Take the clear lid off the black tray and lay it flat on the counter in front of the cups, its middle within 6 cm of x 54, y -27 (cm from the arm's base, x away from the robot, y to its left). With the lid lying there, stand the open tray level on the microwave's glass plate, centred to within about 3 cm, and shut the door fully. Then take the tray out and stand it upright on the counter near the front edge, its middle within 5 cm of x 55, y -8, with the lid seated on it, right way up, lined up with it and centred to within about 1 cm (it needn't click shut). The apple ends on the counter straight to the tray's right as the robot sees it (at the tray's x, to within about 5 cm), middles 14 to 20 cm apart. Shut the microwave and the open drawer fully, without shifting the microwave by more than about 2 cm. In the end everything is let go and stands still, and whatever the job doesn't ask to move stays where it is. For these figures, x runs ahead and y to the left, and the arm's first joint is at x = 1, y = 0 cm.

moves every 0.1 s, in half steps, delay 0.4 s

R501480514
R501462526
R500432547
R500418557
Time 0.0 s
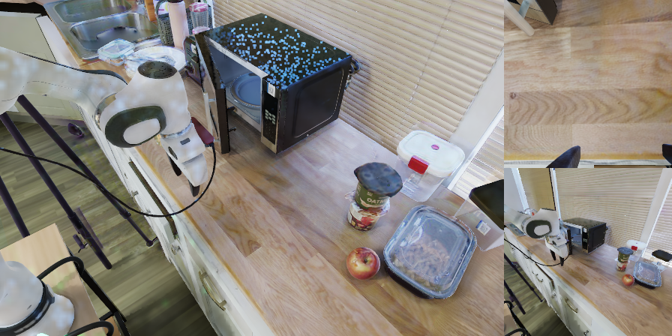C547 R456664390501600506560504420084e371548318

R501406565
R502408567500502500500
R504416569503506493500
R503422571504510489500
R503430571506514480484
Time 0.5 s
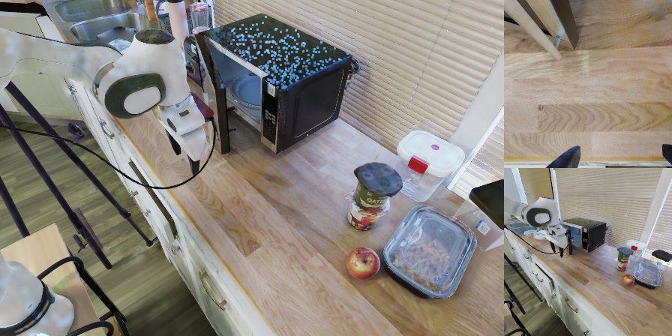C547 R456650400501600506560504420084e370548319

R505436574507518476484
R506450568509518476482
R504458558510518478489
R507468543508514480490
R505476536505510485494
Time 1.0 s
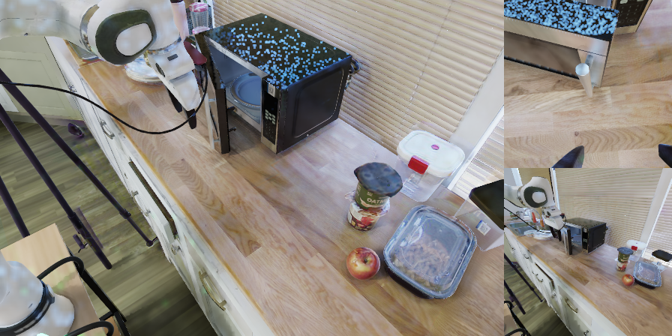C547 R457626421516598511552501415069e371548321

R505484525504508489494
R506484519504508491500
R504492509501504496500
R501496504
hold
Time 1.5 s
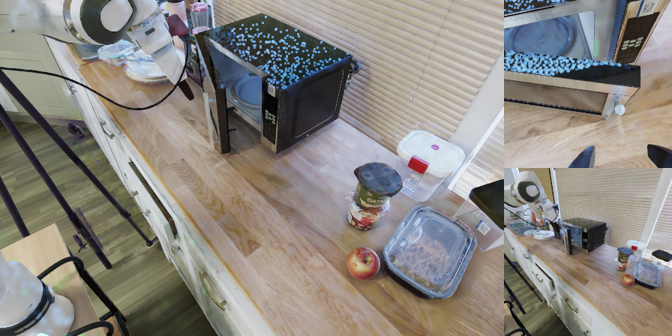C547 R458619431531594515543500410053e369548323

hold
hold
hold
R515514501497504507500
R529528502495506513500
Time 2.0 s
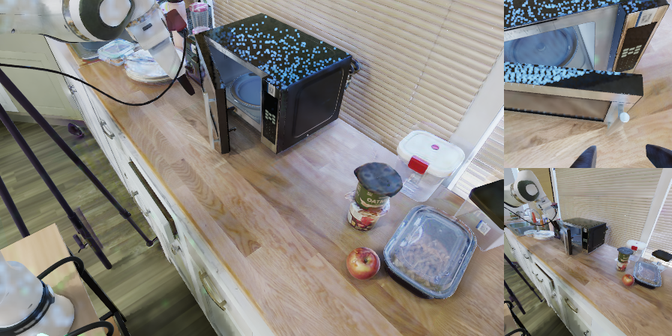C547 R458617433534593515540500409051e370548324

R526520505496504511500
R520514506498502509495
R509510502498504509495
R517518505496504511495
R517512505499502506500
R509506502499502504494
R504506499499502504495
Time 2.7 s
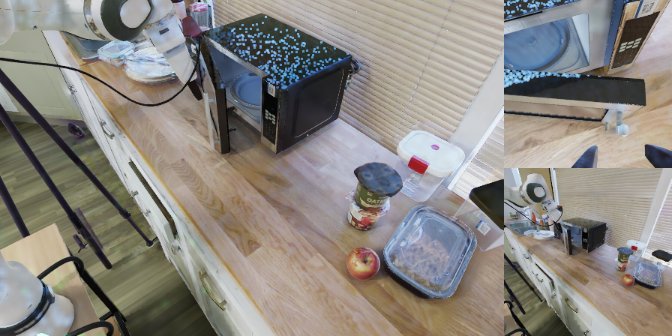C547 R463622434527596510537500407048e376549328

R509510502497502505500
R513510503499502506500
R511508502499502504500
R510508500499502504500
R507506503
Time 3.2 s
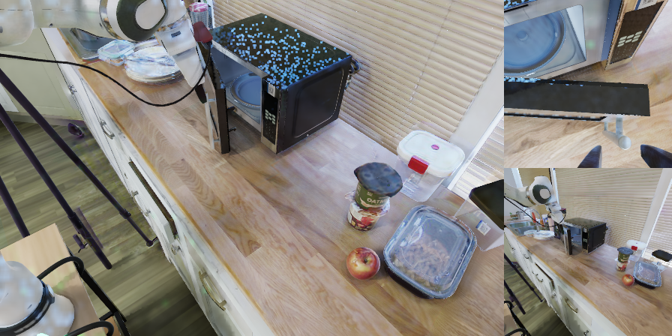C547 R466625434522597508535500406040e381550332

R504502501498502502495
R500498500500500502495
R498498500500500500492
R498500500500500500492
R500500500500500500492
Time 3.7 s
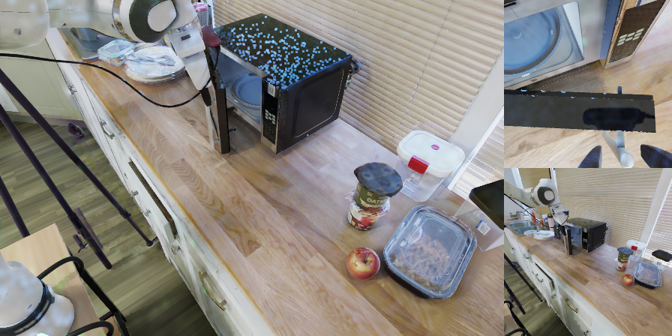C547 R469628435518598506533500406039e385551334

R500500500500500500492
R500500500500500500492
R500500500500500500492
R500500500500500500492
R500500500500500500492
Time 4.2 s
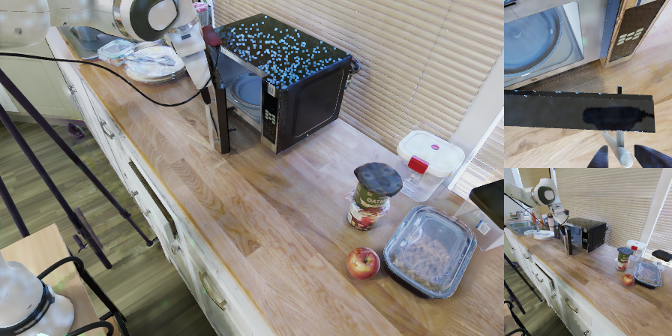C547 R469627435518598506533500406026e385551334

R500500500500500500494
R500500500500500500495
R500500500500500500495
R500500500500500500495
R500500500500500500506
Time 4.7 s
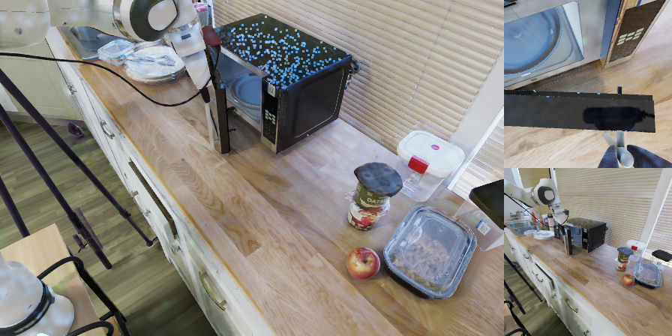C547 R469627435518598506533500406012e385551334

hold
hold
hold
hold
R475500497500506502500
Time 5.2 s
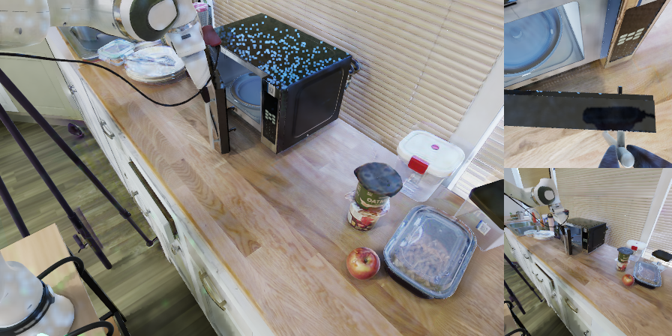C547 R469627435518598506533500406012e385551334

R450502494499512504500
R409502493497520507500
R391502496498524509500
R379502507500526508500
R380500515500526508500
R381500525500526508500
R382500533500526510500
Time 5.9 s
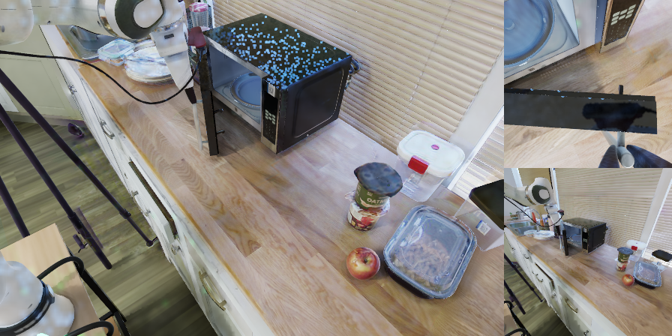C547 R457627434515599503522500403012e380550332

R389500544502526510500
R392500549502526510500
R396500560502526510500
R399500566500526510500
R421500561502522508500
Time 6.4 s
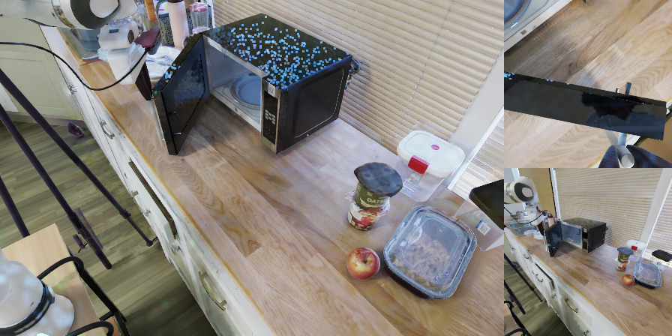C547 R426628439507600499497500400012e373549329

R438500556501518506500
R460500541501512504500
R467500536501510504500
R479500527500508502500
R484500522502506502500
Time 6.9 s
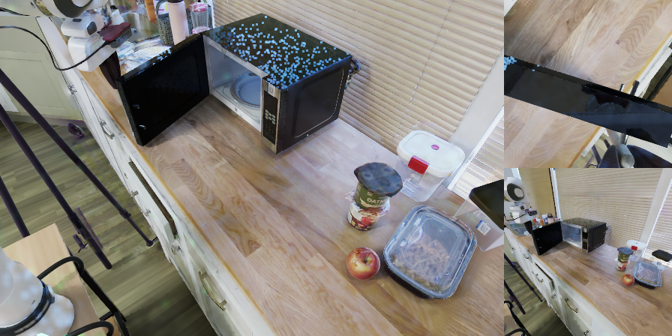C547 R401628453499600500475500403012e375550335

R493500514
R497500507
R501500504
R501500504
R501500504
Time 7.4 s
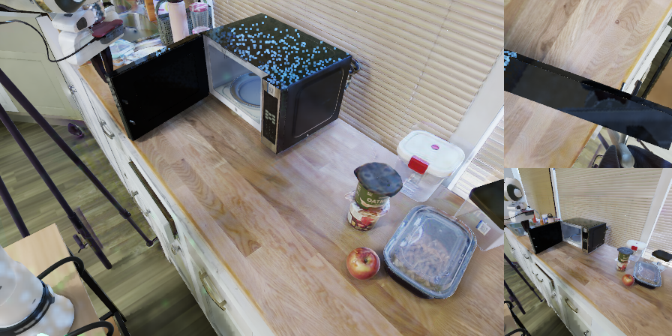C547 R394628460497600501467500406012e378551340

R501500504
R501500504
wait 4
R503500504500500500523
R503500504500500500523
R500502500498500500513
R497500495
R497498495
R499498496
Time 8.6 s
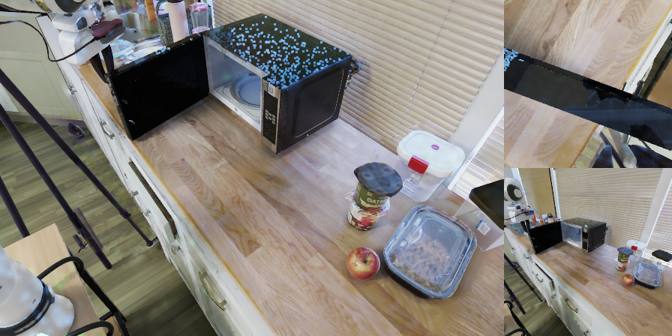C547 R394628461497600502467500406027e378551340

R499472496500500498506
R499446496500500498506
R505428487498500500508
R510430480498500500506
R548460455
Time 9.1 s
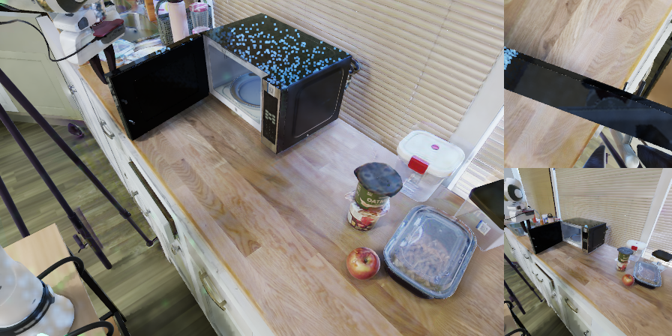C547 R394627461496600502467500406035e378551341

R577482429
R596498413
R591496418
R585498419502500500500
R585502417502502500500
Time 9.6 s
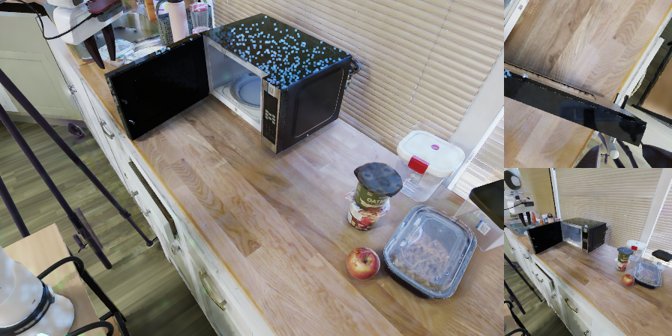C547 R401613456497600502467501406044e376550337

R584506415505504497500
R585510417507506494500
R584514415511506492500
R582516415511506494500
R582518415513508493500
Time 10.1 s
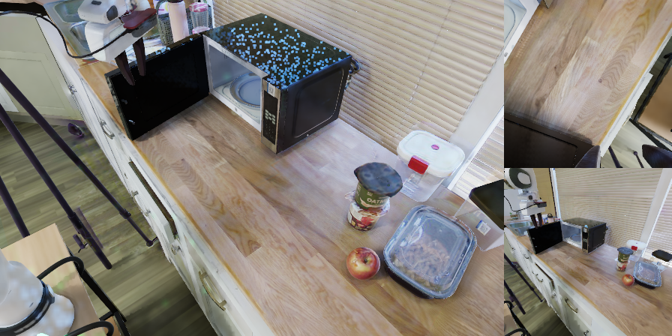C547 R427612434498600503466502406044e371548326

R583518417513508493500
R583518417512508491505
R581518418512508491505
R583518417512508491500
R583518417513508493500
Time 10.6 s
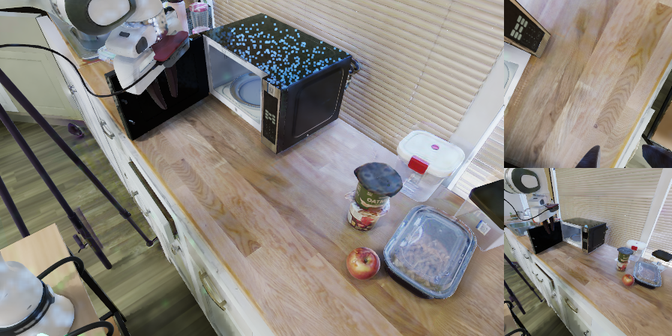C547 R451615412505599513460514409044e364548317

R583516419513508493500
R583516419513508493500
R584518421513508493500
R584520421513508493500
R586518423512508491500
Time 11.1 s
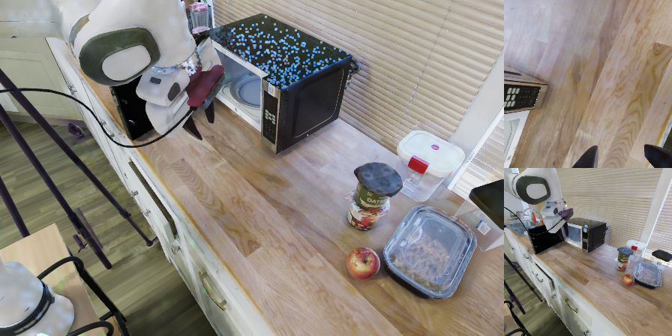C547 R475619390515596523454528415048e362548313

R586516423512506491500
R586516423513506493505
R586514423513508493505
R588514424513508493500
R586516425513506493500
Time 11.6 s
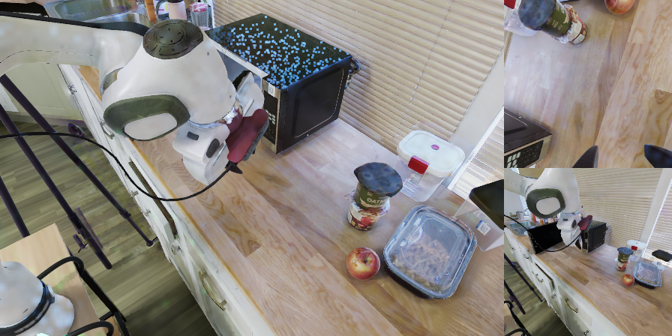C547 R501624366526591533450542424048e370548313

R588516422515506493500
R590514424515508493500
R589514428513506493500
R589516428513506493500
R591524436513506493505
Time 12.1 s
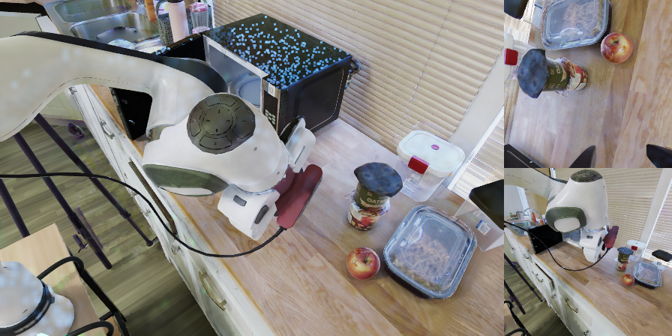C547 R522628346534585540448553432052e383549315

R591532444511504494505
R592544462509502496500
R594550470507502496500
R592562483
R593568493
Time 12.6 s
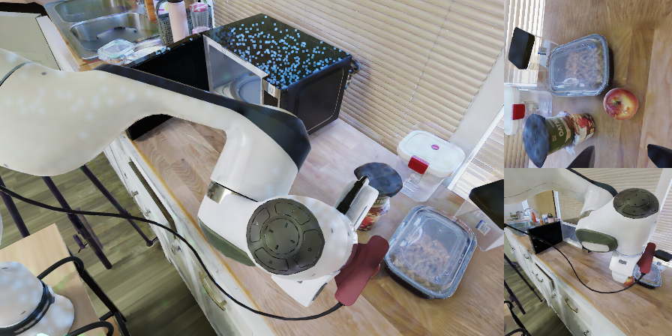C547 R546634326544578545448563442055e404556319

R580560500
R567548498
R545528501
R535524503
R526518505
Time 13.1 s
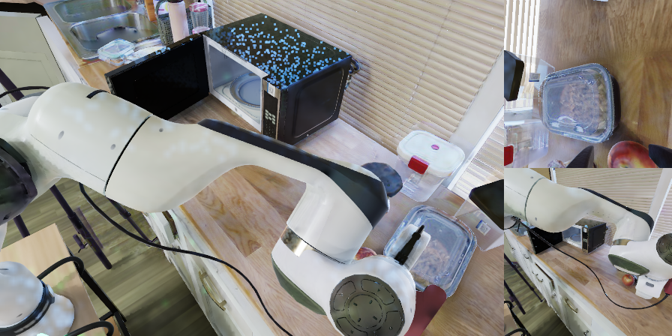C547 R569650319546576547448566445056e428571322

R519512504
R509502504
R501498504
R499496504
R497498505
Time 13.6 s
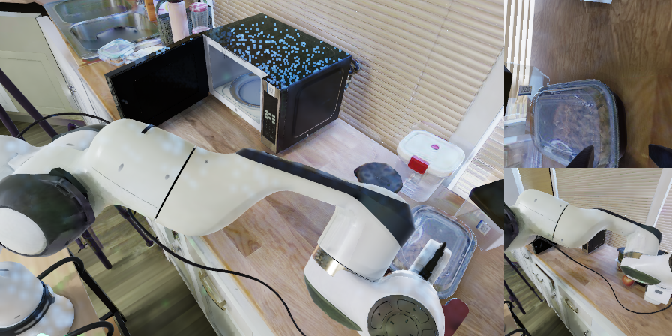C547 R580659318546575547448566445056e438583321

R497498505
R497498507
R499498504
R499498504
R512516518
R523532532502498502500
R522530528
R521520520
R516510517502498500500
R517520521
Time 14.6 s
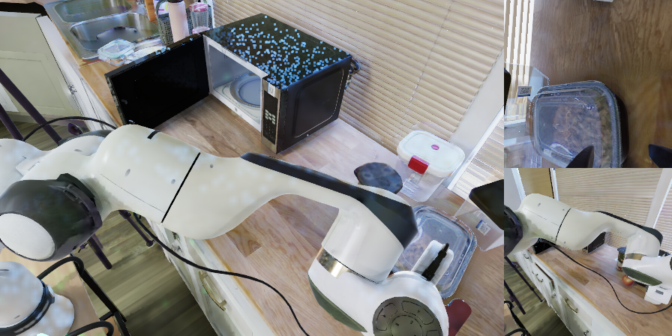C547 R582661320546575548448566445056e440586321

R512522518
R509510514
R507504513
R508508511
R508510511
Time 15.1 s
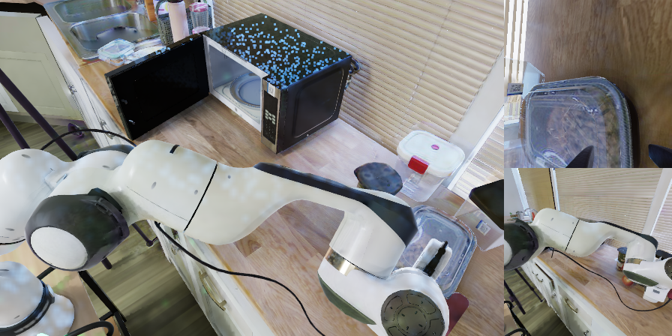C547 R587668325545575548449566445056e444594321

R508508511
R506506511
R504504509
R502500508
R501498504502498500460
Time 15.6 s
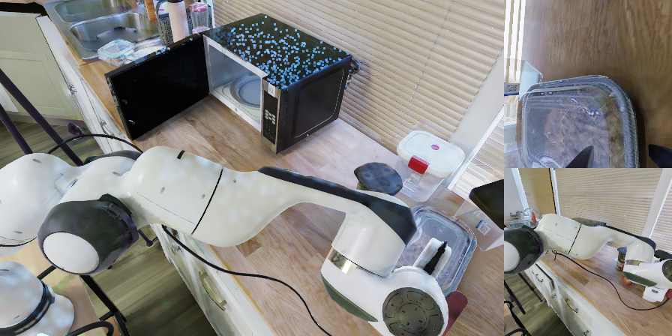C547 R589671327545575548449566445056e446597322

R499498504502498500460
R496504501500498502460
R496506501500500502462
R496506503498500502462
R496506503498500502462
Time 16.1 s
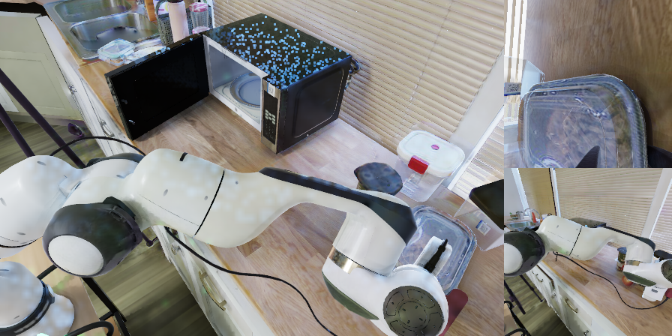C547 R590671328546574549450567445041e446599322

R496506503
R494506501
R494506501
R494506501
R494506501
R494506501
R494506501
R494506501
R494496501
R494486499
R492468500
R491454498
R491444498500500502464
R496438501502500502465
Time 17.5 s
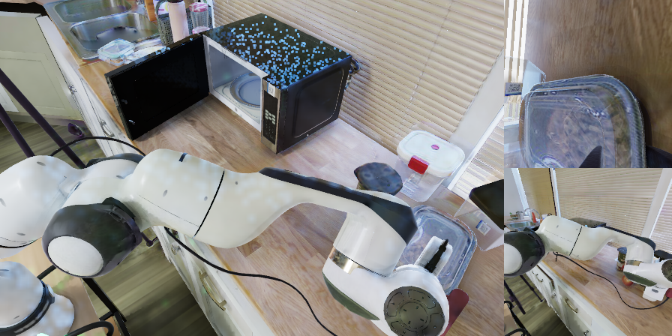C547 R590671328546575549450567445038e446598322

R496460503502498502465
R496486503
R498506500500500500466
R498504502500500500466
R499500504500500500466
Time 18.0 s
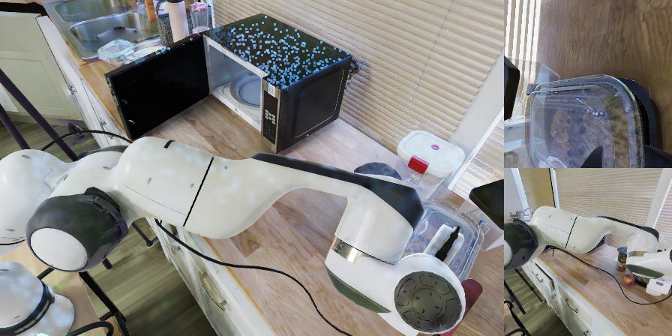C547 R589659327545575549449566445035e444594321

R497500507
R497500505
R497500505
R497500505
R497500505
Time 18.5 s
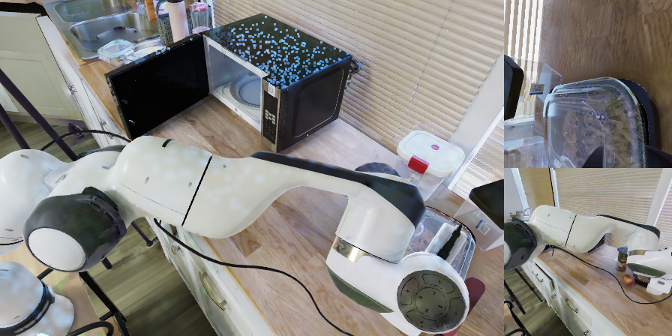C547 R589658327545575548450566445035e444593321

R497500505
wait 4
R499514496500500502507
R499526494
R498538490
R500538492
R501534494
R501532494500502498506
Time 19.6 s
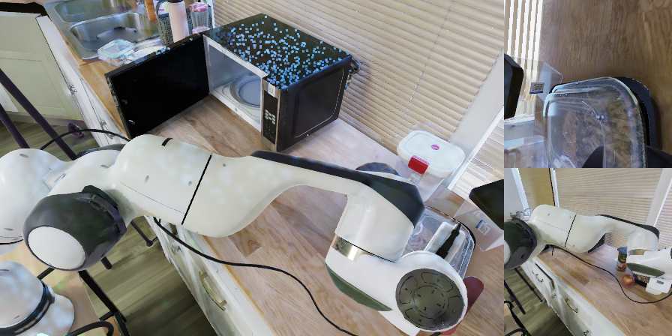C547 R589659327545575549449566445035e444593321

R503528493
R505522497
R506516501
R506516501
R509518502498502500506
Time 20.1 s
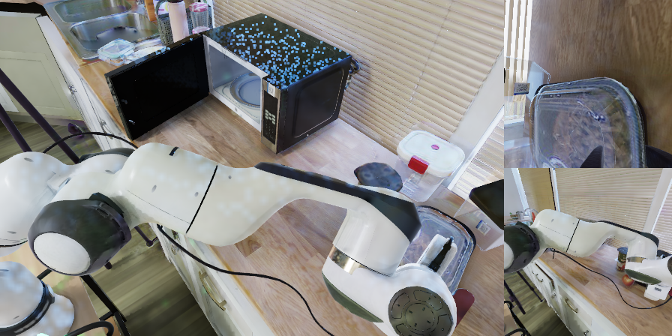C547 R588666326545575549449566445037e445595321

R511518504
R509518504
R507508503500500500514
R504502499500500500510
R504498499
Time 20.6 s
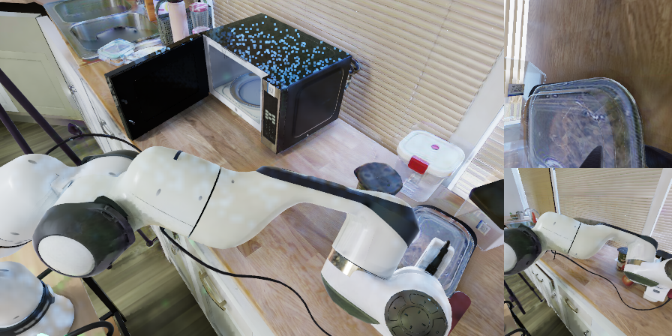C547 R589670326545575549449566445038e445596321

R505494497
R505496497
R505496497
R504496497
R504494499
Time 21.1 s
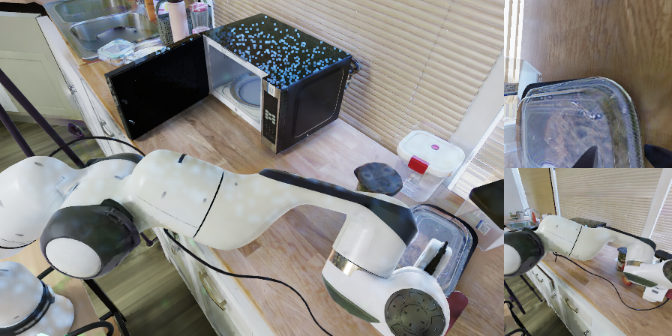C547 R589672327545575548449566445048e446598321

R504494499
R504494499
R505494497
R505494497
R504498497
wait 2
R502498500
R502498500
R498496498500496500500
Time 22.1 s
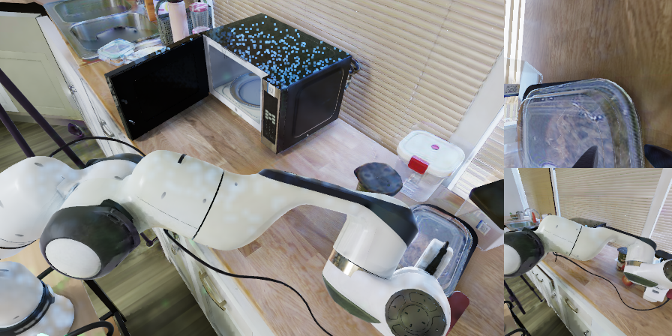C547 R589671327545575548449566445048e446598321

R494494499500490500500
R496494499502492500460
R502496498502498500460
R502502500500500500464
R502500502500500500465
R502500502500500500465
hold
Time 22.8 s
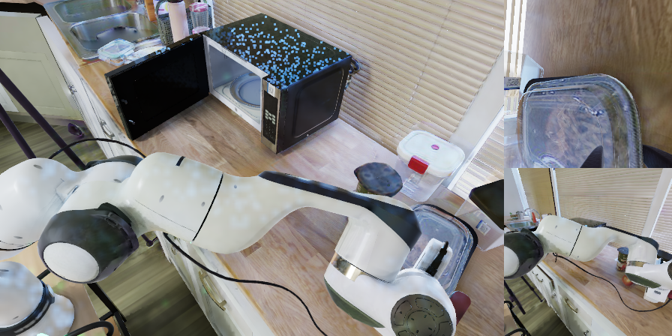C547 R588671326542575551451566443036e446598320

hold
hold
hold
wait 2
R500492498
R499482496
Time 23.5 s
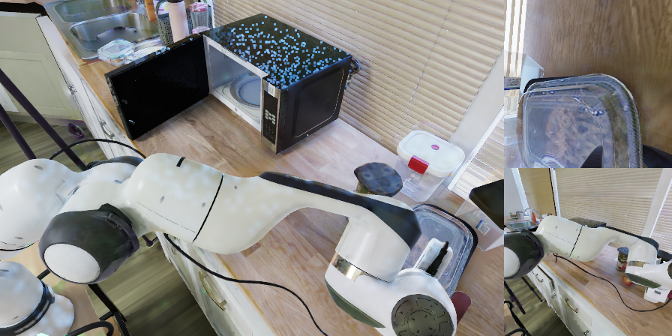C547 R588671327542575551451566443036e446598319

R497462496
R495450497
R495440497
R495442497
R497464496
R498490498
R498506498
hold
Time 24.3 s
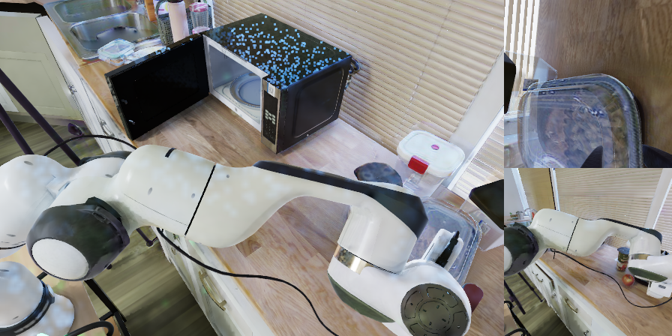C547 R588660326543575551451566443036e445595319

R500494500
hold
hold
hold
R480494484500510498490
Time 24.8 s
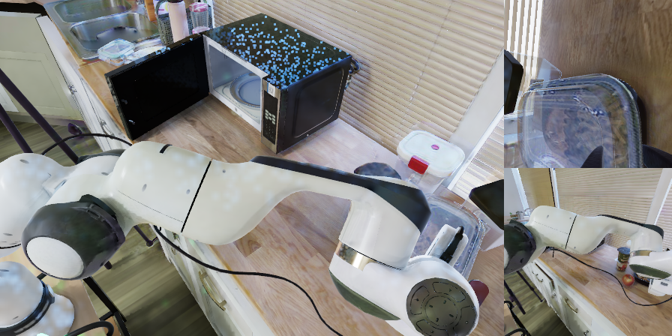C547 R588657326542575551451566443036e444593319

R459492468500518498490
R424490448500524500490
R408490440500524500490
R397496429500514498490
R394500432
R395500430
R399500429
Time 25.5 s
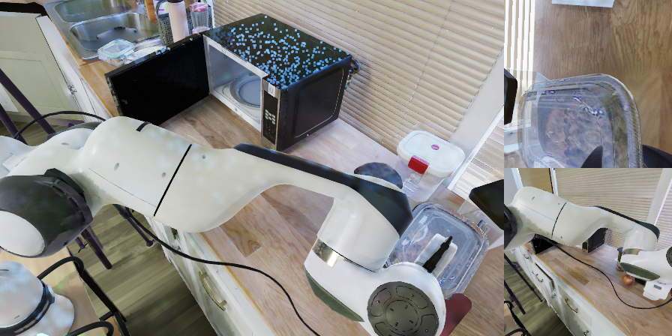C547 R576655315550575543443566451036e434579320

R397498438
R398498440
R396498462500496500490
R397500485500492500490
R397500528500488500490
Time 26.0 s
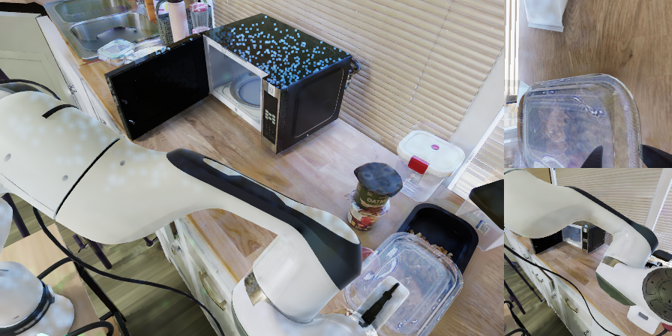C547 R552655299551575542442566452036e418563315

R398500550500486500490
R398500568500486500490
R398500570498486500490
R402506568498486500490
R409510562500486500490
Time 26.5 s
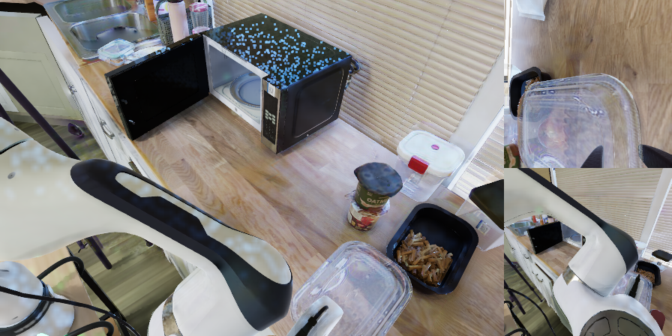C547 R526655295548575546446567449036e399554311

R439540541500490500490
R464564522
R489580508
R497578505
R502560500
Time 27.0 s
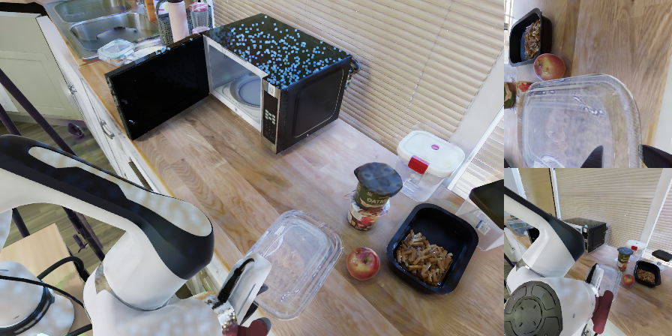C547 R500658313541575552453566442036e380549311

R502546500
R502530502
R500526500
R502514500
R502504500
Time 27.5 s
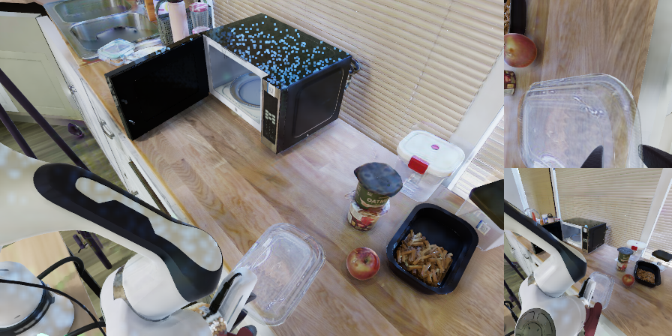C547 R498675314541575552453566441036e388550312

hold
hold
hold
R500500500500500500521
R500500500500500500521
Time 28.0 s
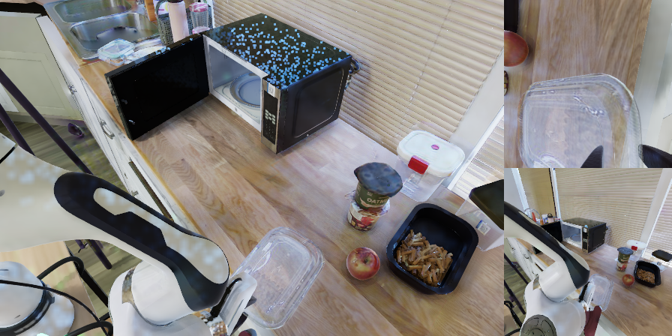C547 R498679314541575552453566441036e392551313

R500500500500500500516
hold
hold
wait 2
R489480488
R480462473
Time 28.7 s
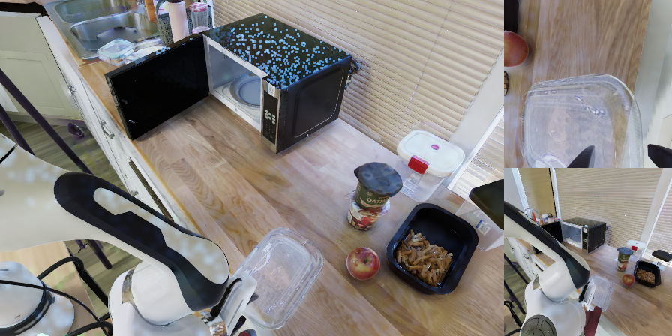C547 R498679314541575552453566441055e391551312

R484438462
R496432462
R535426464
R566422462502500500500
R597446467505502497493
R611480475509502496493
R625504484509504494489
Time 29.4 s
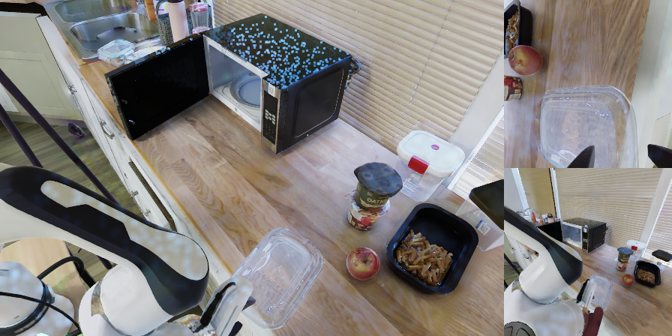C547 R497666307542575552454567441055e383549310

R634500484510504490492
R631496483512506489488
R627498482512504491491
R627504490511504492488
R623506503509504492492
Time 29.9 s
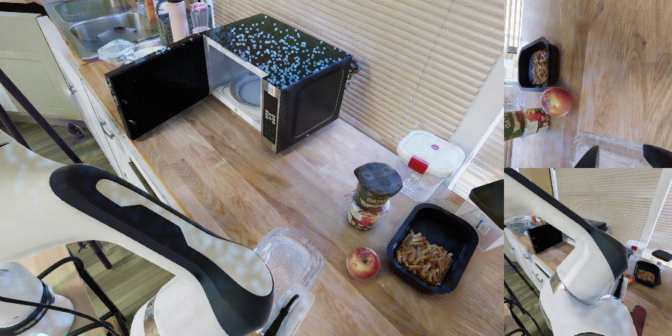C547 R524656300547570555455572447044e400554311

R612516528507504494495
R604522546505502497500
R586526558
R571528557
R548522545
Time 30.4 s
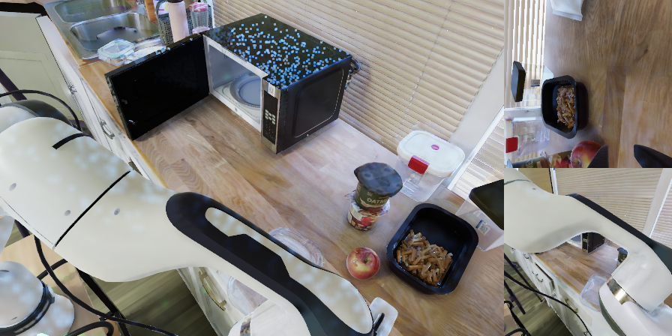C547 R556657299554560558459580455026e424568313

R537516531
R524512519
R520508516
R512506508
R504502501
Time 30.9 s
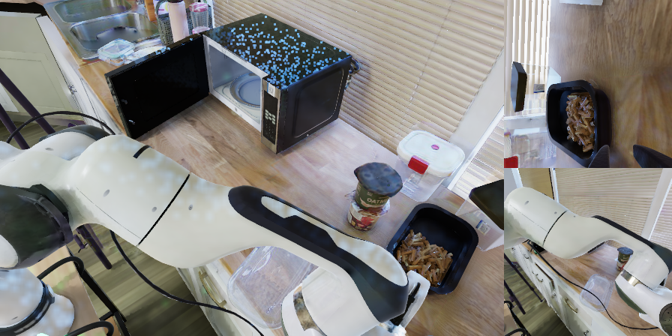C547 R574663313555559559460581457026e436580316

R501502496
hold
hold
hold
R515514513
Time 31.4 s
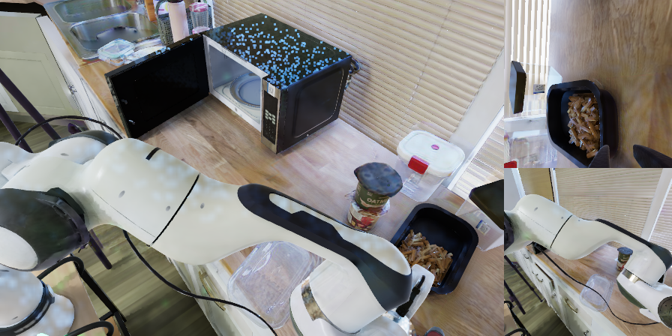C547 R578664316555559559460581457026e438584317

R528526529
R539534539
R538528533
R524512517
R519512512
R517514515
R520516518
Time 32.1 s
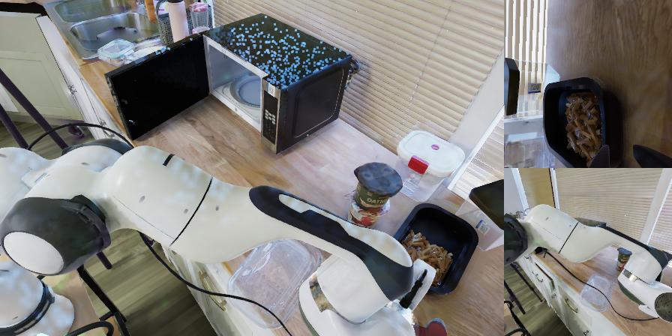C547 R584670323555559559460581457026e442589318

R515512513
R510508508
R509506506
R510510508
R510510508
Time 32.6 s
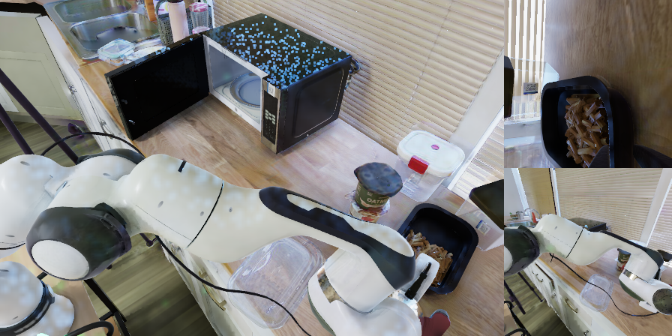C547 R588673327555559559460581457026e445595319

R510510508
R507506505
R505504503
hold
R502502502500500500475
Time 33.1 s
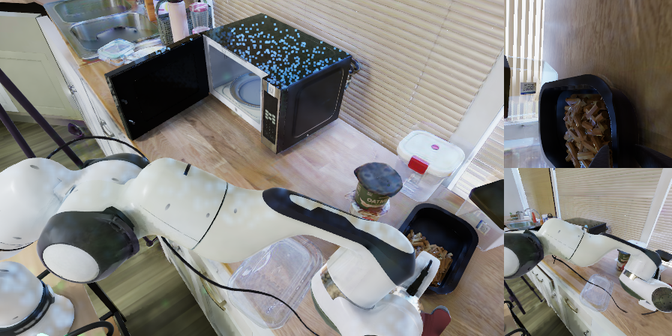C547 R590675329555559559460581457026e446598320

R502502500500500500475
R502502500500500500485
R500502500500500500486
R500502500500500500486
R500502500500500500486
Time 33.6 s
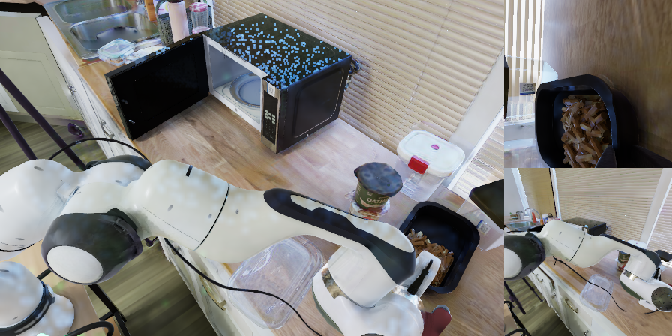C547 R591675329555559559460581457015e446599320

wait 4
R500486498
R497470496
R498436490497506505490
R498410488495510507490
R481412479493512508490
R466432474493512506490
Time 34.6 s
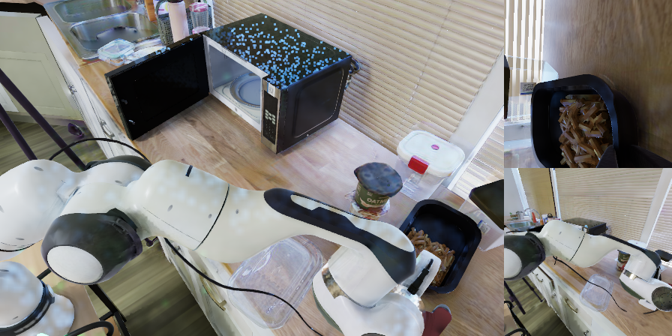C547 R591675329555559559460581457014e446598320

R447460460495508505489
R441468463497506505489
R441476463497504505489
R441480463
R439484464500498500490
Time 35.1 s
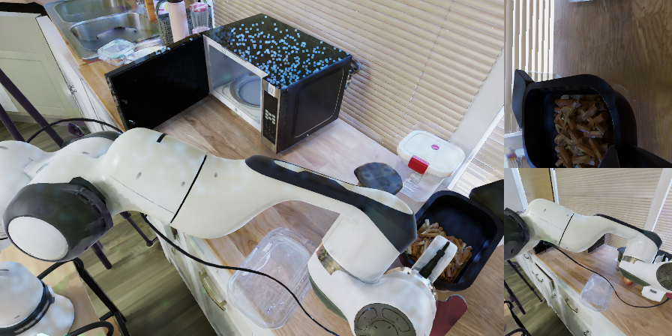C547 R587658324557564551452577457012e440586322

R438488460
R440488459502494500490
R441486461500494498490
R439490464500494500490
R439492462500494500490
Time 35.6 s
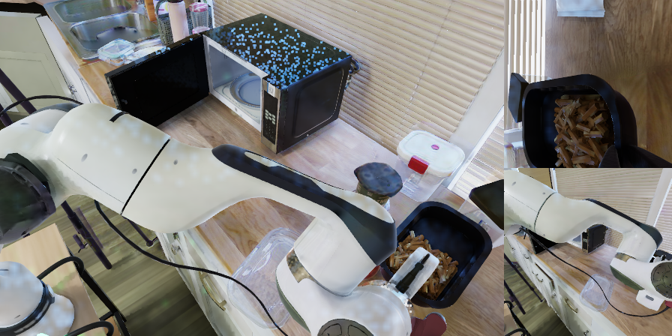C547 R572654314556567549450574456012e430573320

R439490462502494500490
R440490459502494500490
R436488466502492500490
R435488471502492500490
R444490477500494500490
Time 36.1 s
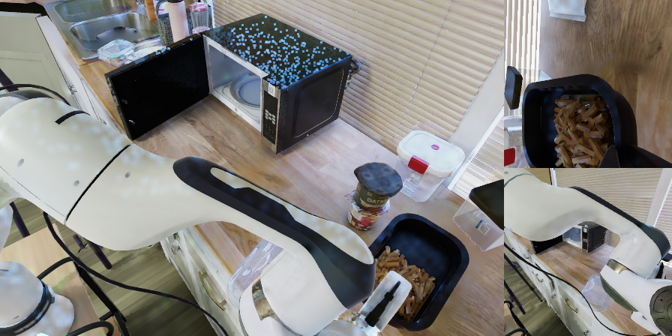C547 R557653303553567552452574453012e421566315

R441492490500490500490
R435490501500486500490
R451490502502490500490
R454490514502490500490
R450494533502484500490
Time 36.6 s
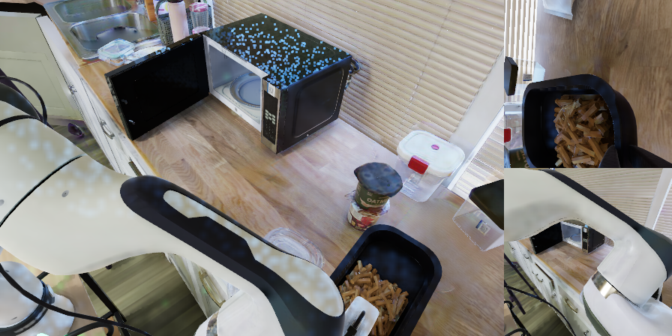C547 R542652295550567555455574450012e413560311

R453496530502488500490
R459490531502490498490
R460492545500484498490
R457494558500482500490
R460492555500486500490
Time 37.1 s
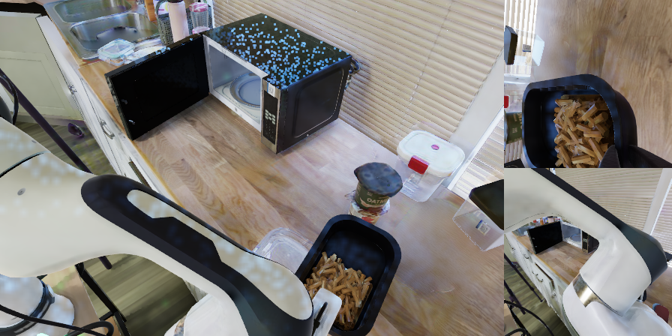C547 R529652299542567561461574445012e406556311

R460492555502486500490
R460494562502484500490
R464492561502484500490
R465492558502486500490
R464492561502486500490
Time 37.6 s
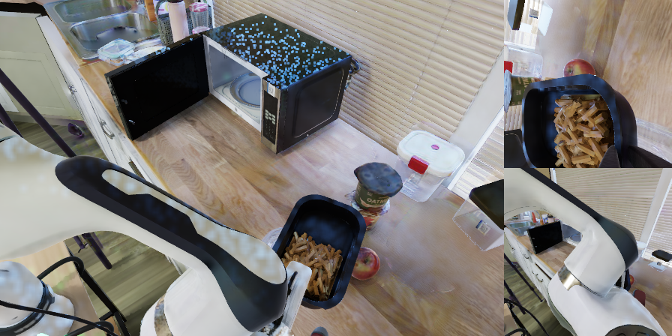C547 R519651311534567566470574440012e399553311

R466492562500486500490
R470492563500486500490
R472492563502488500490
R474492563502488500490
R474490563502488500490
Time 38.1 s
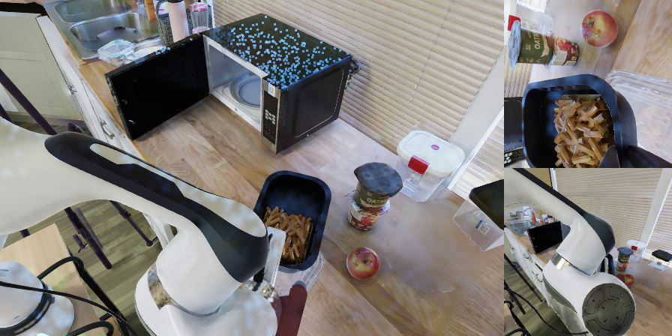C547 R510651328524566571479575437011e393551313

R477490564502488500490
R477492566502490502490
R477492566502490500490
R479490566502490500490
R479490566504490499490
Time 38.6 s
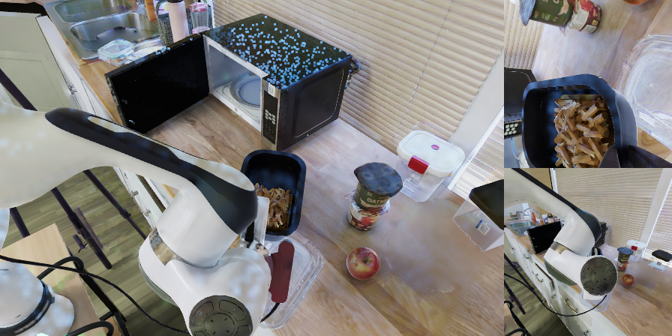C547 R503650345515566574487575436011e389550314

R479490566504488499490
R477490566502488500490
R477490566502490502490
R479488566502490500490
R481490565504490499490
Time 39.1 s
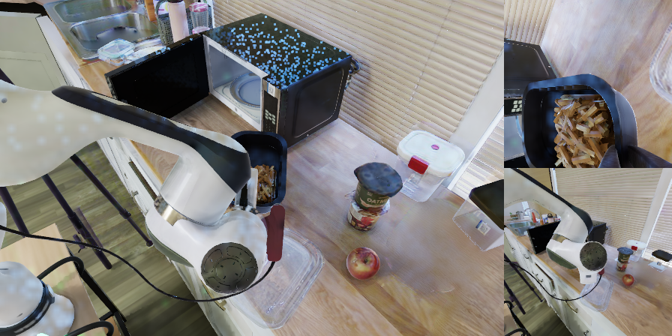C547 R498650362506565576494576435011e388550316

R481490565504492499490
R481492565502494502490
R481494565502496500490
R481494567
R481494567504500499490
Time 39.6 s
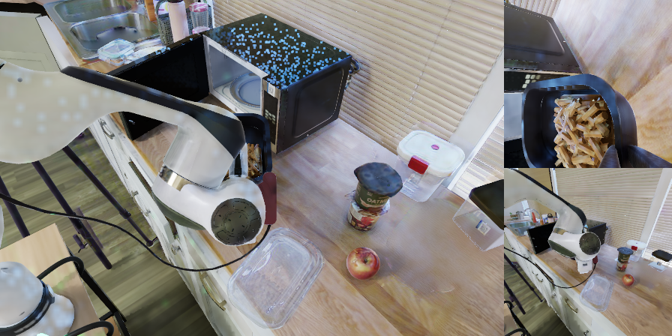C547 R492648380498564577502577436011e388550319

R479494564
R479492566
R479494566502502502490
R479494568
R481494565504506499490
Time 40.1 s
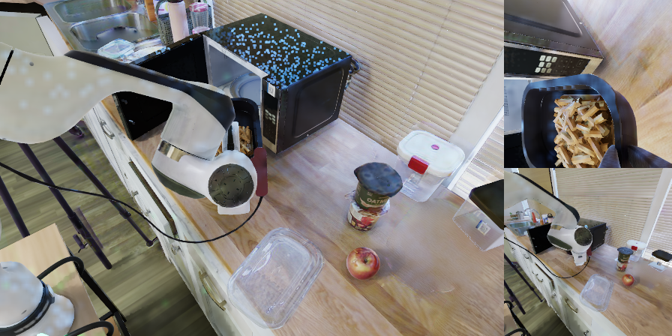C547 R487648397495563578504578437011e387550322

R483494567504508499490
R481496567504508501490
R481496565504508501490
R483496565504510499490
R481494567504508499490
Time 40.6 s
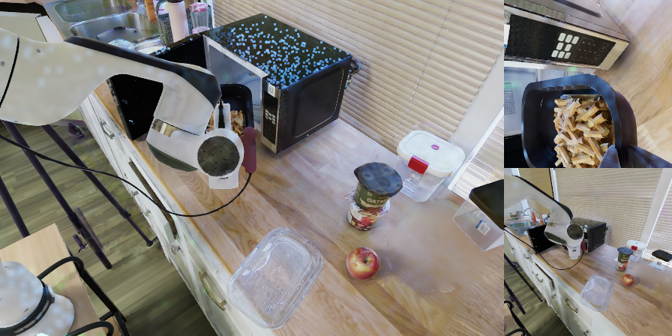C547 R481648414497562579503579438011e387550325

R488496570502510500490
R498498570502514500490
R500500567504516499490
R502500569504518499490
R516502566502520500490
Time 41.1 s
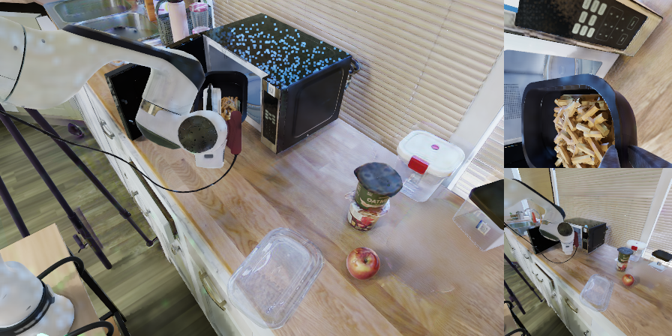C547 R475648432502560580499580440011e387550329

R520502567502522500490
R519504570502522500490
R520502567504524499490
R520502565504522499490
R522504565502526498490
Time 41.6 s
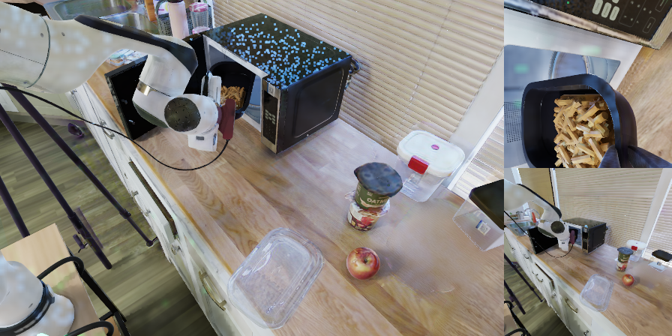C547 R477650451516559579488581442011e392554339

R524504565500532498490
R516500548500524498490
R518502545500526500490
R525502544500534500490
R517498541500524498490
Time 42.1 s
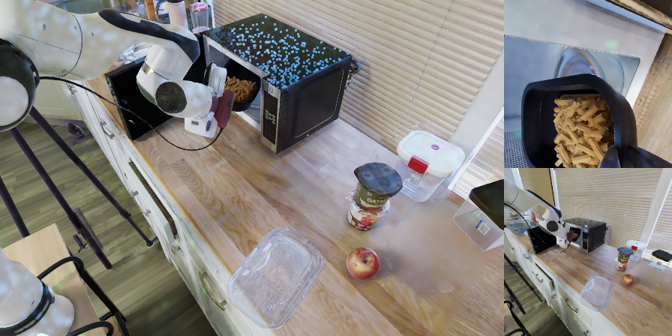C547 R481652466532558575477581447011e398560351

R507500543500518498490
R525498521500520500490
R527496531500522498490
R504498530500512500490
R512494516500508500490
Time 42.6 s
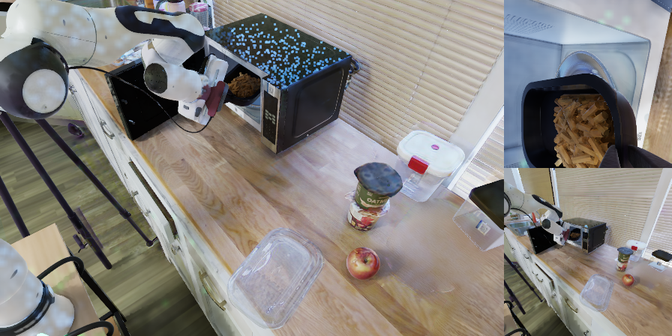C547 R483655478548560565464580452011e398570368

R522486510500506500490
R521490514
R510498518498502500490
R505496513
R509494506500502500490
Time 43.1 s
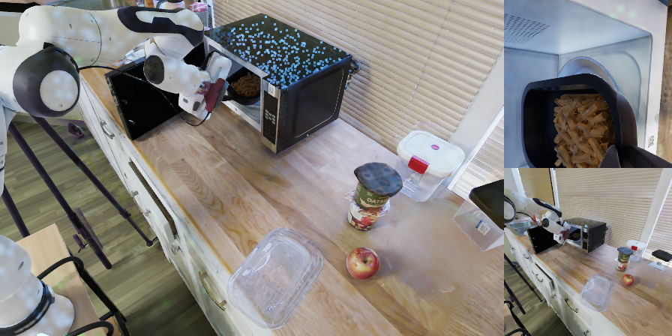C547 R486656483555561558458579456011e397578376

R509502502
R501506504
R501498504
R502492502
R502494502
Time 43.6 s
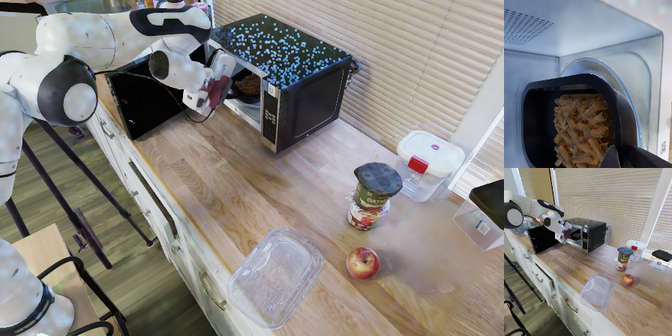C547 R489657485555562556456578456011e402583378

R502494502
R502494502
R502494502
R502494502
R502494500
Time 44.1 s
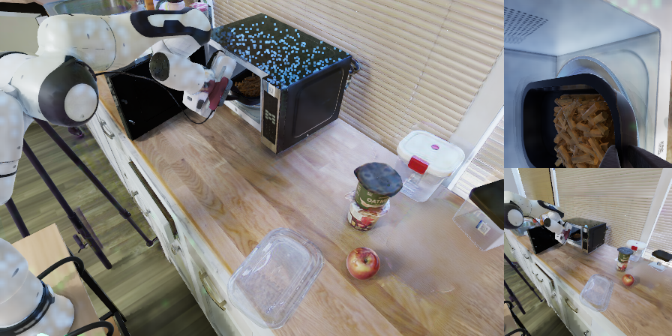C547 R489658486555562556456578456011e401583379

R500494500
R500496500
hold
hold
R500496500500502500505
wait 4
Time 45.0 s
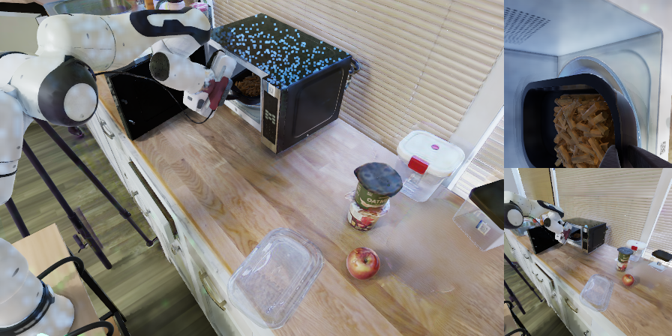C547 R489658486556562556456579456011e401583379

R502500500500500500508
hold
hold
hold
hold
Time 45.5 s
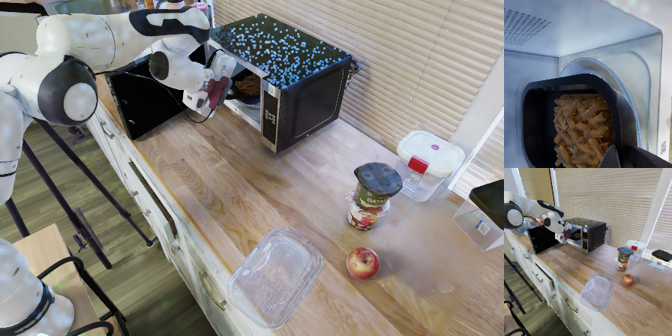C547 R489658486556562555456579457011e401583379

R500500500500500500514
hold
R498504500500500500496
R498506498500500500490
R498506498500500500495
R497506496
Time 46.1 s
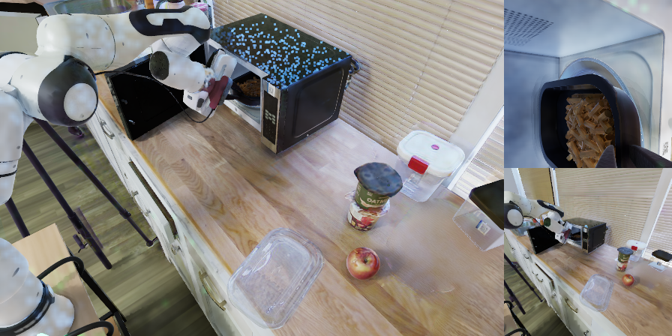C547 R489657486556561555456579457020e401583379

R497504496
R498504498
R496504499498500502512
R498504498498500502512
R500504498498500500507
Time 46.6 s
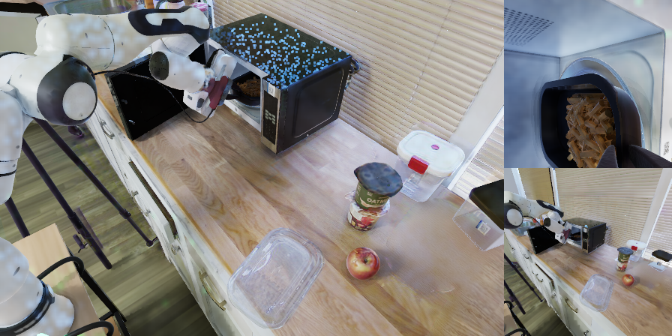C547 R489657486556561556457579457015e401583379

R500506498
R496508499
R498506498
R487490484504500497500
R474476473507498494500
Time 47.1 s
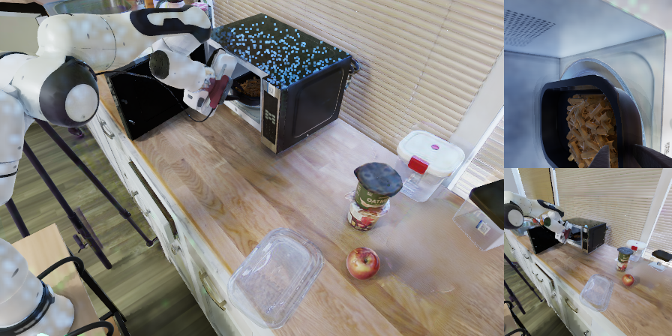C547 R490657486556562555456579457026e401583379

R458474456509486494500
R458484445509478494500
R472494432509470496500
R471490430509466494500
R468484433505464497500
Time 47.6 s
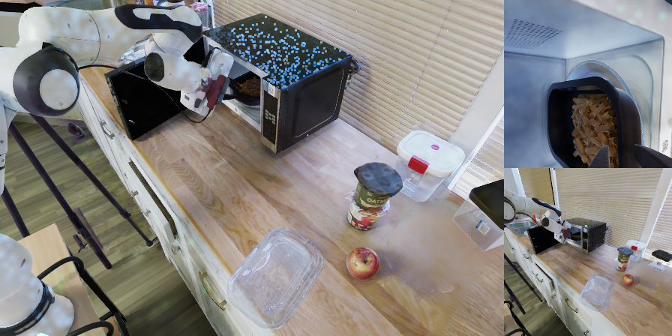C547 R487653483557558558460582458026e394577376

R468484435500464500500
R465484442493466504500
R468480445487466507500
R466476446485466507500
R466476444481466508500
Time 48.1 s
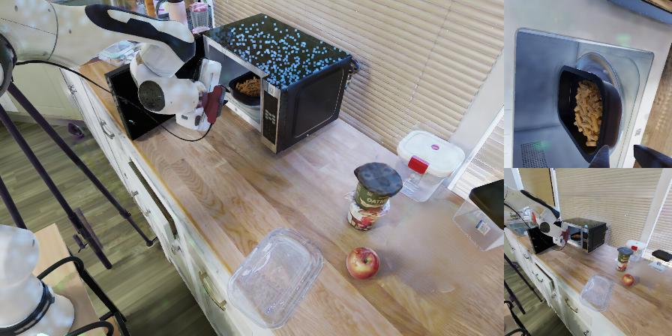C547 R478647467538551577479586453026e385559356

R459474449479476508500
R453470459475486509500
R444470475473498510500
R459482482481504506500
R458480486480506504500
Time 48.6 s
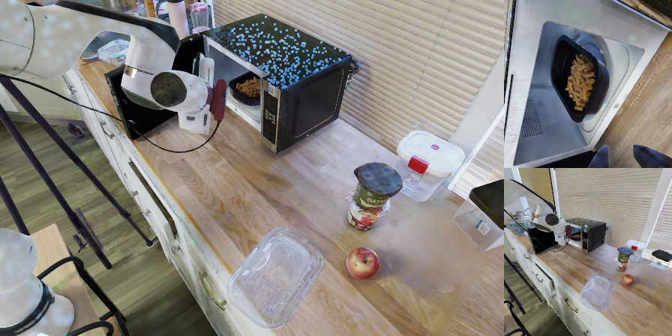C547 R471641455515561578491579440026e386552338

R470490486485504505500
R454474487479508506500
R467486487485508505500
R450474488476512503500
R438466484471514506500
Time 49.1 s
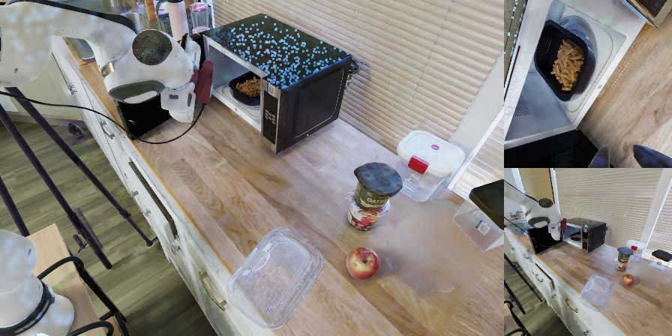C547 R461633451510575566488567426026e383549325

R425452483463516508500
R424452487465516507500
R430462490467514507500
R431474502473510508500
R436478507477508507500
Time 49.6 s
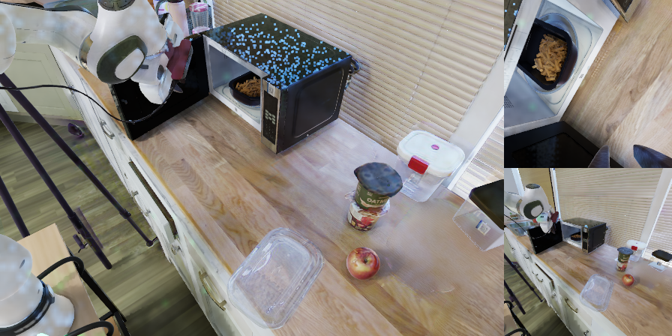C547 R447624448512587548478550416026e378548319

R453490508483504506500
R446494513485502505506
R440496517487502507506
R439498519487500507500
R441500521489500506500
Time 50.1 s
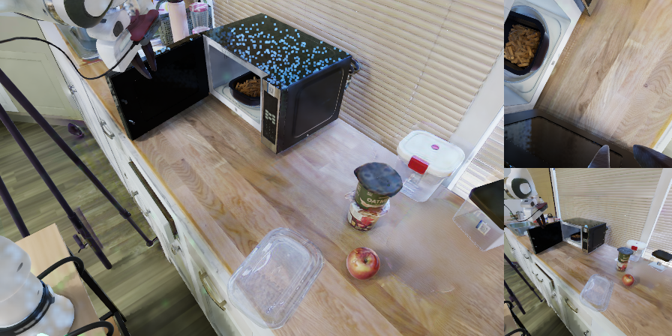C547 R428614449510597523467525409026e375548322

R443500522488500509500
R436500526489498508500
R436500526489498508508
R437502523489500508508
R435500524488498509500
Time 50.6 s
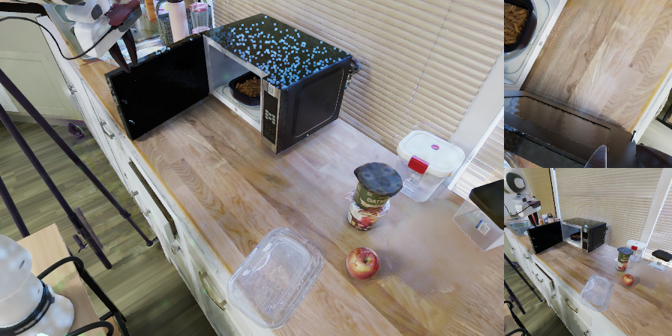C547 R415613453506599514466516407031e376549328

R438508525489498506500
R439514523489500506500
R458514513493500506500
R486528503
R507540492
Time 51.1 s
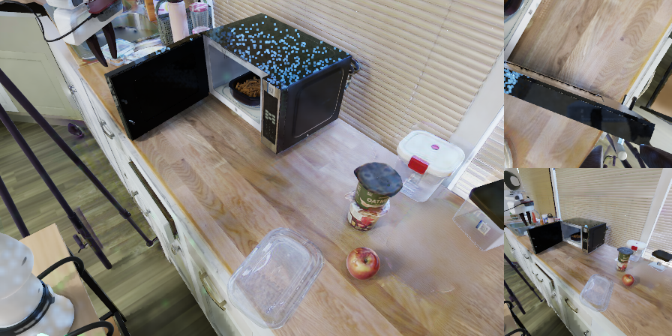C547 R398612460500600505467505406038e377550337

R502548491
R497532495
R498520492
R500520492
R502524491
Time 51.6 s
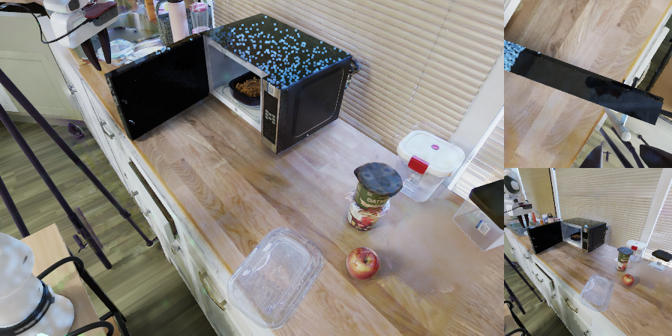C547 R392619463497600502467501406038e377552342

R502520491
R500518492
R500518492
R500520492
R501514494
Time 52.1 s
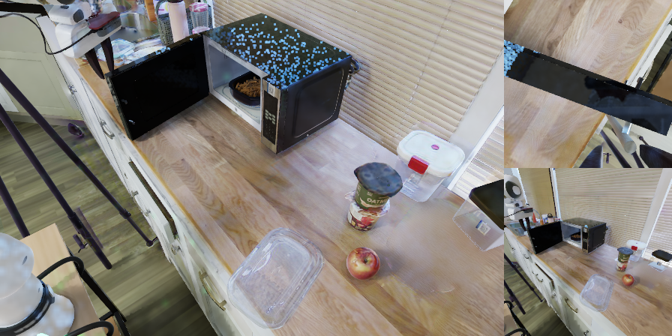C547 R393624462497600502467501406038e377551341

R499508494
R497504495
R497504495
R497504495
R497504495
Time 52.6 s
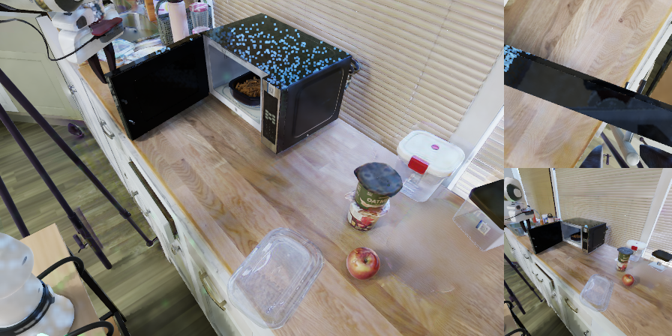C547 R394627462497600502467501406038e377551341

R499502496
hold
hold
hold
hold
hold
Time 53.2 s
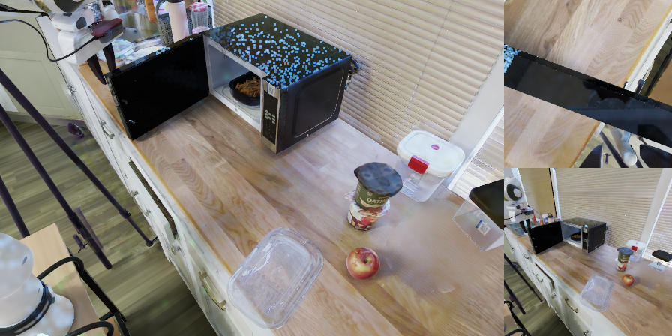C547 R393628461497600502467501406038e377551341

R500500500498500500495
R500500500498500500495
R500500502500500500492
R501500504500500500492
R500502502500500500492
R500502502500500500492
R500502502500500500492
R500500502500500500492
R500500502500500500492
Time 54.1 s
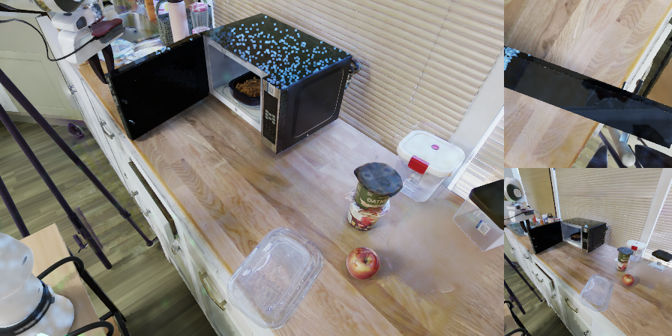C547 R393628461497600501467500406028e377551341

R500500502500500500493
R500500502500500500494
R501500504500500500495
R503500504502500500495
R503500504502500500495
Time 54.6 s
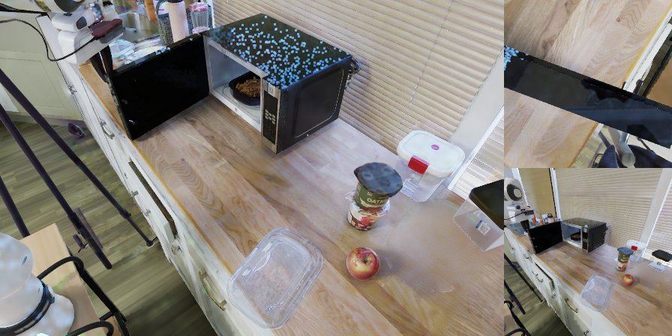C547 R393628461497600501467500406013e377551341

R521502485500494498506
R540502465499488496500
R571502440498480492500
R592502430498476490500
R604502431500474488500
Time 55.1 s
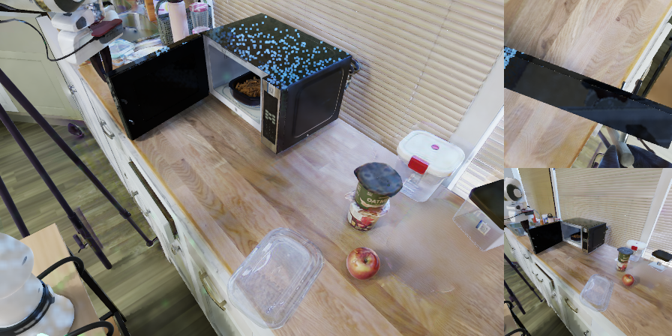C547 R394628460497600501469500405012e377551339

R609502436500474490500
R612502448501474487500
R615502455500474490500
R617502465502472489500
R619502473502472489500
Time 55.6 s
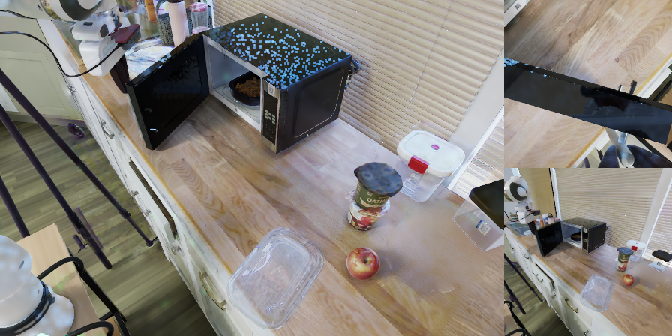C547 R413628445503600499488499401012e377549331

R621502483502474489500
R619502492500474492500
R621502501500472492500
R622502509502472489500
R619502520502474491500
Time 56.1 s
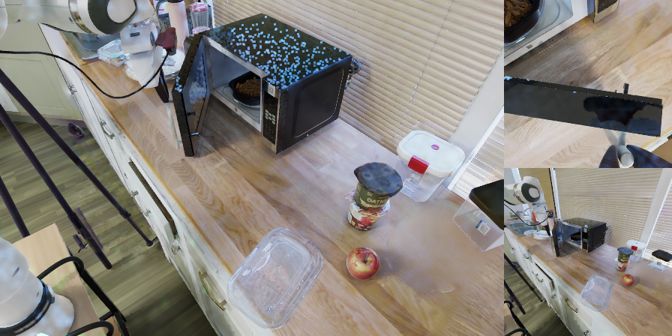C547 R444627434512599502514500401012e379549327

R616502527503474493500
R610502536503474493500
R602502540503476493500
R572502532503482495500
R555504527502488498500
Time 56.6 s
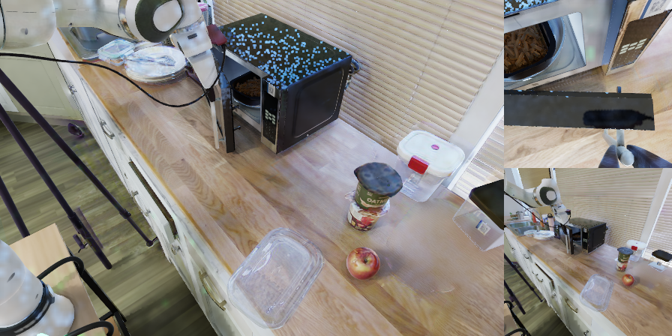C547 R478627437520598509542500409012e388552338

R537504519502492498500
R530504516502494500500
R523504512500494500500
R519504510
R511504506
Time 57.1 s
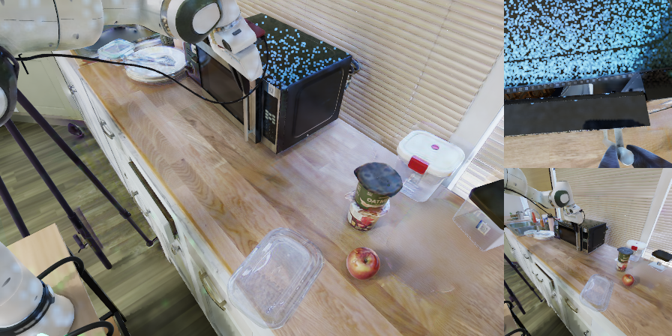C547 R497627445523596515556500417012e398558348

R511504506
R511504506
R511504506
R511504506
R511504506
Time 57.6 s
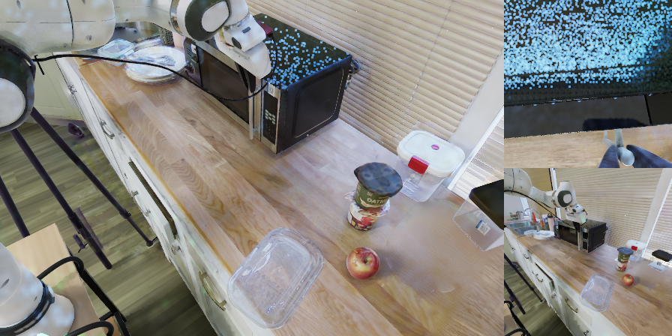C547 R499627446522597515558499418012e400561351

R511504506
R511504506
R505502503504500497518
R500500500502502498518
R493502495500502500511
R493496497
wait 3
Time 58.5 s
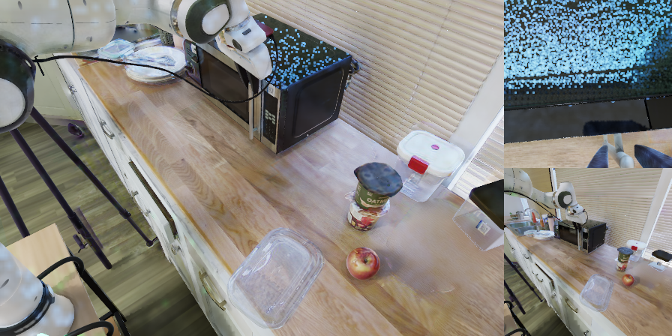C547 R500627447523596516557500418028e400560351

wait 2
R498500498500500500495
R498500498500500500495
R498500500500500500492
R500500500500500500492
R500500500500500500492
R500500500500500500492
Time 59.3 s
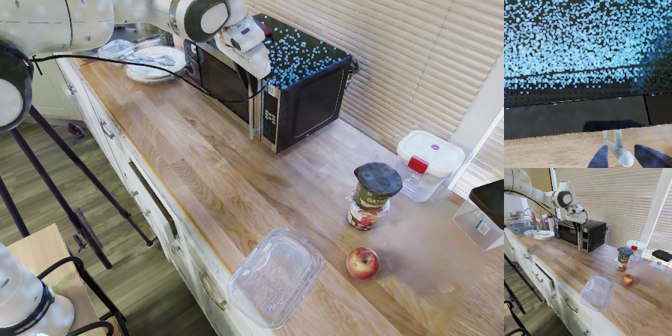C547 R499627446523596515557500418027e400560351

R500500500500500500493
R500500500500500500494
R500500500500500500495
R500500500500500500495
R500500500500500500495
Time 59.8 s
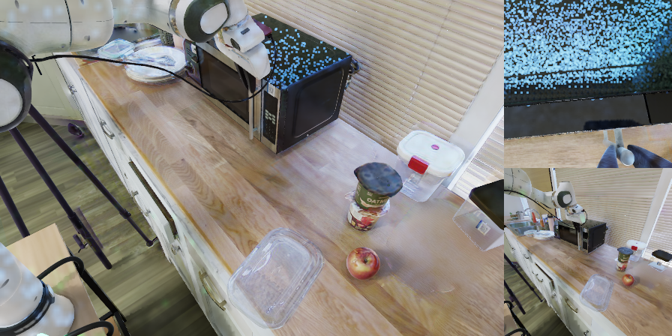C547 R499627446523596515557500418013e400560350

R477502486498506502506
R453502473496512503500
R413504455495522507500
R392504451495526507500
R376504456496528509500
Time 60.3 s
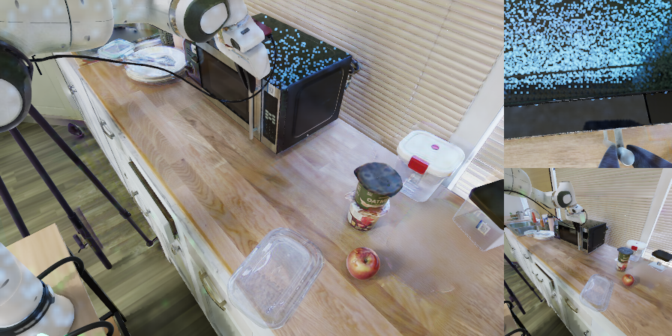C547 R499627446523596515557500418012e399559349

R374502465496526509500
R373502478496526509500
R372502486498528509500
R373502500498528509500
R371502509498528511500
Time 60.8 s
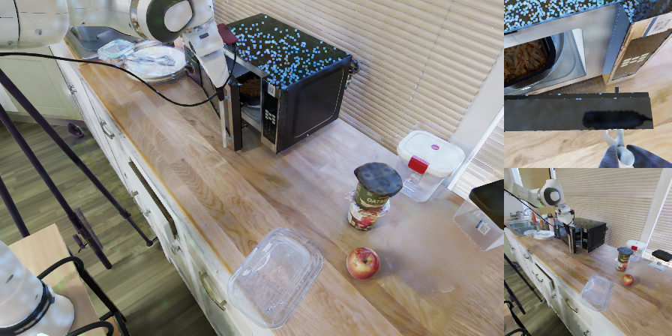C547 R475627436519598507537500407012e388552338

R373502520500528510500
R375502528500528510500
R380502541502528510500
R382500549500528512500
R388500560500526512500
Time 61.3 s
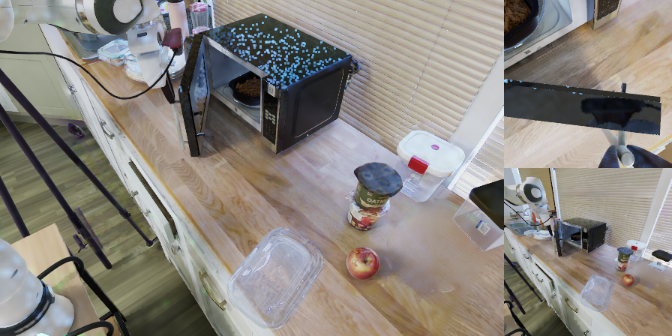C547 R439628435511599500508499400012e378549328

R392500568500526512500
R412500565502524508500
R429500560502520508500
R453500547501516506500
R463500540501512506500
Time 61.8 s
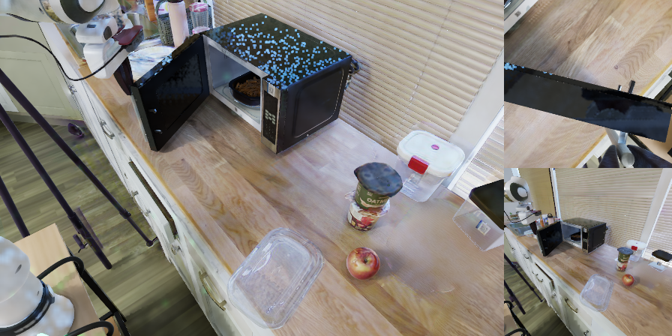C547 R408628448502600499482499402012e376549331

R476500530501508504500
R483500524501504504500
R493500514
R498500509
R501500504
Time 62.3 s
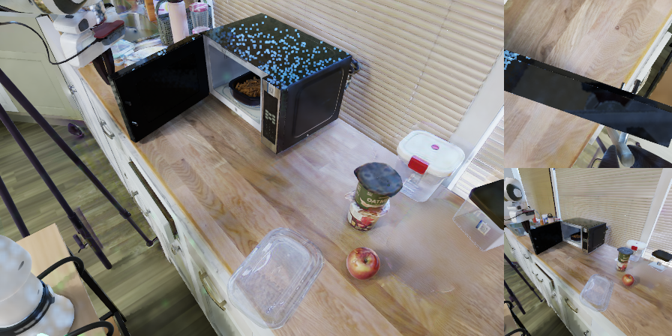C547 R395628458498600500469500405012e377551339

R501500504
R501500504
R501500504
R501500504
R501500504
R503500504
R503500504
R503500504
R503500504502500500523
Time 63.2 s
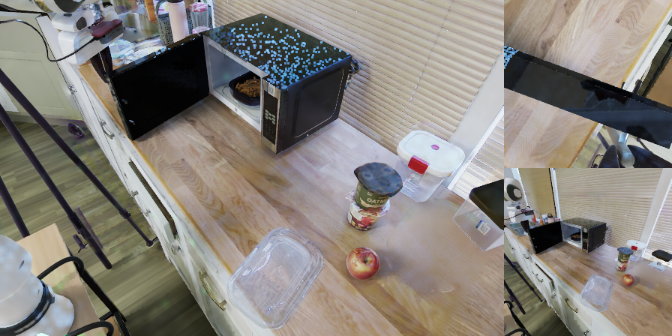C547 R393628460497600500467499405012e377551341

R502500502502500500523
R502502498500500500513
R497502496
R497500496
R497500496
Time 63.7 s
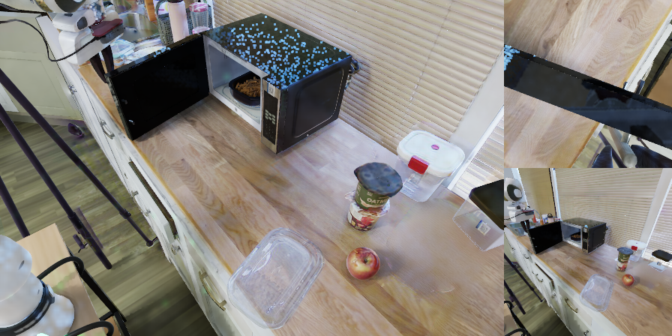C547 R394628461497600501468500405027e377551341

R497464496498502500507
R497428496498502500507
R514420489502500498508
R531444481505500497505
R555482472509502494500
R563498470509502492500
R563506468511502492500
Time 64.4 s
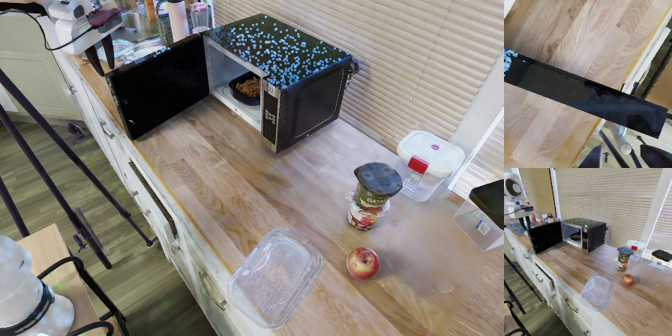C547 R394619461497600502467501406041e377551340

R559506471511502494500
R563502468511502494500
R561502469509502492500
R562506473511500492500
R562510475513500493500
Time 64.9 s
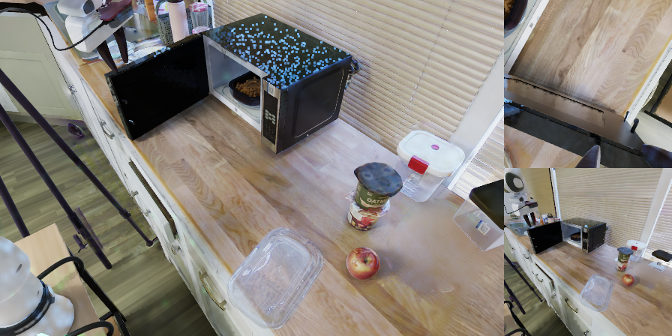C547 R411614455503599511466511407044e376549331

R560510475515500495500
R556516482517496494500
R555522489519494494500
R551526489517496494500
R550530494518494496493
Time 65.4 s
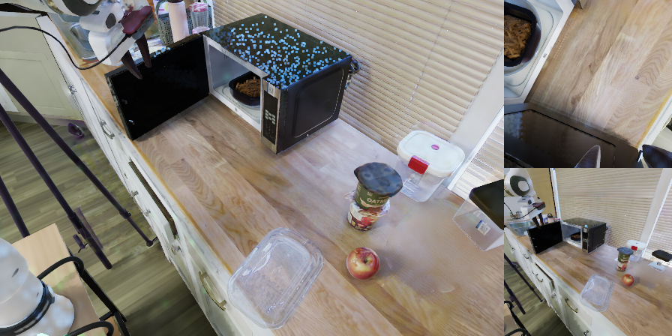C547 R429615449509597522466524409044e375548324

R547532500522490496493
R547536500522490497500
R547540502522488497495
R545536509524486497495
R546536507524490497500
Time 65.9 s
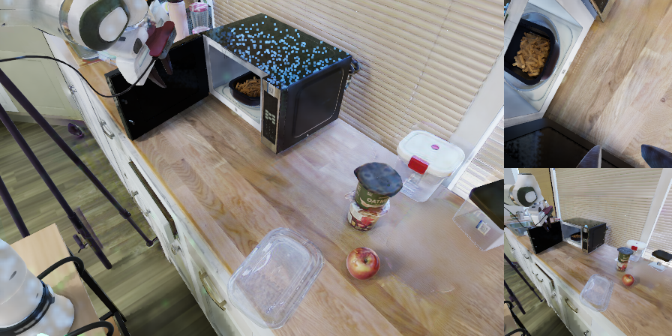C547 R442621448512592537473539412040e375548320

R546540507523490495494
R545538511525486495494
R547538509524488497500
R546536515524494497500
R544532526525498495500
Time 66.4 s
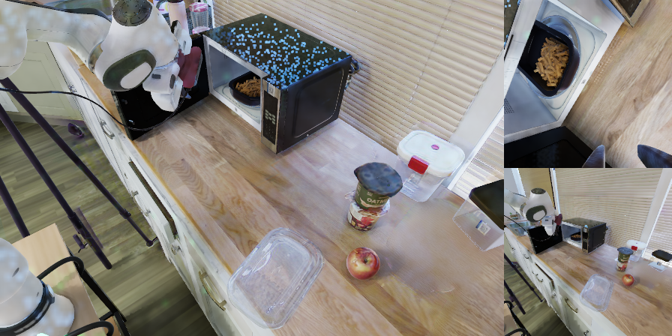C547 R456630449511582556483557420033e379549323

R533530520518500496500
R527528529516512497500
R525520542520522496500
R526534554519532494500
R526540558517534494500
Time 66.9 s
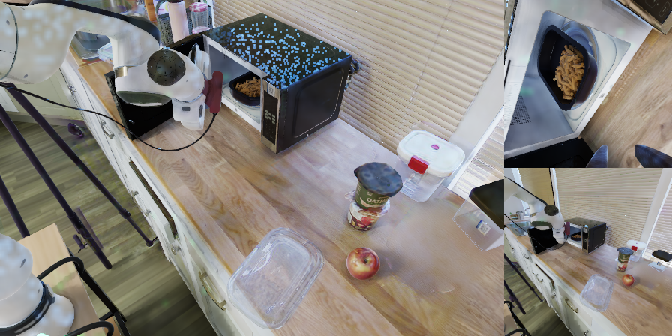C547 R469640452511568572491573432029e385551334

R527520560513534495500
R526516556512536498500
R516512536504522499500
R511508532500518500500
R518500527498522502500
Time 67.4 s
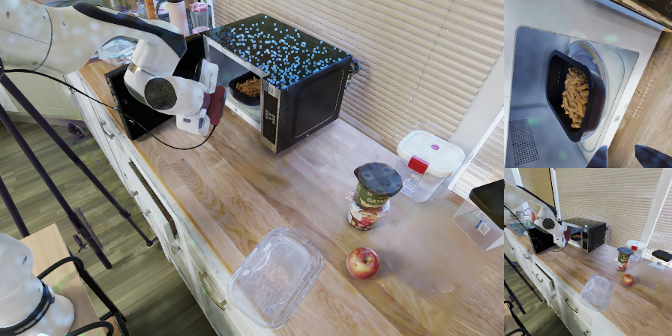C547 R476648463531557576479582447029e388556349

R514506540498524500500
R502508528498514500500
R507500515498510502500
R512494510498512502500
R510498518498512502500
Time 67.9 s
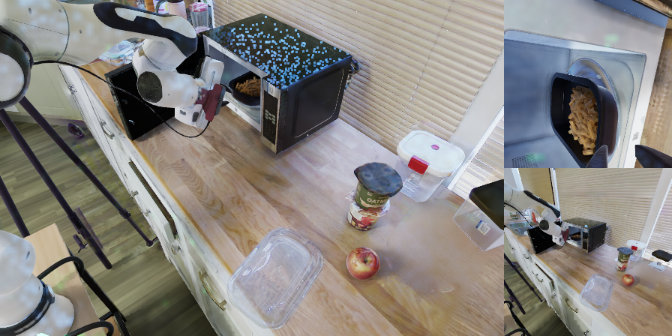C547 R481651472548555568468583455029e389563363

R499506523498510502500
R503502516498508502500
R509496512498508502500
R507500513498510502500
R504502511500508500500e502518518
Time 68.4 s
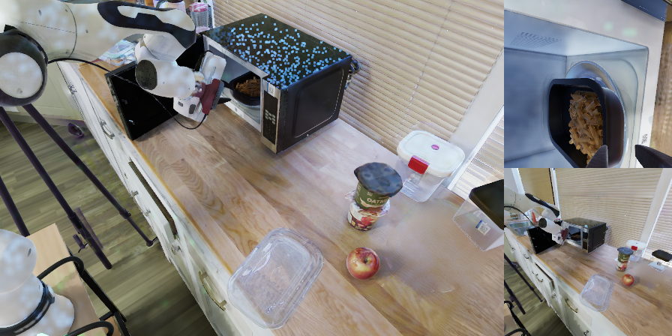C547 R482652477554558562462582456029e389570371

R498502509
R496498503
R502496500
hold
hold
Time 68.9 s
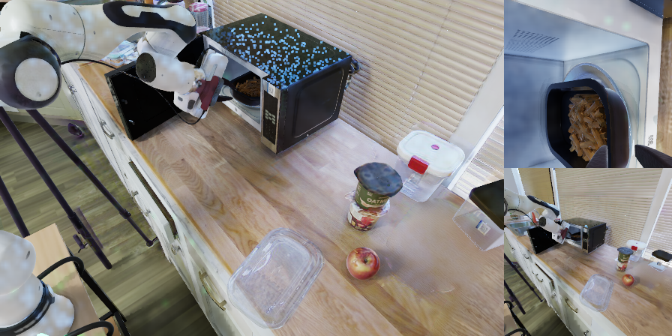C547 R483653480558559557459581458029e390574376

hold
hold
hold
hold
hold
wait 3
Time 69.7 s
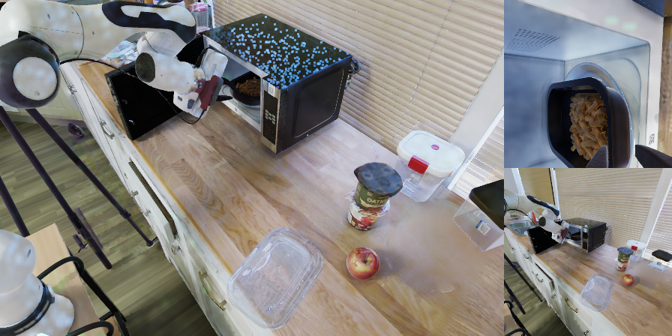C547 R484652480558559557459581458029e390575377

R510510510
R518518517
R526522519
R519518514
R511510514
R508508511
R510510510
R512510508
R512508510
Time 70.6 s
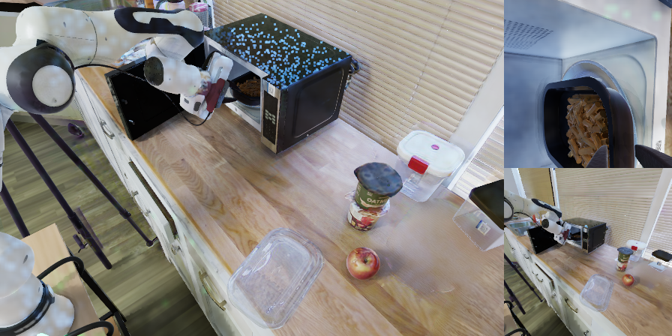C547 R487656484557559557459581459029e394579379

R510508508
R506506507
R503502504
R500500502498502500471
R502500502498502500471
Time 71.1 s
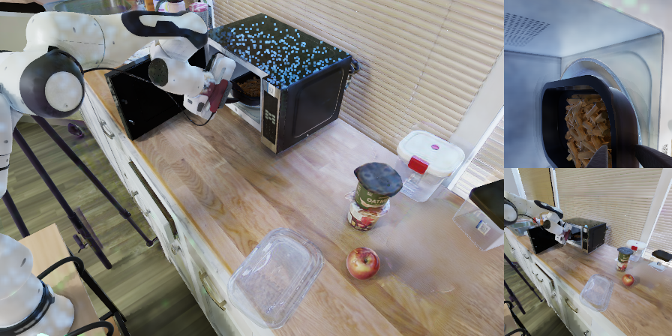C547 R490658486557559557459581459029e396582380

R504502501500500500486
R504502501500500500488
R502502502500500500488
R502500502500500498488
hold
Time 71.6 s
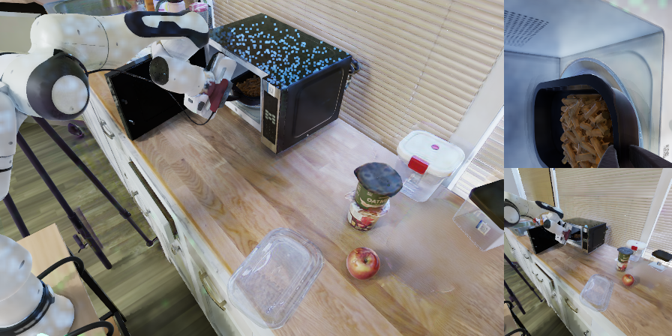C547 R490659486557559557458581458013e397583381

hold
hold
hold
R497490496
R492476493
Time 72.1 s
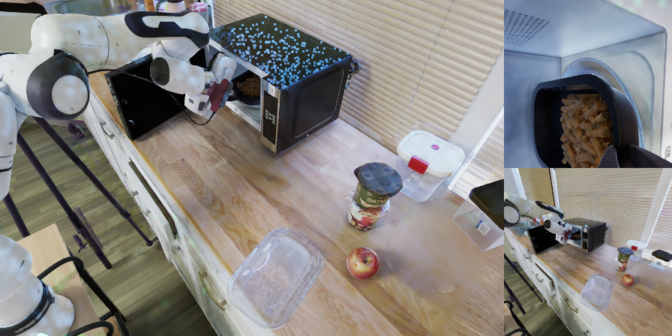C547 R490659486557559557458581458013e397583381

R481472467500484500490
R474474446500468500490
R473480428504460501490
R482480432504464501490
R480490465502476500490
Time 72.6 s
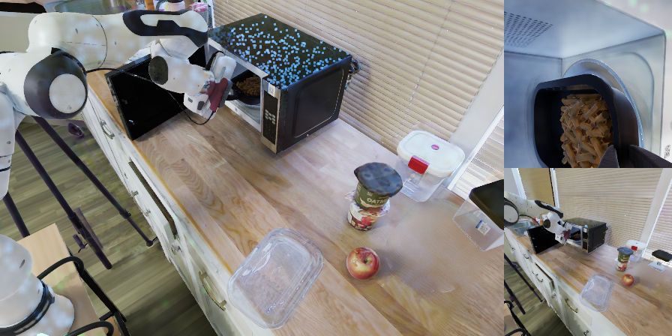C547 R489657485557559557459581457013e398581378

R474490465500476500490
R471482449502468500490
R481480449502476500490
R485486446500480502490
R478486454500478500490
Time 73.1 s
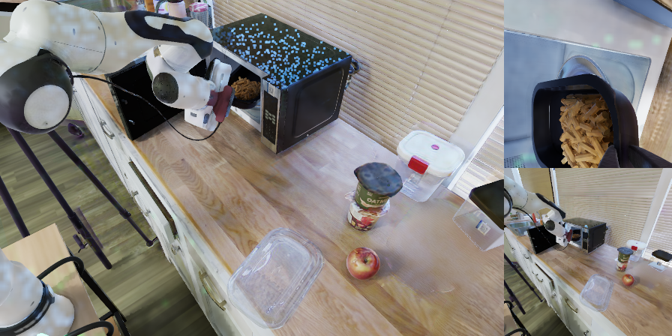C547 R484654472539558571472581449013e404565356

R478484443500478500490
R488480431500480500490
R485482440500478500490
R481486437498478500490
R492484430500484500490
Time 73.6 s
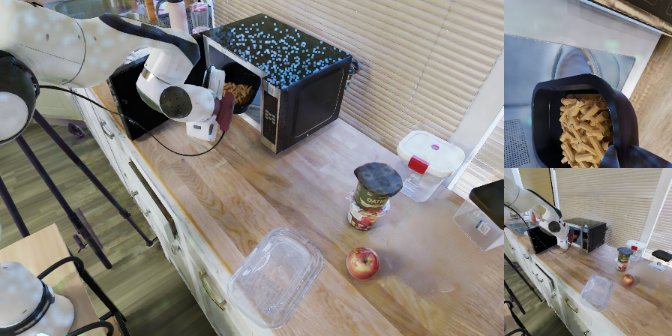C547 R478651456521558578485581444012e399557341

R492488434500486500490
R495492438500488500490
R503494436502492498490
R509496435
R511498434
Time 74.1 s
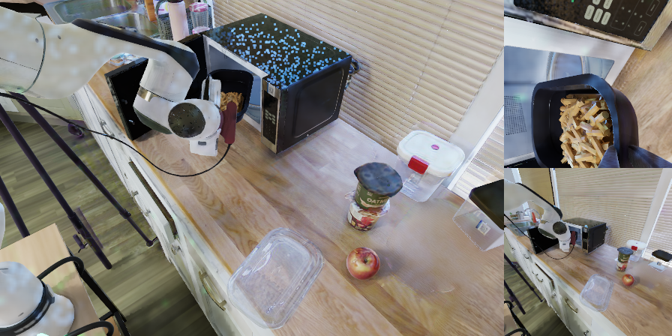C547 R475649441508559580493581441012e390552333

R511498434
R511496436500498498490
R513498436
R513498436
R513500434
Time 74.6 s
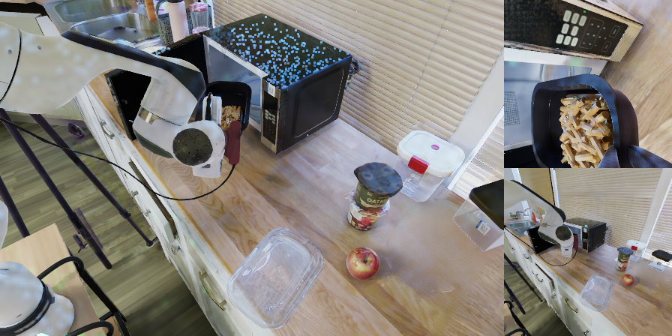C547 R477650424505559580496581441012e384550328

R511500436
R511500436500502500490
R509502435500504500490
R506502442500506498490
R504504442502510498490
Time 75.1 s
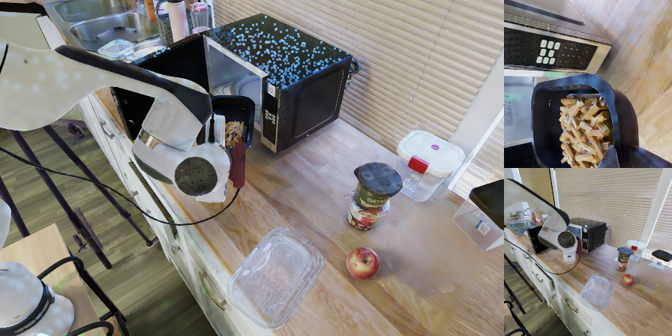C547 R480652404504560580496580440012e382549324

R502510440500512498490
R502510449502512498490
R498510449502516498490
R493514448500522498490
R492514453499520496490
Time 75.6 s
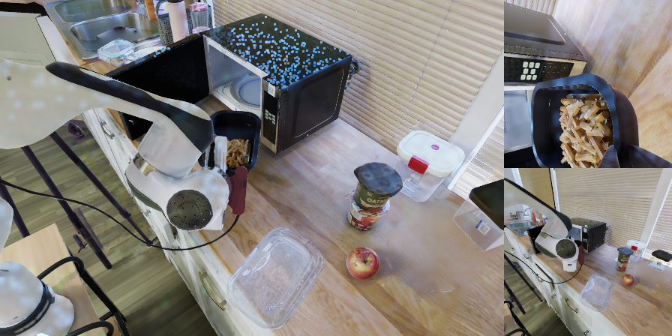C547 R481656388510561579491579440012e378548322

R489514457499522496490
R492518453500528498490
R489518457498524498490
R489514466501520496490
R497514468499522496490
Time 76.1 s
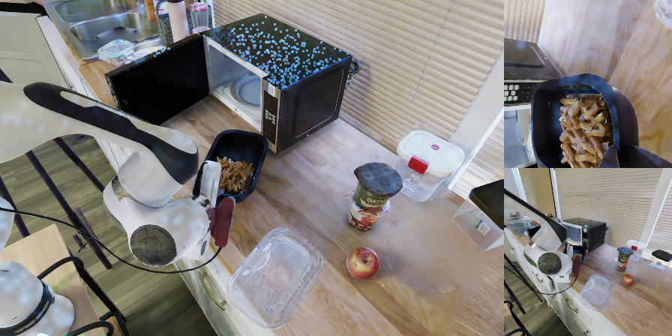C547 R480660376521561576482579442012e373548320

R492520463499520496490
R494506483500510498490
R503504495
R506514499
R504520499500502498490
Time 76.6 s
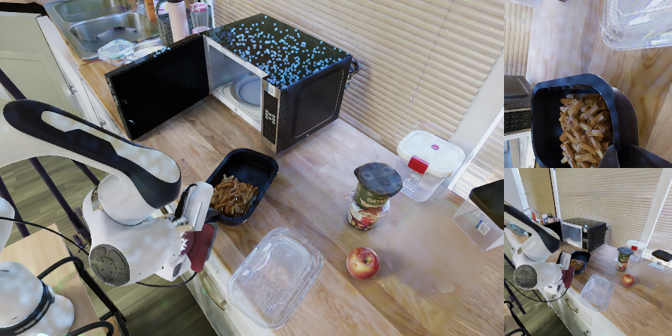C547 R477667365537562569469578446012e368548320

R505516497
R506506499
R506506501
R506510501
R506510501
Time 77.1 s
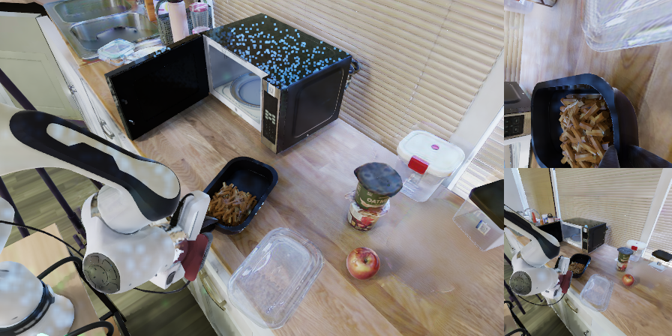C547 R476672363539562567468578447012e370548320

R506506501
R506498501
R506494501
R506494501
R506494501
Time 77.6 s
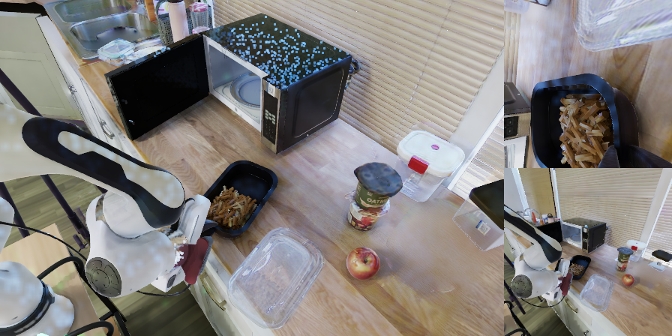C547 R476675363539563567467578446012e373548320

R506494501
R504494501
R504494501
R502496502
R502496502
R502496502502502498508
R502496502
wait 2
R502496500
R502496500500500500516
R502498500500500500516
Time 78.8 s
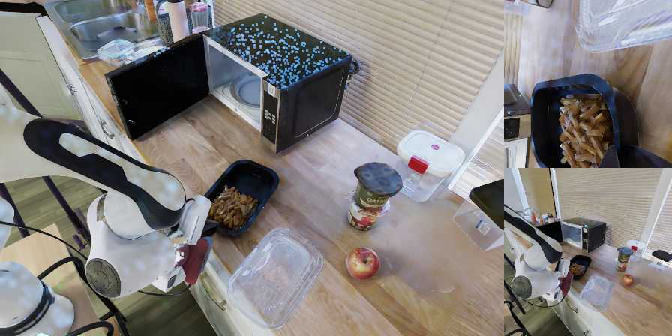C547 R476675363541562567468579447012e374548320

R500502498498500500509
R498504498
R498504498
R498504498
R488488482
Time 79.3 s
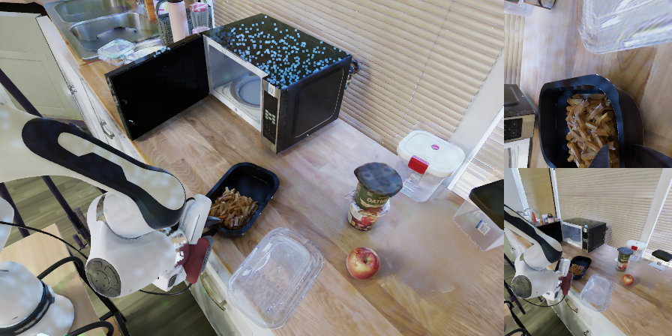C547 R477674363541561568468579448027e371548320

R479474468
R475462450
R478466443498500502500
R501480416493504508512
R521486394488508509512
R530488379486510509515
R529488384488510511510
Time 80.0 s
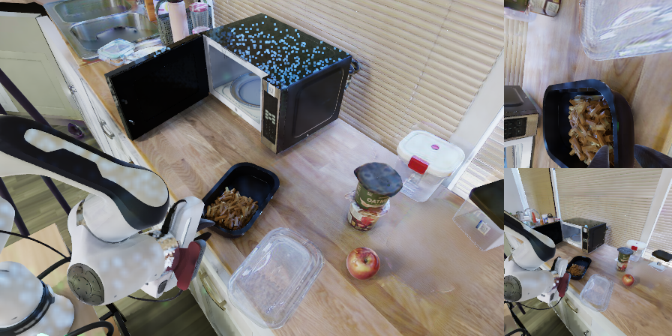C547 R474668356541562567468579447027e364548318

R530492390488508511514
R534496389490508510511
R538506408493504508505
R538510429
R535512452
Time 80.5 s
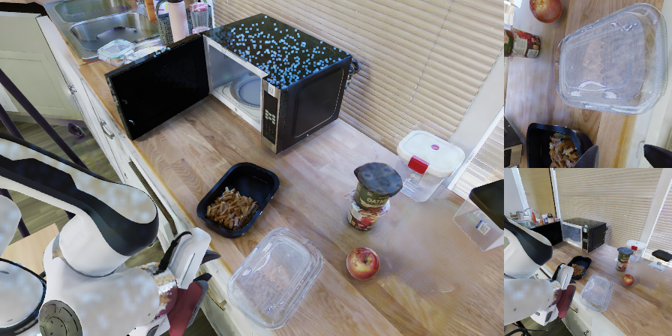C547 R479664328542571556458570443049e361548317

R529512461
R519508474
R516508478
R508504488
R501502494
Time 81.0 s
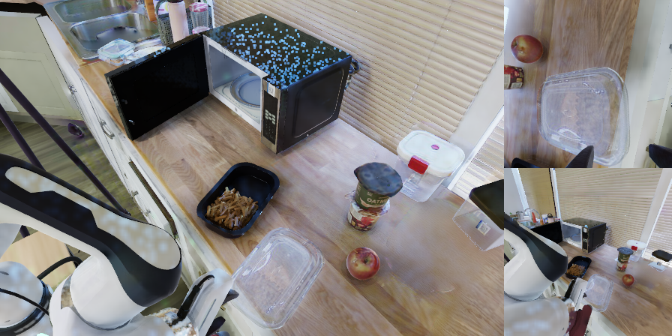C547 R488665308541575552454567441057e373548314

hold
hold
R509522514
R518538527
R519538523
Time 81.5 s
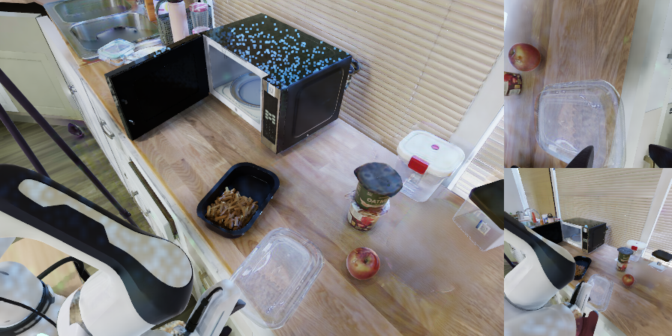C547 R491666305541575553454567441057e378548312

R520528516
R515518513
R514526518500502500500
R515526513
R512516510498502498493
R510512508500500500493
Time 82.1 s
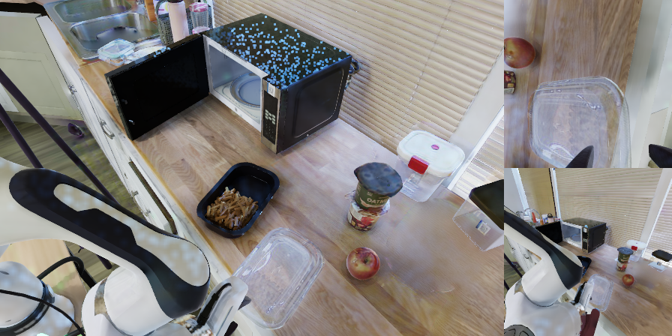C547 R494673310541575553454567441057e385549312

R508514509
R509514506
R509512506
R508512509
R505508505
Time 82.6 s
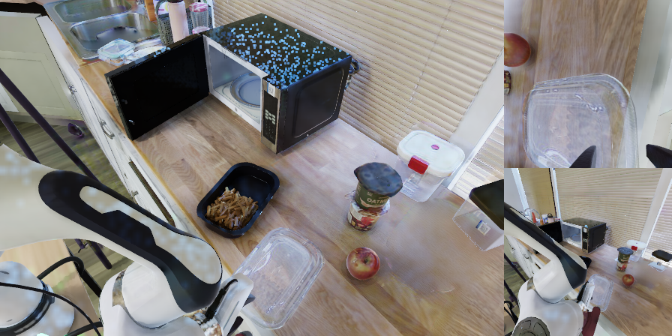C547 R496677313541575552453566441051e389550313

R504506501
hold
hold
R502502500498500498460
R502502500498500498460
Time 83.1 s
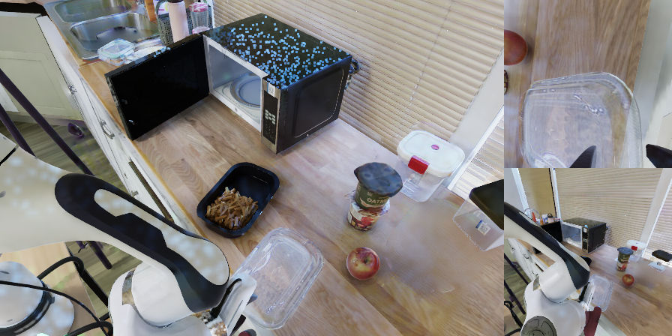C547 R498679314540575553453566441051e392551313

R500502502500502500464
R498502500500500500465
R498502500500500500465
hold
hold
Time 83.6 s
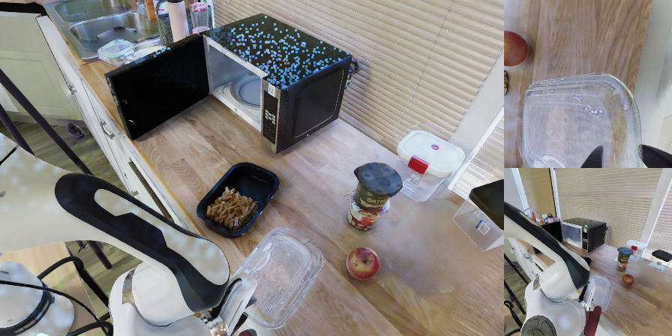C547 R498679314541575552454566441036e392551313

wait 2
R498482498
R495462497
R494428501
R493414506
R484440532
R475470554
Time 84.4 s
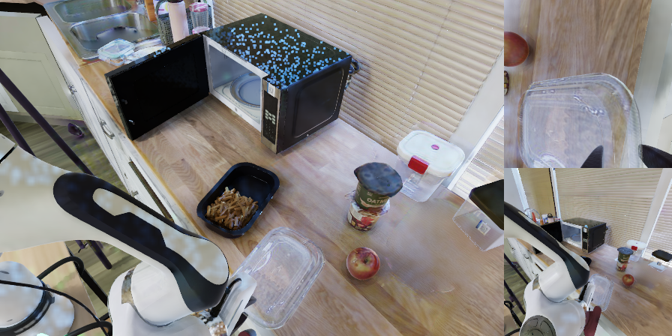C547 R498678314541575552454566441036e390551313

R477494554
R482490551
R481490555
R475494565
R475494565
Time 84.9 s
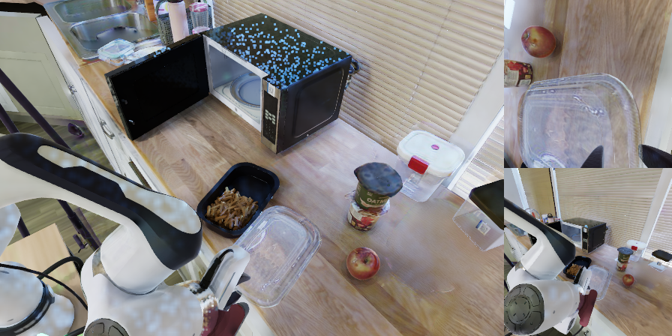C547 R494664323541575552454566441036e375548315

R476494562500500500490
R476496562
R477498564500496500490
R475500565500492500490
R474502561500492500490
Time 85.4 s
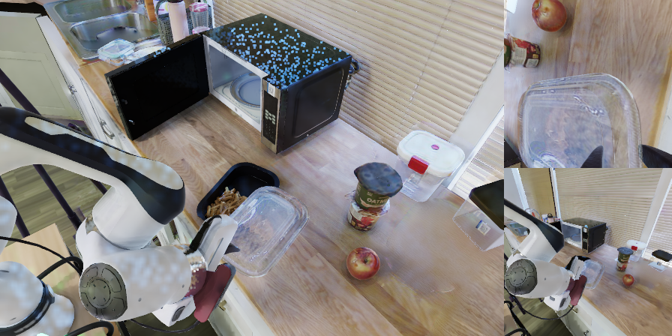C547 R488662336541575552454566441036e367548316

R478504560500492498490
R477504556500492498490
R481506547500492500490
R487502535500494500490
R494500520
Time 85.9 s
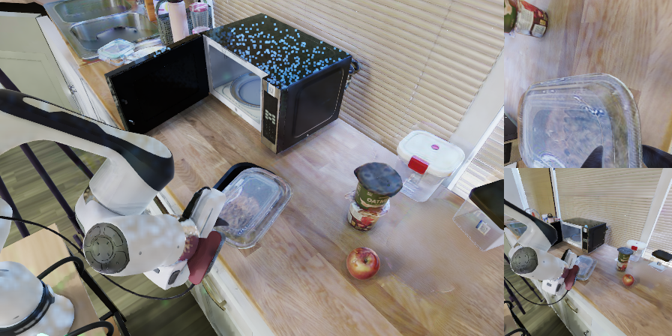C547 R482663353537575555457566438036e363548317

R496510511
R500518508
R500522510500498500490
R502516508
R503506505
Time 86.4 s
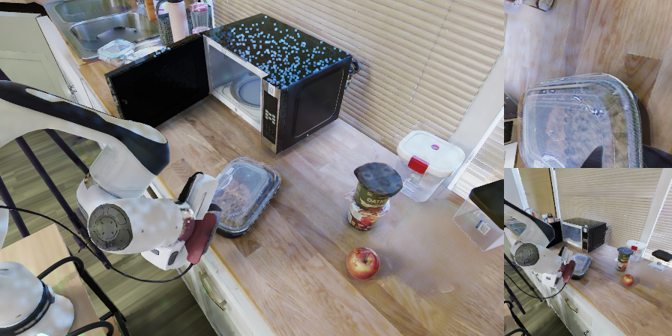C547 R477664362534575557461566436036e363548317

R501508504
R502512502
R502514502
R504512499
R500506500
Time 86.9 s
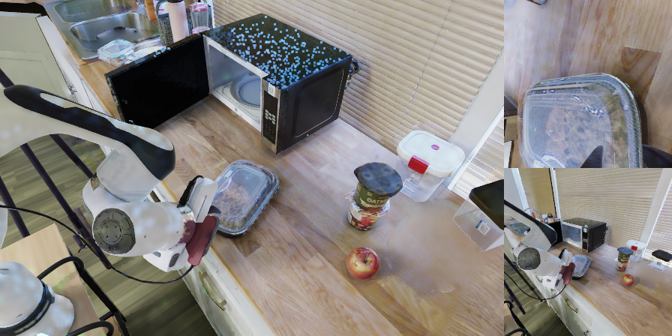C547 R477669364533575557461566436036e367548318

hold
hold
hold
R502498502500500498523
R502498502500500498523
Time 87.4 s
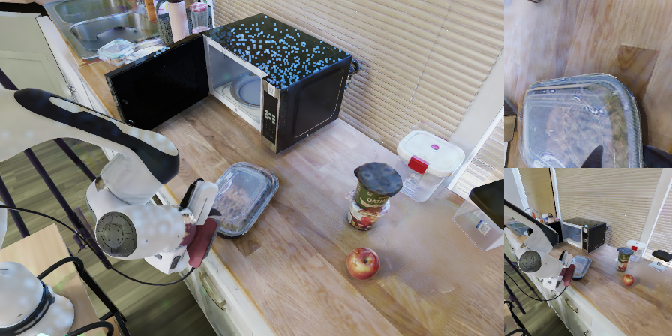C547 R477671364533575557461566436036e369548318

R500498502500500500518
hold
hold
hold
hold
R493482485
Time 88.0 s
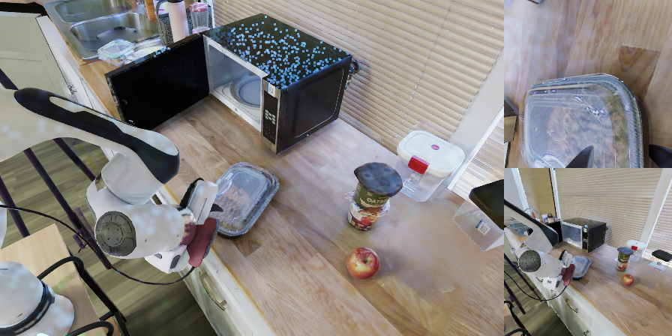C547 R477671364534575557462566435056e369548318

R484464473
R485446458
R491444457
R529434451
R558424447
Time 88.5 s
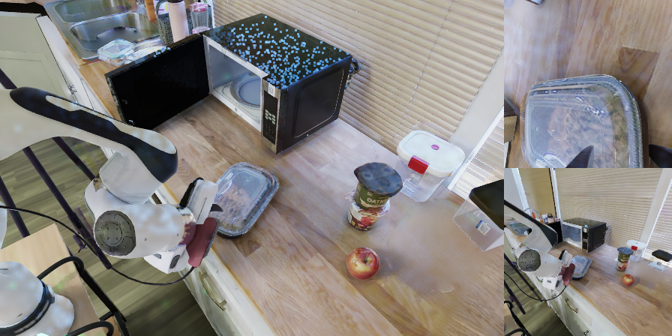C547 R476667361534575557462566435056e365548317

R581432448493494497500
R581456457487488497500
R588486469476482493507
R595496474469478490507
R597508478467476489508
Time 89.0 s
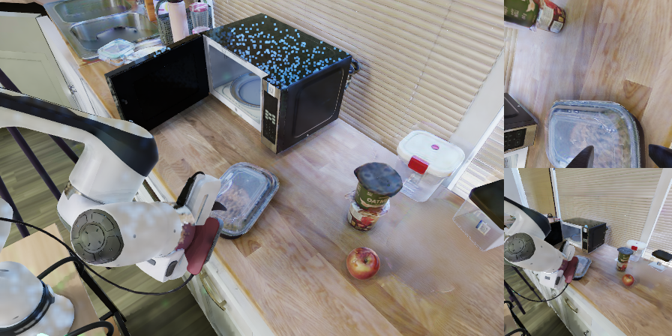C547 R483651350535575556463566435056e356549316

R596512480467474487505
R598510480467474487507
R598508480465474487505
R598508480465474487507
R596510480465476487505
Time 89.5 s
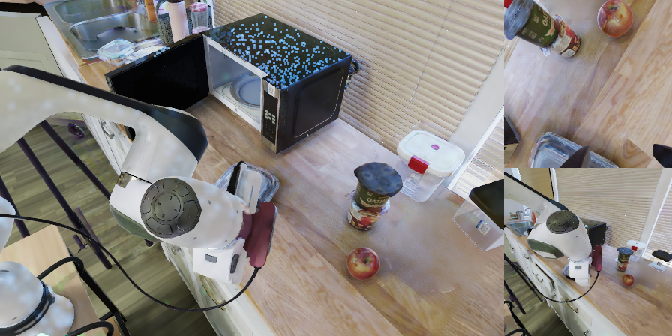C547 R506647342532584543483550415066e376548317

R596512480466476485507
R598510482466474485505
R591514485473478489506
R585514486478484492500
R567516496489492496500
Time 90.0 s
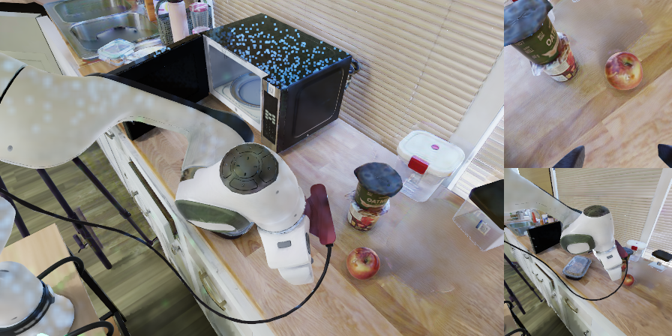C547 R531650337536591522510520403076e396552319

R549516502
R533514503
R527510503
R515508503
R507504503
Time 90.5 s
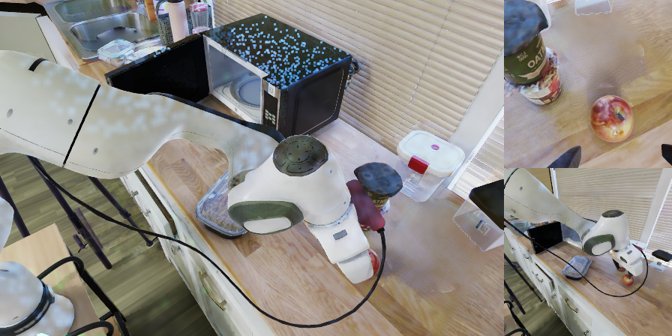C547 R551653333541591511525500403083e412559321

hold
hold
hold
hold
hold
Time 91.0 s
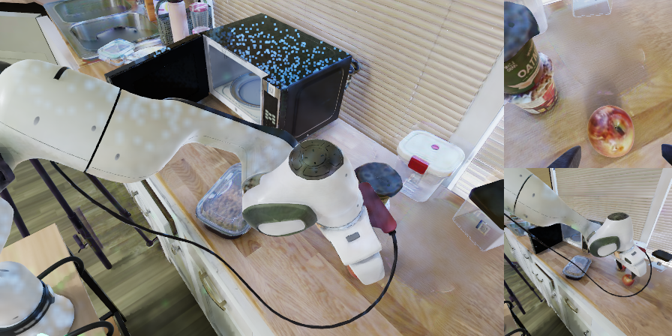C547 R555655334541591511525500403083e417562322

hold
R509526502
R519552504
R527566504
R525552503
R513524503
R511518502
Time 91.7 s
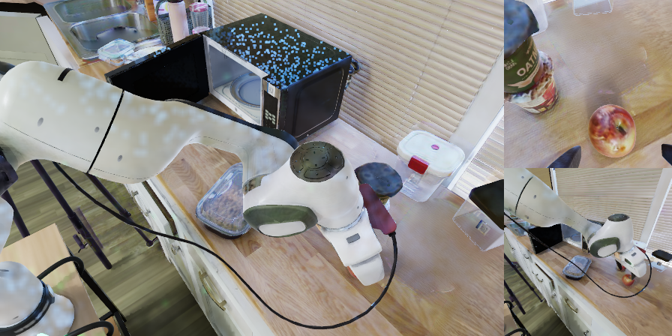C547 R556658334540591511526500403083e418563322

R511522504
R513528503
R509516502
R506508501
R506508501
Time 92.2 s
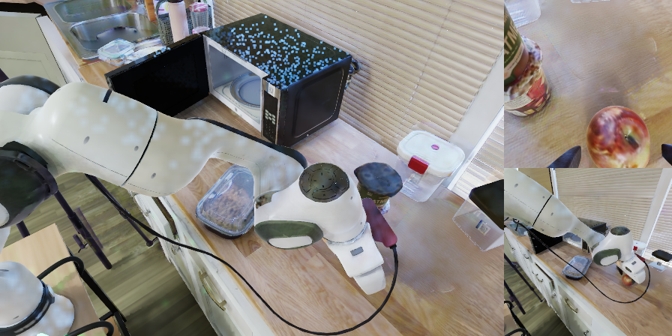C547 R560669335540591511526500403083e425569323

R506514501
R509514502
R508512500
R506512501
R504508501500500498475
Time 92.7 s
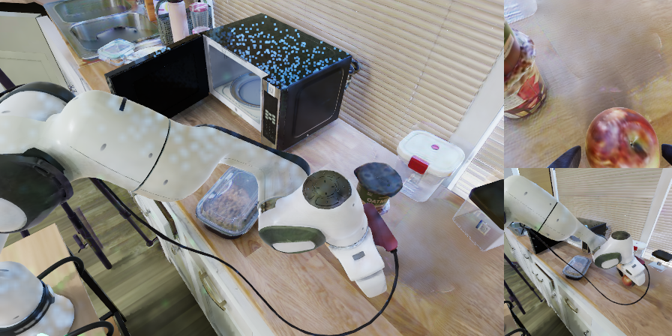C547 R562673335540591511526500403083e428571324

R502502502500500498475
R500498500500500500487
R500498498500500500489
R500498500500500500489
R500498500500500500489
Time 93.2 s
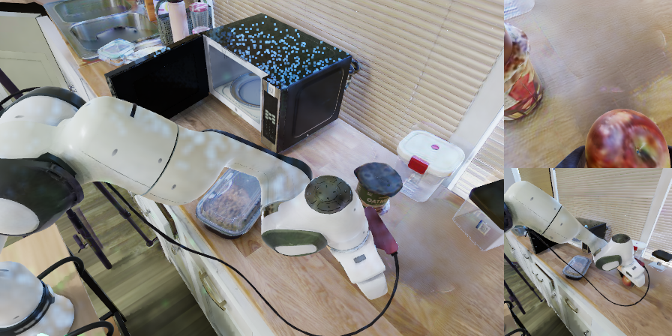C547 R564676336541591511526500403070e429573324

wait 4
R492472500
R484448499
R457448507
R436470517
R427498523
R432502525
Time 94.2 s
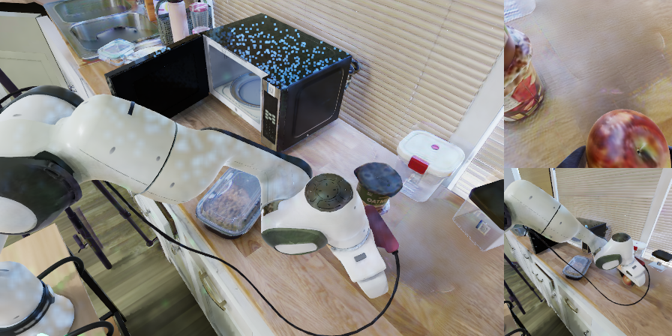C547 R563673336541591511526500403070e428572325

R442502518
R441500519
R437500519
R439500519
R441500519
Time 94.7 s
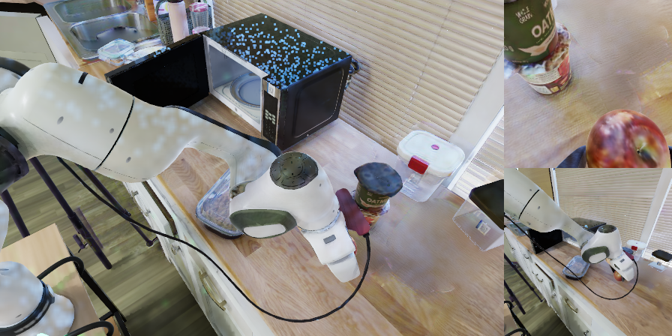C547 R548667341540591511526500403070e416562325

R439500521
R441500521
R441500521
R448502515
R452504516
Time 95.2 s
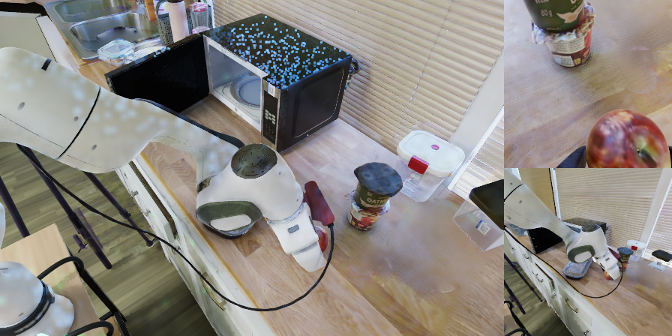C547 R533667346540591511526500403070e406556325

R469500510
R484510503
R490520502
R489524504
R493518506
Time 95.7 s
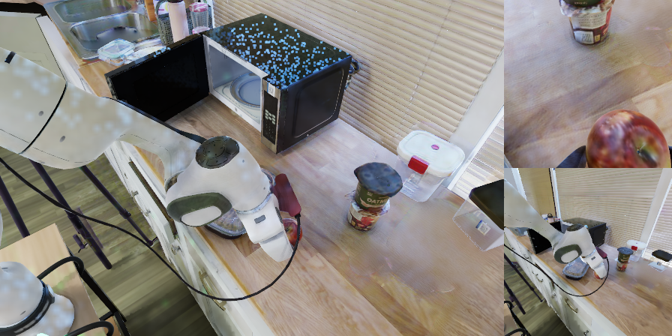C547 R519668351540591511526500403070e397553324

R498512502
R500512500
R500516500
R500516502
R500512502
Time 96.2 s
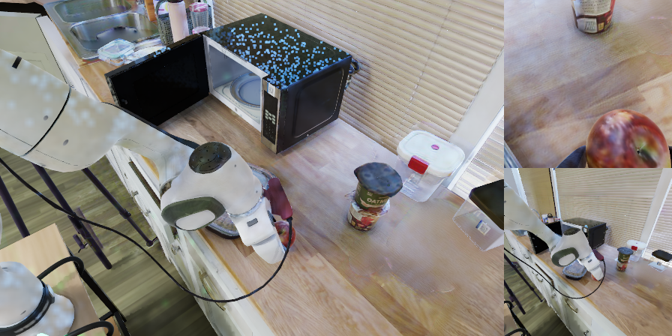C547 R517672352540591511526500403070e397553325

R500504502
hold
hold
hold
R500498502500500500515
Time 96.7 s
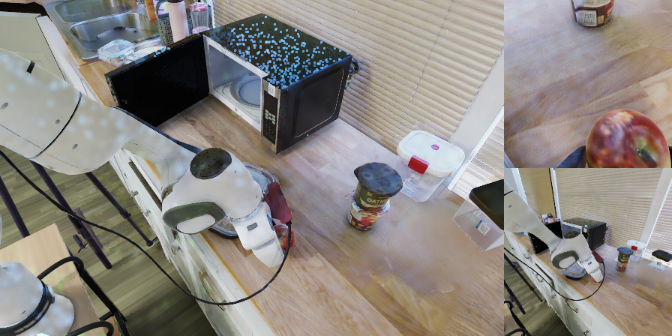C547 R517676352540591511526500403070e399553325

R500500500500500500515
R500500500500500500510
hold
hold
hold
R487478497
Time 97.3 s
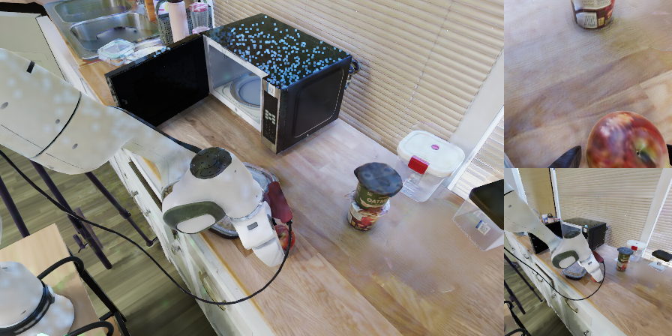C547 R517675352541591511526500403082e399553325

R476454495
R463426491
R459420490
R451422510
R443426530
R432430557498500500492
R430432566498500500492
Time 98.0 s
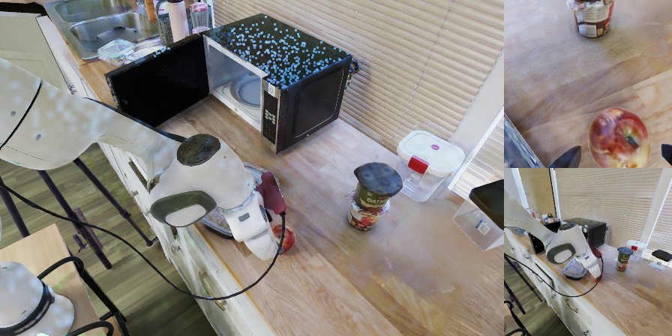C547 R512664351541591511526500403082e389550321

R429432570500502500490
R428432568500502500493
R426438568498502502491
R425442571499504504493
R425448573499508506492
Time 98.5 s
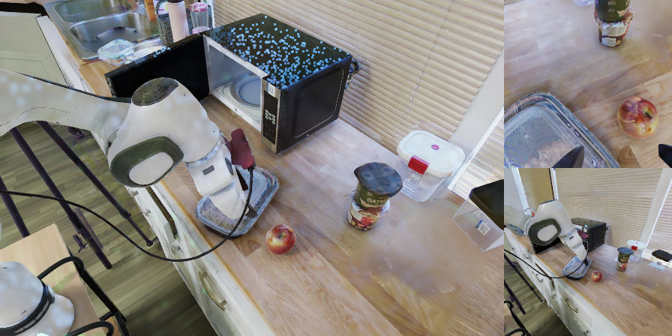C547 R496644363541591511526500403075e368548314

R423452573500510508495
R418462576500514512495
R418466578501516514500
R416474577499520515500
R415478581499522516500
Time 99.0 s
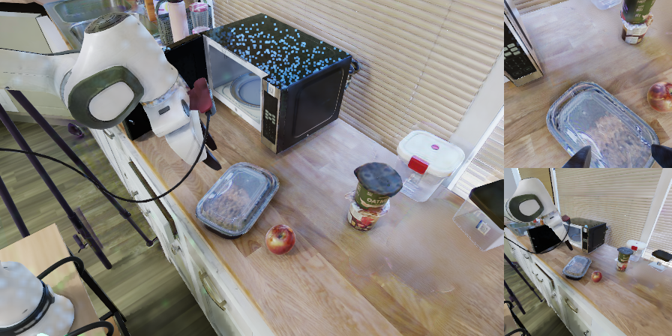C547 R477629382538592510522501402061e354550312

R413484582500522518495
R415482583500522520495
R413482582500522518495
R411480584500522518500
R413482582500522518500
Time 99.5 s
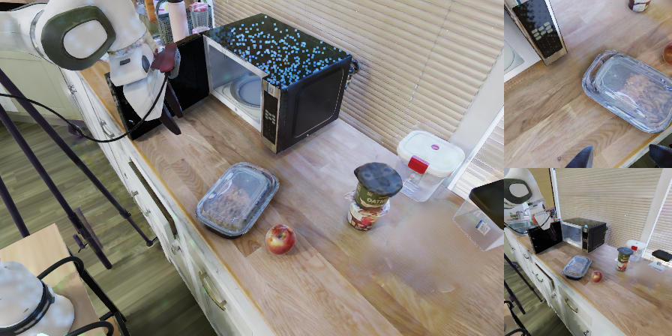C547 R454621403527596505505504400057e351550314

R415482583500522518500
R415482583500522518495
R411482584500522518495
R413484583499518516500
R416486585499514513500
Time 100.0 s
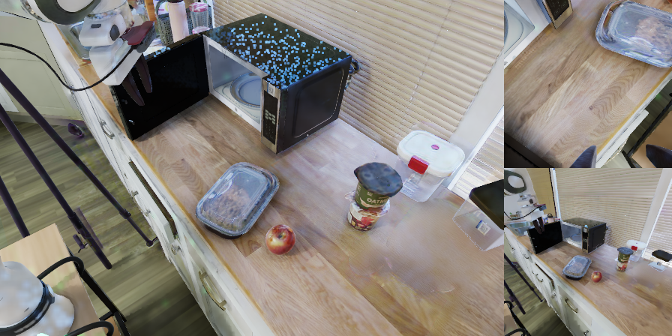C547 R430617424511599502484503401051e358549321

R416492589499508506500
R421494590
R429504582498502498495
R438510574498502500495
R472536541500502500494
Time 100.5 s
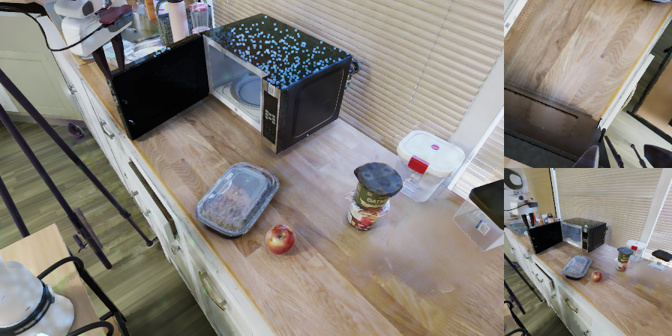C547 R406613446497600501469500405047e369549331

R498558511
R514562491
R511548492
R509528494
R509524494
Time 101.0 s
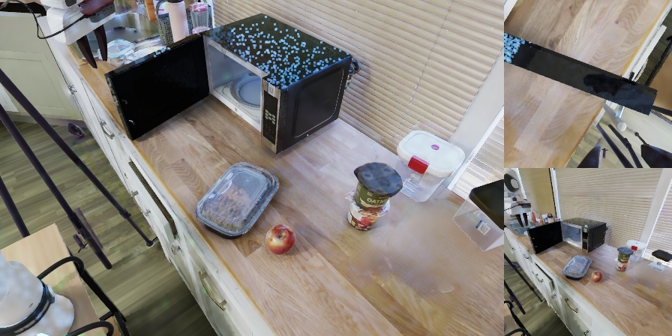C547 R391618463496600501468499405040e380552342

R505514497
R502504500
hold
hold
hold
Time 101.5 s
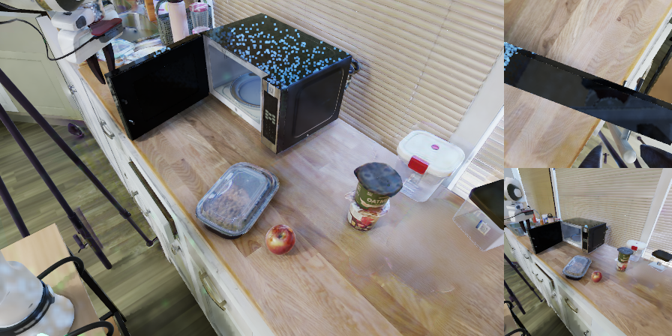C547 R393628461497600501467500405039e379552341

hold
R502500500500500500495
R502500500500500500495
R500500500500500500492
R500500500500500500492
R500500500500500500492
R500500500500500500492
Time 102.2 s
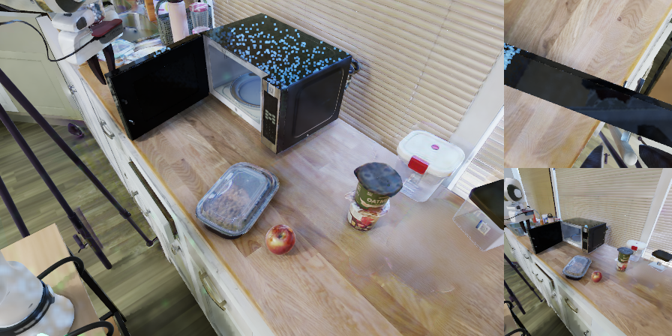C547 R393628461497600501467500405036e379551341

R500500500500500500492
R500500500500500500492
R500500500500500500492
R500500500500500500493
R502500502500500500494
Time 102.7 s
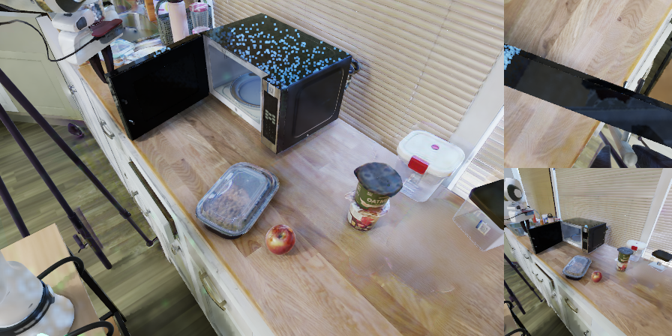C547 R393628461497600501467500406022e379551341

R502500502500500500495
R505500503500500500495
R505500503500500500495
R523500483500494498506
R542500465499488496500
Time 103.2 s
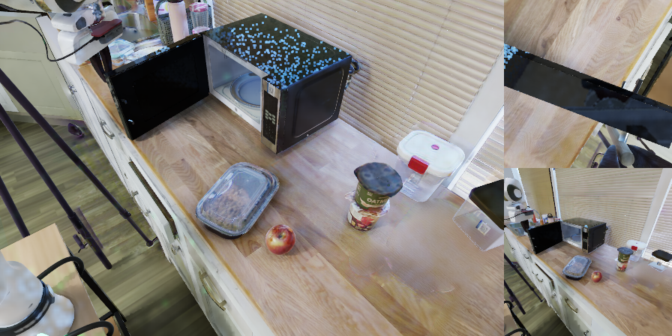C547 R393628461496600501467500405012e378551340

R574500442498482492500
R590500432500478490500
R605498433500474490500
R608498439502472491500
R612498450500472490500
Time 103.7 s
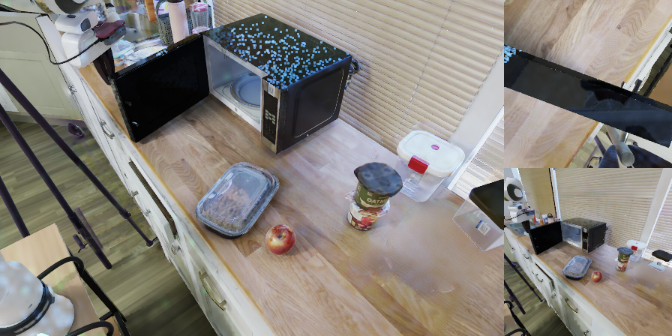C547 R398628456498600499474499403012e376551338

R615500455502474489500
R618500467502474489500
R619500473502472489500
R621500485502472489500
R621500491502474491500
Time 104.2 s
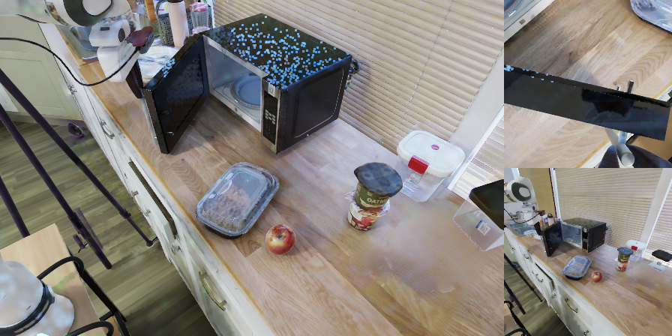C547 R425628439506600499498499400012e371549330

R623500503502474491500
R622500509502472489500
R619500522502472491500
R618500528502474491500
R612500536503476493500
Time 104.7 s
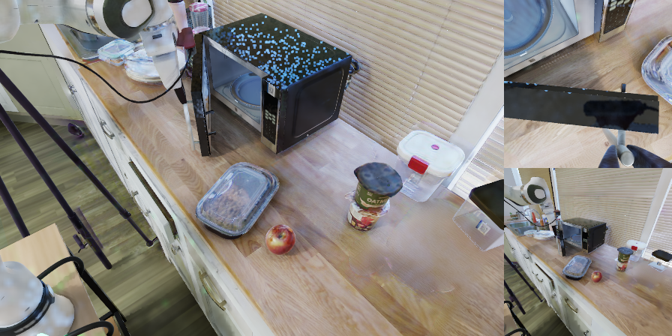C547 R456627434515599504524500403012e379550332

R602502540503476493500
R574502533503482495500
R557502529503488495500
R537502519502490498500
R530502516500492498500
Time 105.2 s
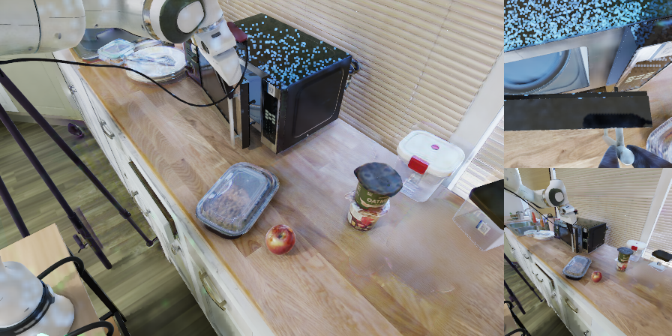C547 R487627440521597511548500412012e396555339

R523504514500494498500
R519504510
R511504506
R511502506e514508499
R511504506e514506497
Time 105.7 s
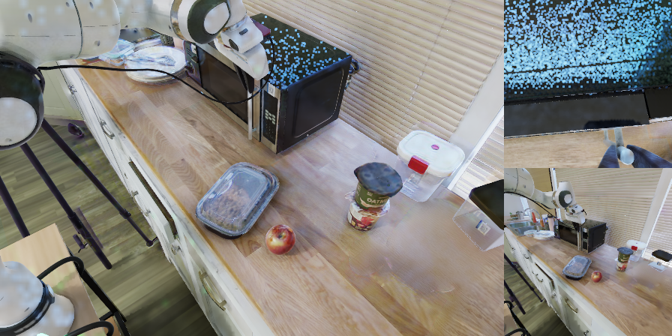C547 R499627446522596516557500418012e405560344

R511502506
R511502506
R511502506
R511502506
R511502506
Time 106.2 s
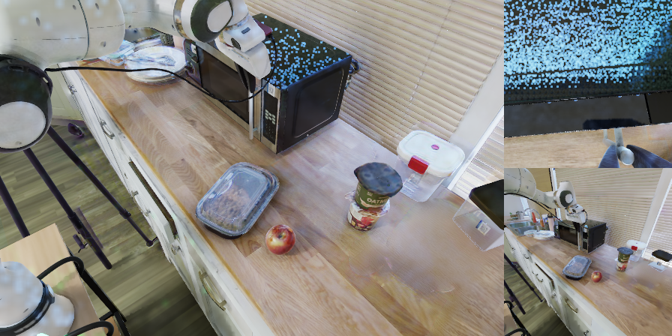C547 R499627446522596515558500418012e407561344

R507502503502500498522
R500500500502502500522
R474498483500502500517
R453492469500500500506
R429500454
R418516450
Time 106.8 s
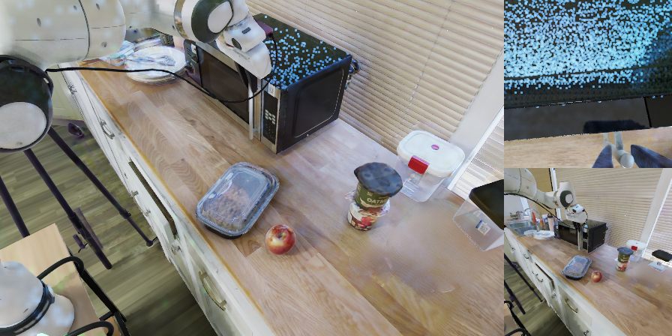C547 R500627447523596516558500418026e406560344

R405532446
R396532444
R396534440500500500493
R399536439500500500493
R404542440500500500489
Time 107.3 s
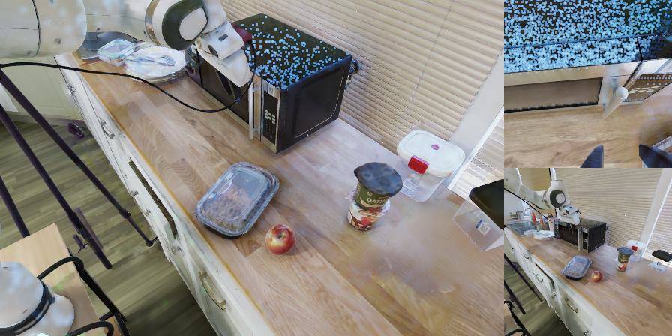C547 R485628437523596515557500418037e392553336

R405542438502500500492
R407546436502500500489
R408548433500500500492
R416558438499500504489
R421562443497498507492
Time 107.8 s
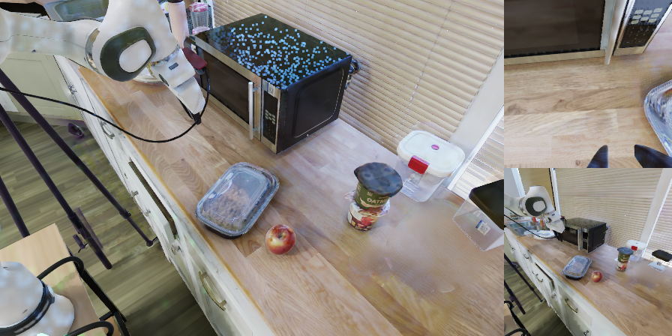C547 R457638421523596515557499418025e366549323

R430574447494498509495
R432580449492498512500
R435590454491498514500
R440592457491496516500
R450600466491496514493
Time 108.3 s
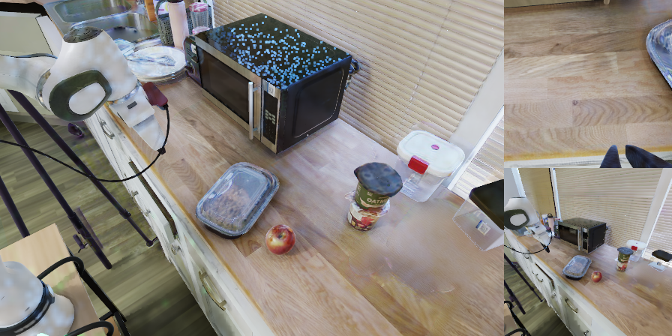C547 R437652406519597513558499418009e350551314

R458604474492498512493
R472610483497500507500
R481612490
R491600496
R498586498
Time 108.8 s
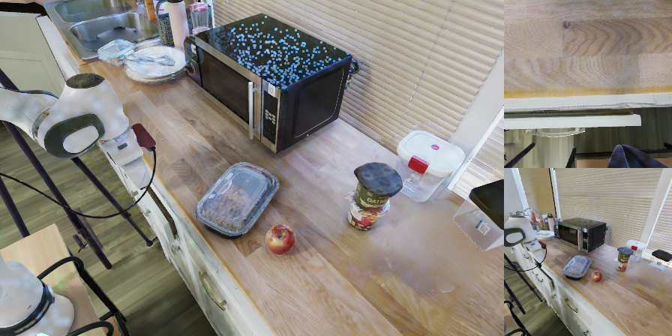C547 R420679393505600503560499420000e355550316

R503560504
R502548502
R500534502
R500526502
R500514502
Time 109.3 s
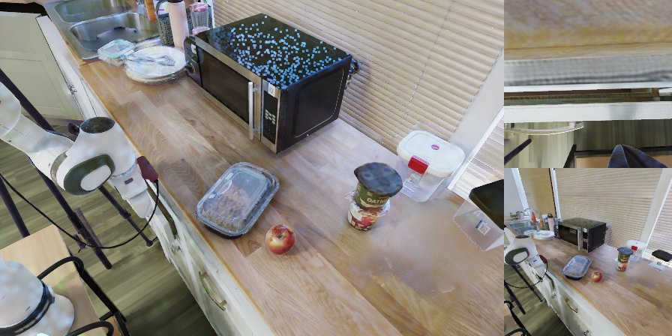C547 R418701391504600504560501420000e372549329

R500504502
hold
hold
hold
R503500504
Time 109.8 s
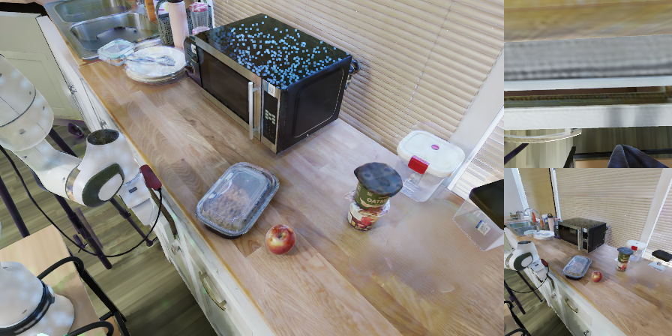C547 R418708392504600504560500420000e384551335

R508500507500500498500
R512500510
R514502507
R509502504
R507502505502498498500
R509502506
R512504508
R514504509502500500500
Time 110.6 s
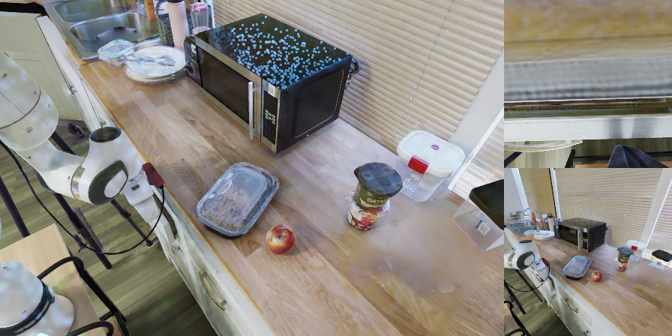C547 R420708394505600504560500420000e385551335

R510502508
R512500510
R512500510502500498500
R517500513
R517500513
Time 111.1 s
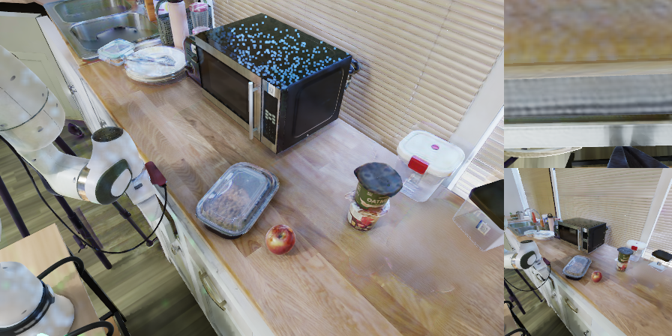C547 R422708395507600505560500420000e388552335

R517500513502500498500
R515500511
R515500513504500497500
R517500513
R512500510
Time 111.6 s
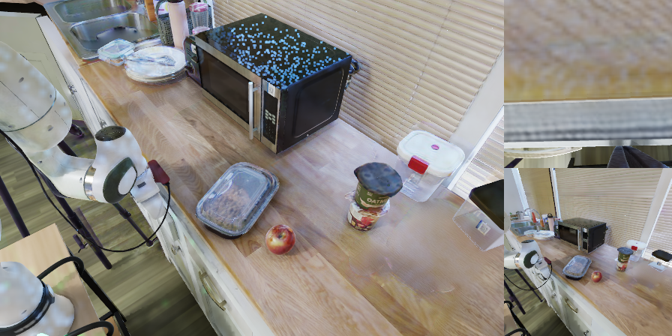C547 R425708397508600505560500420000e390552336

R512500508
R512500510502500498500
R517500513
R517500515504500497500
R500500500500500500500
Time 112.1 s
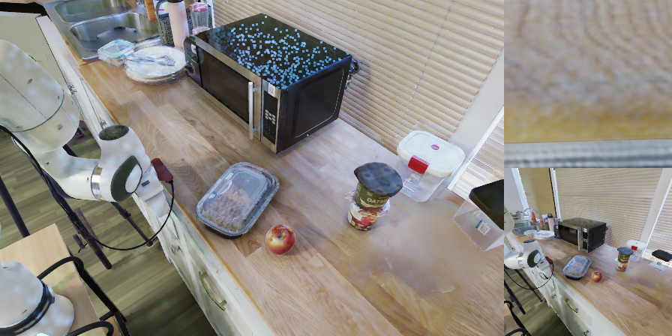C547 R427708399509599507560500420000e392553336

R500500500
hold
hold
hold
hold
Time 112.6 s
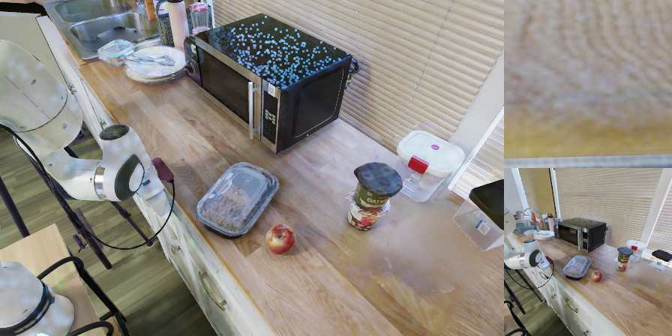C547 R428708400510599507560500420000e393553337

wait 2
R485484489
R471466477
R476438481500500500514
R488422492500500500512
R499412506500500502521
R498410502500500502513
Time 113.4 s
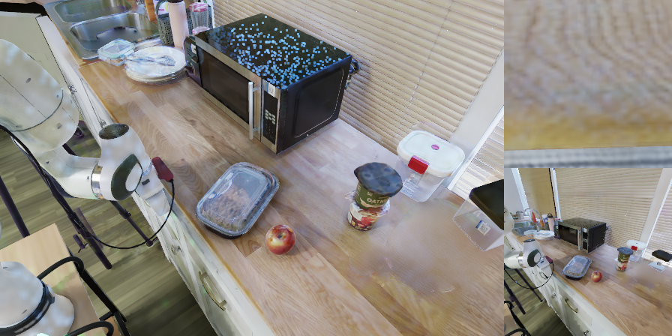C547 R427706399510599507560500420000e389552335

R502416500500500500519
R502416502500500500514
R501414504500500502519
R500412502500500502513
R500450500500500502506
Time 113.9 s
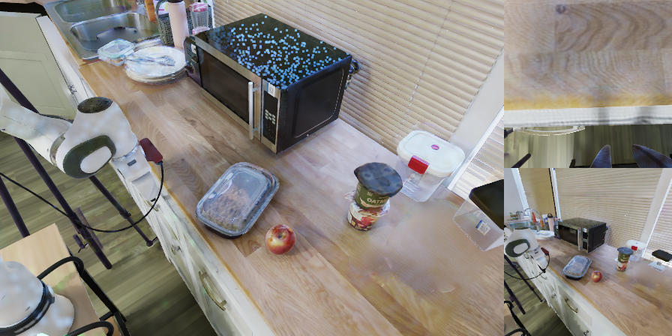C547 R425686397511599507560499420026e362549322

R498488500
R498512500
R501504504
hold
hold
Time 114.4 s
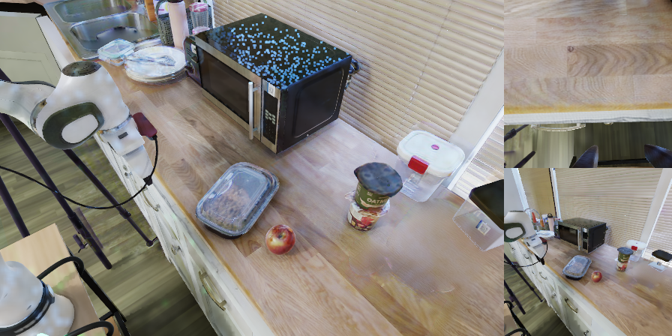C547 R426667398511599507560499420048e349551311

hold
hold
hold
hold
hold
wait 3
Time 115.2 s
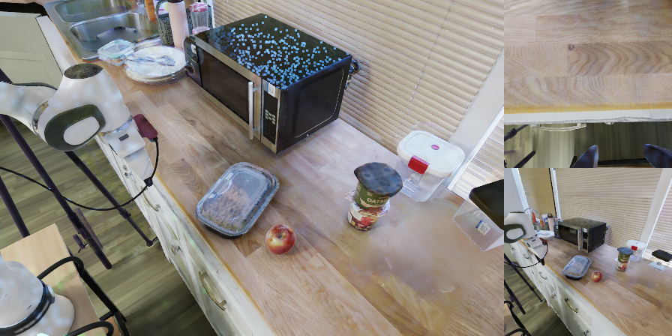C547 R426668398510599507560500420048e350551312

hold
hold
hold
hold
hold
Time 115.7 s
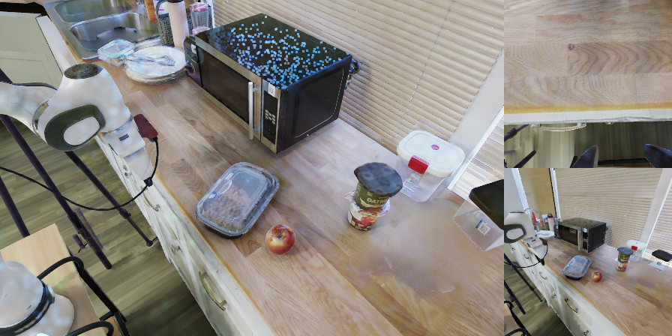C547 R426668398510599507560500420048e350551312

done
